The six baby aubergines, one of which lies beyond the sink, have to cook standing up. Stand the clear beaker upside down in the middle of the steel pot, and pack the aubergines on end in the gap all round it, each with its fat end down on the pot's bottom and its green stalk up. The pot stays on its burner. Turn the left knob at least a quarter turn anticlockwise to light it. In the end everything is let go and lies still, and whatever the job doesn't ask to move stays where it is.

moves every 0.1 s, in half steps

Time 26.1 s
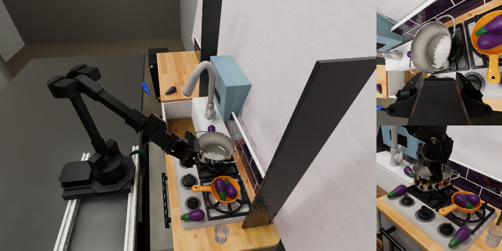C542 R512624355538577552498445583056

R504494489500498494500
R505490475501496489500
R511484454503492479500
R516478433506490471500
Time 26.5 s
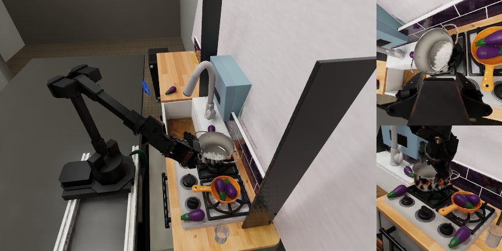C542 R513620351543572555483447583056

R517486422508492469500
R516498418508492469500
R508504445507498486500
R508506445507498486500
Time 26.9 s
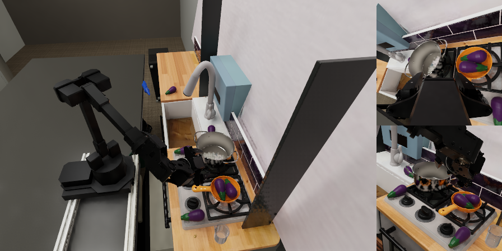C542 R517619340551561561466449579056

R512502434506490474500
R508504445507498483500
R507506444507496483500
R511500433506488471500
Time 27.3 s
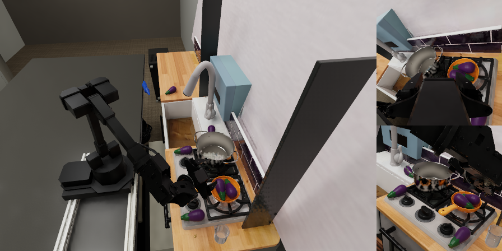C542 R520618330554550567450455574056

R507506447507496483500
R507510444507498483500
R511504436506490471500
R510518426508490469500
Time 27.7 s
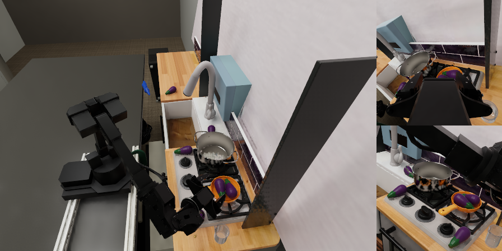C542 R523618319557538573437463568056

R507528428508490469500
R505538438509488468500
R503548445509488468500
R502558451509490468500
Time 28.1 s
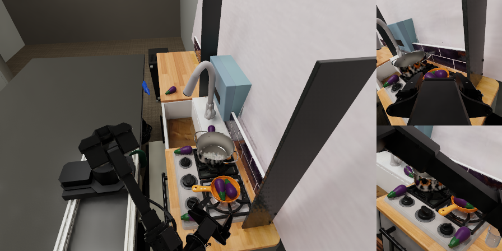C542 R525623310555523580423476560056

R499564459508490469500
R496542474507494483500
R495538478507496486500
R496536477504494480500
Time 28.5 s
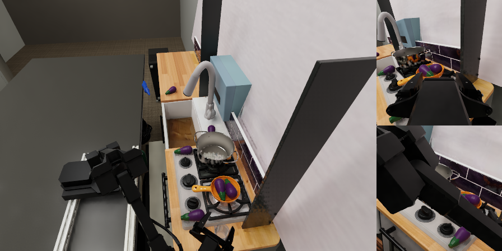C542 R526632305551511585415490552056

R495542478507496483500
R493534482506498489500
R493524485503498492500
R494520484503498492500
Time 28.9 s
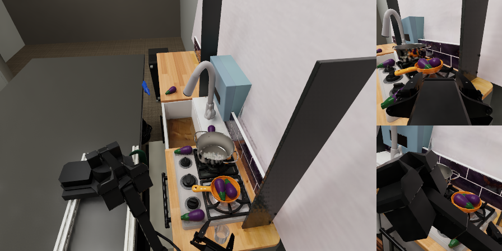C542 R527638303548505588413496548056

R494520484505500490500
R493518485503500492500
R492518488505500493500
R492518488503500492500
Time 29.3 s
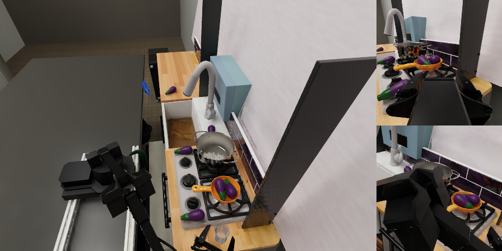C542 R527641302546502589411500546056

R491518487503500492500
R491512487
R491506489
R492502491
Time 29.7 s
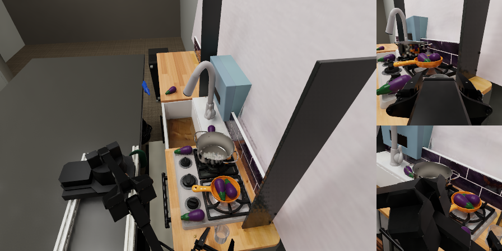C542 R527642302546500589411502546056

R492502491
R492502491
R492502491
R493502492
R496502495
hold
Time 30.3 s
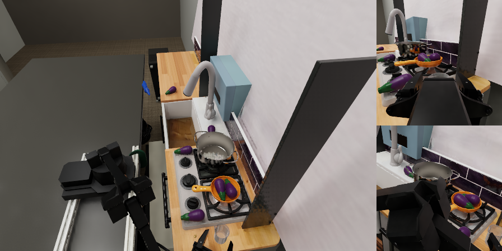C542 R526643301547499589412502547056

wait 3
R502504506
R505512509500500503500
R510522518
R515528524498500504500
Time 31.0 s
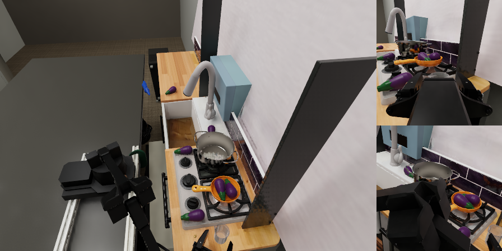C542 R526643301547499588412504547056

R512530524500500506500
R510520521
R511518519
R510518518
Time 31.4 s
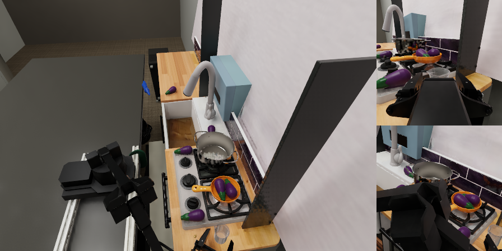C542 R527647303548499588412503548056

R508518519
R510518518498498504500
R510516518500498506500
R510516518
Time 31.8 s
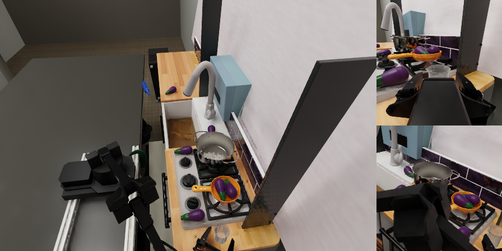C542 R529649305548499588412502548056

R508516519
R507512515497498503494
R503508510498498504494
R505506509500498503488
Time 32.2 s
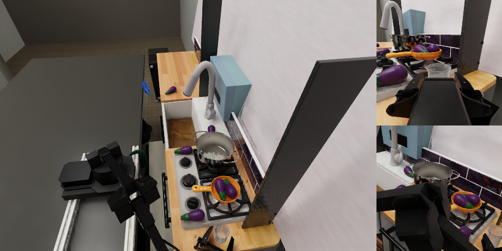C542 R529650306548499588412502548049

R504506507500500503488
R502506509500498503488
R504506507498498504488
R502502506498500501488
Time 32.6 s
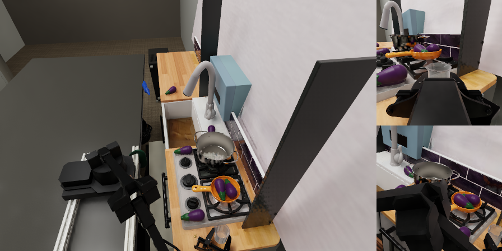C542 R529650306548499588412502548036

R502502506498500501488
R503502503498500501494
R501502502500500500494
R501502502500500500494
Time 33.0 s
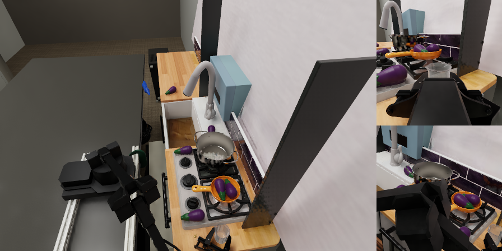C542 R529650306548499588412502548036

R501502502498500501504
hold
hold
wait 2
R499492498
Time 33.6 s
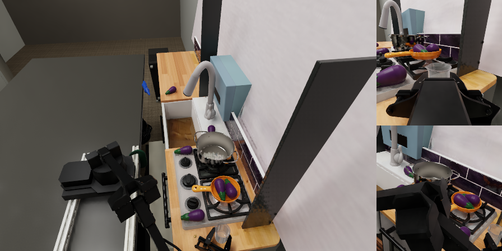C542 R530650306548500588412502548036

R497484497
R497462490502498499500
R495446485
R496442483
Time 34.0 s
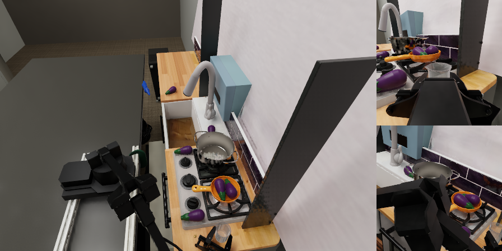C542 R530648306548500588412498548036

R493438480499500493500
R491452484500500494500
R492464488
R495472491512500514500
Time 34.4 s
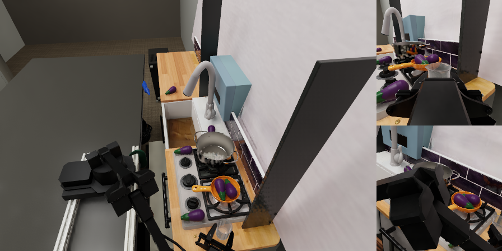C542 R530642306547501588412495547036

R495478491522500534500
R495480491535502559500
R495482491547502579500
R495482491549500582500
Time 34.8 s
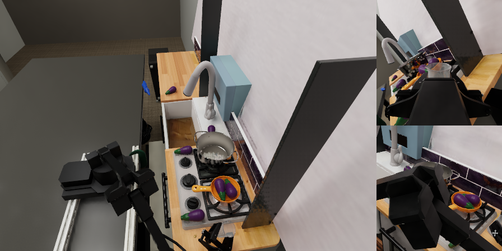C542 R530642306547502588431439538036

R495482491549500582500
R495482491549500582500
R495484491549502582500
R495484491549502582500
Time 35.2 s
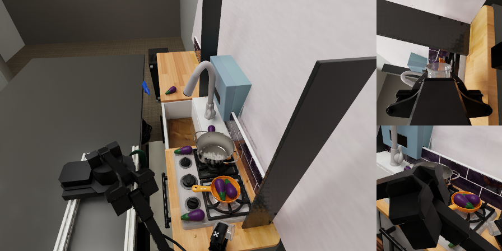C542 R530642306547502588489401508036

R495482491549500582500
R495484491549500582500
R495484491549502582500
R495484491549502582500
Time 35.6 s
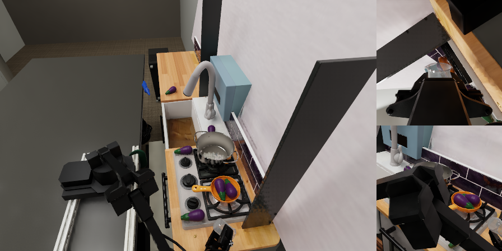C542 R530642306546502589555421473036

R495484491548500583500
R497482490548502583500
R497482490548502583500
R497482490538500562500
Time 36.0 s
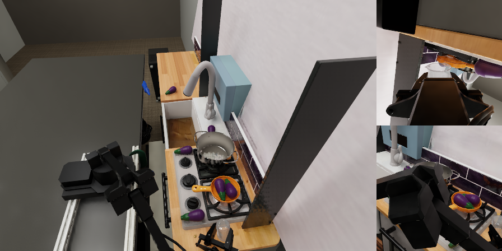C542 R530641306546501589588484455036

R497482490527502543500
R497490490514502519500
R498496491
R498510494499502496500
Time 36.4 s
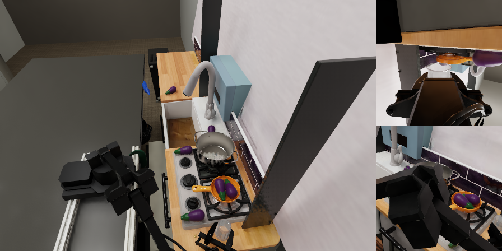C542 R530641306545501589589501455036

R498522494
R498516494
R498518494500500500500
R498516491
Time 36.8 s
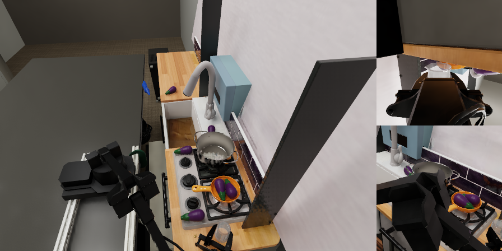C542 R530645306546501589589500454036

R499514493
R498512494
R496510493
R498510494
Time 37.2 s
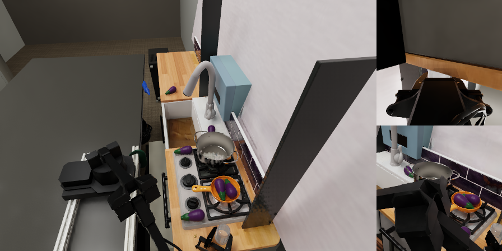C542 R530648306547500589589500453036

R496512493
R496506493
R496504493497500500500
R496506493
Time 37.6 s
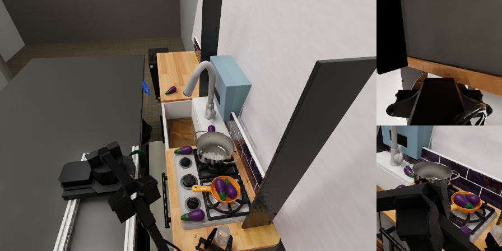C542 R530649306547501588588500453036

R496504493499500498515
R496502493500500497515
R496502495502500499509
R496500495
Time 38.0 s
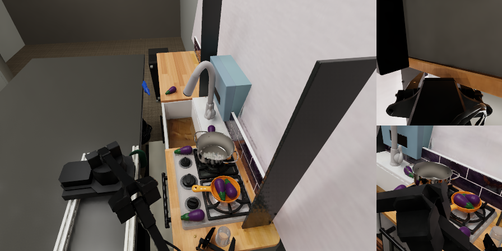C542 R530650306547502588588499453049

R495500494
R495500494
R496500495
R497500497
hold
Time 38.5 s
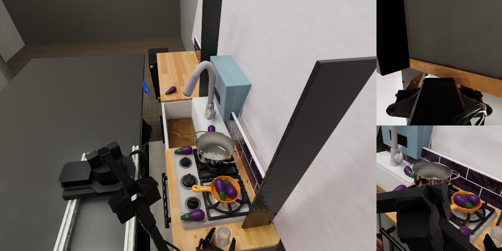C542 R530650305547502588588499453049

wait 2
R500500500494500502500
R500498500488500505500
R498498501478500511500
R500492500469500516500
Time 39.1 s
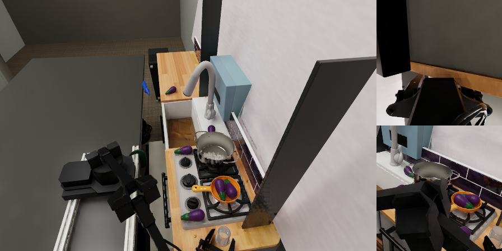C542 R530652305547510588588499453049

R501488502467500517500
R503484500466500516500
R502482499465500514500
R504480502465498514500
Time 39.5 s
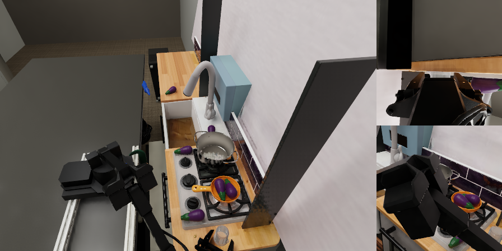C542 R529653304544539581588500453049

R507478505465498517500
R505480503465500517500
R505478503465498514500
R505480503465498514500
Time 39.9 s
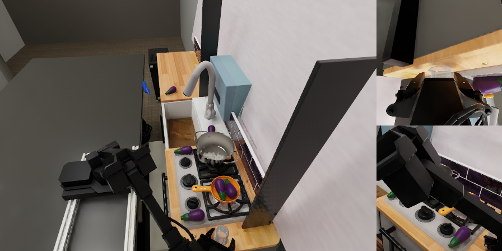C542 R529652304538560571588500453049

R504480505465500514500
R504480505466500516500
R505480503466498516500
R505480503465498514500
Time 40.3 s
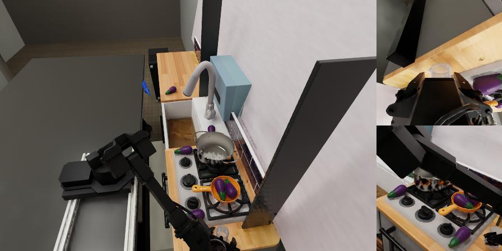C542 R529652304527581552588501453049

R505480506465498514500
R504480505465500514500
R505478503469500510500
R507480505475498508500
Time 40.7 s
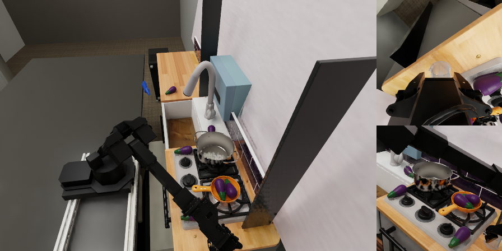C542 R529651304517593533588501453049

R505484503485498505494
R504486505496500498494
R501488502497500497488
R500488500497500497488
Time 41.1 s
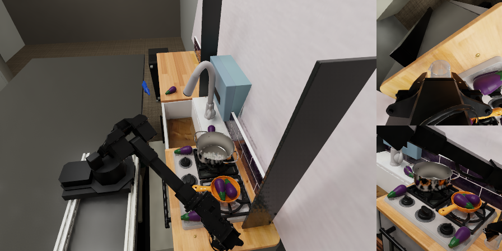C542 R530651305515594530588501453037

R502486499497502497488
R504486499497502497488
R503488500499500498494
R502494499499500498494
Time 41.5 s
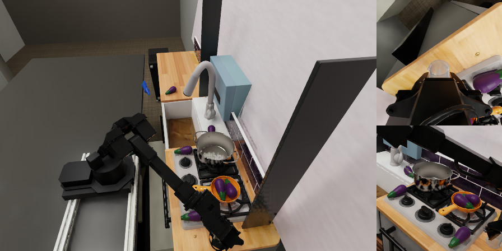C542 R530649305516594530588500453035

R500496500500500500494
R501498502500500500504
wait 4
R499488498
R500476500
R498452501
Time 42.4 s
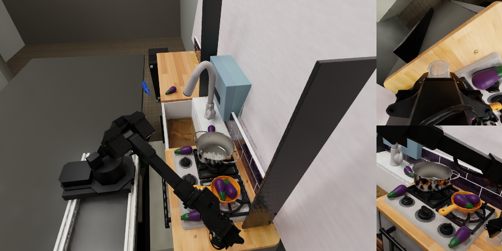C542 R529647305516594530588500452035

R495434504501496502500
R485422516499486498500
R472422529499480498500
R458426549499470498500
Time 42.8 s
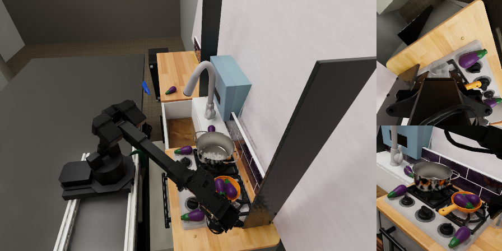C542 R526631309514594531592499461035

R450434567500462500500
R459450572501466502500
R475466569500470500500
R480478562500472500500
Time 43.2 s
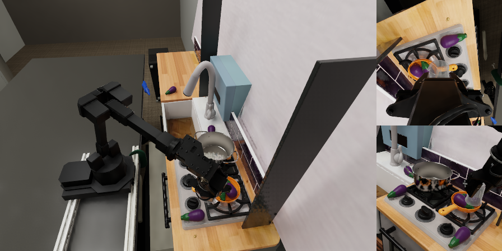C542 R519622323507594534599499483035

R485486566500472500500
R492492570500474500500
R494496576500472503500
R496500548500482503500
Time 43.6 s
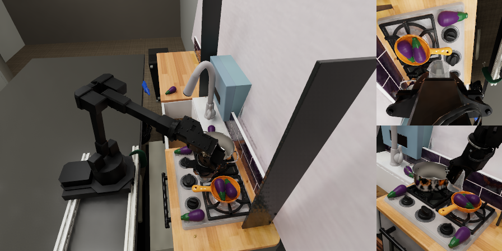C542 R517620336501594534600499499035

R501502547500482500500
R503502561500476500500
R503502574500470500500
R501500550500480500500
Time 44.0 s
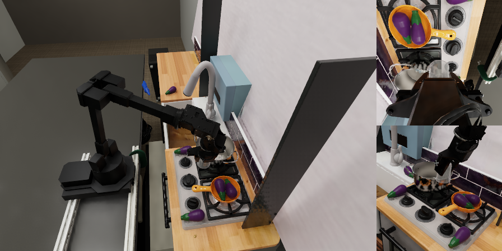C542 R517621348495594534599500514035

R508502546500482500500
R520504557500476500500
R523506567500472503500
R532506565498472501500
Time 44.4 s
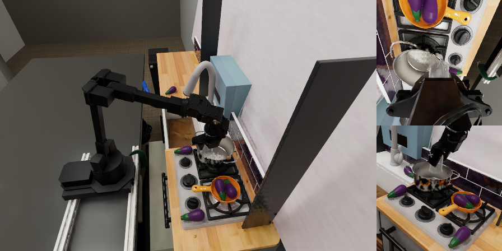C542 R520619357493594533596498526035

R531514555500476503500
R527514543498478504500
R522512534498482504500
R515512524500488503500
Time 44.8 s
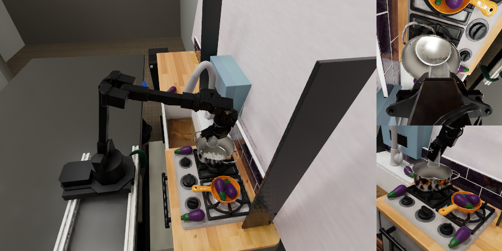C542 R526621367488594531592498540035

R512514516500492503500
R509518513500492503500
R508520509500492503500
R508518509500492503500
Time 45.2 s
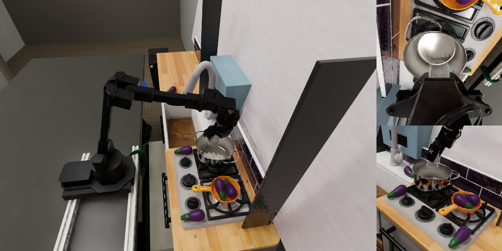C542 R527623370486594530590499544035

R508516509500494503500
R507518508
R503522503
R500518500
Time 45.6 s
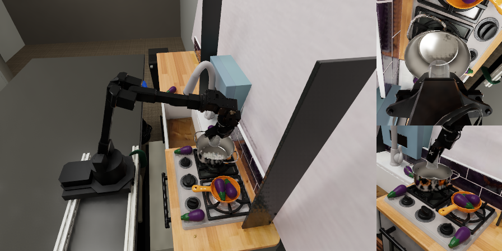C542 R528624371485594530589499545035

R502512499
R502510499
R502512499
R500512500
R502510499
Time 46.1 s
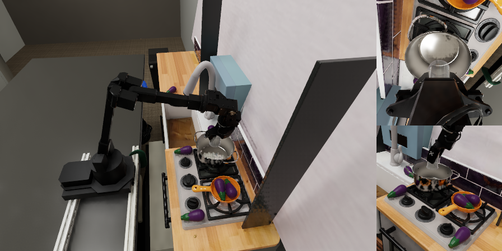C542 R528625371485594530589499546035

R502508499
hold
hold
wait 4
R498510501
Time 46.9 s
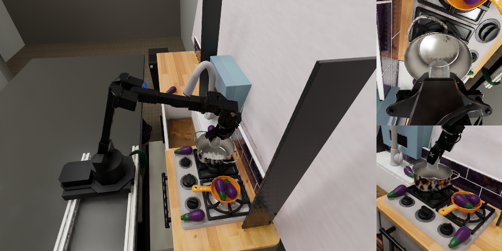C542 R528626371485594530589499546035

R500522503
R498538504
R498544504501500502500
R497540505
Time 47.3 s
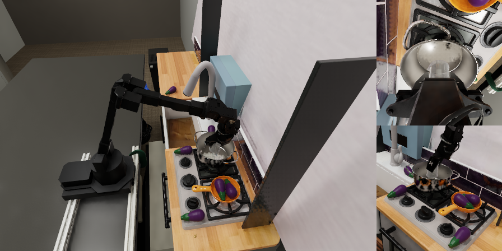C542 R529632371485594530589499546035

R497526505504502502500
R497520505
R497520503
R500518503
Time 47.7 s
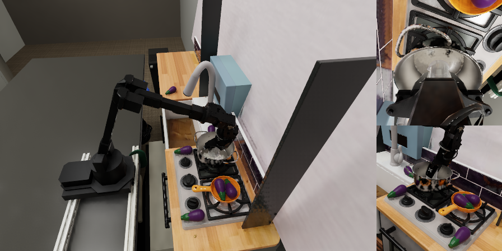C542 R528638371485594530589500546035

R500516503
R501512504
R498510504
R498510504
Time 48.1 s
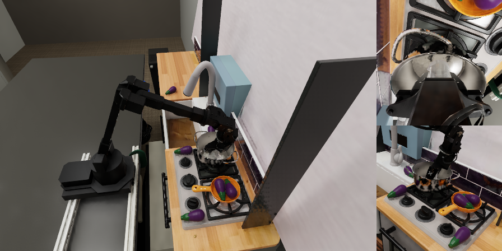C542 R528640371485594529589500546035

R500512506
R500508506503500500514
R500502506503502500514
R498502504503502503509
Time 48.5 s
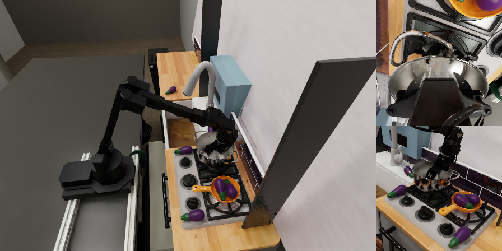C542 R528642371485595529589500546046

R498500504
R500500506
R500500506
R501498504
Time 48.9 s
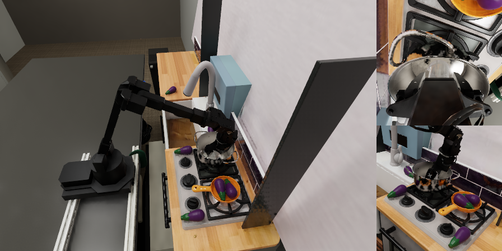C542 R528642371485594530589500546048

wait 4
R500490500
R502482499499500498500
R500464497
R502446493497502497500
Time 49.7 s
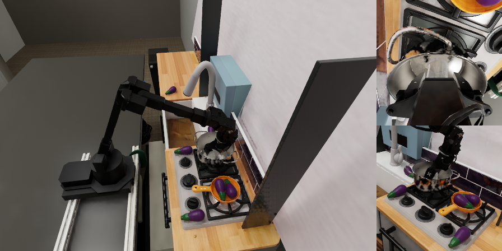C542 R528641371482594530589502546048

R501442483498496489500
R499438477499490480500
R491444468498484473500
R486450459497480469500
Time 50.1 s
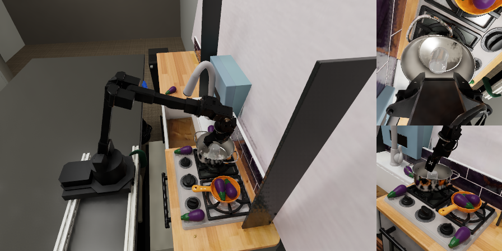C542 R527630371490595531584492554048

R481458448498482467500
R480466443497482466500
R478476440498482467500
R476482439498482467500
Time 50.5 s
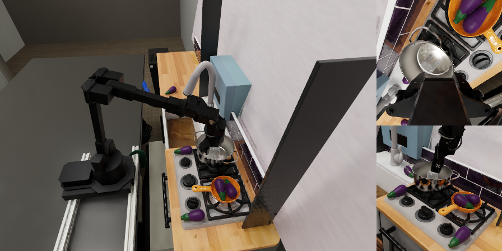C542 R523625360508595530567473569048

R473488438498484467500
R473490438500484466500
R473490438498484467500
R472492437497484469500
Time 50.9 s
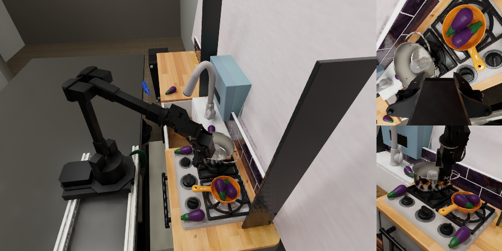C542 R519624350523592532549461578048

R473492438494486468494
R472492437491488468494
R471492438485488471488
R472492437482490473489
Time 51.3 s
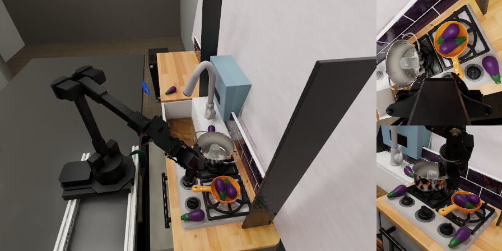C542 R514624339537587532527457586038

R472494440478492471494
R472500440475494471500
R471508445475494474500
R474516451475494474500
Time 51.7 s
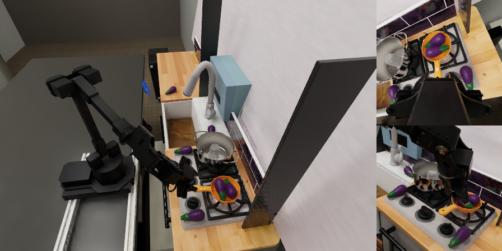C542 R510626327554581522507470595033

R475528456477494473500
R476536460475494474500
R483524475485500486500
R486524481491500489500
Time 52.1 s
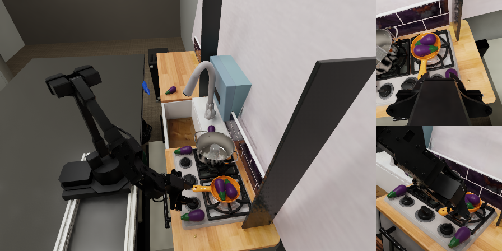C542 R508630322567573514497484599033

R487528479487496485500
R485534479489500491500
R487526485493502495500
R490518488495500494500
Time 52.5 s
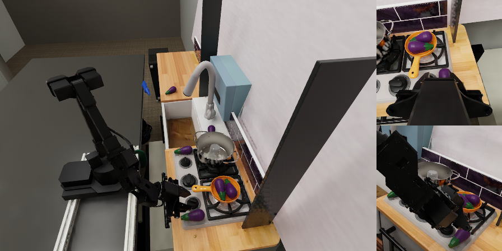C542 R507635319572568511492493599033

R491518489495500494500
R491518487496502495500
R491516487495500497500
R491516489495500497500
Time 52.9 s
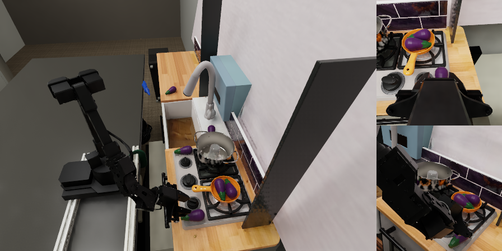C542 R506637318575565510490497599033

R491514489496502495500
R489516491496502495500
R491512492
R495506497
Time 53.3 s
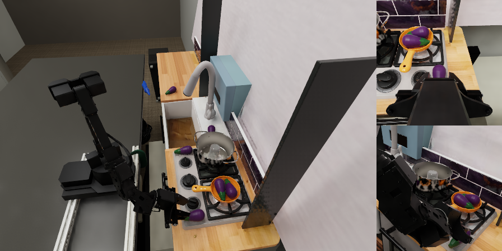C542 R506639317577563508489500599033

R495502497
R496500495
R496500495
R495502497
R497500497
hold
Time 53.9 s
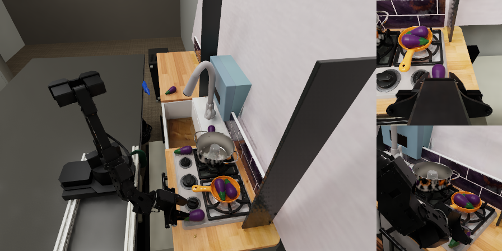C542 R505639316577563508490500599033

hold
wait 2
R498510501
R500518503
R500528506503500503500
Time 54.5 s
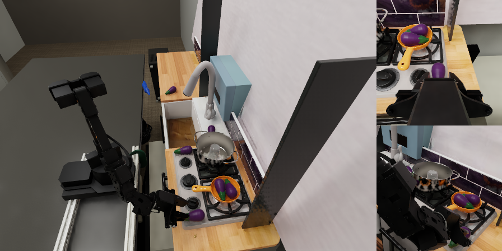C542 R505641316577563507490500600033

R501530504
R502528506
R501522507501498502500
R501518504
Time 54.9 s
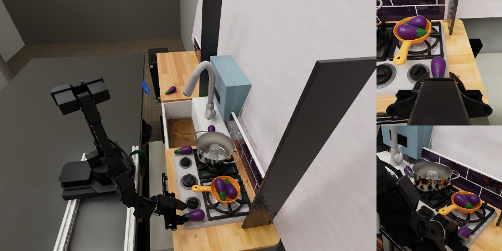C542 R505646316577564508490500600033

R501516502
R500518503
R500514503
R501512504
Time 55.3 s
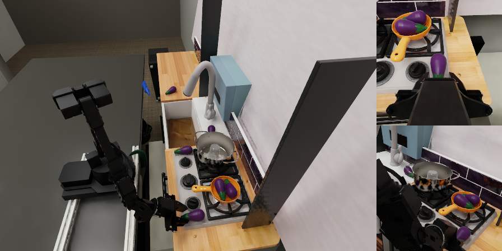C542 R505649316577564508490500600033

R503510503
R501508502498500501494
R500504503498500501494
R501502504500500500488
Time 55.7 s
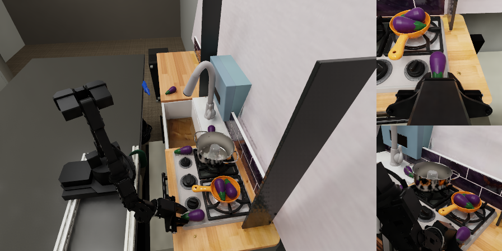C542 R505650316577564507491500600025

R501502502500500500488
R501500502500500500488
R501500502500500500490
R501502502500500500491
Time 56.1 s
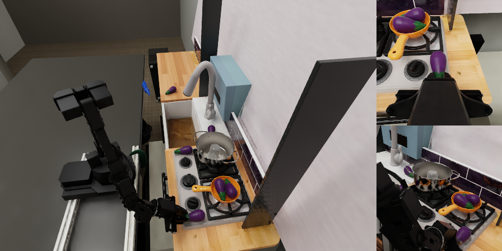C542 R505650316577564507491500600015

R501502502500500500495
R501500502500498500495
R501500502501498502495
R500500503500500500504
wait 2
R501490502
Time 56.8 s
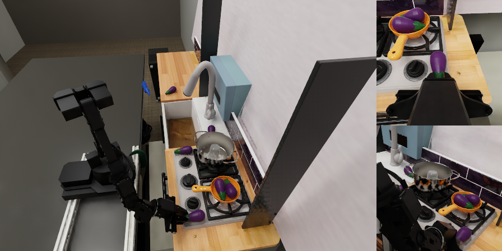C542 R505650316577564506492500600015

R502482499
R502462499
R500446500
R493440504504508499500
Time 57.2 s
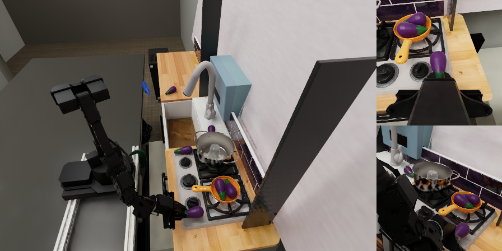C542 R503645317575566508495494600015

R484442509514516504500
R476446515517518507500
R473446518519520507500
R472446519522522507500
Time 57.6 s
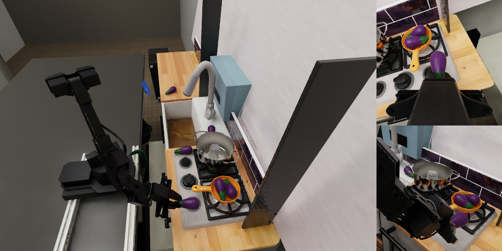C542 R500637320572569508508480598015

R469450519522522510500
R467450517522522510500
R467452517522522510500
R467452517521524509500
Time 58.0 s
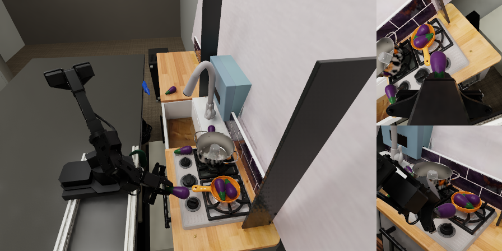C542 R493628326565575513530459586015

R467452517522524510500
R474452519519524510500
R480458520519524510500
R489464528520524511500
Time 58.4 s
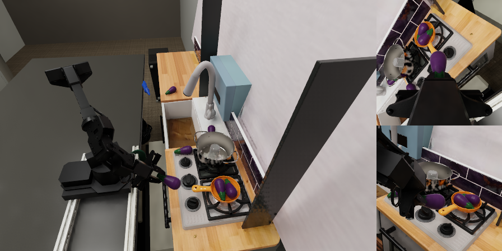C542 R488622330562577515547448572015

R496470532520524511500
R507476539519520510500
R514482546519520510500
R522486550519520510500
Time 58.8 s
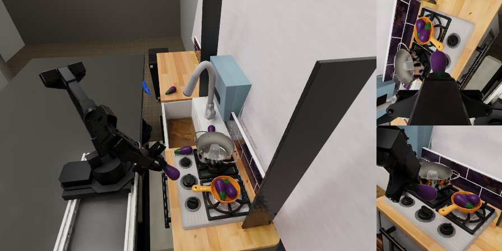C542 R489618339556580519568442545015

R526490552519520510500
R529492552518522511500
R532492552516520510500
R533490551518520508500
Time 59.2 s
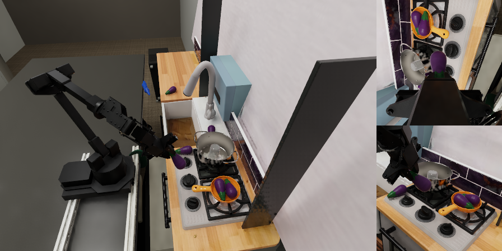C542 R495617349553582522580443519015

R535492547519522510500
R539492543516522510500
R542496540518522511500
R544496536517524514500
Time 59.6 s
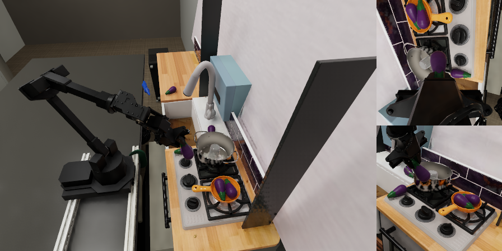C542 R502616357551583524586448497015

R547494533516526513500
R550494531516526513500
R550496531516524515500
R552494529515526514500
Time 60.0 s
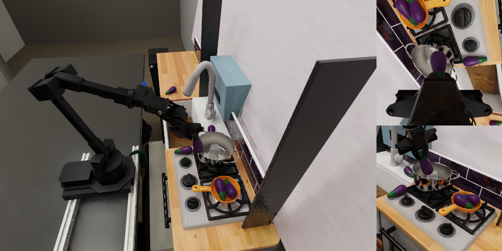C542 R513615363546585525587463467015

R550496528516526513500
R550494528516526513500
R550496528515528514500
R552496529516526515500
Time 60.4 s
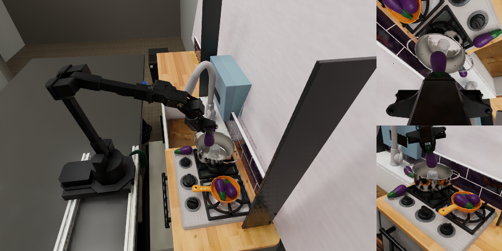C542 R523614369544586527579477444015

R549496529516526515500
R548496528516528515500
R546496526515524514500
R528498518508514509500
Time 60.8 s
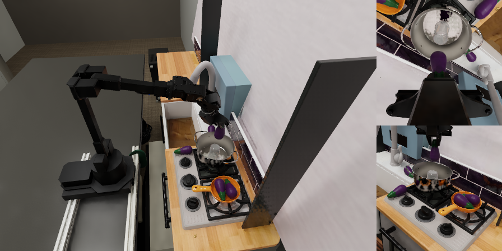C542 R533613375541586530568493427015

R522502513507512508500
R523502514508514509500
R525502513508512506500
R512502508504506505500
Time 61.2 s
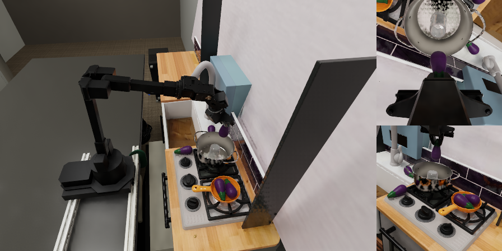C542 R537614377540586531561500421015

R504506502
R503508500
R504510502501502502500
R503514503
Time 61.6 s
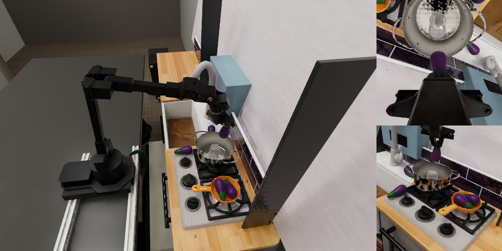C542 R538615377539587531561501421015

R503510503
R501506502
R500510500
R499508498
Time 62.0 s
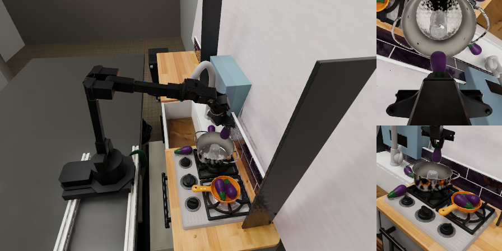C542 R539617377539587531560501420015

R497504500
hold
hold
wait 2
R499508496501502502500
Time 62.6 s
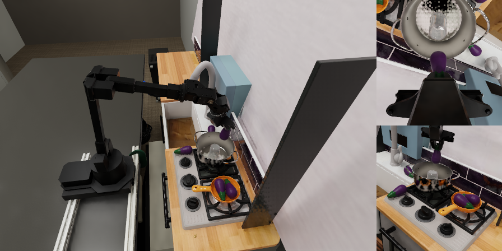C542 R538617377539587530560501420015

R499516493503504503500
R499532490504504505500
R500544487505506506500
R499532490504504505500
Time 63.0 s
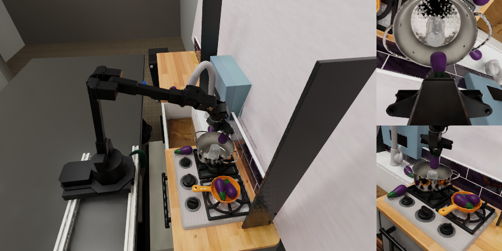C542 R538623378537587532560504420015

R501526492
R502526493
R499528493
R499520493
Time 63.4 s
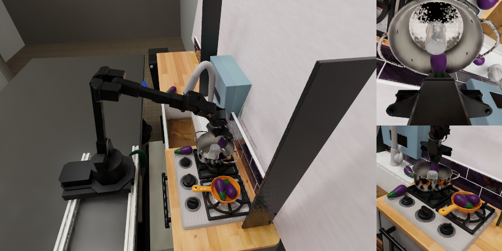C542 R538628378537587532560504420015

R502514493
R502516493
R500516494
R500514494
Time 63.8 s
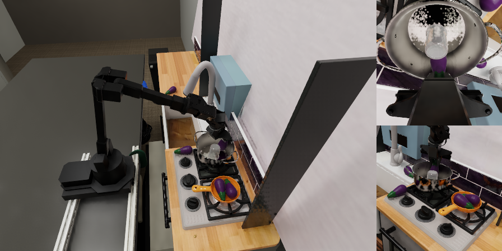C542 R538631377537587532560504420015

R500510494
R500510494
R500512494
R500508494501502502514
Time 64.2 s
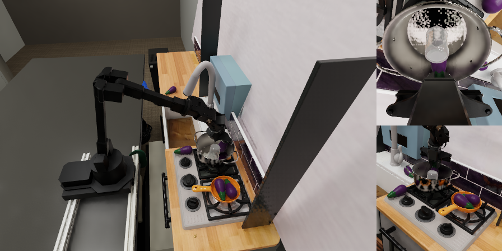C542 R538633377537587532560504420017

R500504494501502502509
R502500496
R500500494
R500500494
R502500496
R500500494
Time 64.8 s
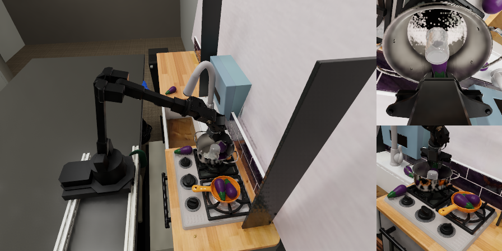C542 R538634377537587532559505420024

hold
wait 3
R499490498
R499482496
R498462494497500497500
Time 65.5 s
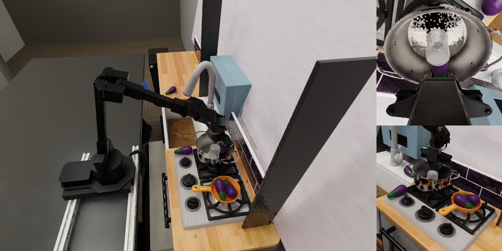C542 R538634376535588533559507419024

R495446491
R498446486495490497500
R500452482490478498500
R501474465486470499500
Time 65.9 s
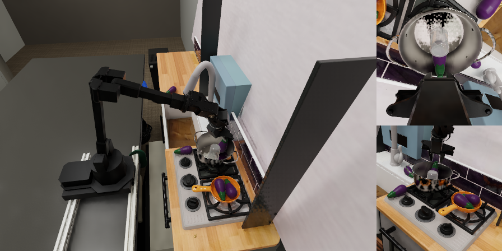C542 R537626374531589534567505426024

R504486452483466499500
R503494442481468503500
R504498441483468504500
R504502441483468504500
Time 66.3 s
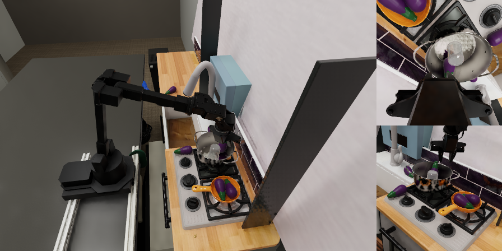C542 R537624364523593530584497446024

R504500441483468504500
R503500442481466506500
R504502441481466506500
R504500441483466504516
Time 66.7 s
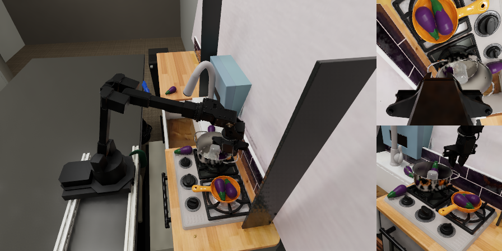C542 R538624353513596523595494471028

R504502441483468504516
R502502441481468506508
R503500442483468504500
R503500445483466504500
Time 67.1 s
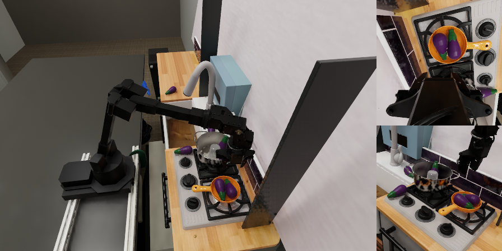C542 R538624342506599514600494497039

R503502442481468506500
R502514451481468506500
R500524460484470506500
R500518476490482503500
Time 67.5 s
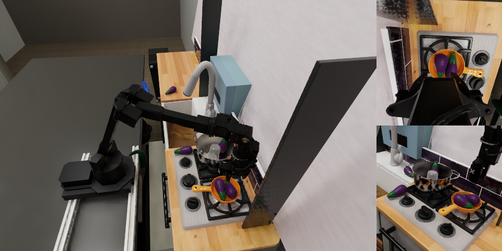C542 R539627334500600504598499520039

R501516486490488503500
R500516487490486503500
R499518490491488502500
R499518493493490501500
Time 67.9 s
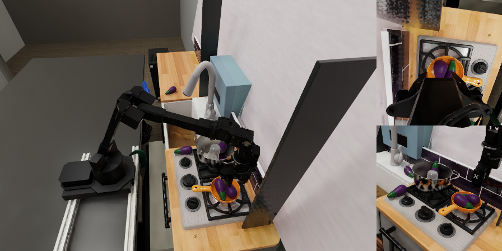C542 R539630331500600500596500528039

R499514493493490501500
R500510497494492502500
R499512496494492502500
R500516494491490502500
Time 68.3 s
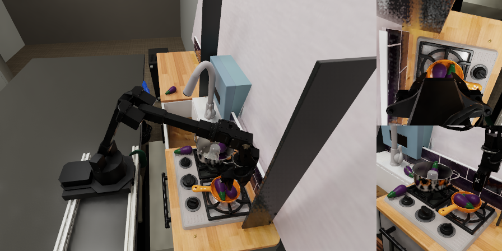C542 R539632330500600497595501532039

R499512496494492502500
R499506498
hold
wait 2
R500516503
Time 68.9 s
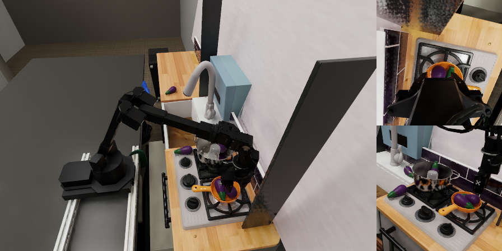C542 R539633330499600496594502534039

R501526507497500500500
R500524506
R500518503
R501518504
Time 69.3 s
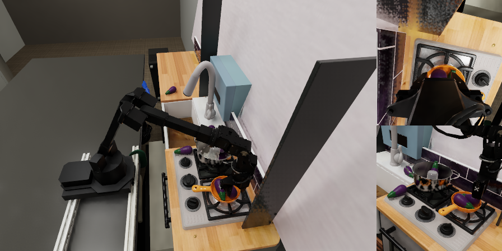C542 R539638329499600496594502534039

R500516506
R501514504
R501512504
R501512504
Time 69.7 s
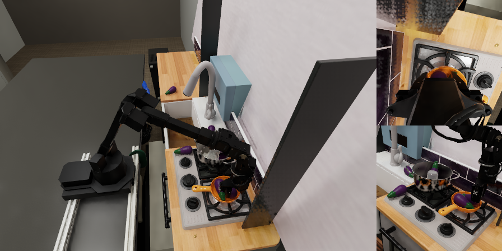C542 R539640329499600496594502534039

R500514503
R501508504499502498495
R500504503498502501495
R501502504498500501495
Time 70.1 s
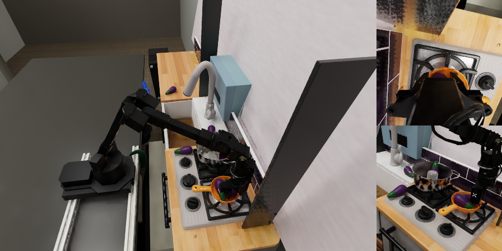C542 R539642329499600496594502533035

R501500504500500500495
R501498504500500500495
R501498504
hold
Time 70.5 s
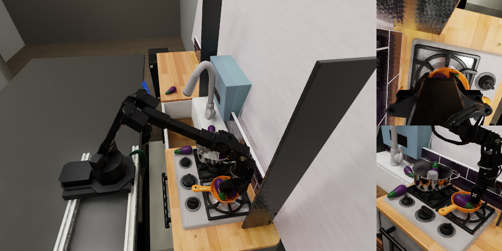C542 R539642330499600496594502533032

hold
R501500502499500498495
R500500503500500500508
hold
hold
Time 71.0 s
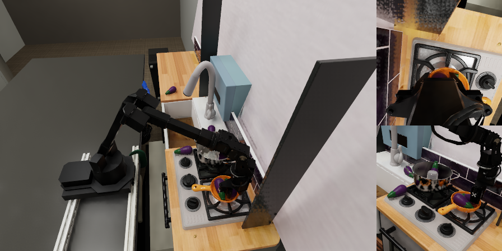C542 R539642330499600495594502533032

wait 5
R500494500500500500504
R502490499
R500482500499498498500
R502472499
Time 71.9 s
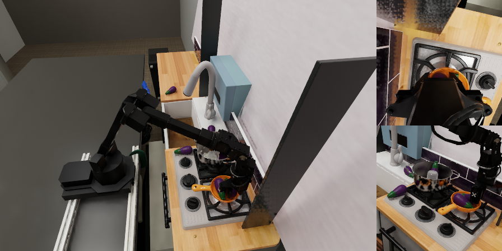C542 R539642330499600495594503533032

R500464497502500499500
R503452497
R502442496500496494500
R498438491500492494500
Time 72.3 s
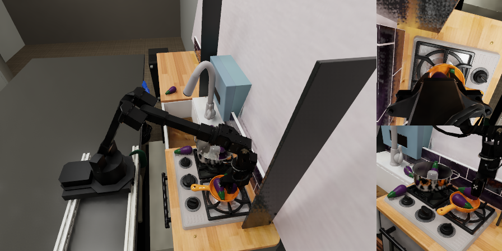C542 R538635330497600496593504536032

R491460487502482496500
R484480485503472497500
R478492484503466500500
R475496480503466500500
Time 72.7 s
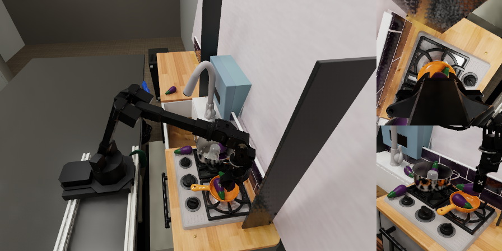C542 R535632330498600496582504558032

R475498480503468500500
R476498478502468499500
R476498478502468499500
R477498480502466499500
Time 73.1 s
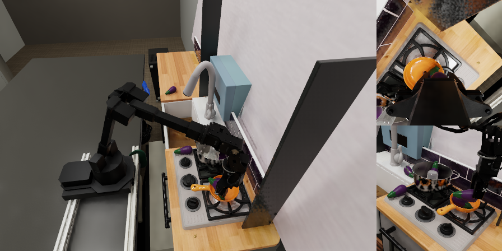C542 R531633327497600496563505578032

R477498480502466499500
R476498481502466499500
R477498480502466499500
R476498478502468499500
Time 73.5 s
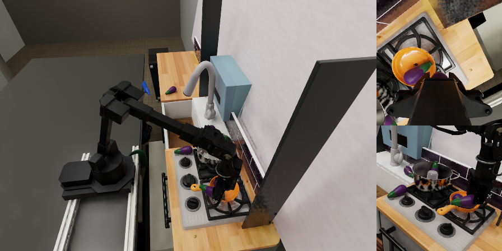C542 R527634325497600497542504591032

R476500478502468499500
R477502480503468500500
R477504480503466500500
R477504480502466499500
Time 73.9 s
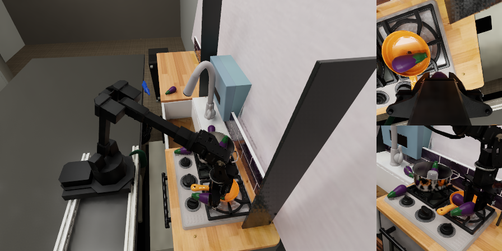C542 R522636322496600498512503599032

R476506481502468499500
R477508480502468499500
R477512480502466499500
R476514478501466502500
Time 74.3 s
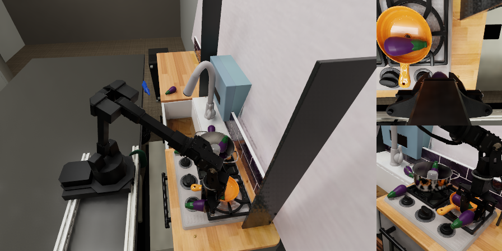C542 R518640319496600498484501599032

R479516481501470502500
R482518482500474500500
R487522485499484498500
R491524487
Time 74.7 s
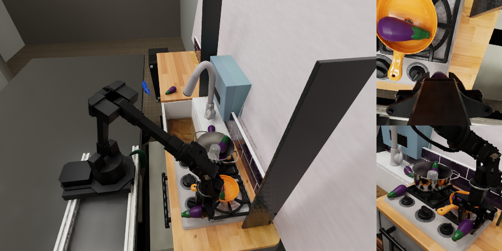C542 R516643317497600497469501595032

R494522490500498500500
R495518491
R496516493
R493518492
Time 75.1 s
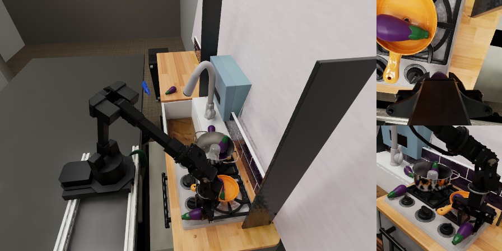C542 R516645317498600497468502595032

R495518491
R496512493
R496510493
R495512491
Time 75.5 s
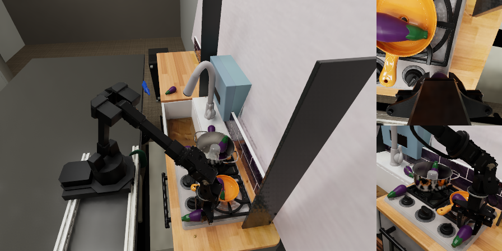C542 R516648317498600497468502595032

R496508493500500500514
R496506493500500500510
R496502493
R493502492
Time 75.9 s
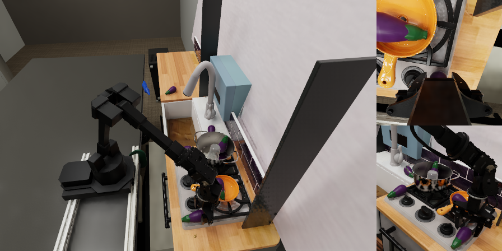C542 R516649317498600497468502595042

R496502493
R496502493
R498502494
hold
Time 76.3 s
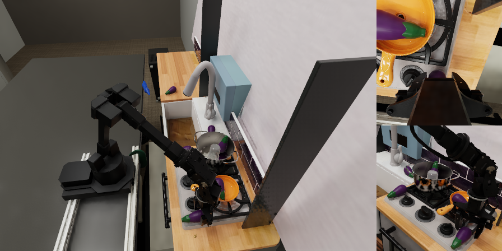C542 R516649316498600497468502595042

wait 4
R500490500
R503480500
R503464500500502494500
R501454502502502490500
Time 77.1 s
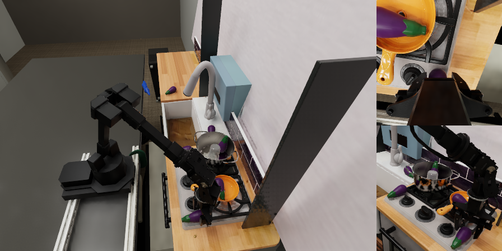C542 R515648316497600497467502594042

R498460501507504478500
R493470501510506465500
R486480499510508462500
R483484499511510461500
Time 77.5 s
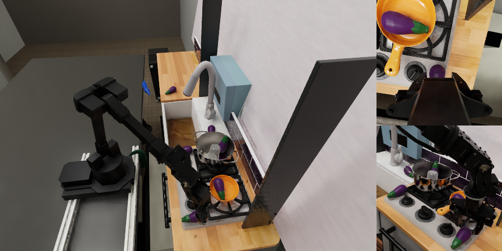C542 R514643316516599503468502595042

R483486499511510461500
R483486499511510461500
R483488499511510461494
R482486497511510461494
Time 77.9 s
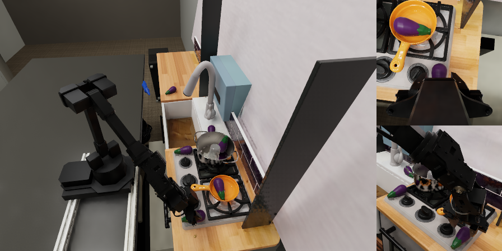C542 R511642316545588511472502596038

R482486497511510461493
R483486496511510461495
R485488495510510465500
R486488496509510468500
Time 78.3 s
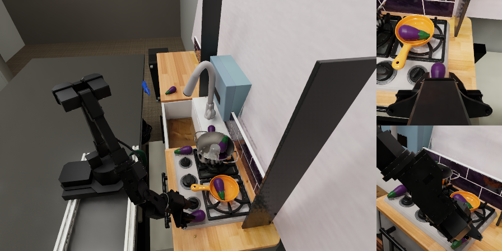C542 R508641315567573514477503597033

R489488499510506475500
R489492499510506478500
R490494498512508474500
R489496499513508478500
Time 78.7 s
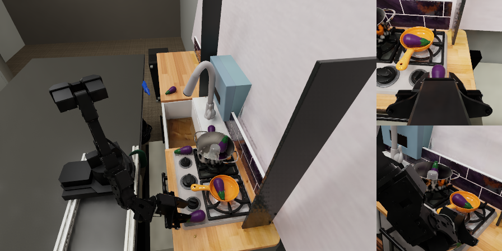C542 R506639315578561515479502598032

R494496500506506489500
R500498500505502496500
R503496500
R503496500
R503494500
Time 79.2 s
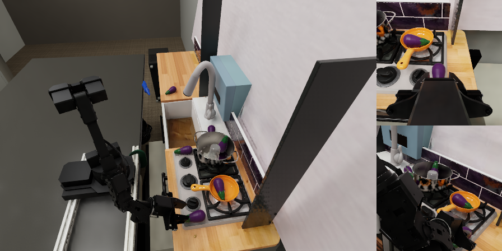C542 R505640315580558515481500598032

R503494500
R503496500
hold
hold
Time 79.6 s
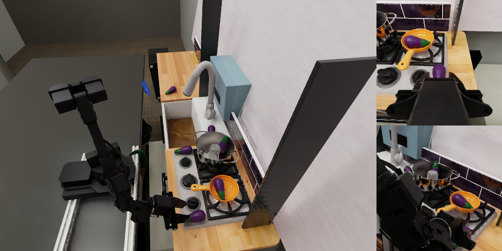C542 R505640315580557516481500598032

hold
R501508502
R503518503
R502530506500500503500
R501534507
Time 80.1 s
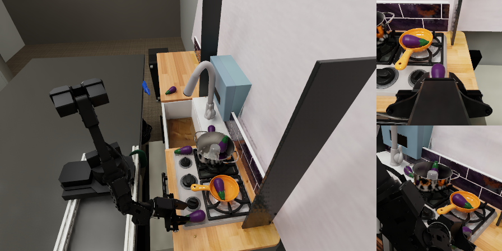C542 R506642315582556515482500598032

R499532508
R500524506498502504500
R500522506
R501520507
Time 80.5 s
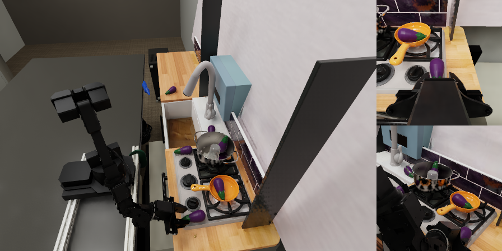C542 R505646314582556513484500599032

R501520507
R501518507
R500518506
R500516506
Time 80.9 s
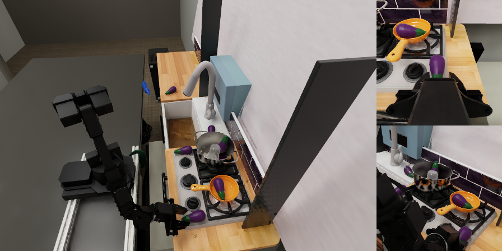C542 R505649314582556513484500599032

R500512506500498503494
R501508507500498503494
R500506506500498503488
R500506506500498503488
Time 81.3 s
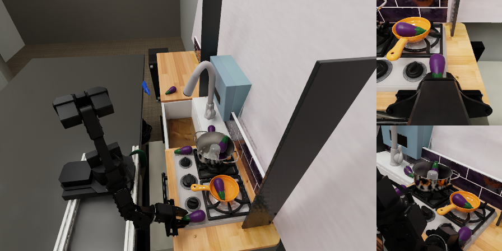C542 R505649314582556513484500599020

R501504504500498503488
R501504504498498501490
R500504506500498503492
R500504503501500502492
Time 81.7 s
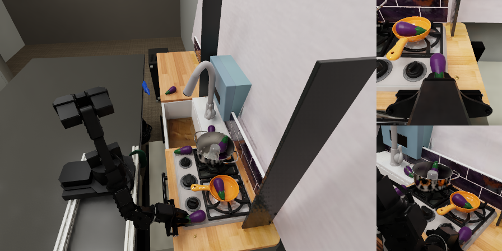C542 R505649315581557513483500599014

R500502503500500500495
R500502503500500500504
hold
hold
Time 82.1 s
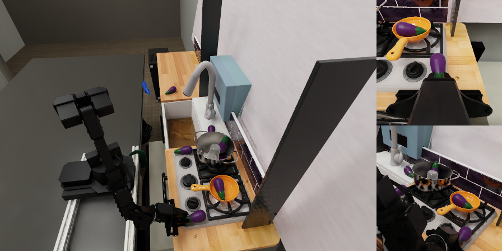C542 R506649315581556513484500599014

hold
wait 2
R500492500
R500482497
R495460497497500503500
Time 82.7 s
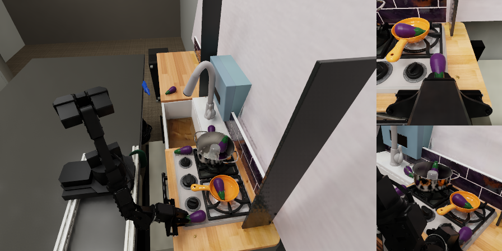C542 R505649315581556513485498599014

R489442496491496505500
R473424502484494512500
R455420512480490523500
R445414513477490525500
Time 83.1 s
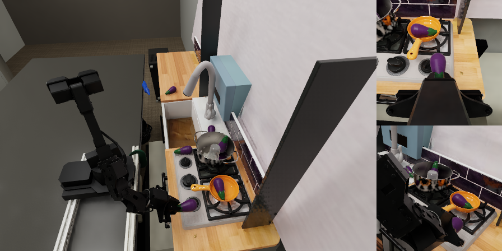C542 R498638319569571515479500598014

R441412517478490527500
R440412520479490528500
R443414520477488528500
R457426529477488528500
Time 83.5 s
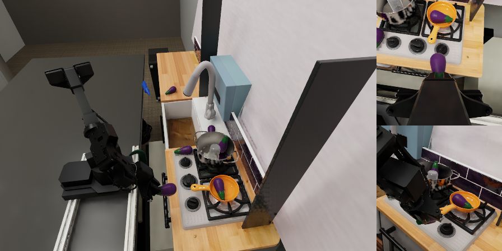C542 R485625325548587511471503596014

R469438540478490530500
R494456558479486528500
R512470566480486525500
R514480554486486517500
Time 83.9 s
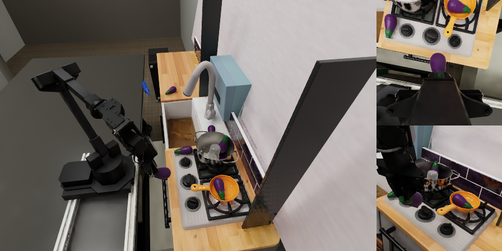C542 R483620334528596504466506594014

R523484551489484518500
R533484554486488523500
R532486549487486519500
R541490541489486520500
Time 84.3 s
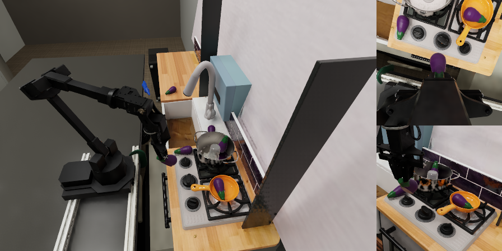C542 R489617345514599498456508590014

R551488538488490526500
R549490532490490522500
R549492529488492523500
R556488528487492525500
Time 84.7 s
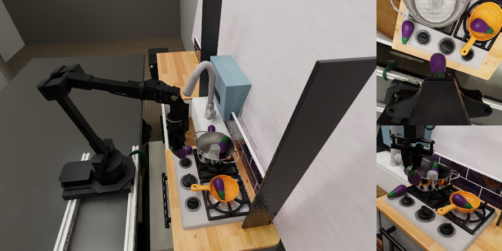C542 R499616352497600492450506586014

R553490525489492520500
R555490524487494522500
R559488526485494526500
R556490525489494520500
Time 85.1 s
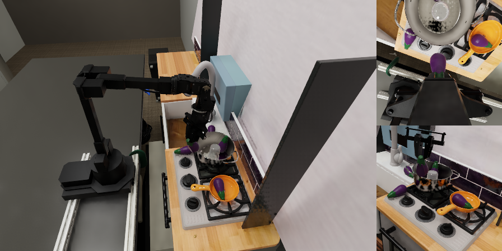C542 R508614357482597484444503583014

R548496522489494518500
R540494516489496515500
R535496513492498512500
R526496509492498509500
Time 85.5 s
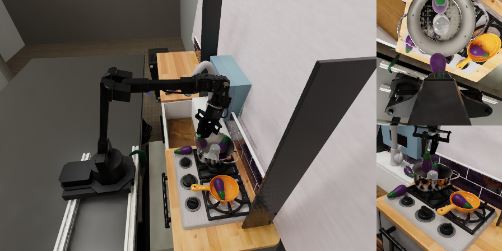C542 R517615362471593478441500581014

R517494504494500505500
R508498501
R507502496496500501500
R506504498
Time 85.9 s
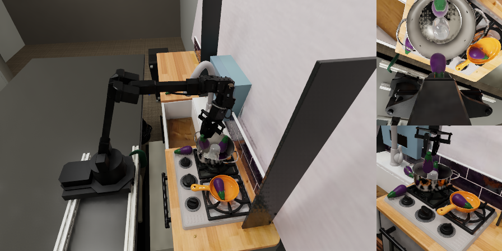C542 R519616363468592476440500580014

R506504498
R505498496
R503500495
R503504495
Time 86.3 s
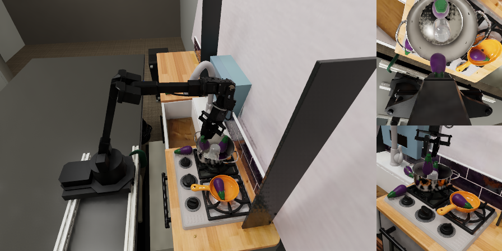C542 R519618364467591475439499580014

R502500496
R502496496
R500494494
R500494494
R502494496
R502494496
R500496497
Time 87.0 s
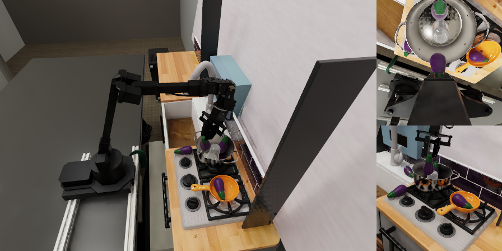C542 R520618364468591475439500580014

R500496497
R500496497
R500496497
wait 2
R500510500497502497500
R499520498496502495500
R499534498495502494500
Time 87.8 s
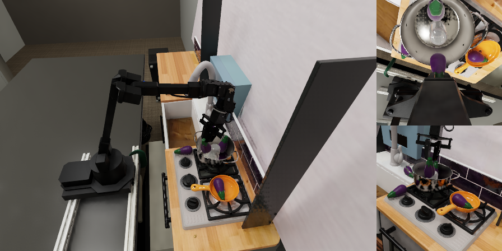C542 R520621363470591473441504581014

R497542500495502494500
R497528503
R497522503
R501528502
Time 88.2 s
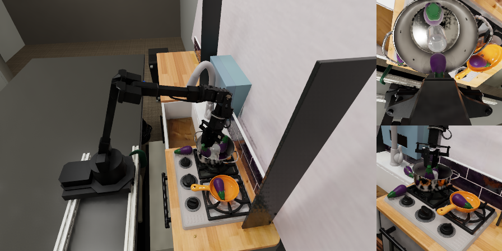C542 R520627363472592472442507581014

R498528501
R498518501
R497518503
R498520501
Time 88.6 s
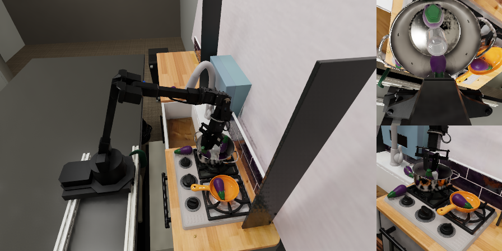C542 R520630363473592472442507581014

R498522501
R500518503
R497518503
R498518501
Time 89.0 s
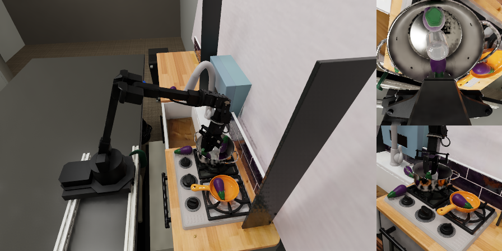C542 R520632363473592472442507581014

R498512501500500503514
R498508501500500503509
R498508501
R498506501
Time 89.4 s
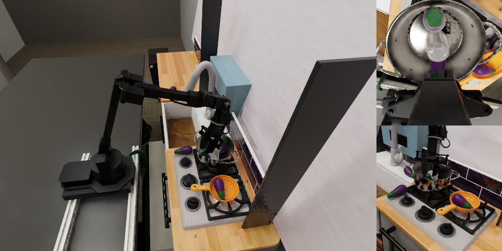C542 R520633363472592472442507581023

R498506501
R498506501
R498504501
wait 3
R500492503
R503482503
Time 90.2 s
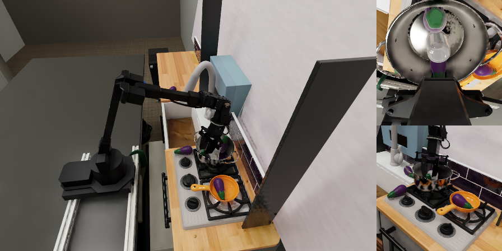C542 R520633363472592472442507581023

R507466508503498497500
R509450513505498496500
R512454526510490494500
R514470538516480491500
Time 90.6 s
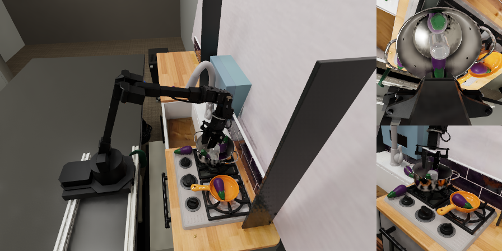C542 R522629365473592472440507580023

R515482551521474490500
R516486558525470489500
R517488562525468486500
R518488561525468486500
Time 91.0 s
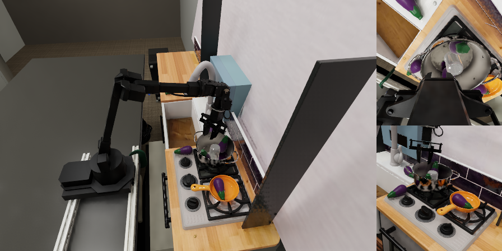C542 R524628375481596481425498566023

R517488562526468488500
R518490561526470488500
R518492561526470488513
R517494559525468486513
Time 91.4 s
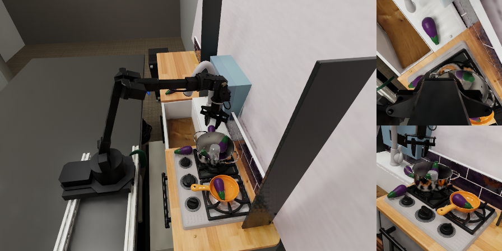C542 R528627389493600497410495544032

R513504552524468488507
R511512543525470489500
R507526526525472492500
R502536511519476494500
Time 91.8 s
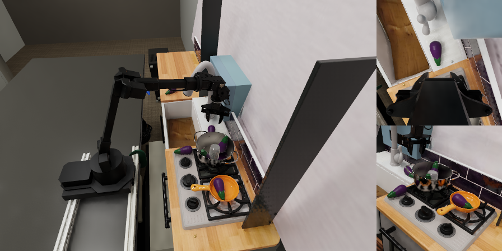C542 R531629397502599513403499523036

R500534503514484498500
R500526500511488498500
R500522494510492499500
R502516493510494499500
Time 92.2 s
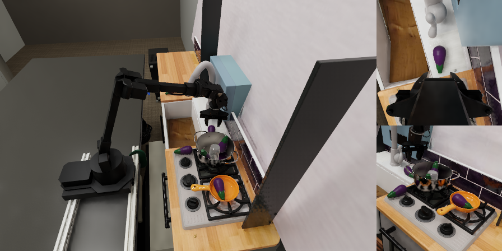C542 R530636399501598521401499510036

R503514495509496498500
R503514495507496499500
R500510494
R502508493504498499500
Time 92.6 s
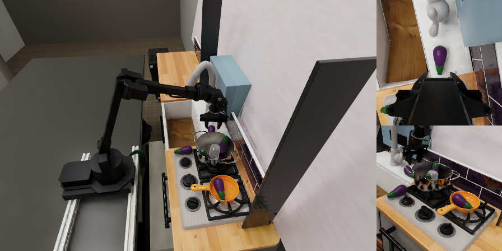C542 R530639399501597524400500506036

R503510495507496496500
R502508496506498500500
R503502495
R503498495
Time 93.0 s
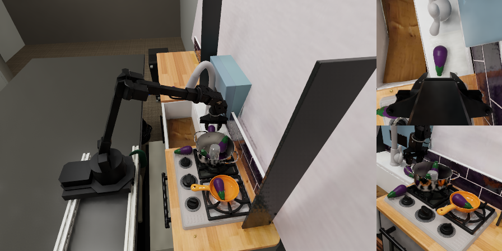C542 R530640399501597525400500504036

R505496496
R503496497
R503494495
R502498496
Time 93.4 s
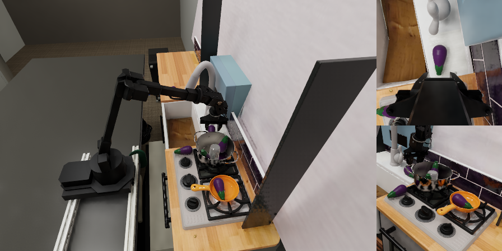C542 R530640398501597526400500504036

hold
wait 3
R498510501
R498520504
R498534507
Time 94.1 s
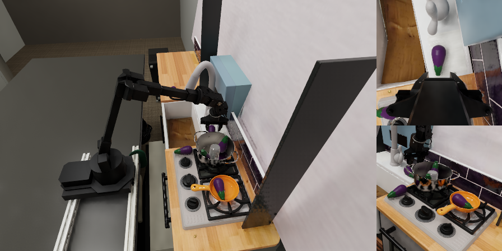C542 R531642398502596527400501505036

R494544505500498500500
R492542507
R492526507
R494522505
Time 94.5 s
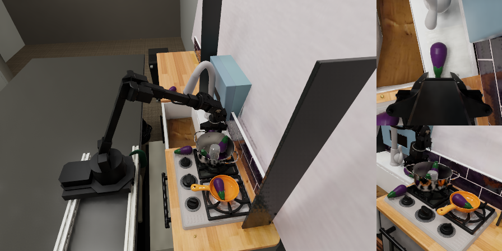C542 R530648398502596527400501505036

R495522507
R495524504
R495520504
R495518504
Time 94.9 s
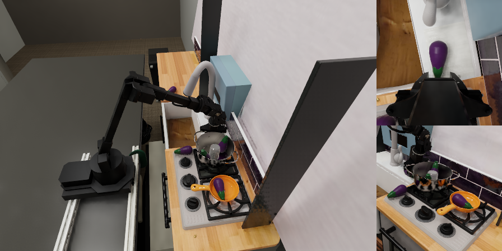C542 R531651398502596527400501505036

R495518504
R494520505
R497512505498498501494
R495506504500498500494
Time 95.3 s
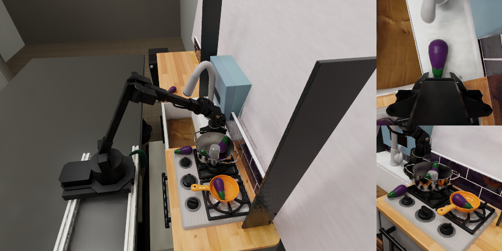C542 R531654398502596527400501506033

R495506504500498500488
R497504505500498500488
R497502505500498500488
R497502505498498501488
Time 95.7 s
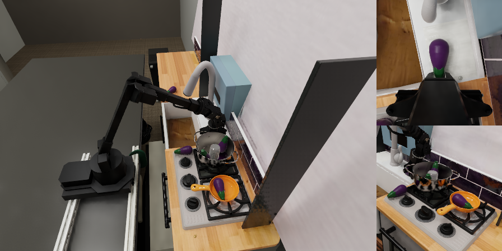C542 R530654398502596527400501505019

R498502504498498501490
R500500503500498500490
R497502503500500500494
R497502503500500500494
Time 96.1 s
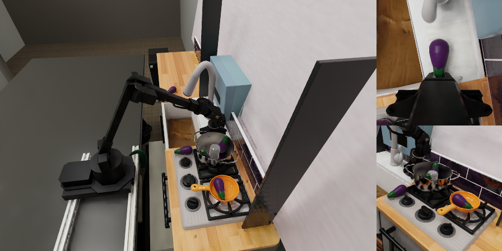C542 R530654398502596527400501505019

R500500503500500500494
R498500501500500500504
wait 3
R500492500
R502482499
R503462497496498498500
R506444498493498495500
R506430492482498494500
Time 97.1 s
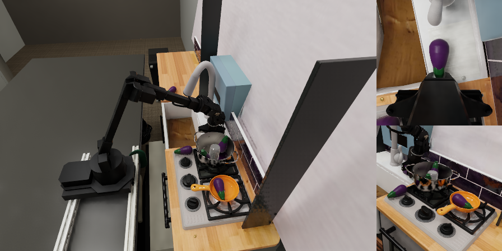C542 R529652398498597525400497505019

R511414488474498491500
R511410488469496492500
R508412488464496494500
R507414486462496493500
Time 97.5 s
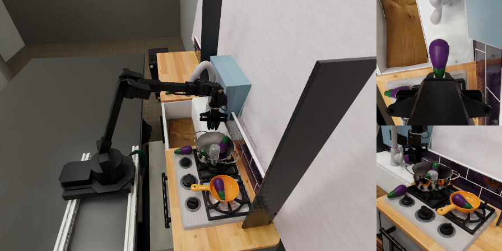C542 R529636395499600498400499502019

R507412486464496492500
R505412485464496494500
R505414485464496494500
R506426479462498493500
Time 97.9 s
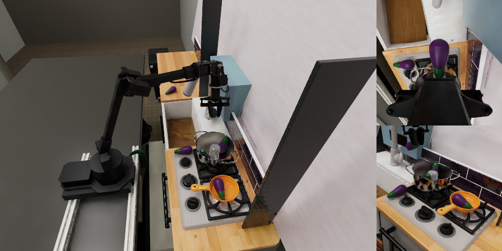C542 R530618392504596471400503498019

R506434471464496494500
R506450461462496499500
R504458452461498497500
R501470443461498497500
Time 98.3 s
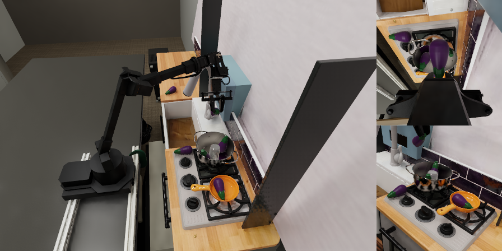C542 R530610385506586449400504495019

R502476435462498499500
R498484428462498499500
R498488418462498496500
R498486446479500497500
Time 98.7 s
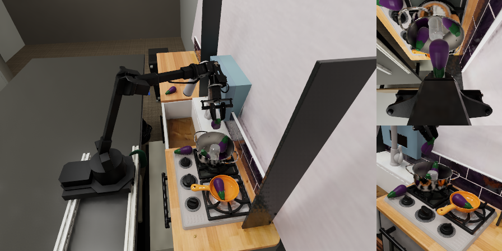C542 R530609373509567426401501489019

R497486442479502497500
R501490428469500495500
R499490443479502497500
R499500453483502496500
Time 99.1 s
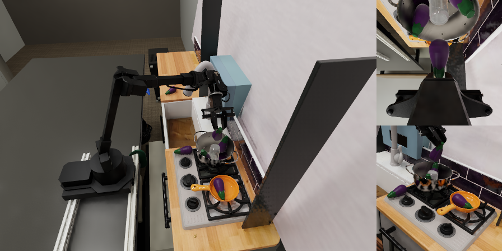C542 R531610363510554416401499487019

R501506455480500496500
R500508457482502497500
R501504462486504496500
R501508473492504497500
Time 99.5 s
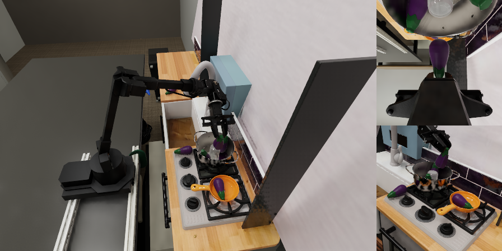C542 R531612358511545411401499487019

R500508482
R501506486
R501506486
R501504486
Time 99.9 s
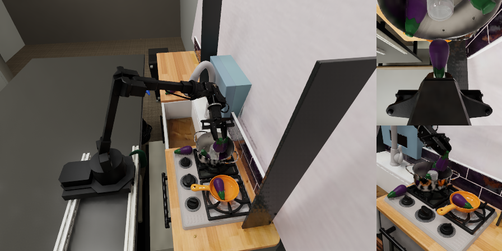C542 R530614357512544411401501487019

R502506487
R502508487
R501504489
R501500489
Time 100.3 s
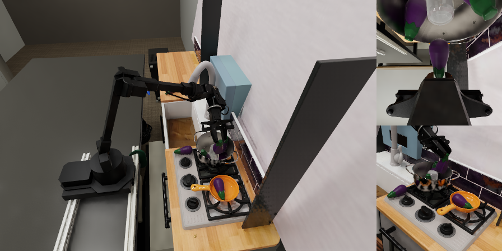C542 R531616357512544411401501487019

R502496487
R502496487
R501496489
R501496492
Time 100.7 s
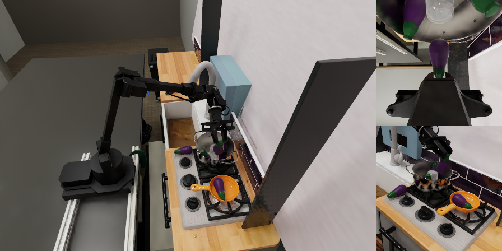C542 R531616356511544411401501488019

R502498496
R500498497
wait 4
R500508503501498502500
R498518507
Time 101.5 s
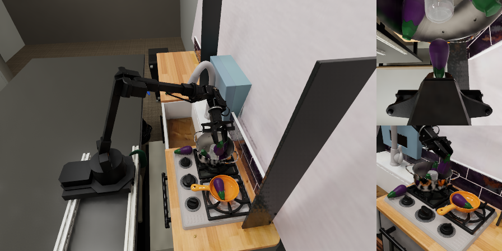C542 R531616356512544411401501488019

R495534510503498503500
R495546512505496506500
R496532511504498505500
R497530508
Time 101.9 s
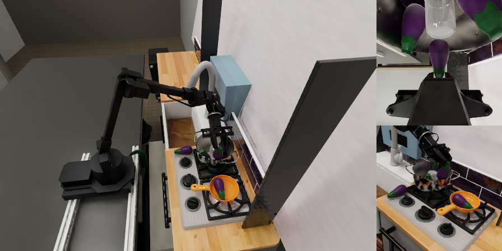C542 R531622355512544411401501487019

R497534505
R497534505
R497524505
R497520505
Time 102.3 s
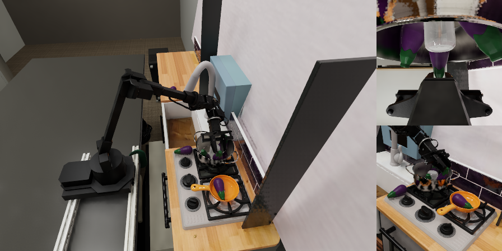C542 R531626355512544411401501487019

R497520505
R495522507
R497522505
R495518507
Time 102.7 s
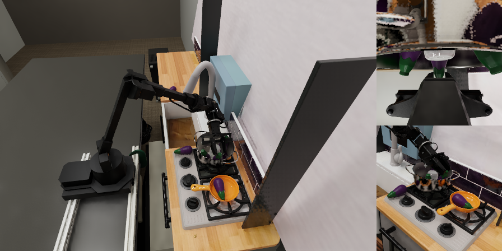C542 R531629356512544411401501487019

R495516507
R495516504
R495516504502500506514
R497508505503500503509
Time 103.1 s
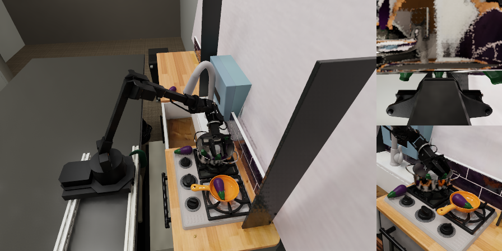C542 R531630356512544411401501487023

R497506505
R497506505
R497506505
R497506505
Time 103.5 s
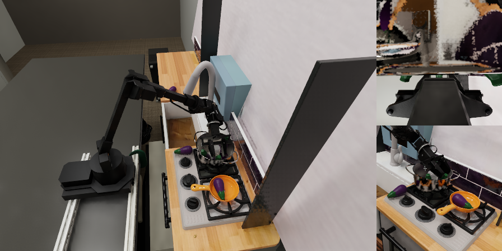C542 R531631356512544411401501487028

R498504504
hold
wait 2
R500492503
R498484504
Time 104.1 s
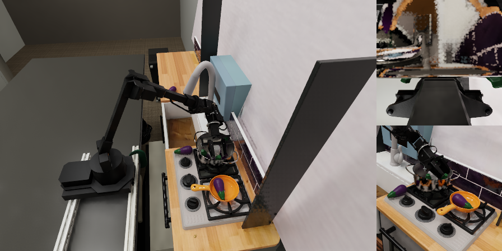C542 R531631356512545411401500487028

R498464510500502497500
R496448514503502495500
R478452532509506492500
R462458548515508487500
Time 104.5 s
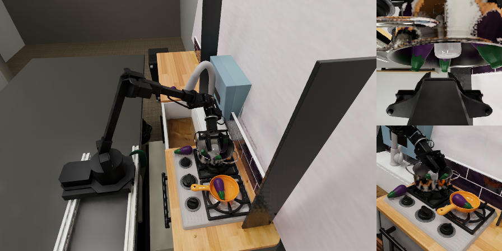C542 R527627360509549413401500490028

R474470538511504488500
R470478539512504490500
R457486548516510488500
R450484556518510490500
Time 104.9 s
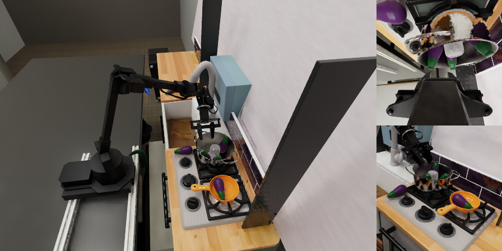C542 R520625370508558419400508496028

R469484537510504494500
R469486535512504492500
R456488543516510488500
R449486554518510490500
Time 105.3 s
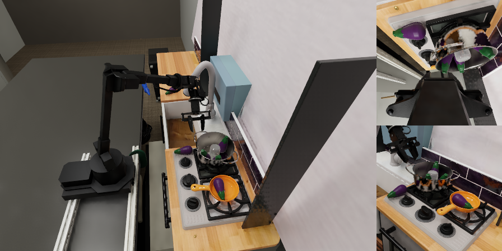C542 R513624379507566425401514502028

R466486537510504494500
R468488536512504492500
R456488543518510490500
R449486554518508490500
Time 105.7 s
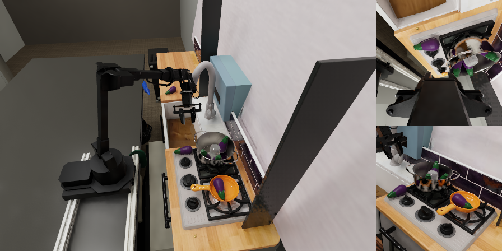C542 R505624388507573432402518510028

R466486534510504494500
R466488534512504492500
R457488545515510490500
R451486553518508490500
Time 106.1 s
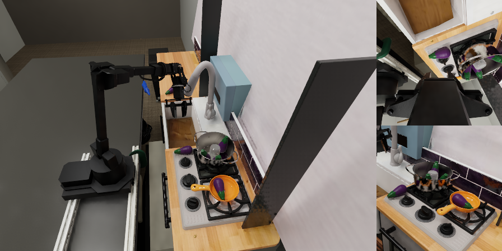C542 R497623397507579439404522517028

R468488536513502494500
R470488536513504494500
R462490548518510490500
R456490559521508490500
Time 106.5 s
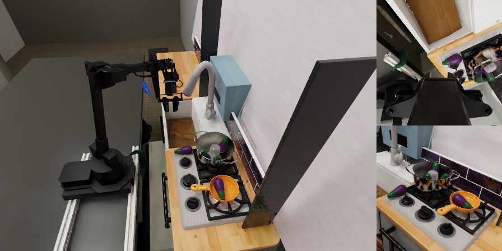C542 R489624405507584446406523525028

R461492565522506489508
R465496567522508489508
R470500566523508490505
R476506568523508493500
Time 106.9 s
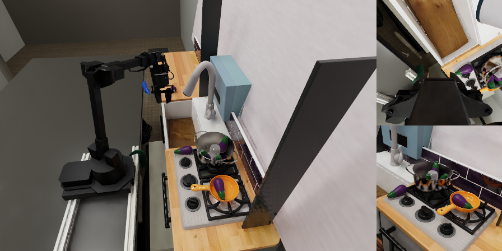C542 R482623418510591461410525536035

R481512569520508493500
R482516568519508494500
R486518570520508496500
R493520572520508496500
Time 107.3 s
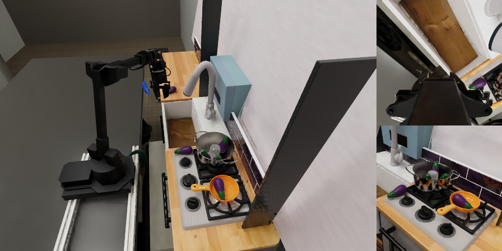C542 R479627432511596474414522546035

R496522572520510496500
R497514545513506497500
R498514544511506498500
R497518561517510496500
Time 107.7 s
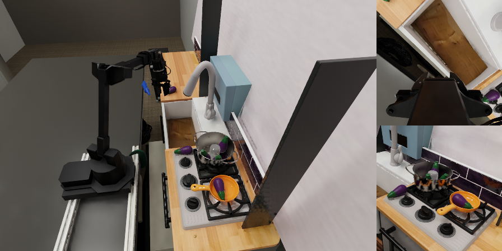C542 R479630441511598482417519552035

R499524569520510496500
R497516545511504498500
R497514545511504498500
R499518564520510496500
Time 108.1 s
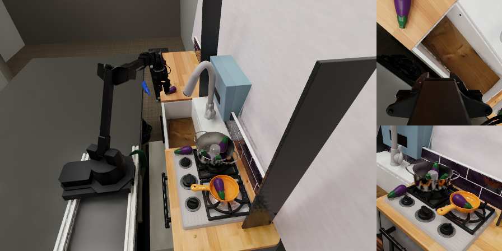C542 R479634453513599492420515559035

R496524572520510496500
R495518544511506498500
R498516547513506497500
R498516559517508496500
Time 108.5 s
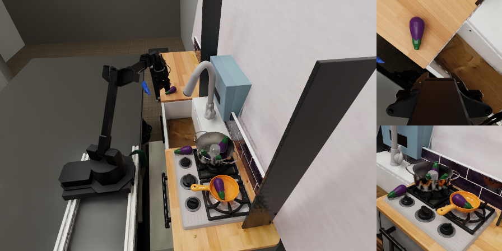C542 R479638466515599505425508566035

R497518558516506497500
R496516541510504499500
R497510534510504499500
R499508533510506497500
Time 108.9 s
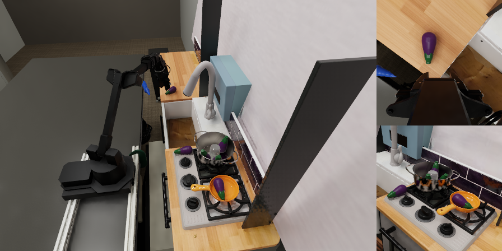C542 R478642474517598512428504569035

R499506530509504498500
R500506524507502499500
R500504518506502498500
R499502517506502498500
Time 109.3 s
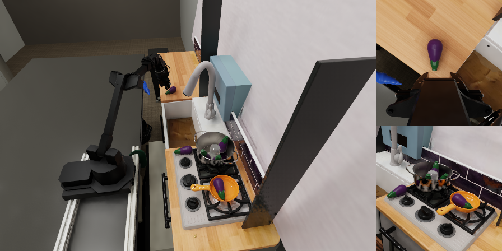C542 R478643478517597515429502571035

R500502516
R500502516504502499500
R500502516504504499500
R499500508
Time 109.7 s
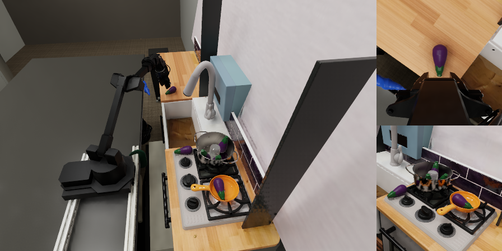C542 R478644482518596519430499572035

hold
R500496500
R500496500
R500494500
R501496502
hold
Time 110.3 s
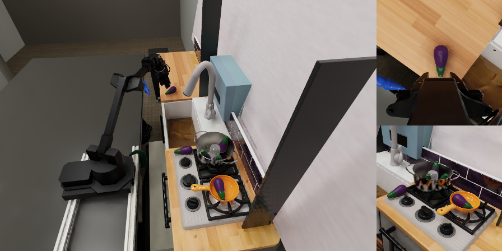C542 R478644482518596520430498572035

hold
hold
hold
R503508497
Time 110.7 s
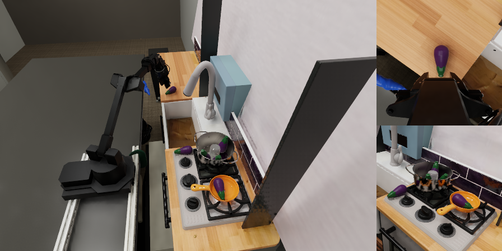C542 R478644482518596520430499572035

R506520495
R510528494500502497500
R515534493
R513528494499502498500
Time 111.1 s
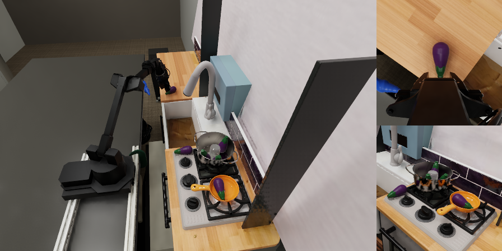C542 R477649482518596519430499572035

R515516495
R512520495
R509522495
R509518495
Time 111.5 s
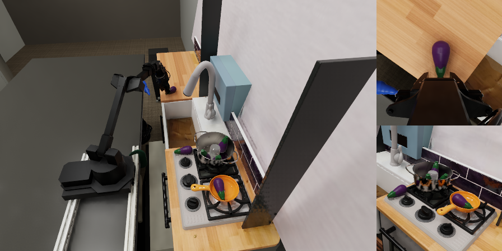C542 R477652482518597519430499572035

R510516497
R509518498
R510514497
R510512497
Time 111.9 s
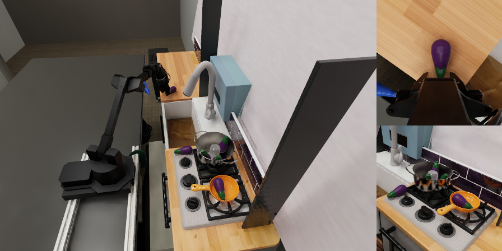C542 R477655482518597519430499572035

R507512496
R507510496500502497494
R510506497499502498494
R509504498499502498488
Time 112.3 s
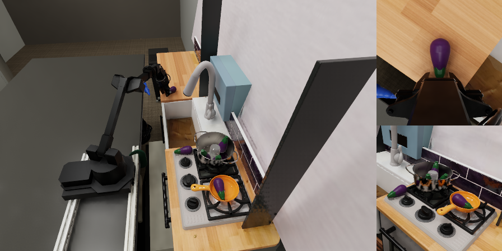C542 R478656481518597519431499572028

R506502498499502498488
R507502499500500497488
R509504498502500499489
R506502498500500500490
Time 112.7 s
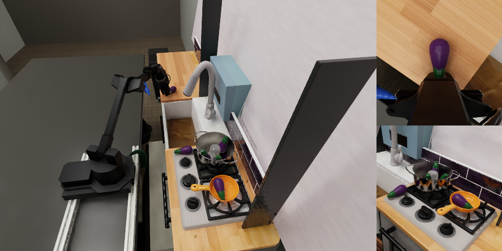C542 R478656481519597518431499572019

R503498500500500500494
R504500499500500500494
R504500499500500500494
R502502499500500500504
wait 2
R500492500
R498480504
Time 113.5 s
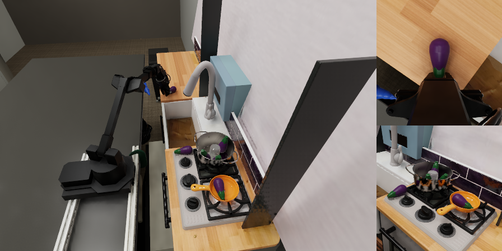C542 R478656481519597518431499572019

R497462503502498499500
R494446500500496500500
R497440479494488500500
R499434462490482498500
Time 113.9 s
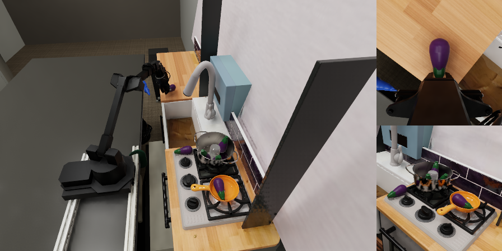C542 R477650479518597515426503568019

R501434446486480496500
R506448437480480496500
R504458446483484496500
R505458448486484496500
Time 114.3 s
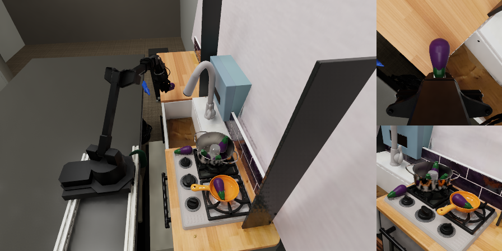C542 R478643469519598506419512557019

R507456438480480496500
R507458447485484497500
R505458448486484496500
R505456438480480496500
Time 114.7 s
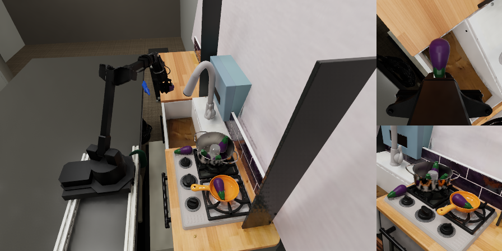C542 R480637456522597494411522541019

R504460446485484497500
R505458448486484496500
R505456438482480494500
R503462445485486495500
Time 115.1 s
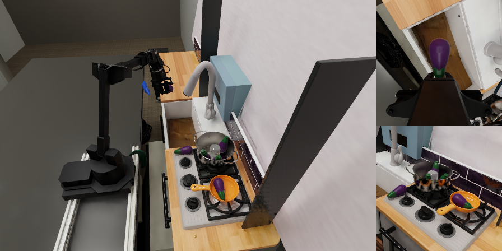C542 R481630445526595485408529525019

R503460445486484496500
R506458437480480496500
R506462445483486496500
R508464445485484497500
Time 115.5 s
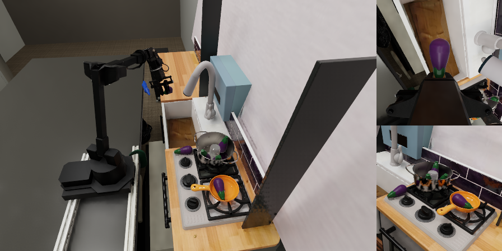C542 R483625435530593477406533512019

R512462437480478496500
R510468447486486496500
R515470447486486496500
R525472437479478497500
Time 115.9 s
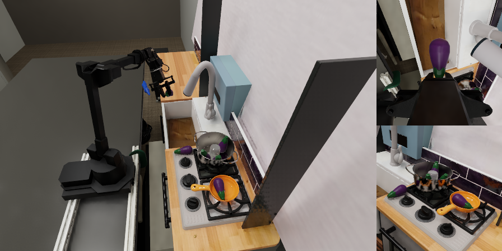C542 R486620425536588470407536493019

R519476449483486496500
R525478452486488496500
R534482444480478496500
R531484450486484496500
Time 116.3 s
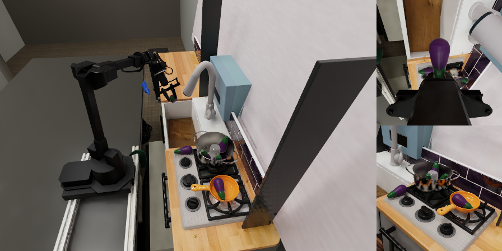C542 R493617412544581461410535473019

R535486454489486496500
R545488451485480495500
R539492453486486496500
R539492453486486496500
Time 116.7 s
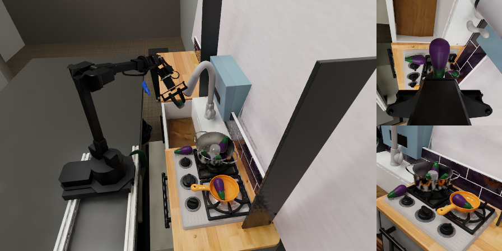C542 R502616404550576458416533458019

R546490450483480496500
R540490452486484496500
R540490452485484495500
R546488450482480494500
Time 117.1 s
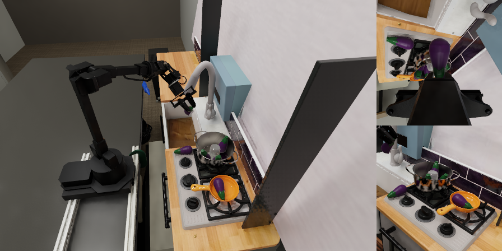C542 R510615396558569457423529443019

R537490455486484496500
R539490453486484496500
R545490448482480494500
R539492453485486495500
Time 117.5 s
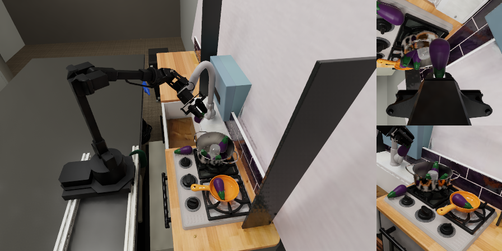C542 R521614386566561457433522429019

R538490452486486496500
R545490448482480497500
R539490450483486496500
R538492449485486495500
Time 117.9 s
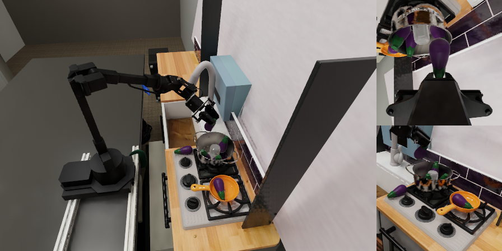C542 R530613377574554459444514418019

R544492449483480496500
R538496452485486497500
R532498457485490497500
R527500467487488498500
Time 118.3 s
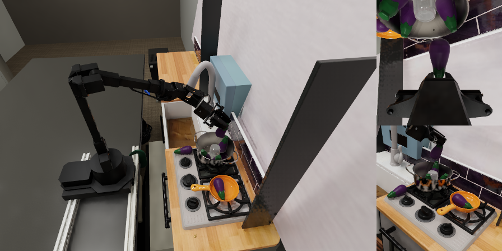C542 R537610370580547462454508412019

R523504472490490501500
R518508474490492501500
R510504487494496500500
R503510492
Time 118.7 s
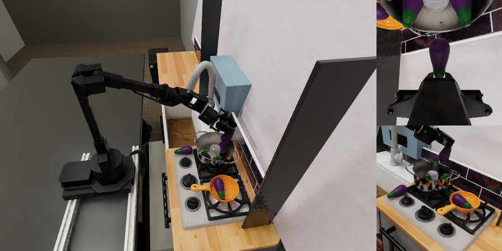C542 R542610365582543464459502409019

R502516496498498501500
R503516495
R503518497500498500500
R502512499
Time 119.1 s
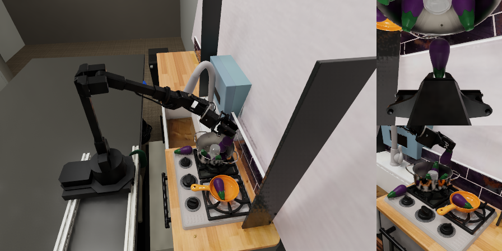C542 R543613364583543464460501408019

R497514500
R498514501
R498512501
R498506501
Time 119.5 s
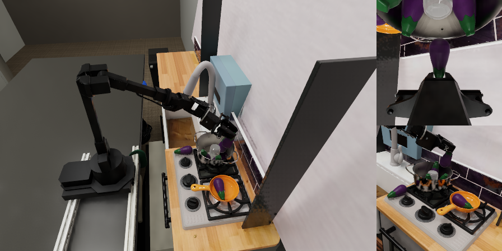C542 R543615364583543464460501408019

hold
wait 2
R497512503
R497520503502498499500
R498536507502498499500
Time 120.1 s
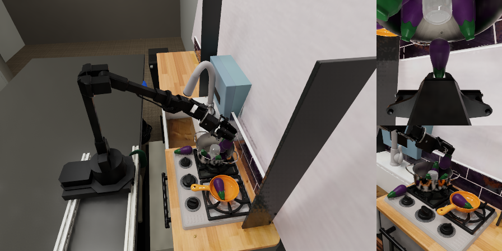C542 R543616364584542465460502408019

R497548508503500500500
R497532508
R497528505
R498526504
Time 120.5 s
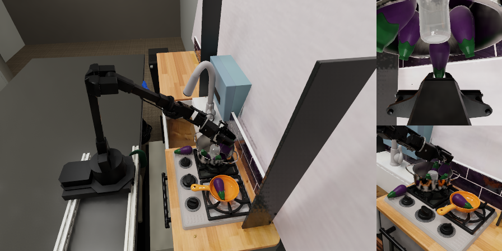C542 R543624364584542465460504408019

R498528504
R498520501
R498514501
R497514500
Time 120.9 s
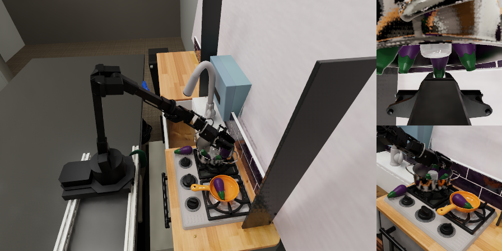C542 R543628364583543466460504408019

R498516501
R498516501
R498508501
R498508504
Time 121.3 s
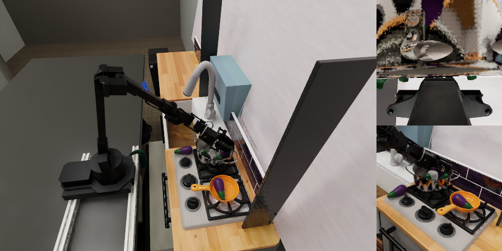C542 R543631364583543466460504408019

R498510504
R497508503499500498514
R498502501499500498509
hold
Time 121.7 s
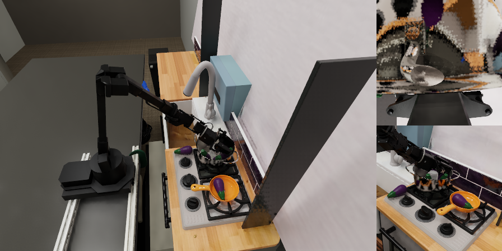C542 R543632364583543465460504408029

hold
R498498504
hold
hold
hold
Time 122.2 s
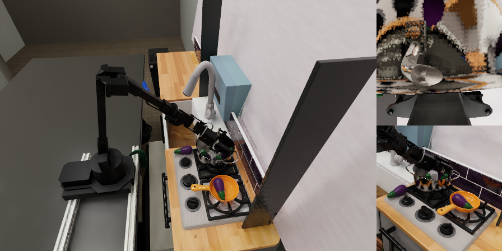C542 R543632364584542465460504409028

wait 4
R498492501
R497482503
R490464506504498499500
R479452510506498498500
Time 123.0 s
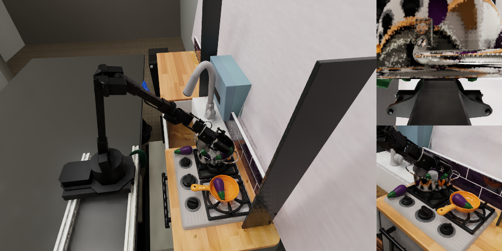C542 R542631364583544464460501408028

R459450517506490498500
R441464524504484502500
R445476519504486505500
R445478521505486503500
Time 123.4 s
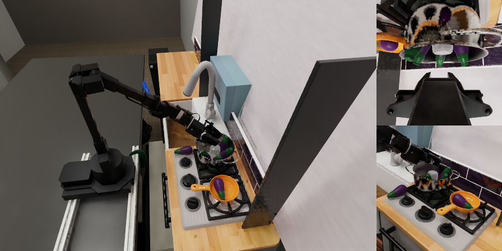C542 R530624368584546472468500405028

R437478522505484503500
R430478526504480505500
R456484517504488502500
R456492519506486500504
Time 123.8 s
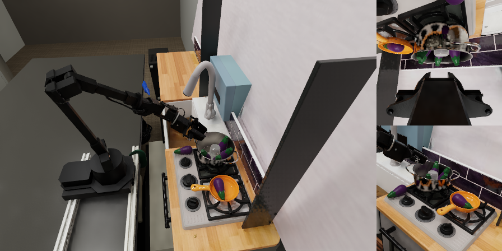C542 R520622371585548479476499403028

R440502522504482505500
R437502522504480505500
R446516523504480505500
R449534520504480507500
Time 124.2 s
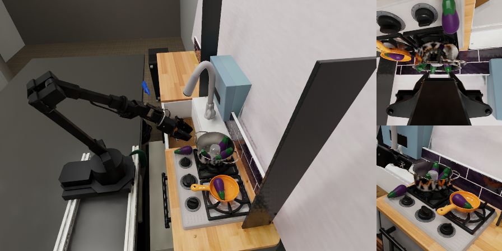C542 R507626374584554490489499401031

R453538519504480507500
R465534514501482504500
R476530512503486503500
R482526510503488503500
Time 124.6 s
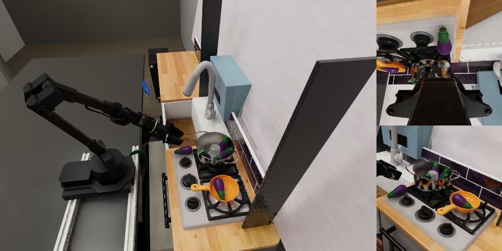C542 R501633377583556499499500400031

R484522509500490503500
R487520506500494503500
R490518506500494503500
R494512502
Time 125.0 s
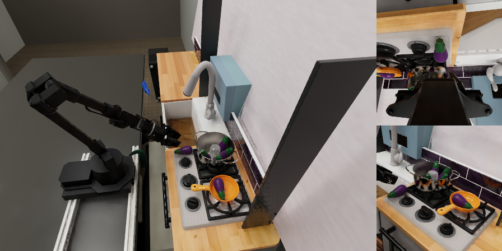C542 R499636378582557504504501400031

R494510502500496503500
R493512504
R493514504500496503500
R491514505498494504500
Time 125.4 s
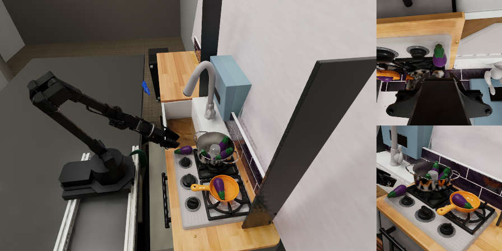C542 R498638378581558505506501400031

R495508504
R497504503
hold
hold
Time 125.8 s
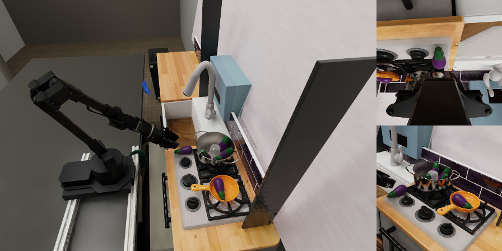C542 R497639379581558505507500400031

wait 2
R502508499
R500518497
R501528492500502500500
R502528490
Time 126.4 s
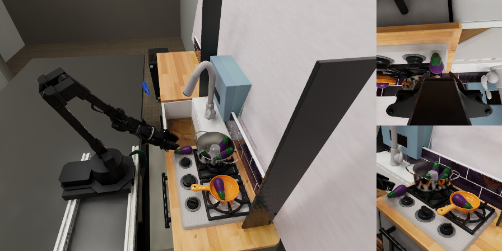C542 R497642380581558508509502400031

R501528492496504501500
R502520490
R500516494
R500514494
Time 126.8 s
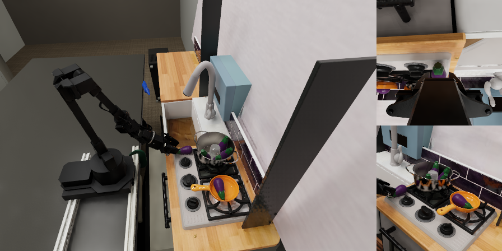C542 R497646379581558506507501400031

R500514494
R500512494
R502510496
R502510496
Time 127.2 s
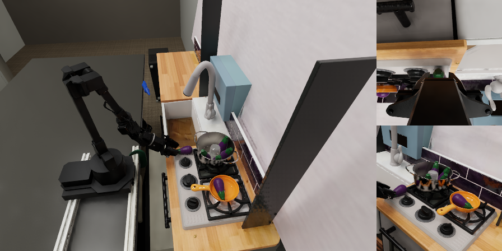C542 R497649379581558506507500400031

R502506496500502500494
R500502497500500500494
R502498496500502500488
R502498496500502497488
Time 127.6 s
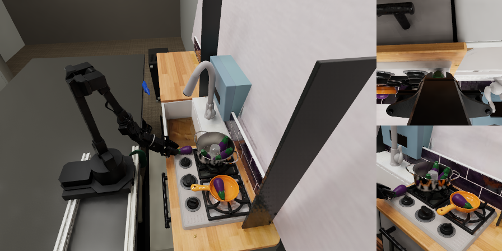C542 R497650379581558507508500400019

R502500496502502499488
R502500496500502500491
R500500497500502500491
R502498499500502500495
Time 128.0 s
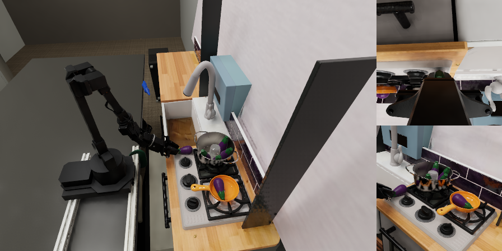C542 R497650379581558507508500400016

R502500499500500500495
R502500499500500500494
R502500499500502500504
hold
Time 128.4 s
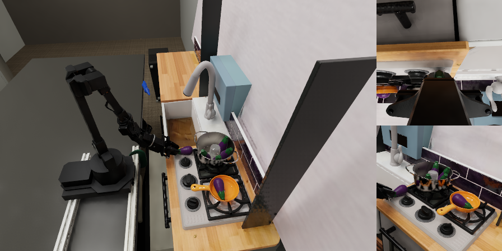C542 R497650378581558506507500400016

hold
R500490503
R501482504
R499464508507502499500
R496448511510502499500
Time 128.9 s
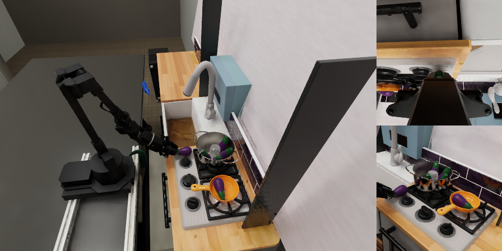C542 R496647377579561502505498400016

R487440509517510504500
R478438508523518512500
R472436511527520513500
R471434512529522512500
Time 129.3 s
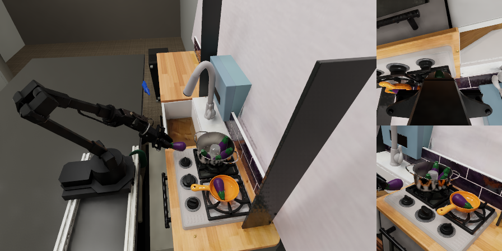C542 R491639376572570500492508401016

R468438506526522515500
R469440503524522516500
R467440502524522516500
R466442503523522517500
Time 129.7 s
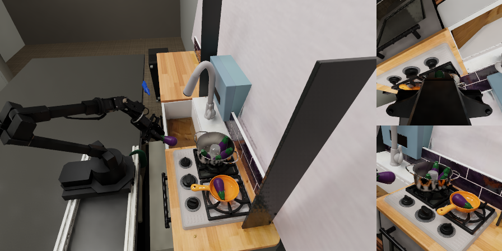C542 R483627375559580497468520407016

R470444502523522517500
R474448501521522519500
R496460501521524519500
R514470501521524519500
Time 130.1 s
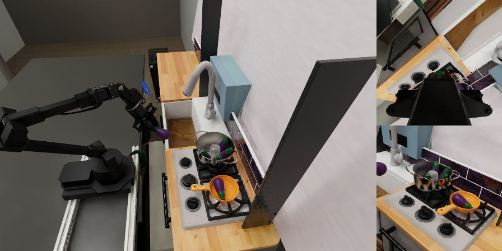C542 R479619376549587502455527415016

R537484497521528521500
R554494498520528523500
R561498497518530524500
R564496501520528523500
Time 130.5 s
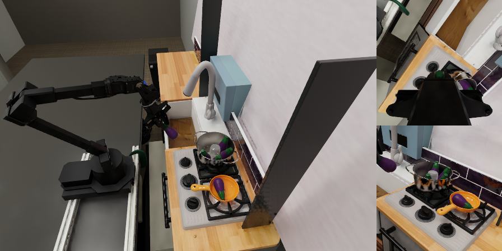C542 R489616376533594508434529431016

R564496503520528523500
R562498505518528524500
R561498503519526526500
R559496504519526526500
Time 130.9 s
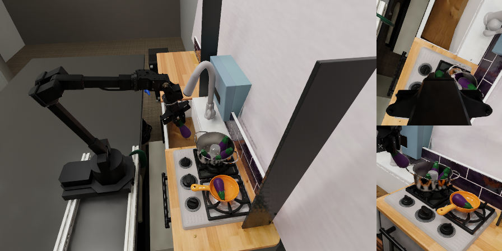C542 R500615378522597515420526446016

R561496503518526524500
R561498506521526524500
R562498505521526524500
R562496505518526524500
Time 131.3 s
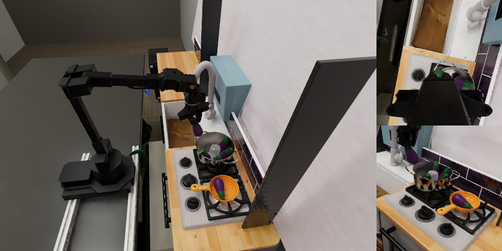C542 R513614379507596527407516467016

R562496505520526523500
R556496504518522521500
R537498503512514514500
R530502504510512512500
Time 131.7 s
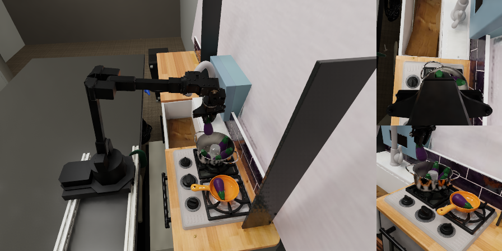C542 R523613380499593536402507481016

R528502505512514514500
R528504502509512511500
R518504503507506508500
R508508503505504503500
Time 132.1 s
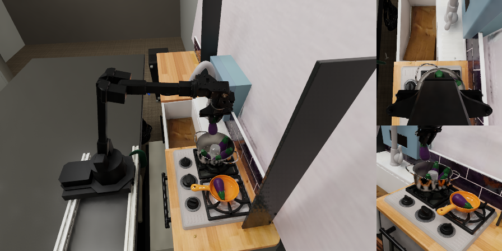C542 R527614381496592540401502487016

R504510502
R504512502
R505514503503502503500
R503510503
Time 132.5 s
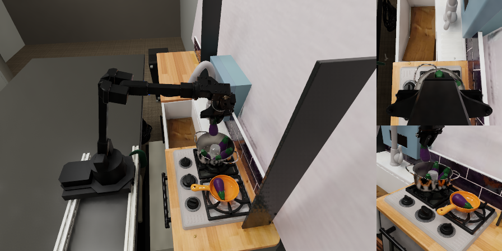C542 R528616381495591541401500487016

R501510502
R501512502
R500510503
R500506503
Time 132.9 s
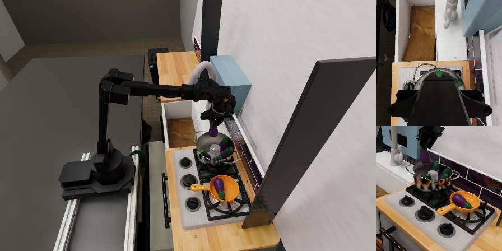C542 R528617381495591541401500488016

hold
hold
R500510506
R498520510
R494534511501498502500
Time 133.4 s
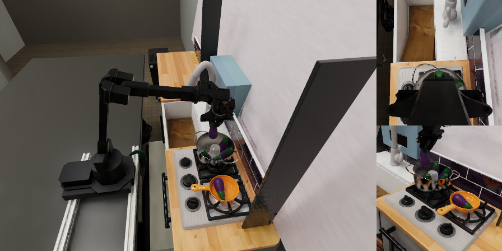C542 R528620381496591541401500489016

R495540512
R495528510
R495526507
R498526507
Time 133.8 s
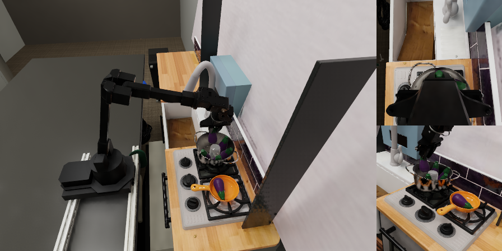C542 R528626381496591541401500490016

R497528505
R498520507
R498516507
R498514507
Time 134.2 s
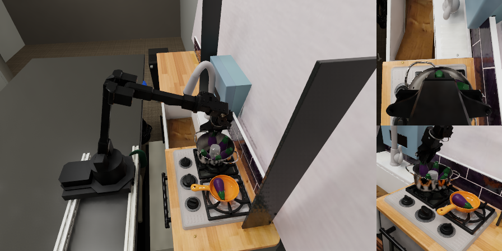C542 R528630381496591541401500490016

R498514507
R498516507
R498510507
R498508507
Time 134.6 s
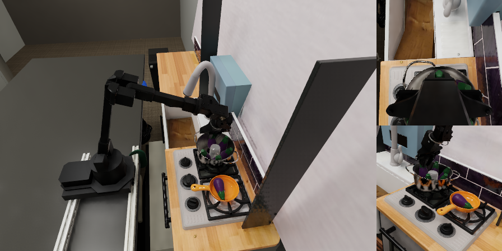C542 R528632381495591541401500490016

R498510507
R498508507502496499514
R497504505501496502509
R498502507
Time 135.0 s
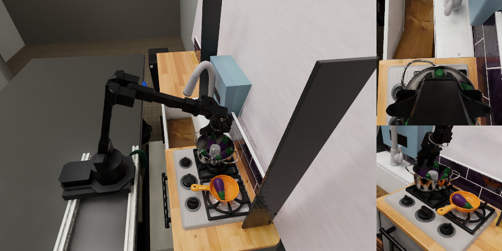C542 R528634381496591541401500489025

R498500507
R498498507
R498500507
R500500506
R498500504
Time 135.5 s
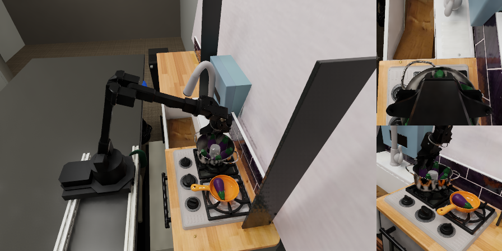C542 R528634381495591542401500488025

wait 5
R500492497
R502482493499502498500
R504466483
R503452473496502495500
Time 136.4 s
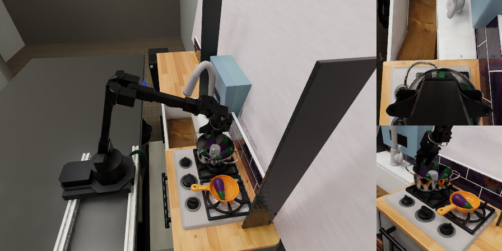C542 R527632382492590542401498487025

R508460448489500494500
R510468426482496492500
R509478434485498492500
R505488435486496493500
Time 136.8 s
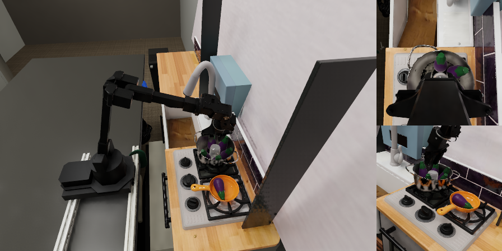C542 R528628372494594535401500484025

R504492425482492494500
R508490414479494494500
R505492438485496495500
R503498439486496496515
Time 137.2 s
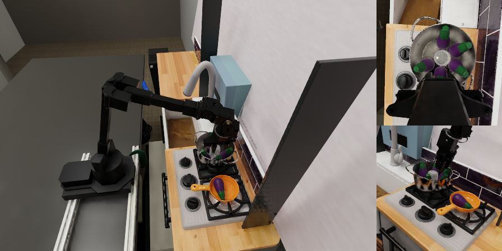C542 R529627360496597525402502478028

R504502425480492496515
R505502414479494494508
R503504442486498496500
R501516452487498498500
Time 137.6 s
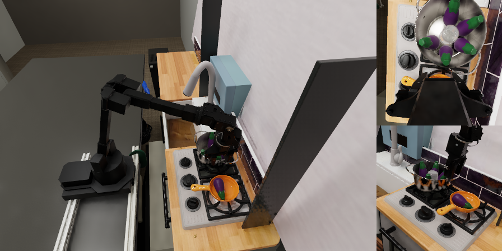C542 R529628349497599516403501474039

R504522449486496496500
R500526448486498499500
R499522453487498500500
R497518463490498501500
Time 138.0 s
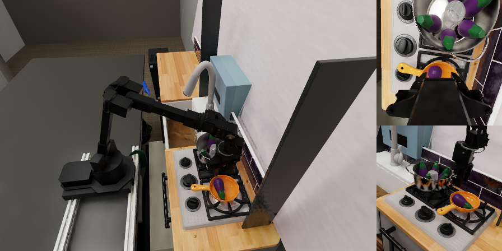C542 R531632341500600507405502470039

R498512470492498499500
R496512474494500500500
R498512476494500500500
R496512474493500501500
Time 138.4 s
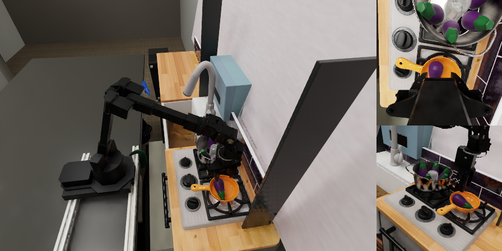C542 R532634339500600505405502469039

R496510474492498499500
R498510476494498500500
R496508477494500500500
R496506483
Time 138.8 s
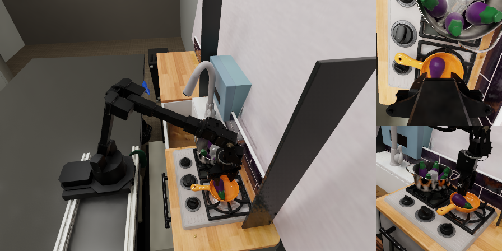C542 R532636336501600502405501468039

R497504484
R497502487
R497500487
R497500487
R497500487
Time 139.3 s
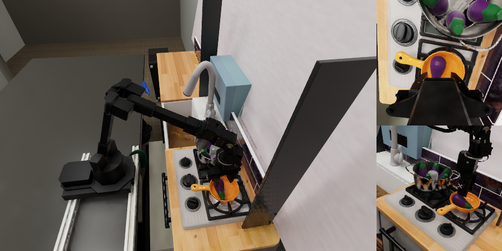C542 R531636336501600502405501468039

R499500490
R499502496
hold
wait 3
R500512503
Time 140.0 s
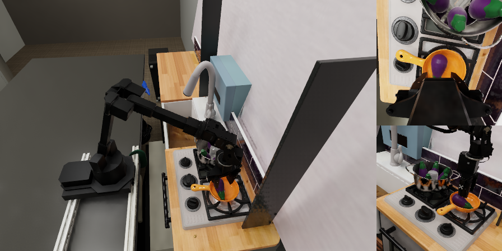C542 R531636335501600501405501468039

R502522509500498500500
R501522510
R501522510
R501518507
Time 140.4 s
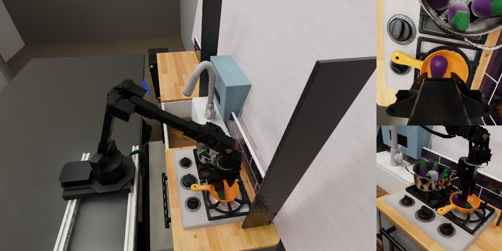C542 R531640335501600500405501468039

R500518506503498500500
R500516506
R501514507
R501514507
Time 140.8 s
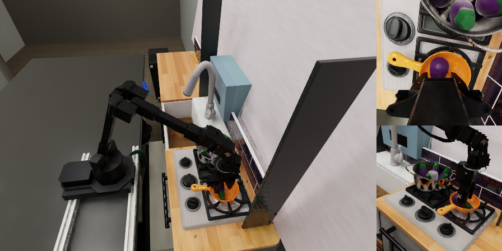C542 R531643335501600500405501468039

R501514504
R501510507501500502495
R501504507501500502495
R500500506500500500495
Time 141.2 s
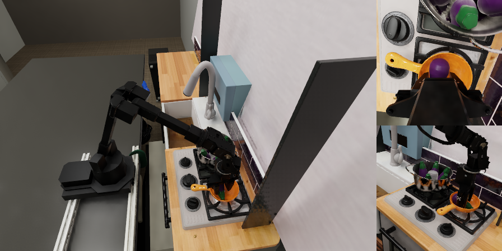C542 R531645335501600501405501468034

R501500504502500499495
R500502506503502500495
R500500506501500502495
R501500504500500500495
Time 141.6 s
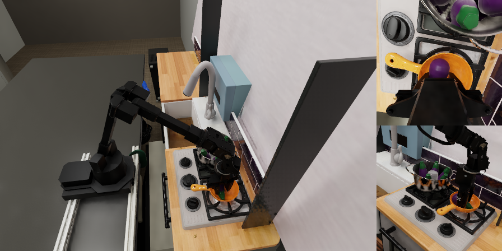C542 R531645335501600501405501468031

R501500504502502499495
R500500503500500500508
hold
hold
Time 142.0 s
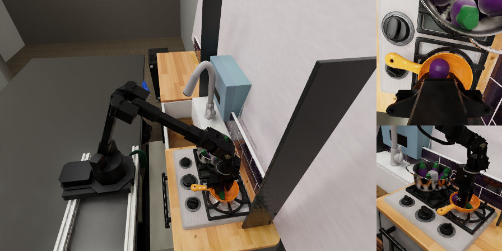C542 R531645335501600501405501468031

hold
R501496502500500500504
R503490500
R503480500500500497500
R504470499
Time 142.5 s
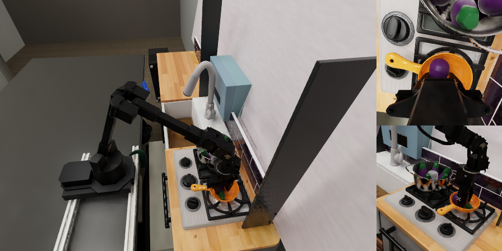C542 R531645335500600501405500468031

R502456499499502498500
R500444497
R489448491498516494500
R474460485498528494500
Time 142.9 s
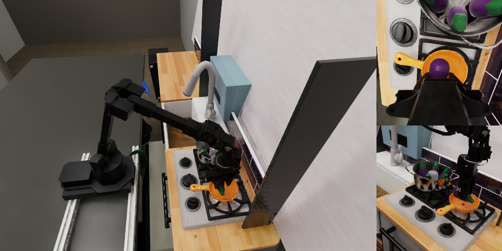C542 R530637335501600501403501474031

R460472481499534498500
R452482478500538500500
R448486473499542498500
R448486473497542500500
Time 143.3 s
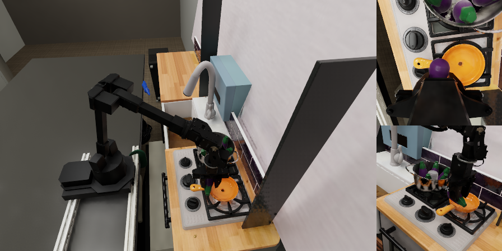C542 R520635333499600501400499501031

R452484475499540498500
R451486474497540497500
R450486472496542498500
R451486474496542498500
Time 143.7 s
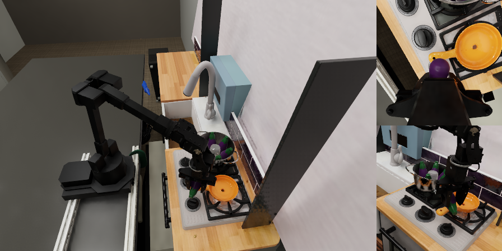C542 R512634329498600501404498527031

R452486472496540498500
R450486472497540500500
R458492473496540498500
R465496475496540498500
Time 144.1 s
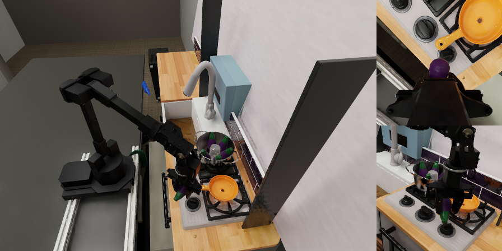C542 R502633325498600501417498556031

R478502474497540500500
R488506474496540501500
R503514473496540501500
R515522474497540500500
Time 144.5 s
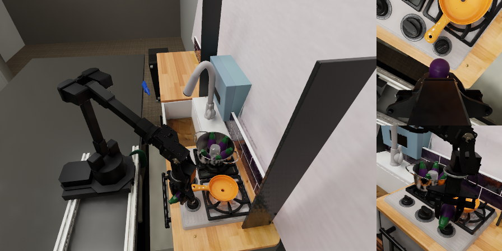C542 R501634322498600500435499576031

R525530473497540503500
R530534474497540503500
R533534474497536503500
R530532477498532501500
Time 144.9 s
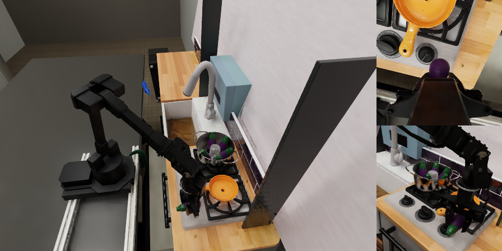C542 R507641318496600501463498593031

R518520484498518501500
R509522489498508501500
R509524489497506500500
R506524489497506500500
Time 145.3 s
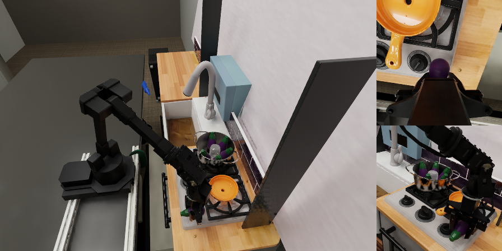C542 R509646317496600501470498595031

R503520492
R499516493
R499516496
R499516493
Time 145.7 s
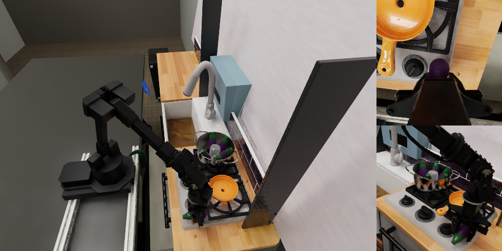C542 R510649316498600500471500596031

R498512494
R496512495
R498512494
R496510495500500503514
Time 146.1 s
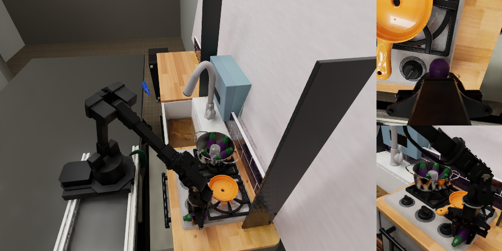C542 R510651316498600500471500596033

R496506495498500501509
R497502497
R496502495
R498500494
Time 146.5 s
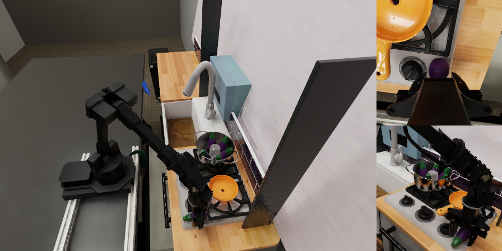C542 R510651316497600499471500596040

R496500495
R499500496
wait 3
R500492500
R503482500502500499500
R504464499503500495500
R506452500506500489500
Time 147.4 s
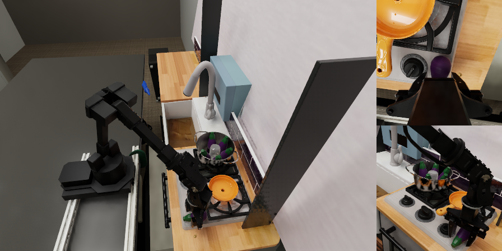C542 R509651316495600500470498595040

R507458499513500478500
R506464498518502469500
R500474497521502466500
R497478497524502466500
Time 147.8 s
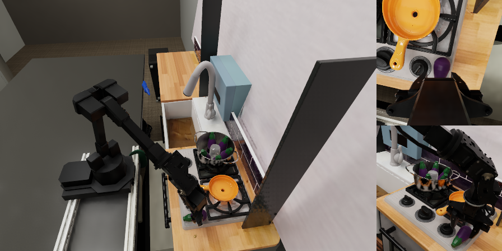C542 R511645317513598513467492594040

R496480495524504466500
R498480494521504466500
R496480495515506466494
R495482497513508465494
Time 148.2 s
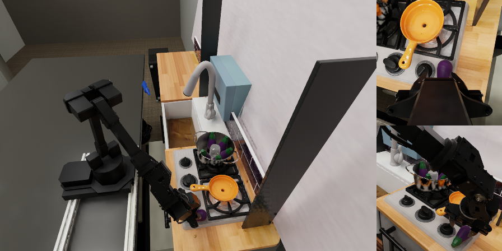C542 R510642318536588530464484592036

R493482495508512464495
R491486492506514464500
R489486491500518463500
R489488491496522464500
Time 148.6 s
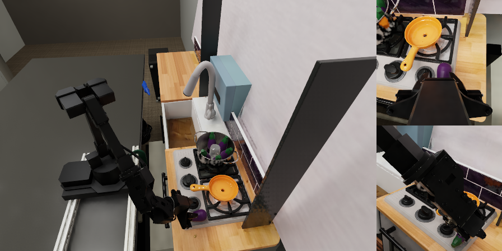C542 R509641317560575528468490594033

R488488495494522466500
R486488493494522466500
R488490492494520471500
R489490491495518475500
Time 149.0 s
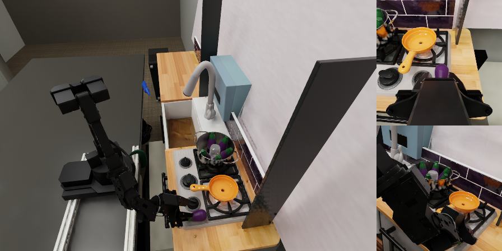C542 R507640317578560517479499598033

R495490494495510485500
R498490494498504494500
R502488493
R500490494
R502490496
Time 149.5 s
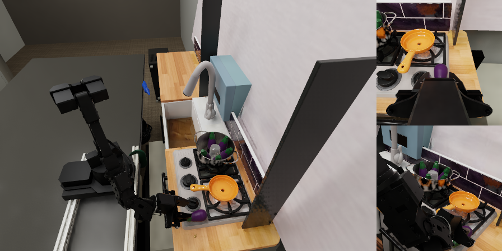C542 R506640316580558515482500598033

R502490493
R502492496
R500496497
hold
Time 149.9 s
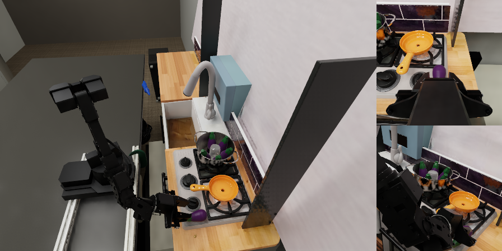C542 R506640316581557514483501598033

hold
hold
R501508502501502502500
R500516503
R501530507501504502500
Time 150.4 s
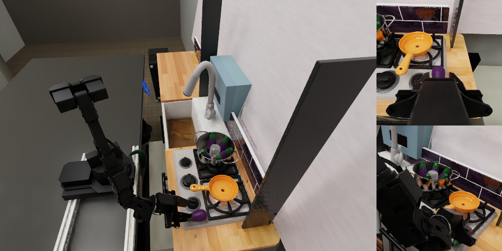C542 R507639316582556513483502599033

R499538511504506505500
R500540513507502505500
R499532508504500505500
R501528510504500505500
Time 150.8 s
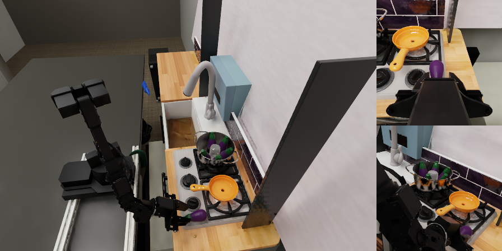C542 R506644315583556508489502599033

R501524510
R501526510
R499526508
R499522508
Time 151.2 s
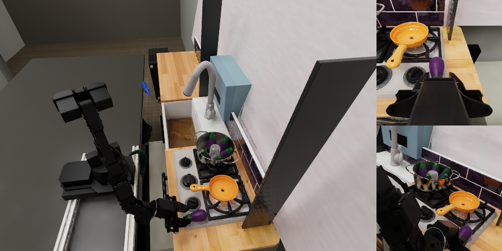C542 R506647315583556508489502599033

R499520508
R499520508
R499516508504500505494
R501512507505500503494
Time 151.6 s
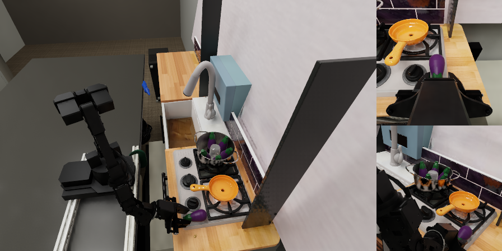C542 R506649315582556508489502599029

R501508507503498503488
R501508507501498502488
R501508507503498503488
R501508507504498502490
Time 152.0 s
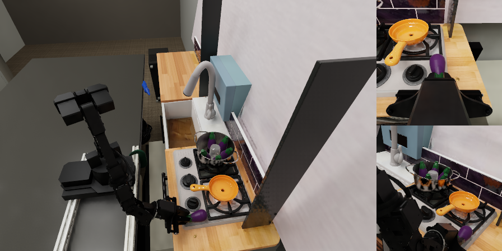C542 R506649315582556508489502599015

R500506506501498502492
R500506506501498502492
R500506503501500502495
R500504503501500502495
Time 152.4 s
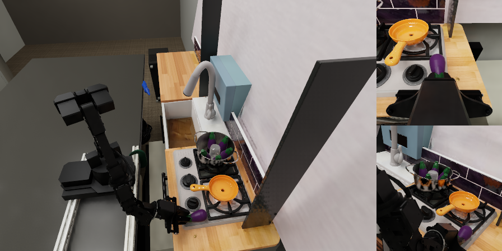C542 R506649315582556508489502599014

R500504503501500502504
R500504503
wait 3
R499492498
R500482497499500498500
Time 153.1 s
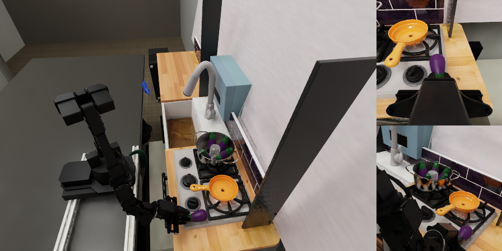C542 R507649315582556508490500600014

R496464495497498500500
R493444495496496501500
R479432500499496508500
R466424506504496517500
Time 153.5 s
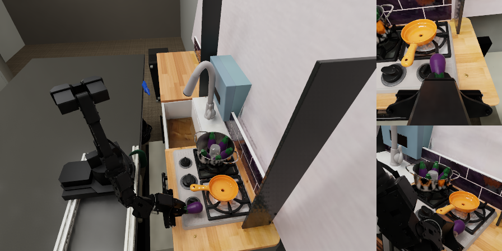C542 R503645319576563516487491599014

R457422511507494520500
R452418512508494522500
R448422513510496523500
R449424515510494523500
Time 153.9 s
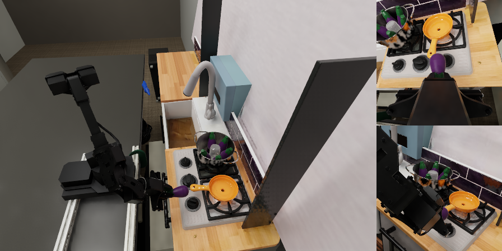C542 R492632326558575531484472595014

R449426517511494525500
R450428522509496526500
R462440533505498527500
R473450542502500527500
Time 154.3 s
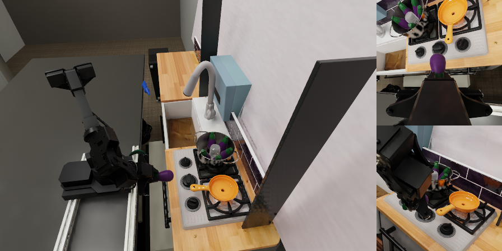C542 R483622333539582542491458590014

R490462556498500528500
R504474566495500528500
R507480552493496517500
R513484549490498516500
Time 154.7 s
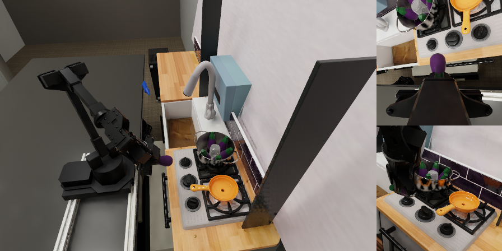C542 R484619344522588543503456590014

R520486557490504525500
R520486548490498516500
R529486543489498515500
R542486546486506523500
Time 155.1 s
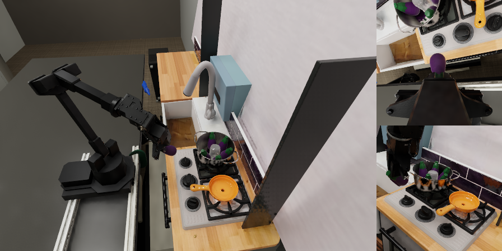C542 R487618354510592538512461591014

R534488534490500516500
R540490529490500516500
R552486529486508523500
R542488524489502518500
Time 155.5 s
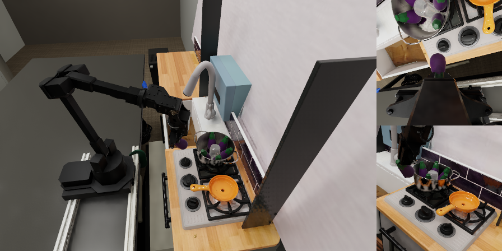C542 R498617362495595531523471593014

R539488524489502518500
R550484528484508524500
R542488524489504518500
R544490523489504518500
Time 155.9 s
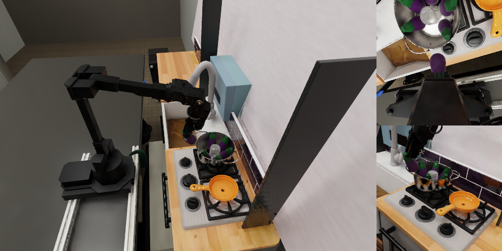C542 R506616367481595524531482593014

R546486523487508522500
R544488520490504516500
R534492515492504515500
R532492512490506513500
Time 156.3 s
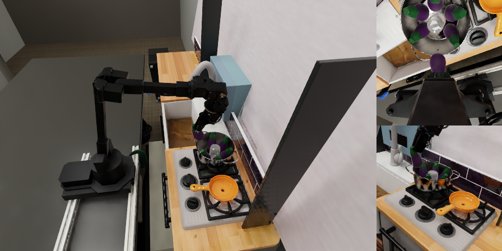C542 R513615372469593520536492593014

R529492512491504511500
R522492507492504507500
R514498501494502502500
R507500496
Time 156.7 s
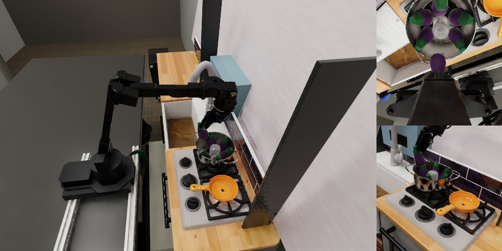C542 R518616375462591517538498593014

R503500495497502500500
R505500496
R503496495
R502496493
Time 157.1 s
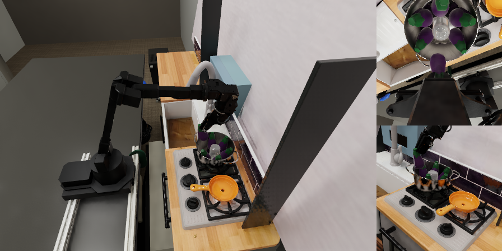C542 R518618375460590517538499593014

R500500494
R502496493
R501494492
R501490492
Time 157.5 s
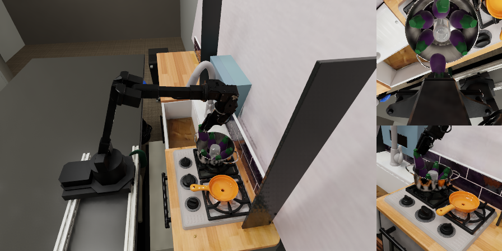C542 R519619375461591517538499592014

R499490493
R500492494
R501490492
R500492494
R499492496
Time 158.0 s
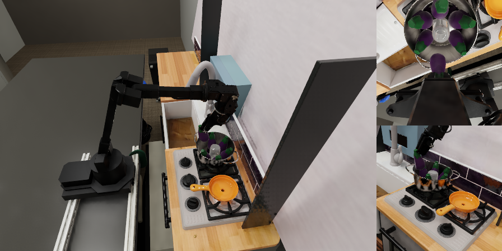C542 R518619375461591516538500593014

R500496497
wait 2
R500508494498502501500
R502516490
R502530487500504500500
R502540487
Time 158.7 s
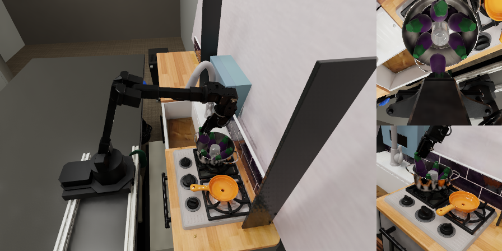C542 R519621375462591516539500592014

R499528490
R501526492
R502532496
R500532497
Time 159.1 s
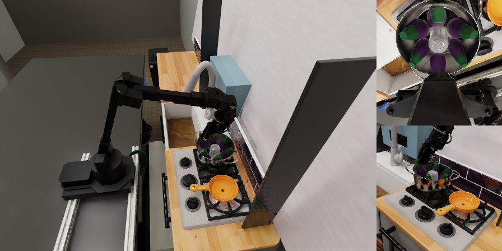C542 R519627374463592516540500592014

R497522497
R497518497
R499518496
R500520497
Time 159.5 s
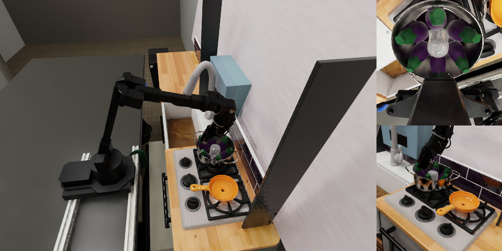C542 R519630374463592516540500592014

R500520497
R499514496
R500512497
R500514497
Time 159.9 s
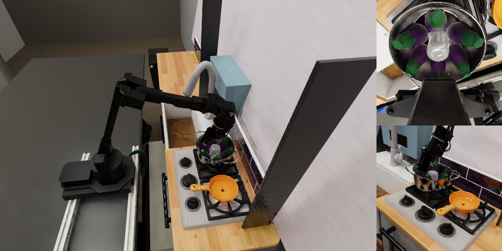C542 R519632374463592516540500592014

R500512497501500502514
R499508496501500502509
R500504497
R500504497
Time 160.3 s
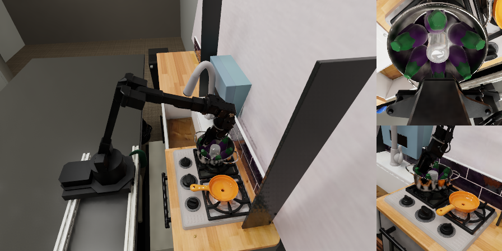C542 R519633373463591516539500592023

R499504498
R500504497
R499504498
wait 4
R503492500
R504484499
R504466499500502497500
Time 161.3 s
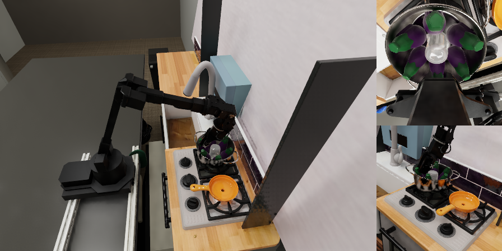C542 R519633373462591516540500592023

R503452497500504497500
R490460498498510489500
R475476495496516480500
R456486495495522473500
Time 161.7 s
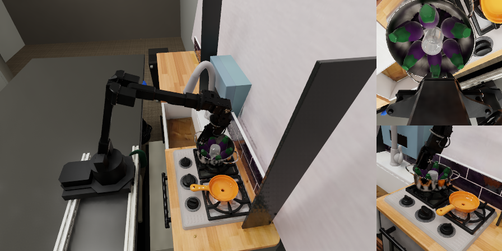C542 R516629372471594517547498588023

R444498493492524470500
R438500493492524470500
R438500493492524470500
R441504493491524471504
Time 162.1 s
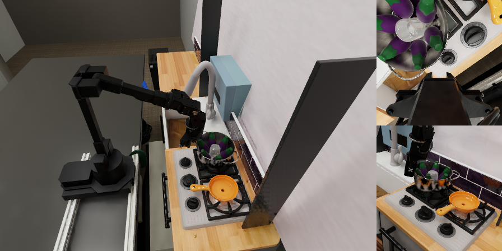C542 R505632370494599516562491578024

R447508493491524471500
R464520494492522470500
R476528497492518472500
R484520500493510482500
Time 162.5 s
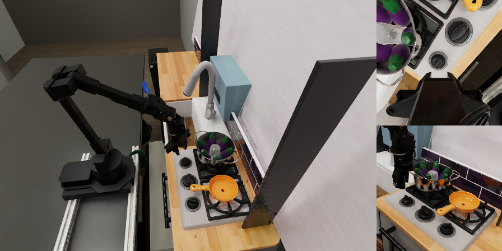C542 R499637367514599509573483566026

R493516504497506487500
R498516504497508487500
R497516503497506490500
R498512504498504491500
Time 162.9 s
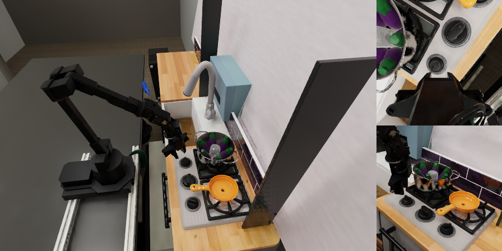C542 R499641367522597506576479562026

R500510503498504491500
R500506503498502494500
R500506503498502494500
R501508504498502491500
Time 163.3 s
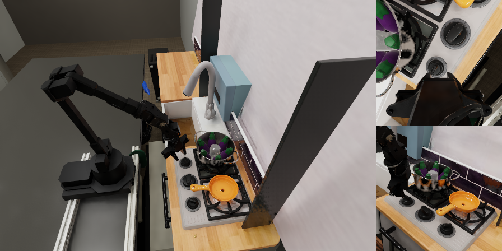C542 R499643366527596504577476560026

R498508504
R498502504
R500498506
R501498504
R501496504
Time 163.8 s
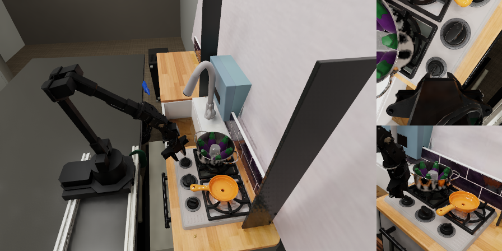C542 R499644366529596503577475559026

R500496503
R500498503
hold
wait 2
R508506503
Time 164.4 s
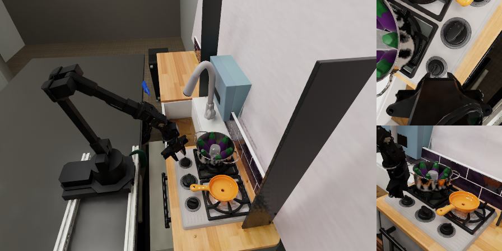C542 R499644367529596503576475560026

R517510504502502499500
R520512504
R517516504
R518512503
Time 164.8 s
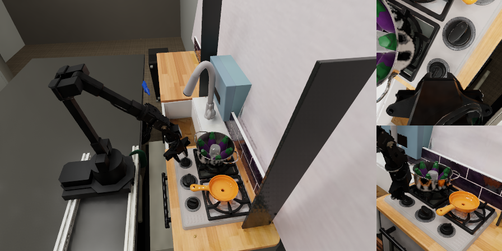C542 R501647367529596503577475559026

R518508503
R513508502
R510510502
R513510502
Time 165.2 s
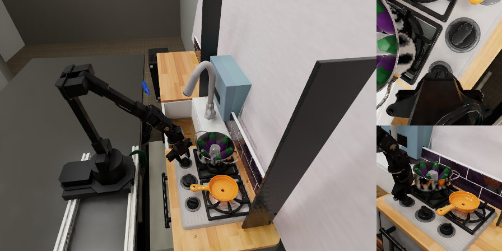C542 R503649367529596503577475559026

R510506502
R507504502502500499495
R507500502502500496495
R504500502502500499495
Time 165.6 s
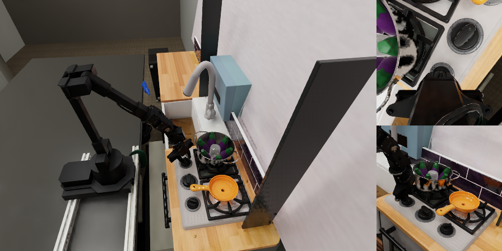C542 R504649367530595503576474559022

R503500500500500500495
R503500500500500500495
R501500502503502500495
R503500500500500500495
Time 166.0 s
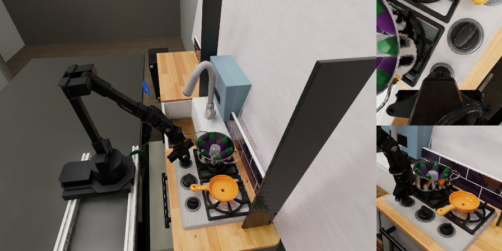C542 R504649367530595503576474560016

R502500499500500500495
R500500500500500500495
R501498502500500500495
R502500499494484500508
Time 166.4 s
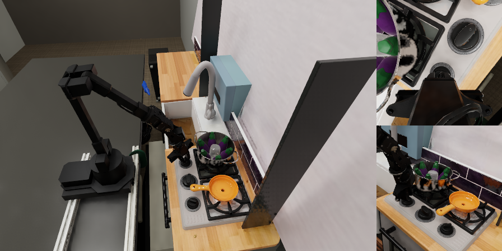C542 R504649368530595503574475562015

R500500500489466499500
R500500500483444499500
R501500502479426497500
R500500500479424497500
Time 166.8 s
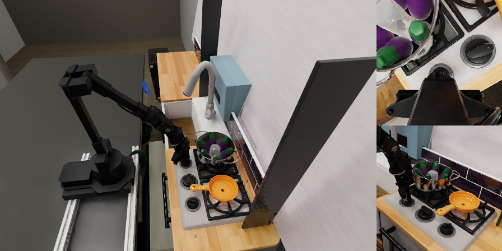C542 R504650367530595503537485592014

R500500500476424497500
R500498500476424497500
R500498500477424498500
R501498502479424497508
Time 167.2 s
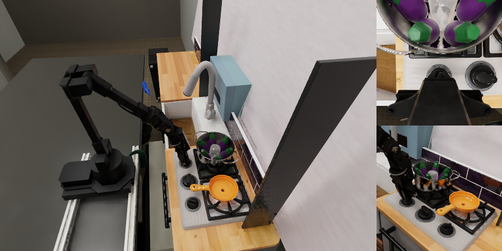C542 R504650367530595504479503598014

R501498502478424495500
R500498500482442497500
R500498500487458498500
R501498502494478500500
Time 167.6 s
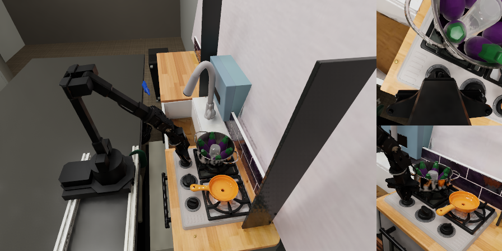C542 R504650367530595504444514581013

hold
hold
R500498500499500498508
R500500500500500500514
R500498500500498500509
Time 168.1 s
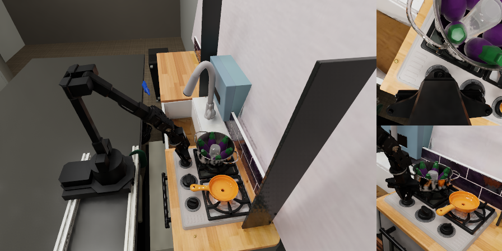C542 R504649367531595504443515581021

hold
hold
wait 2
R497492500
R493484498
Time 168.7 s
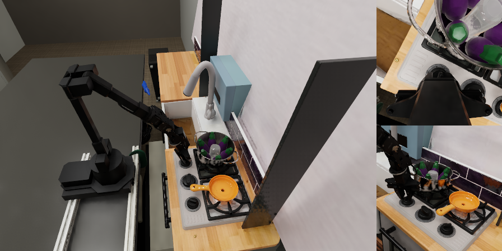C542 R504650367529595504442514580022

R486468496500502500500
R482448497502504496500
R469430495500504494508
R457420492502502496508
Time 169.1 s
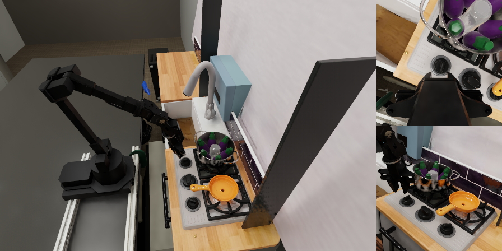C542 R498639367527596504443513581027

R457418492500500494512
R458420494499500493508
R472442495502500493507
R486460496501500492500
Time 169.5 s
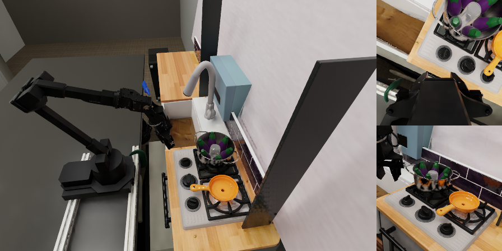C542 R490627366528596505443513581039

R492480497
R499490498
R502496499
hold
R500496497
R500496497
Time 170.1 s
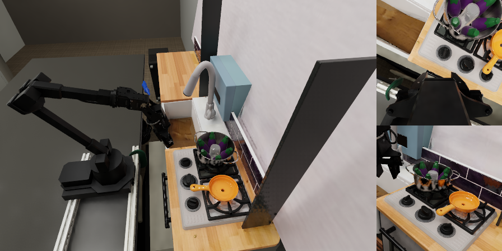C542 R489626366529596505443513581039

R502496499
hold
hold
hold
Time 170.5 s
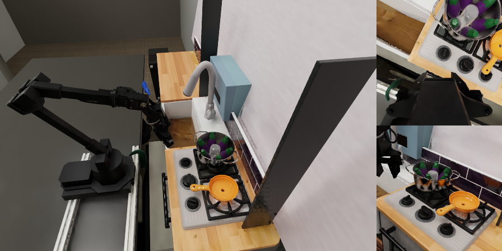C542 R489625366530595505443514581039

hold
hold
hold
hold
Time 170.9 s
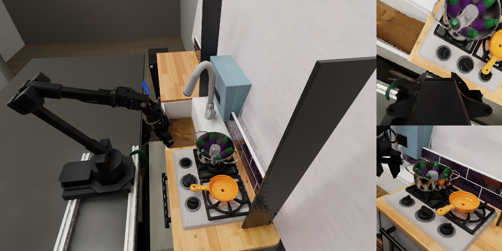C542 R489625366530595505443514581039

hold
hold
hold
hold
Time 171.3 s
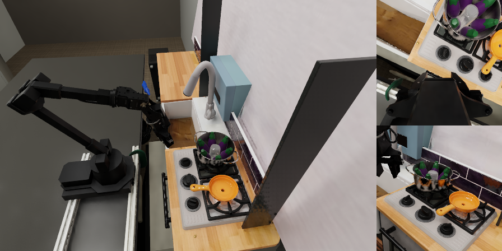C542 R489625366530595505443514581039

hold
hold
hold
hold
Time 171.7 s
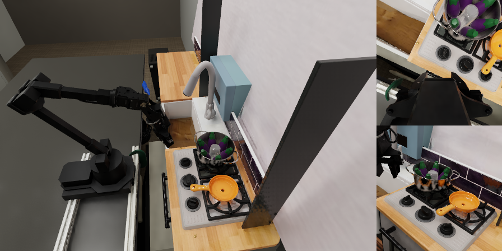C542 R489625366530595505443514581039

done
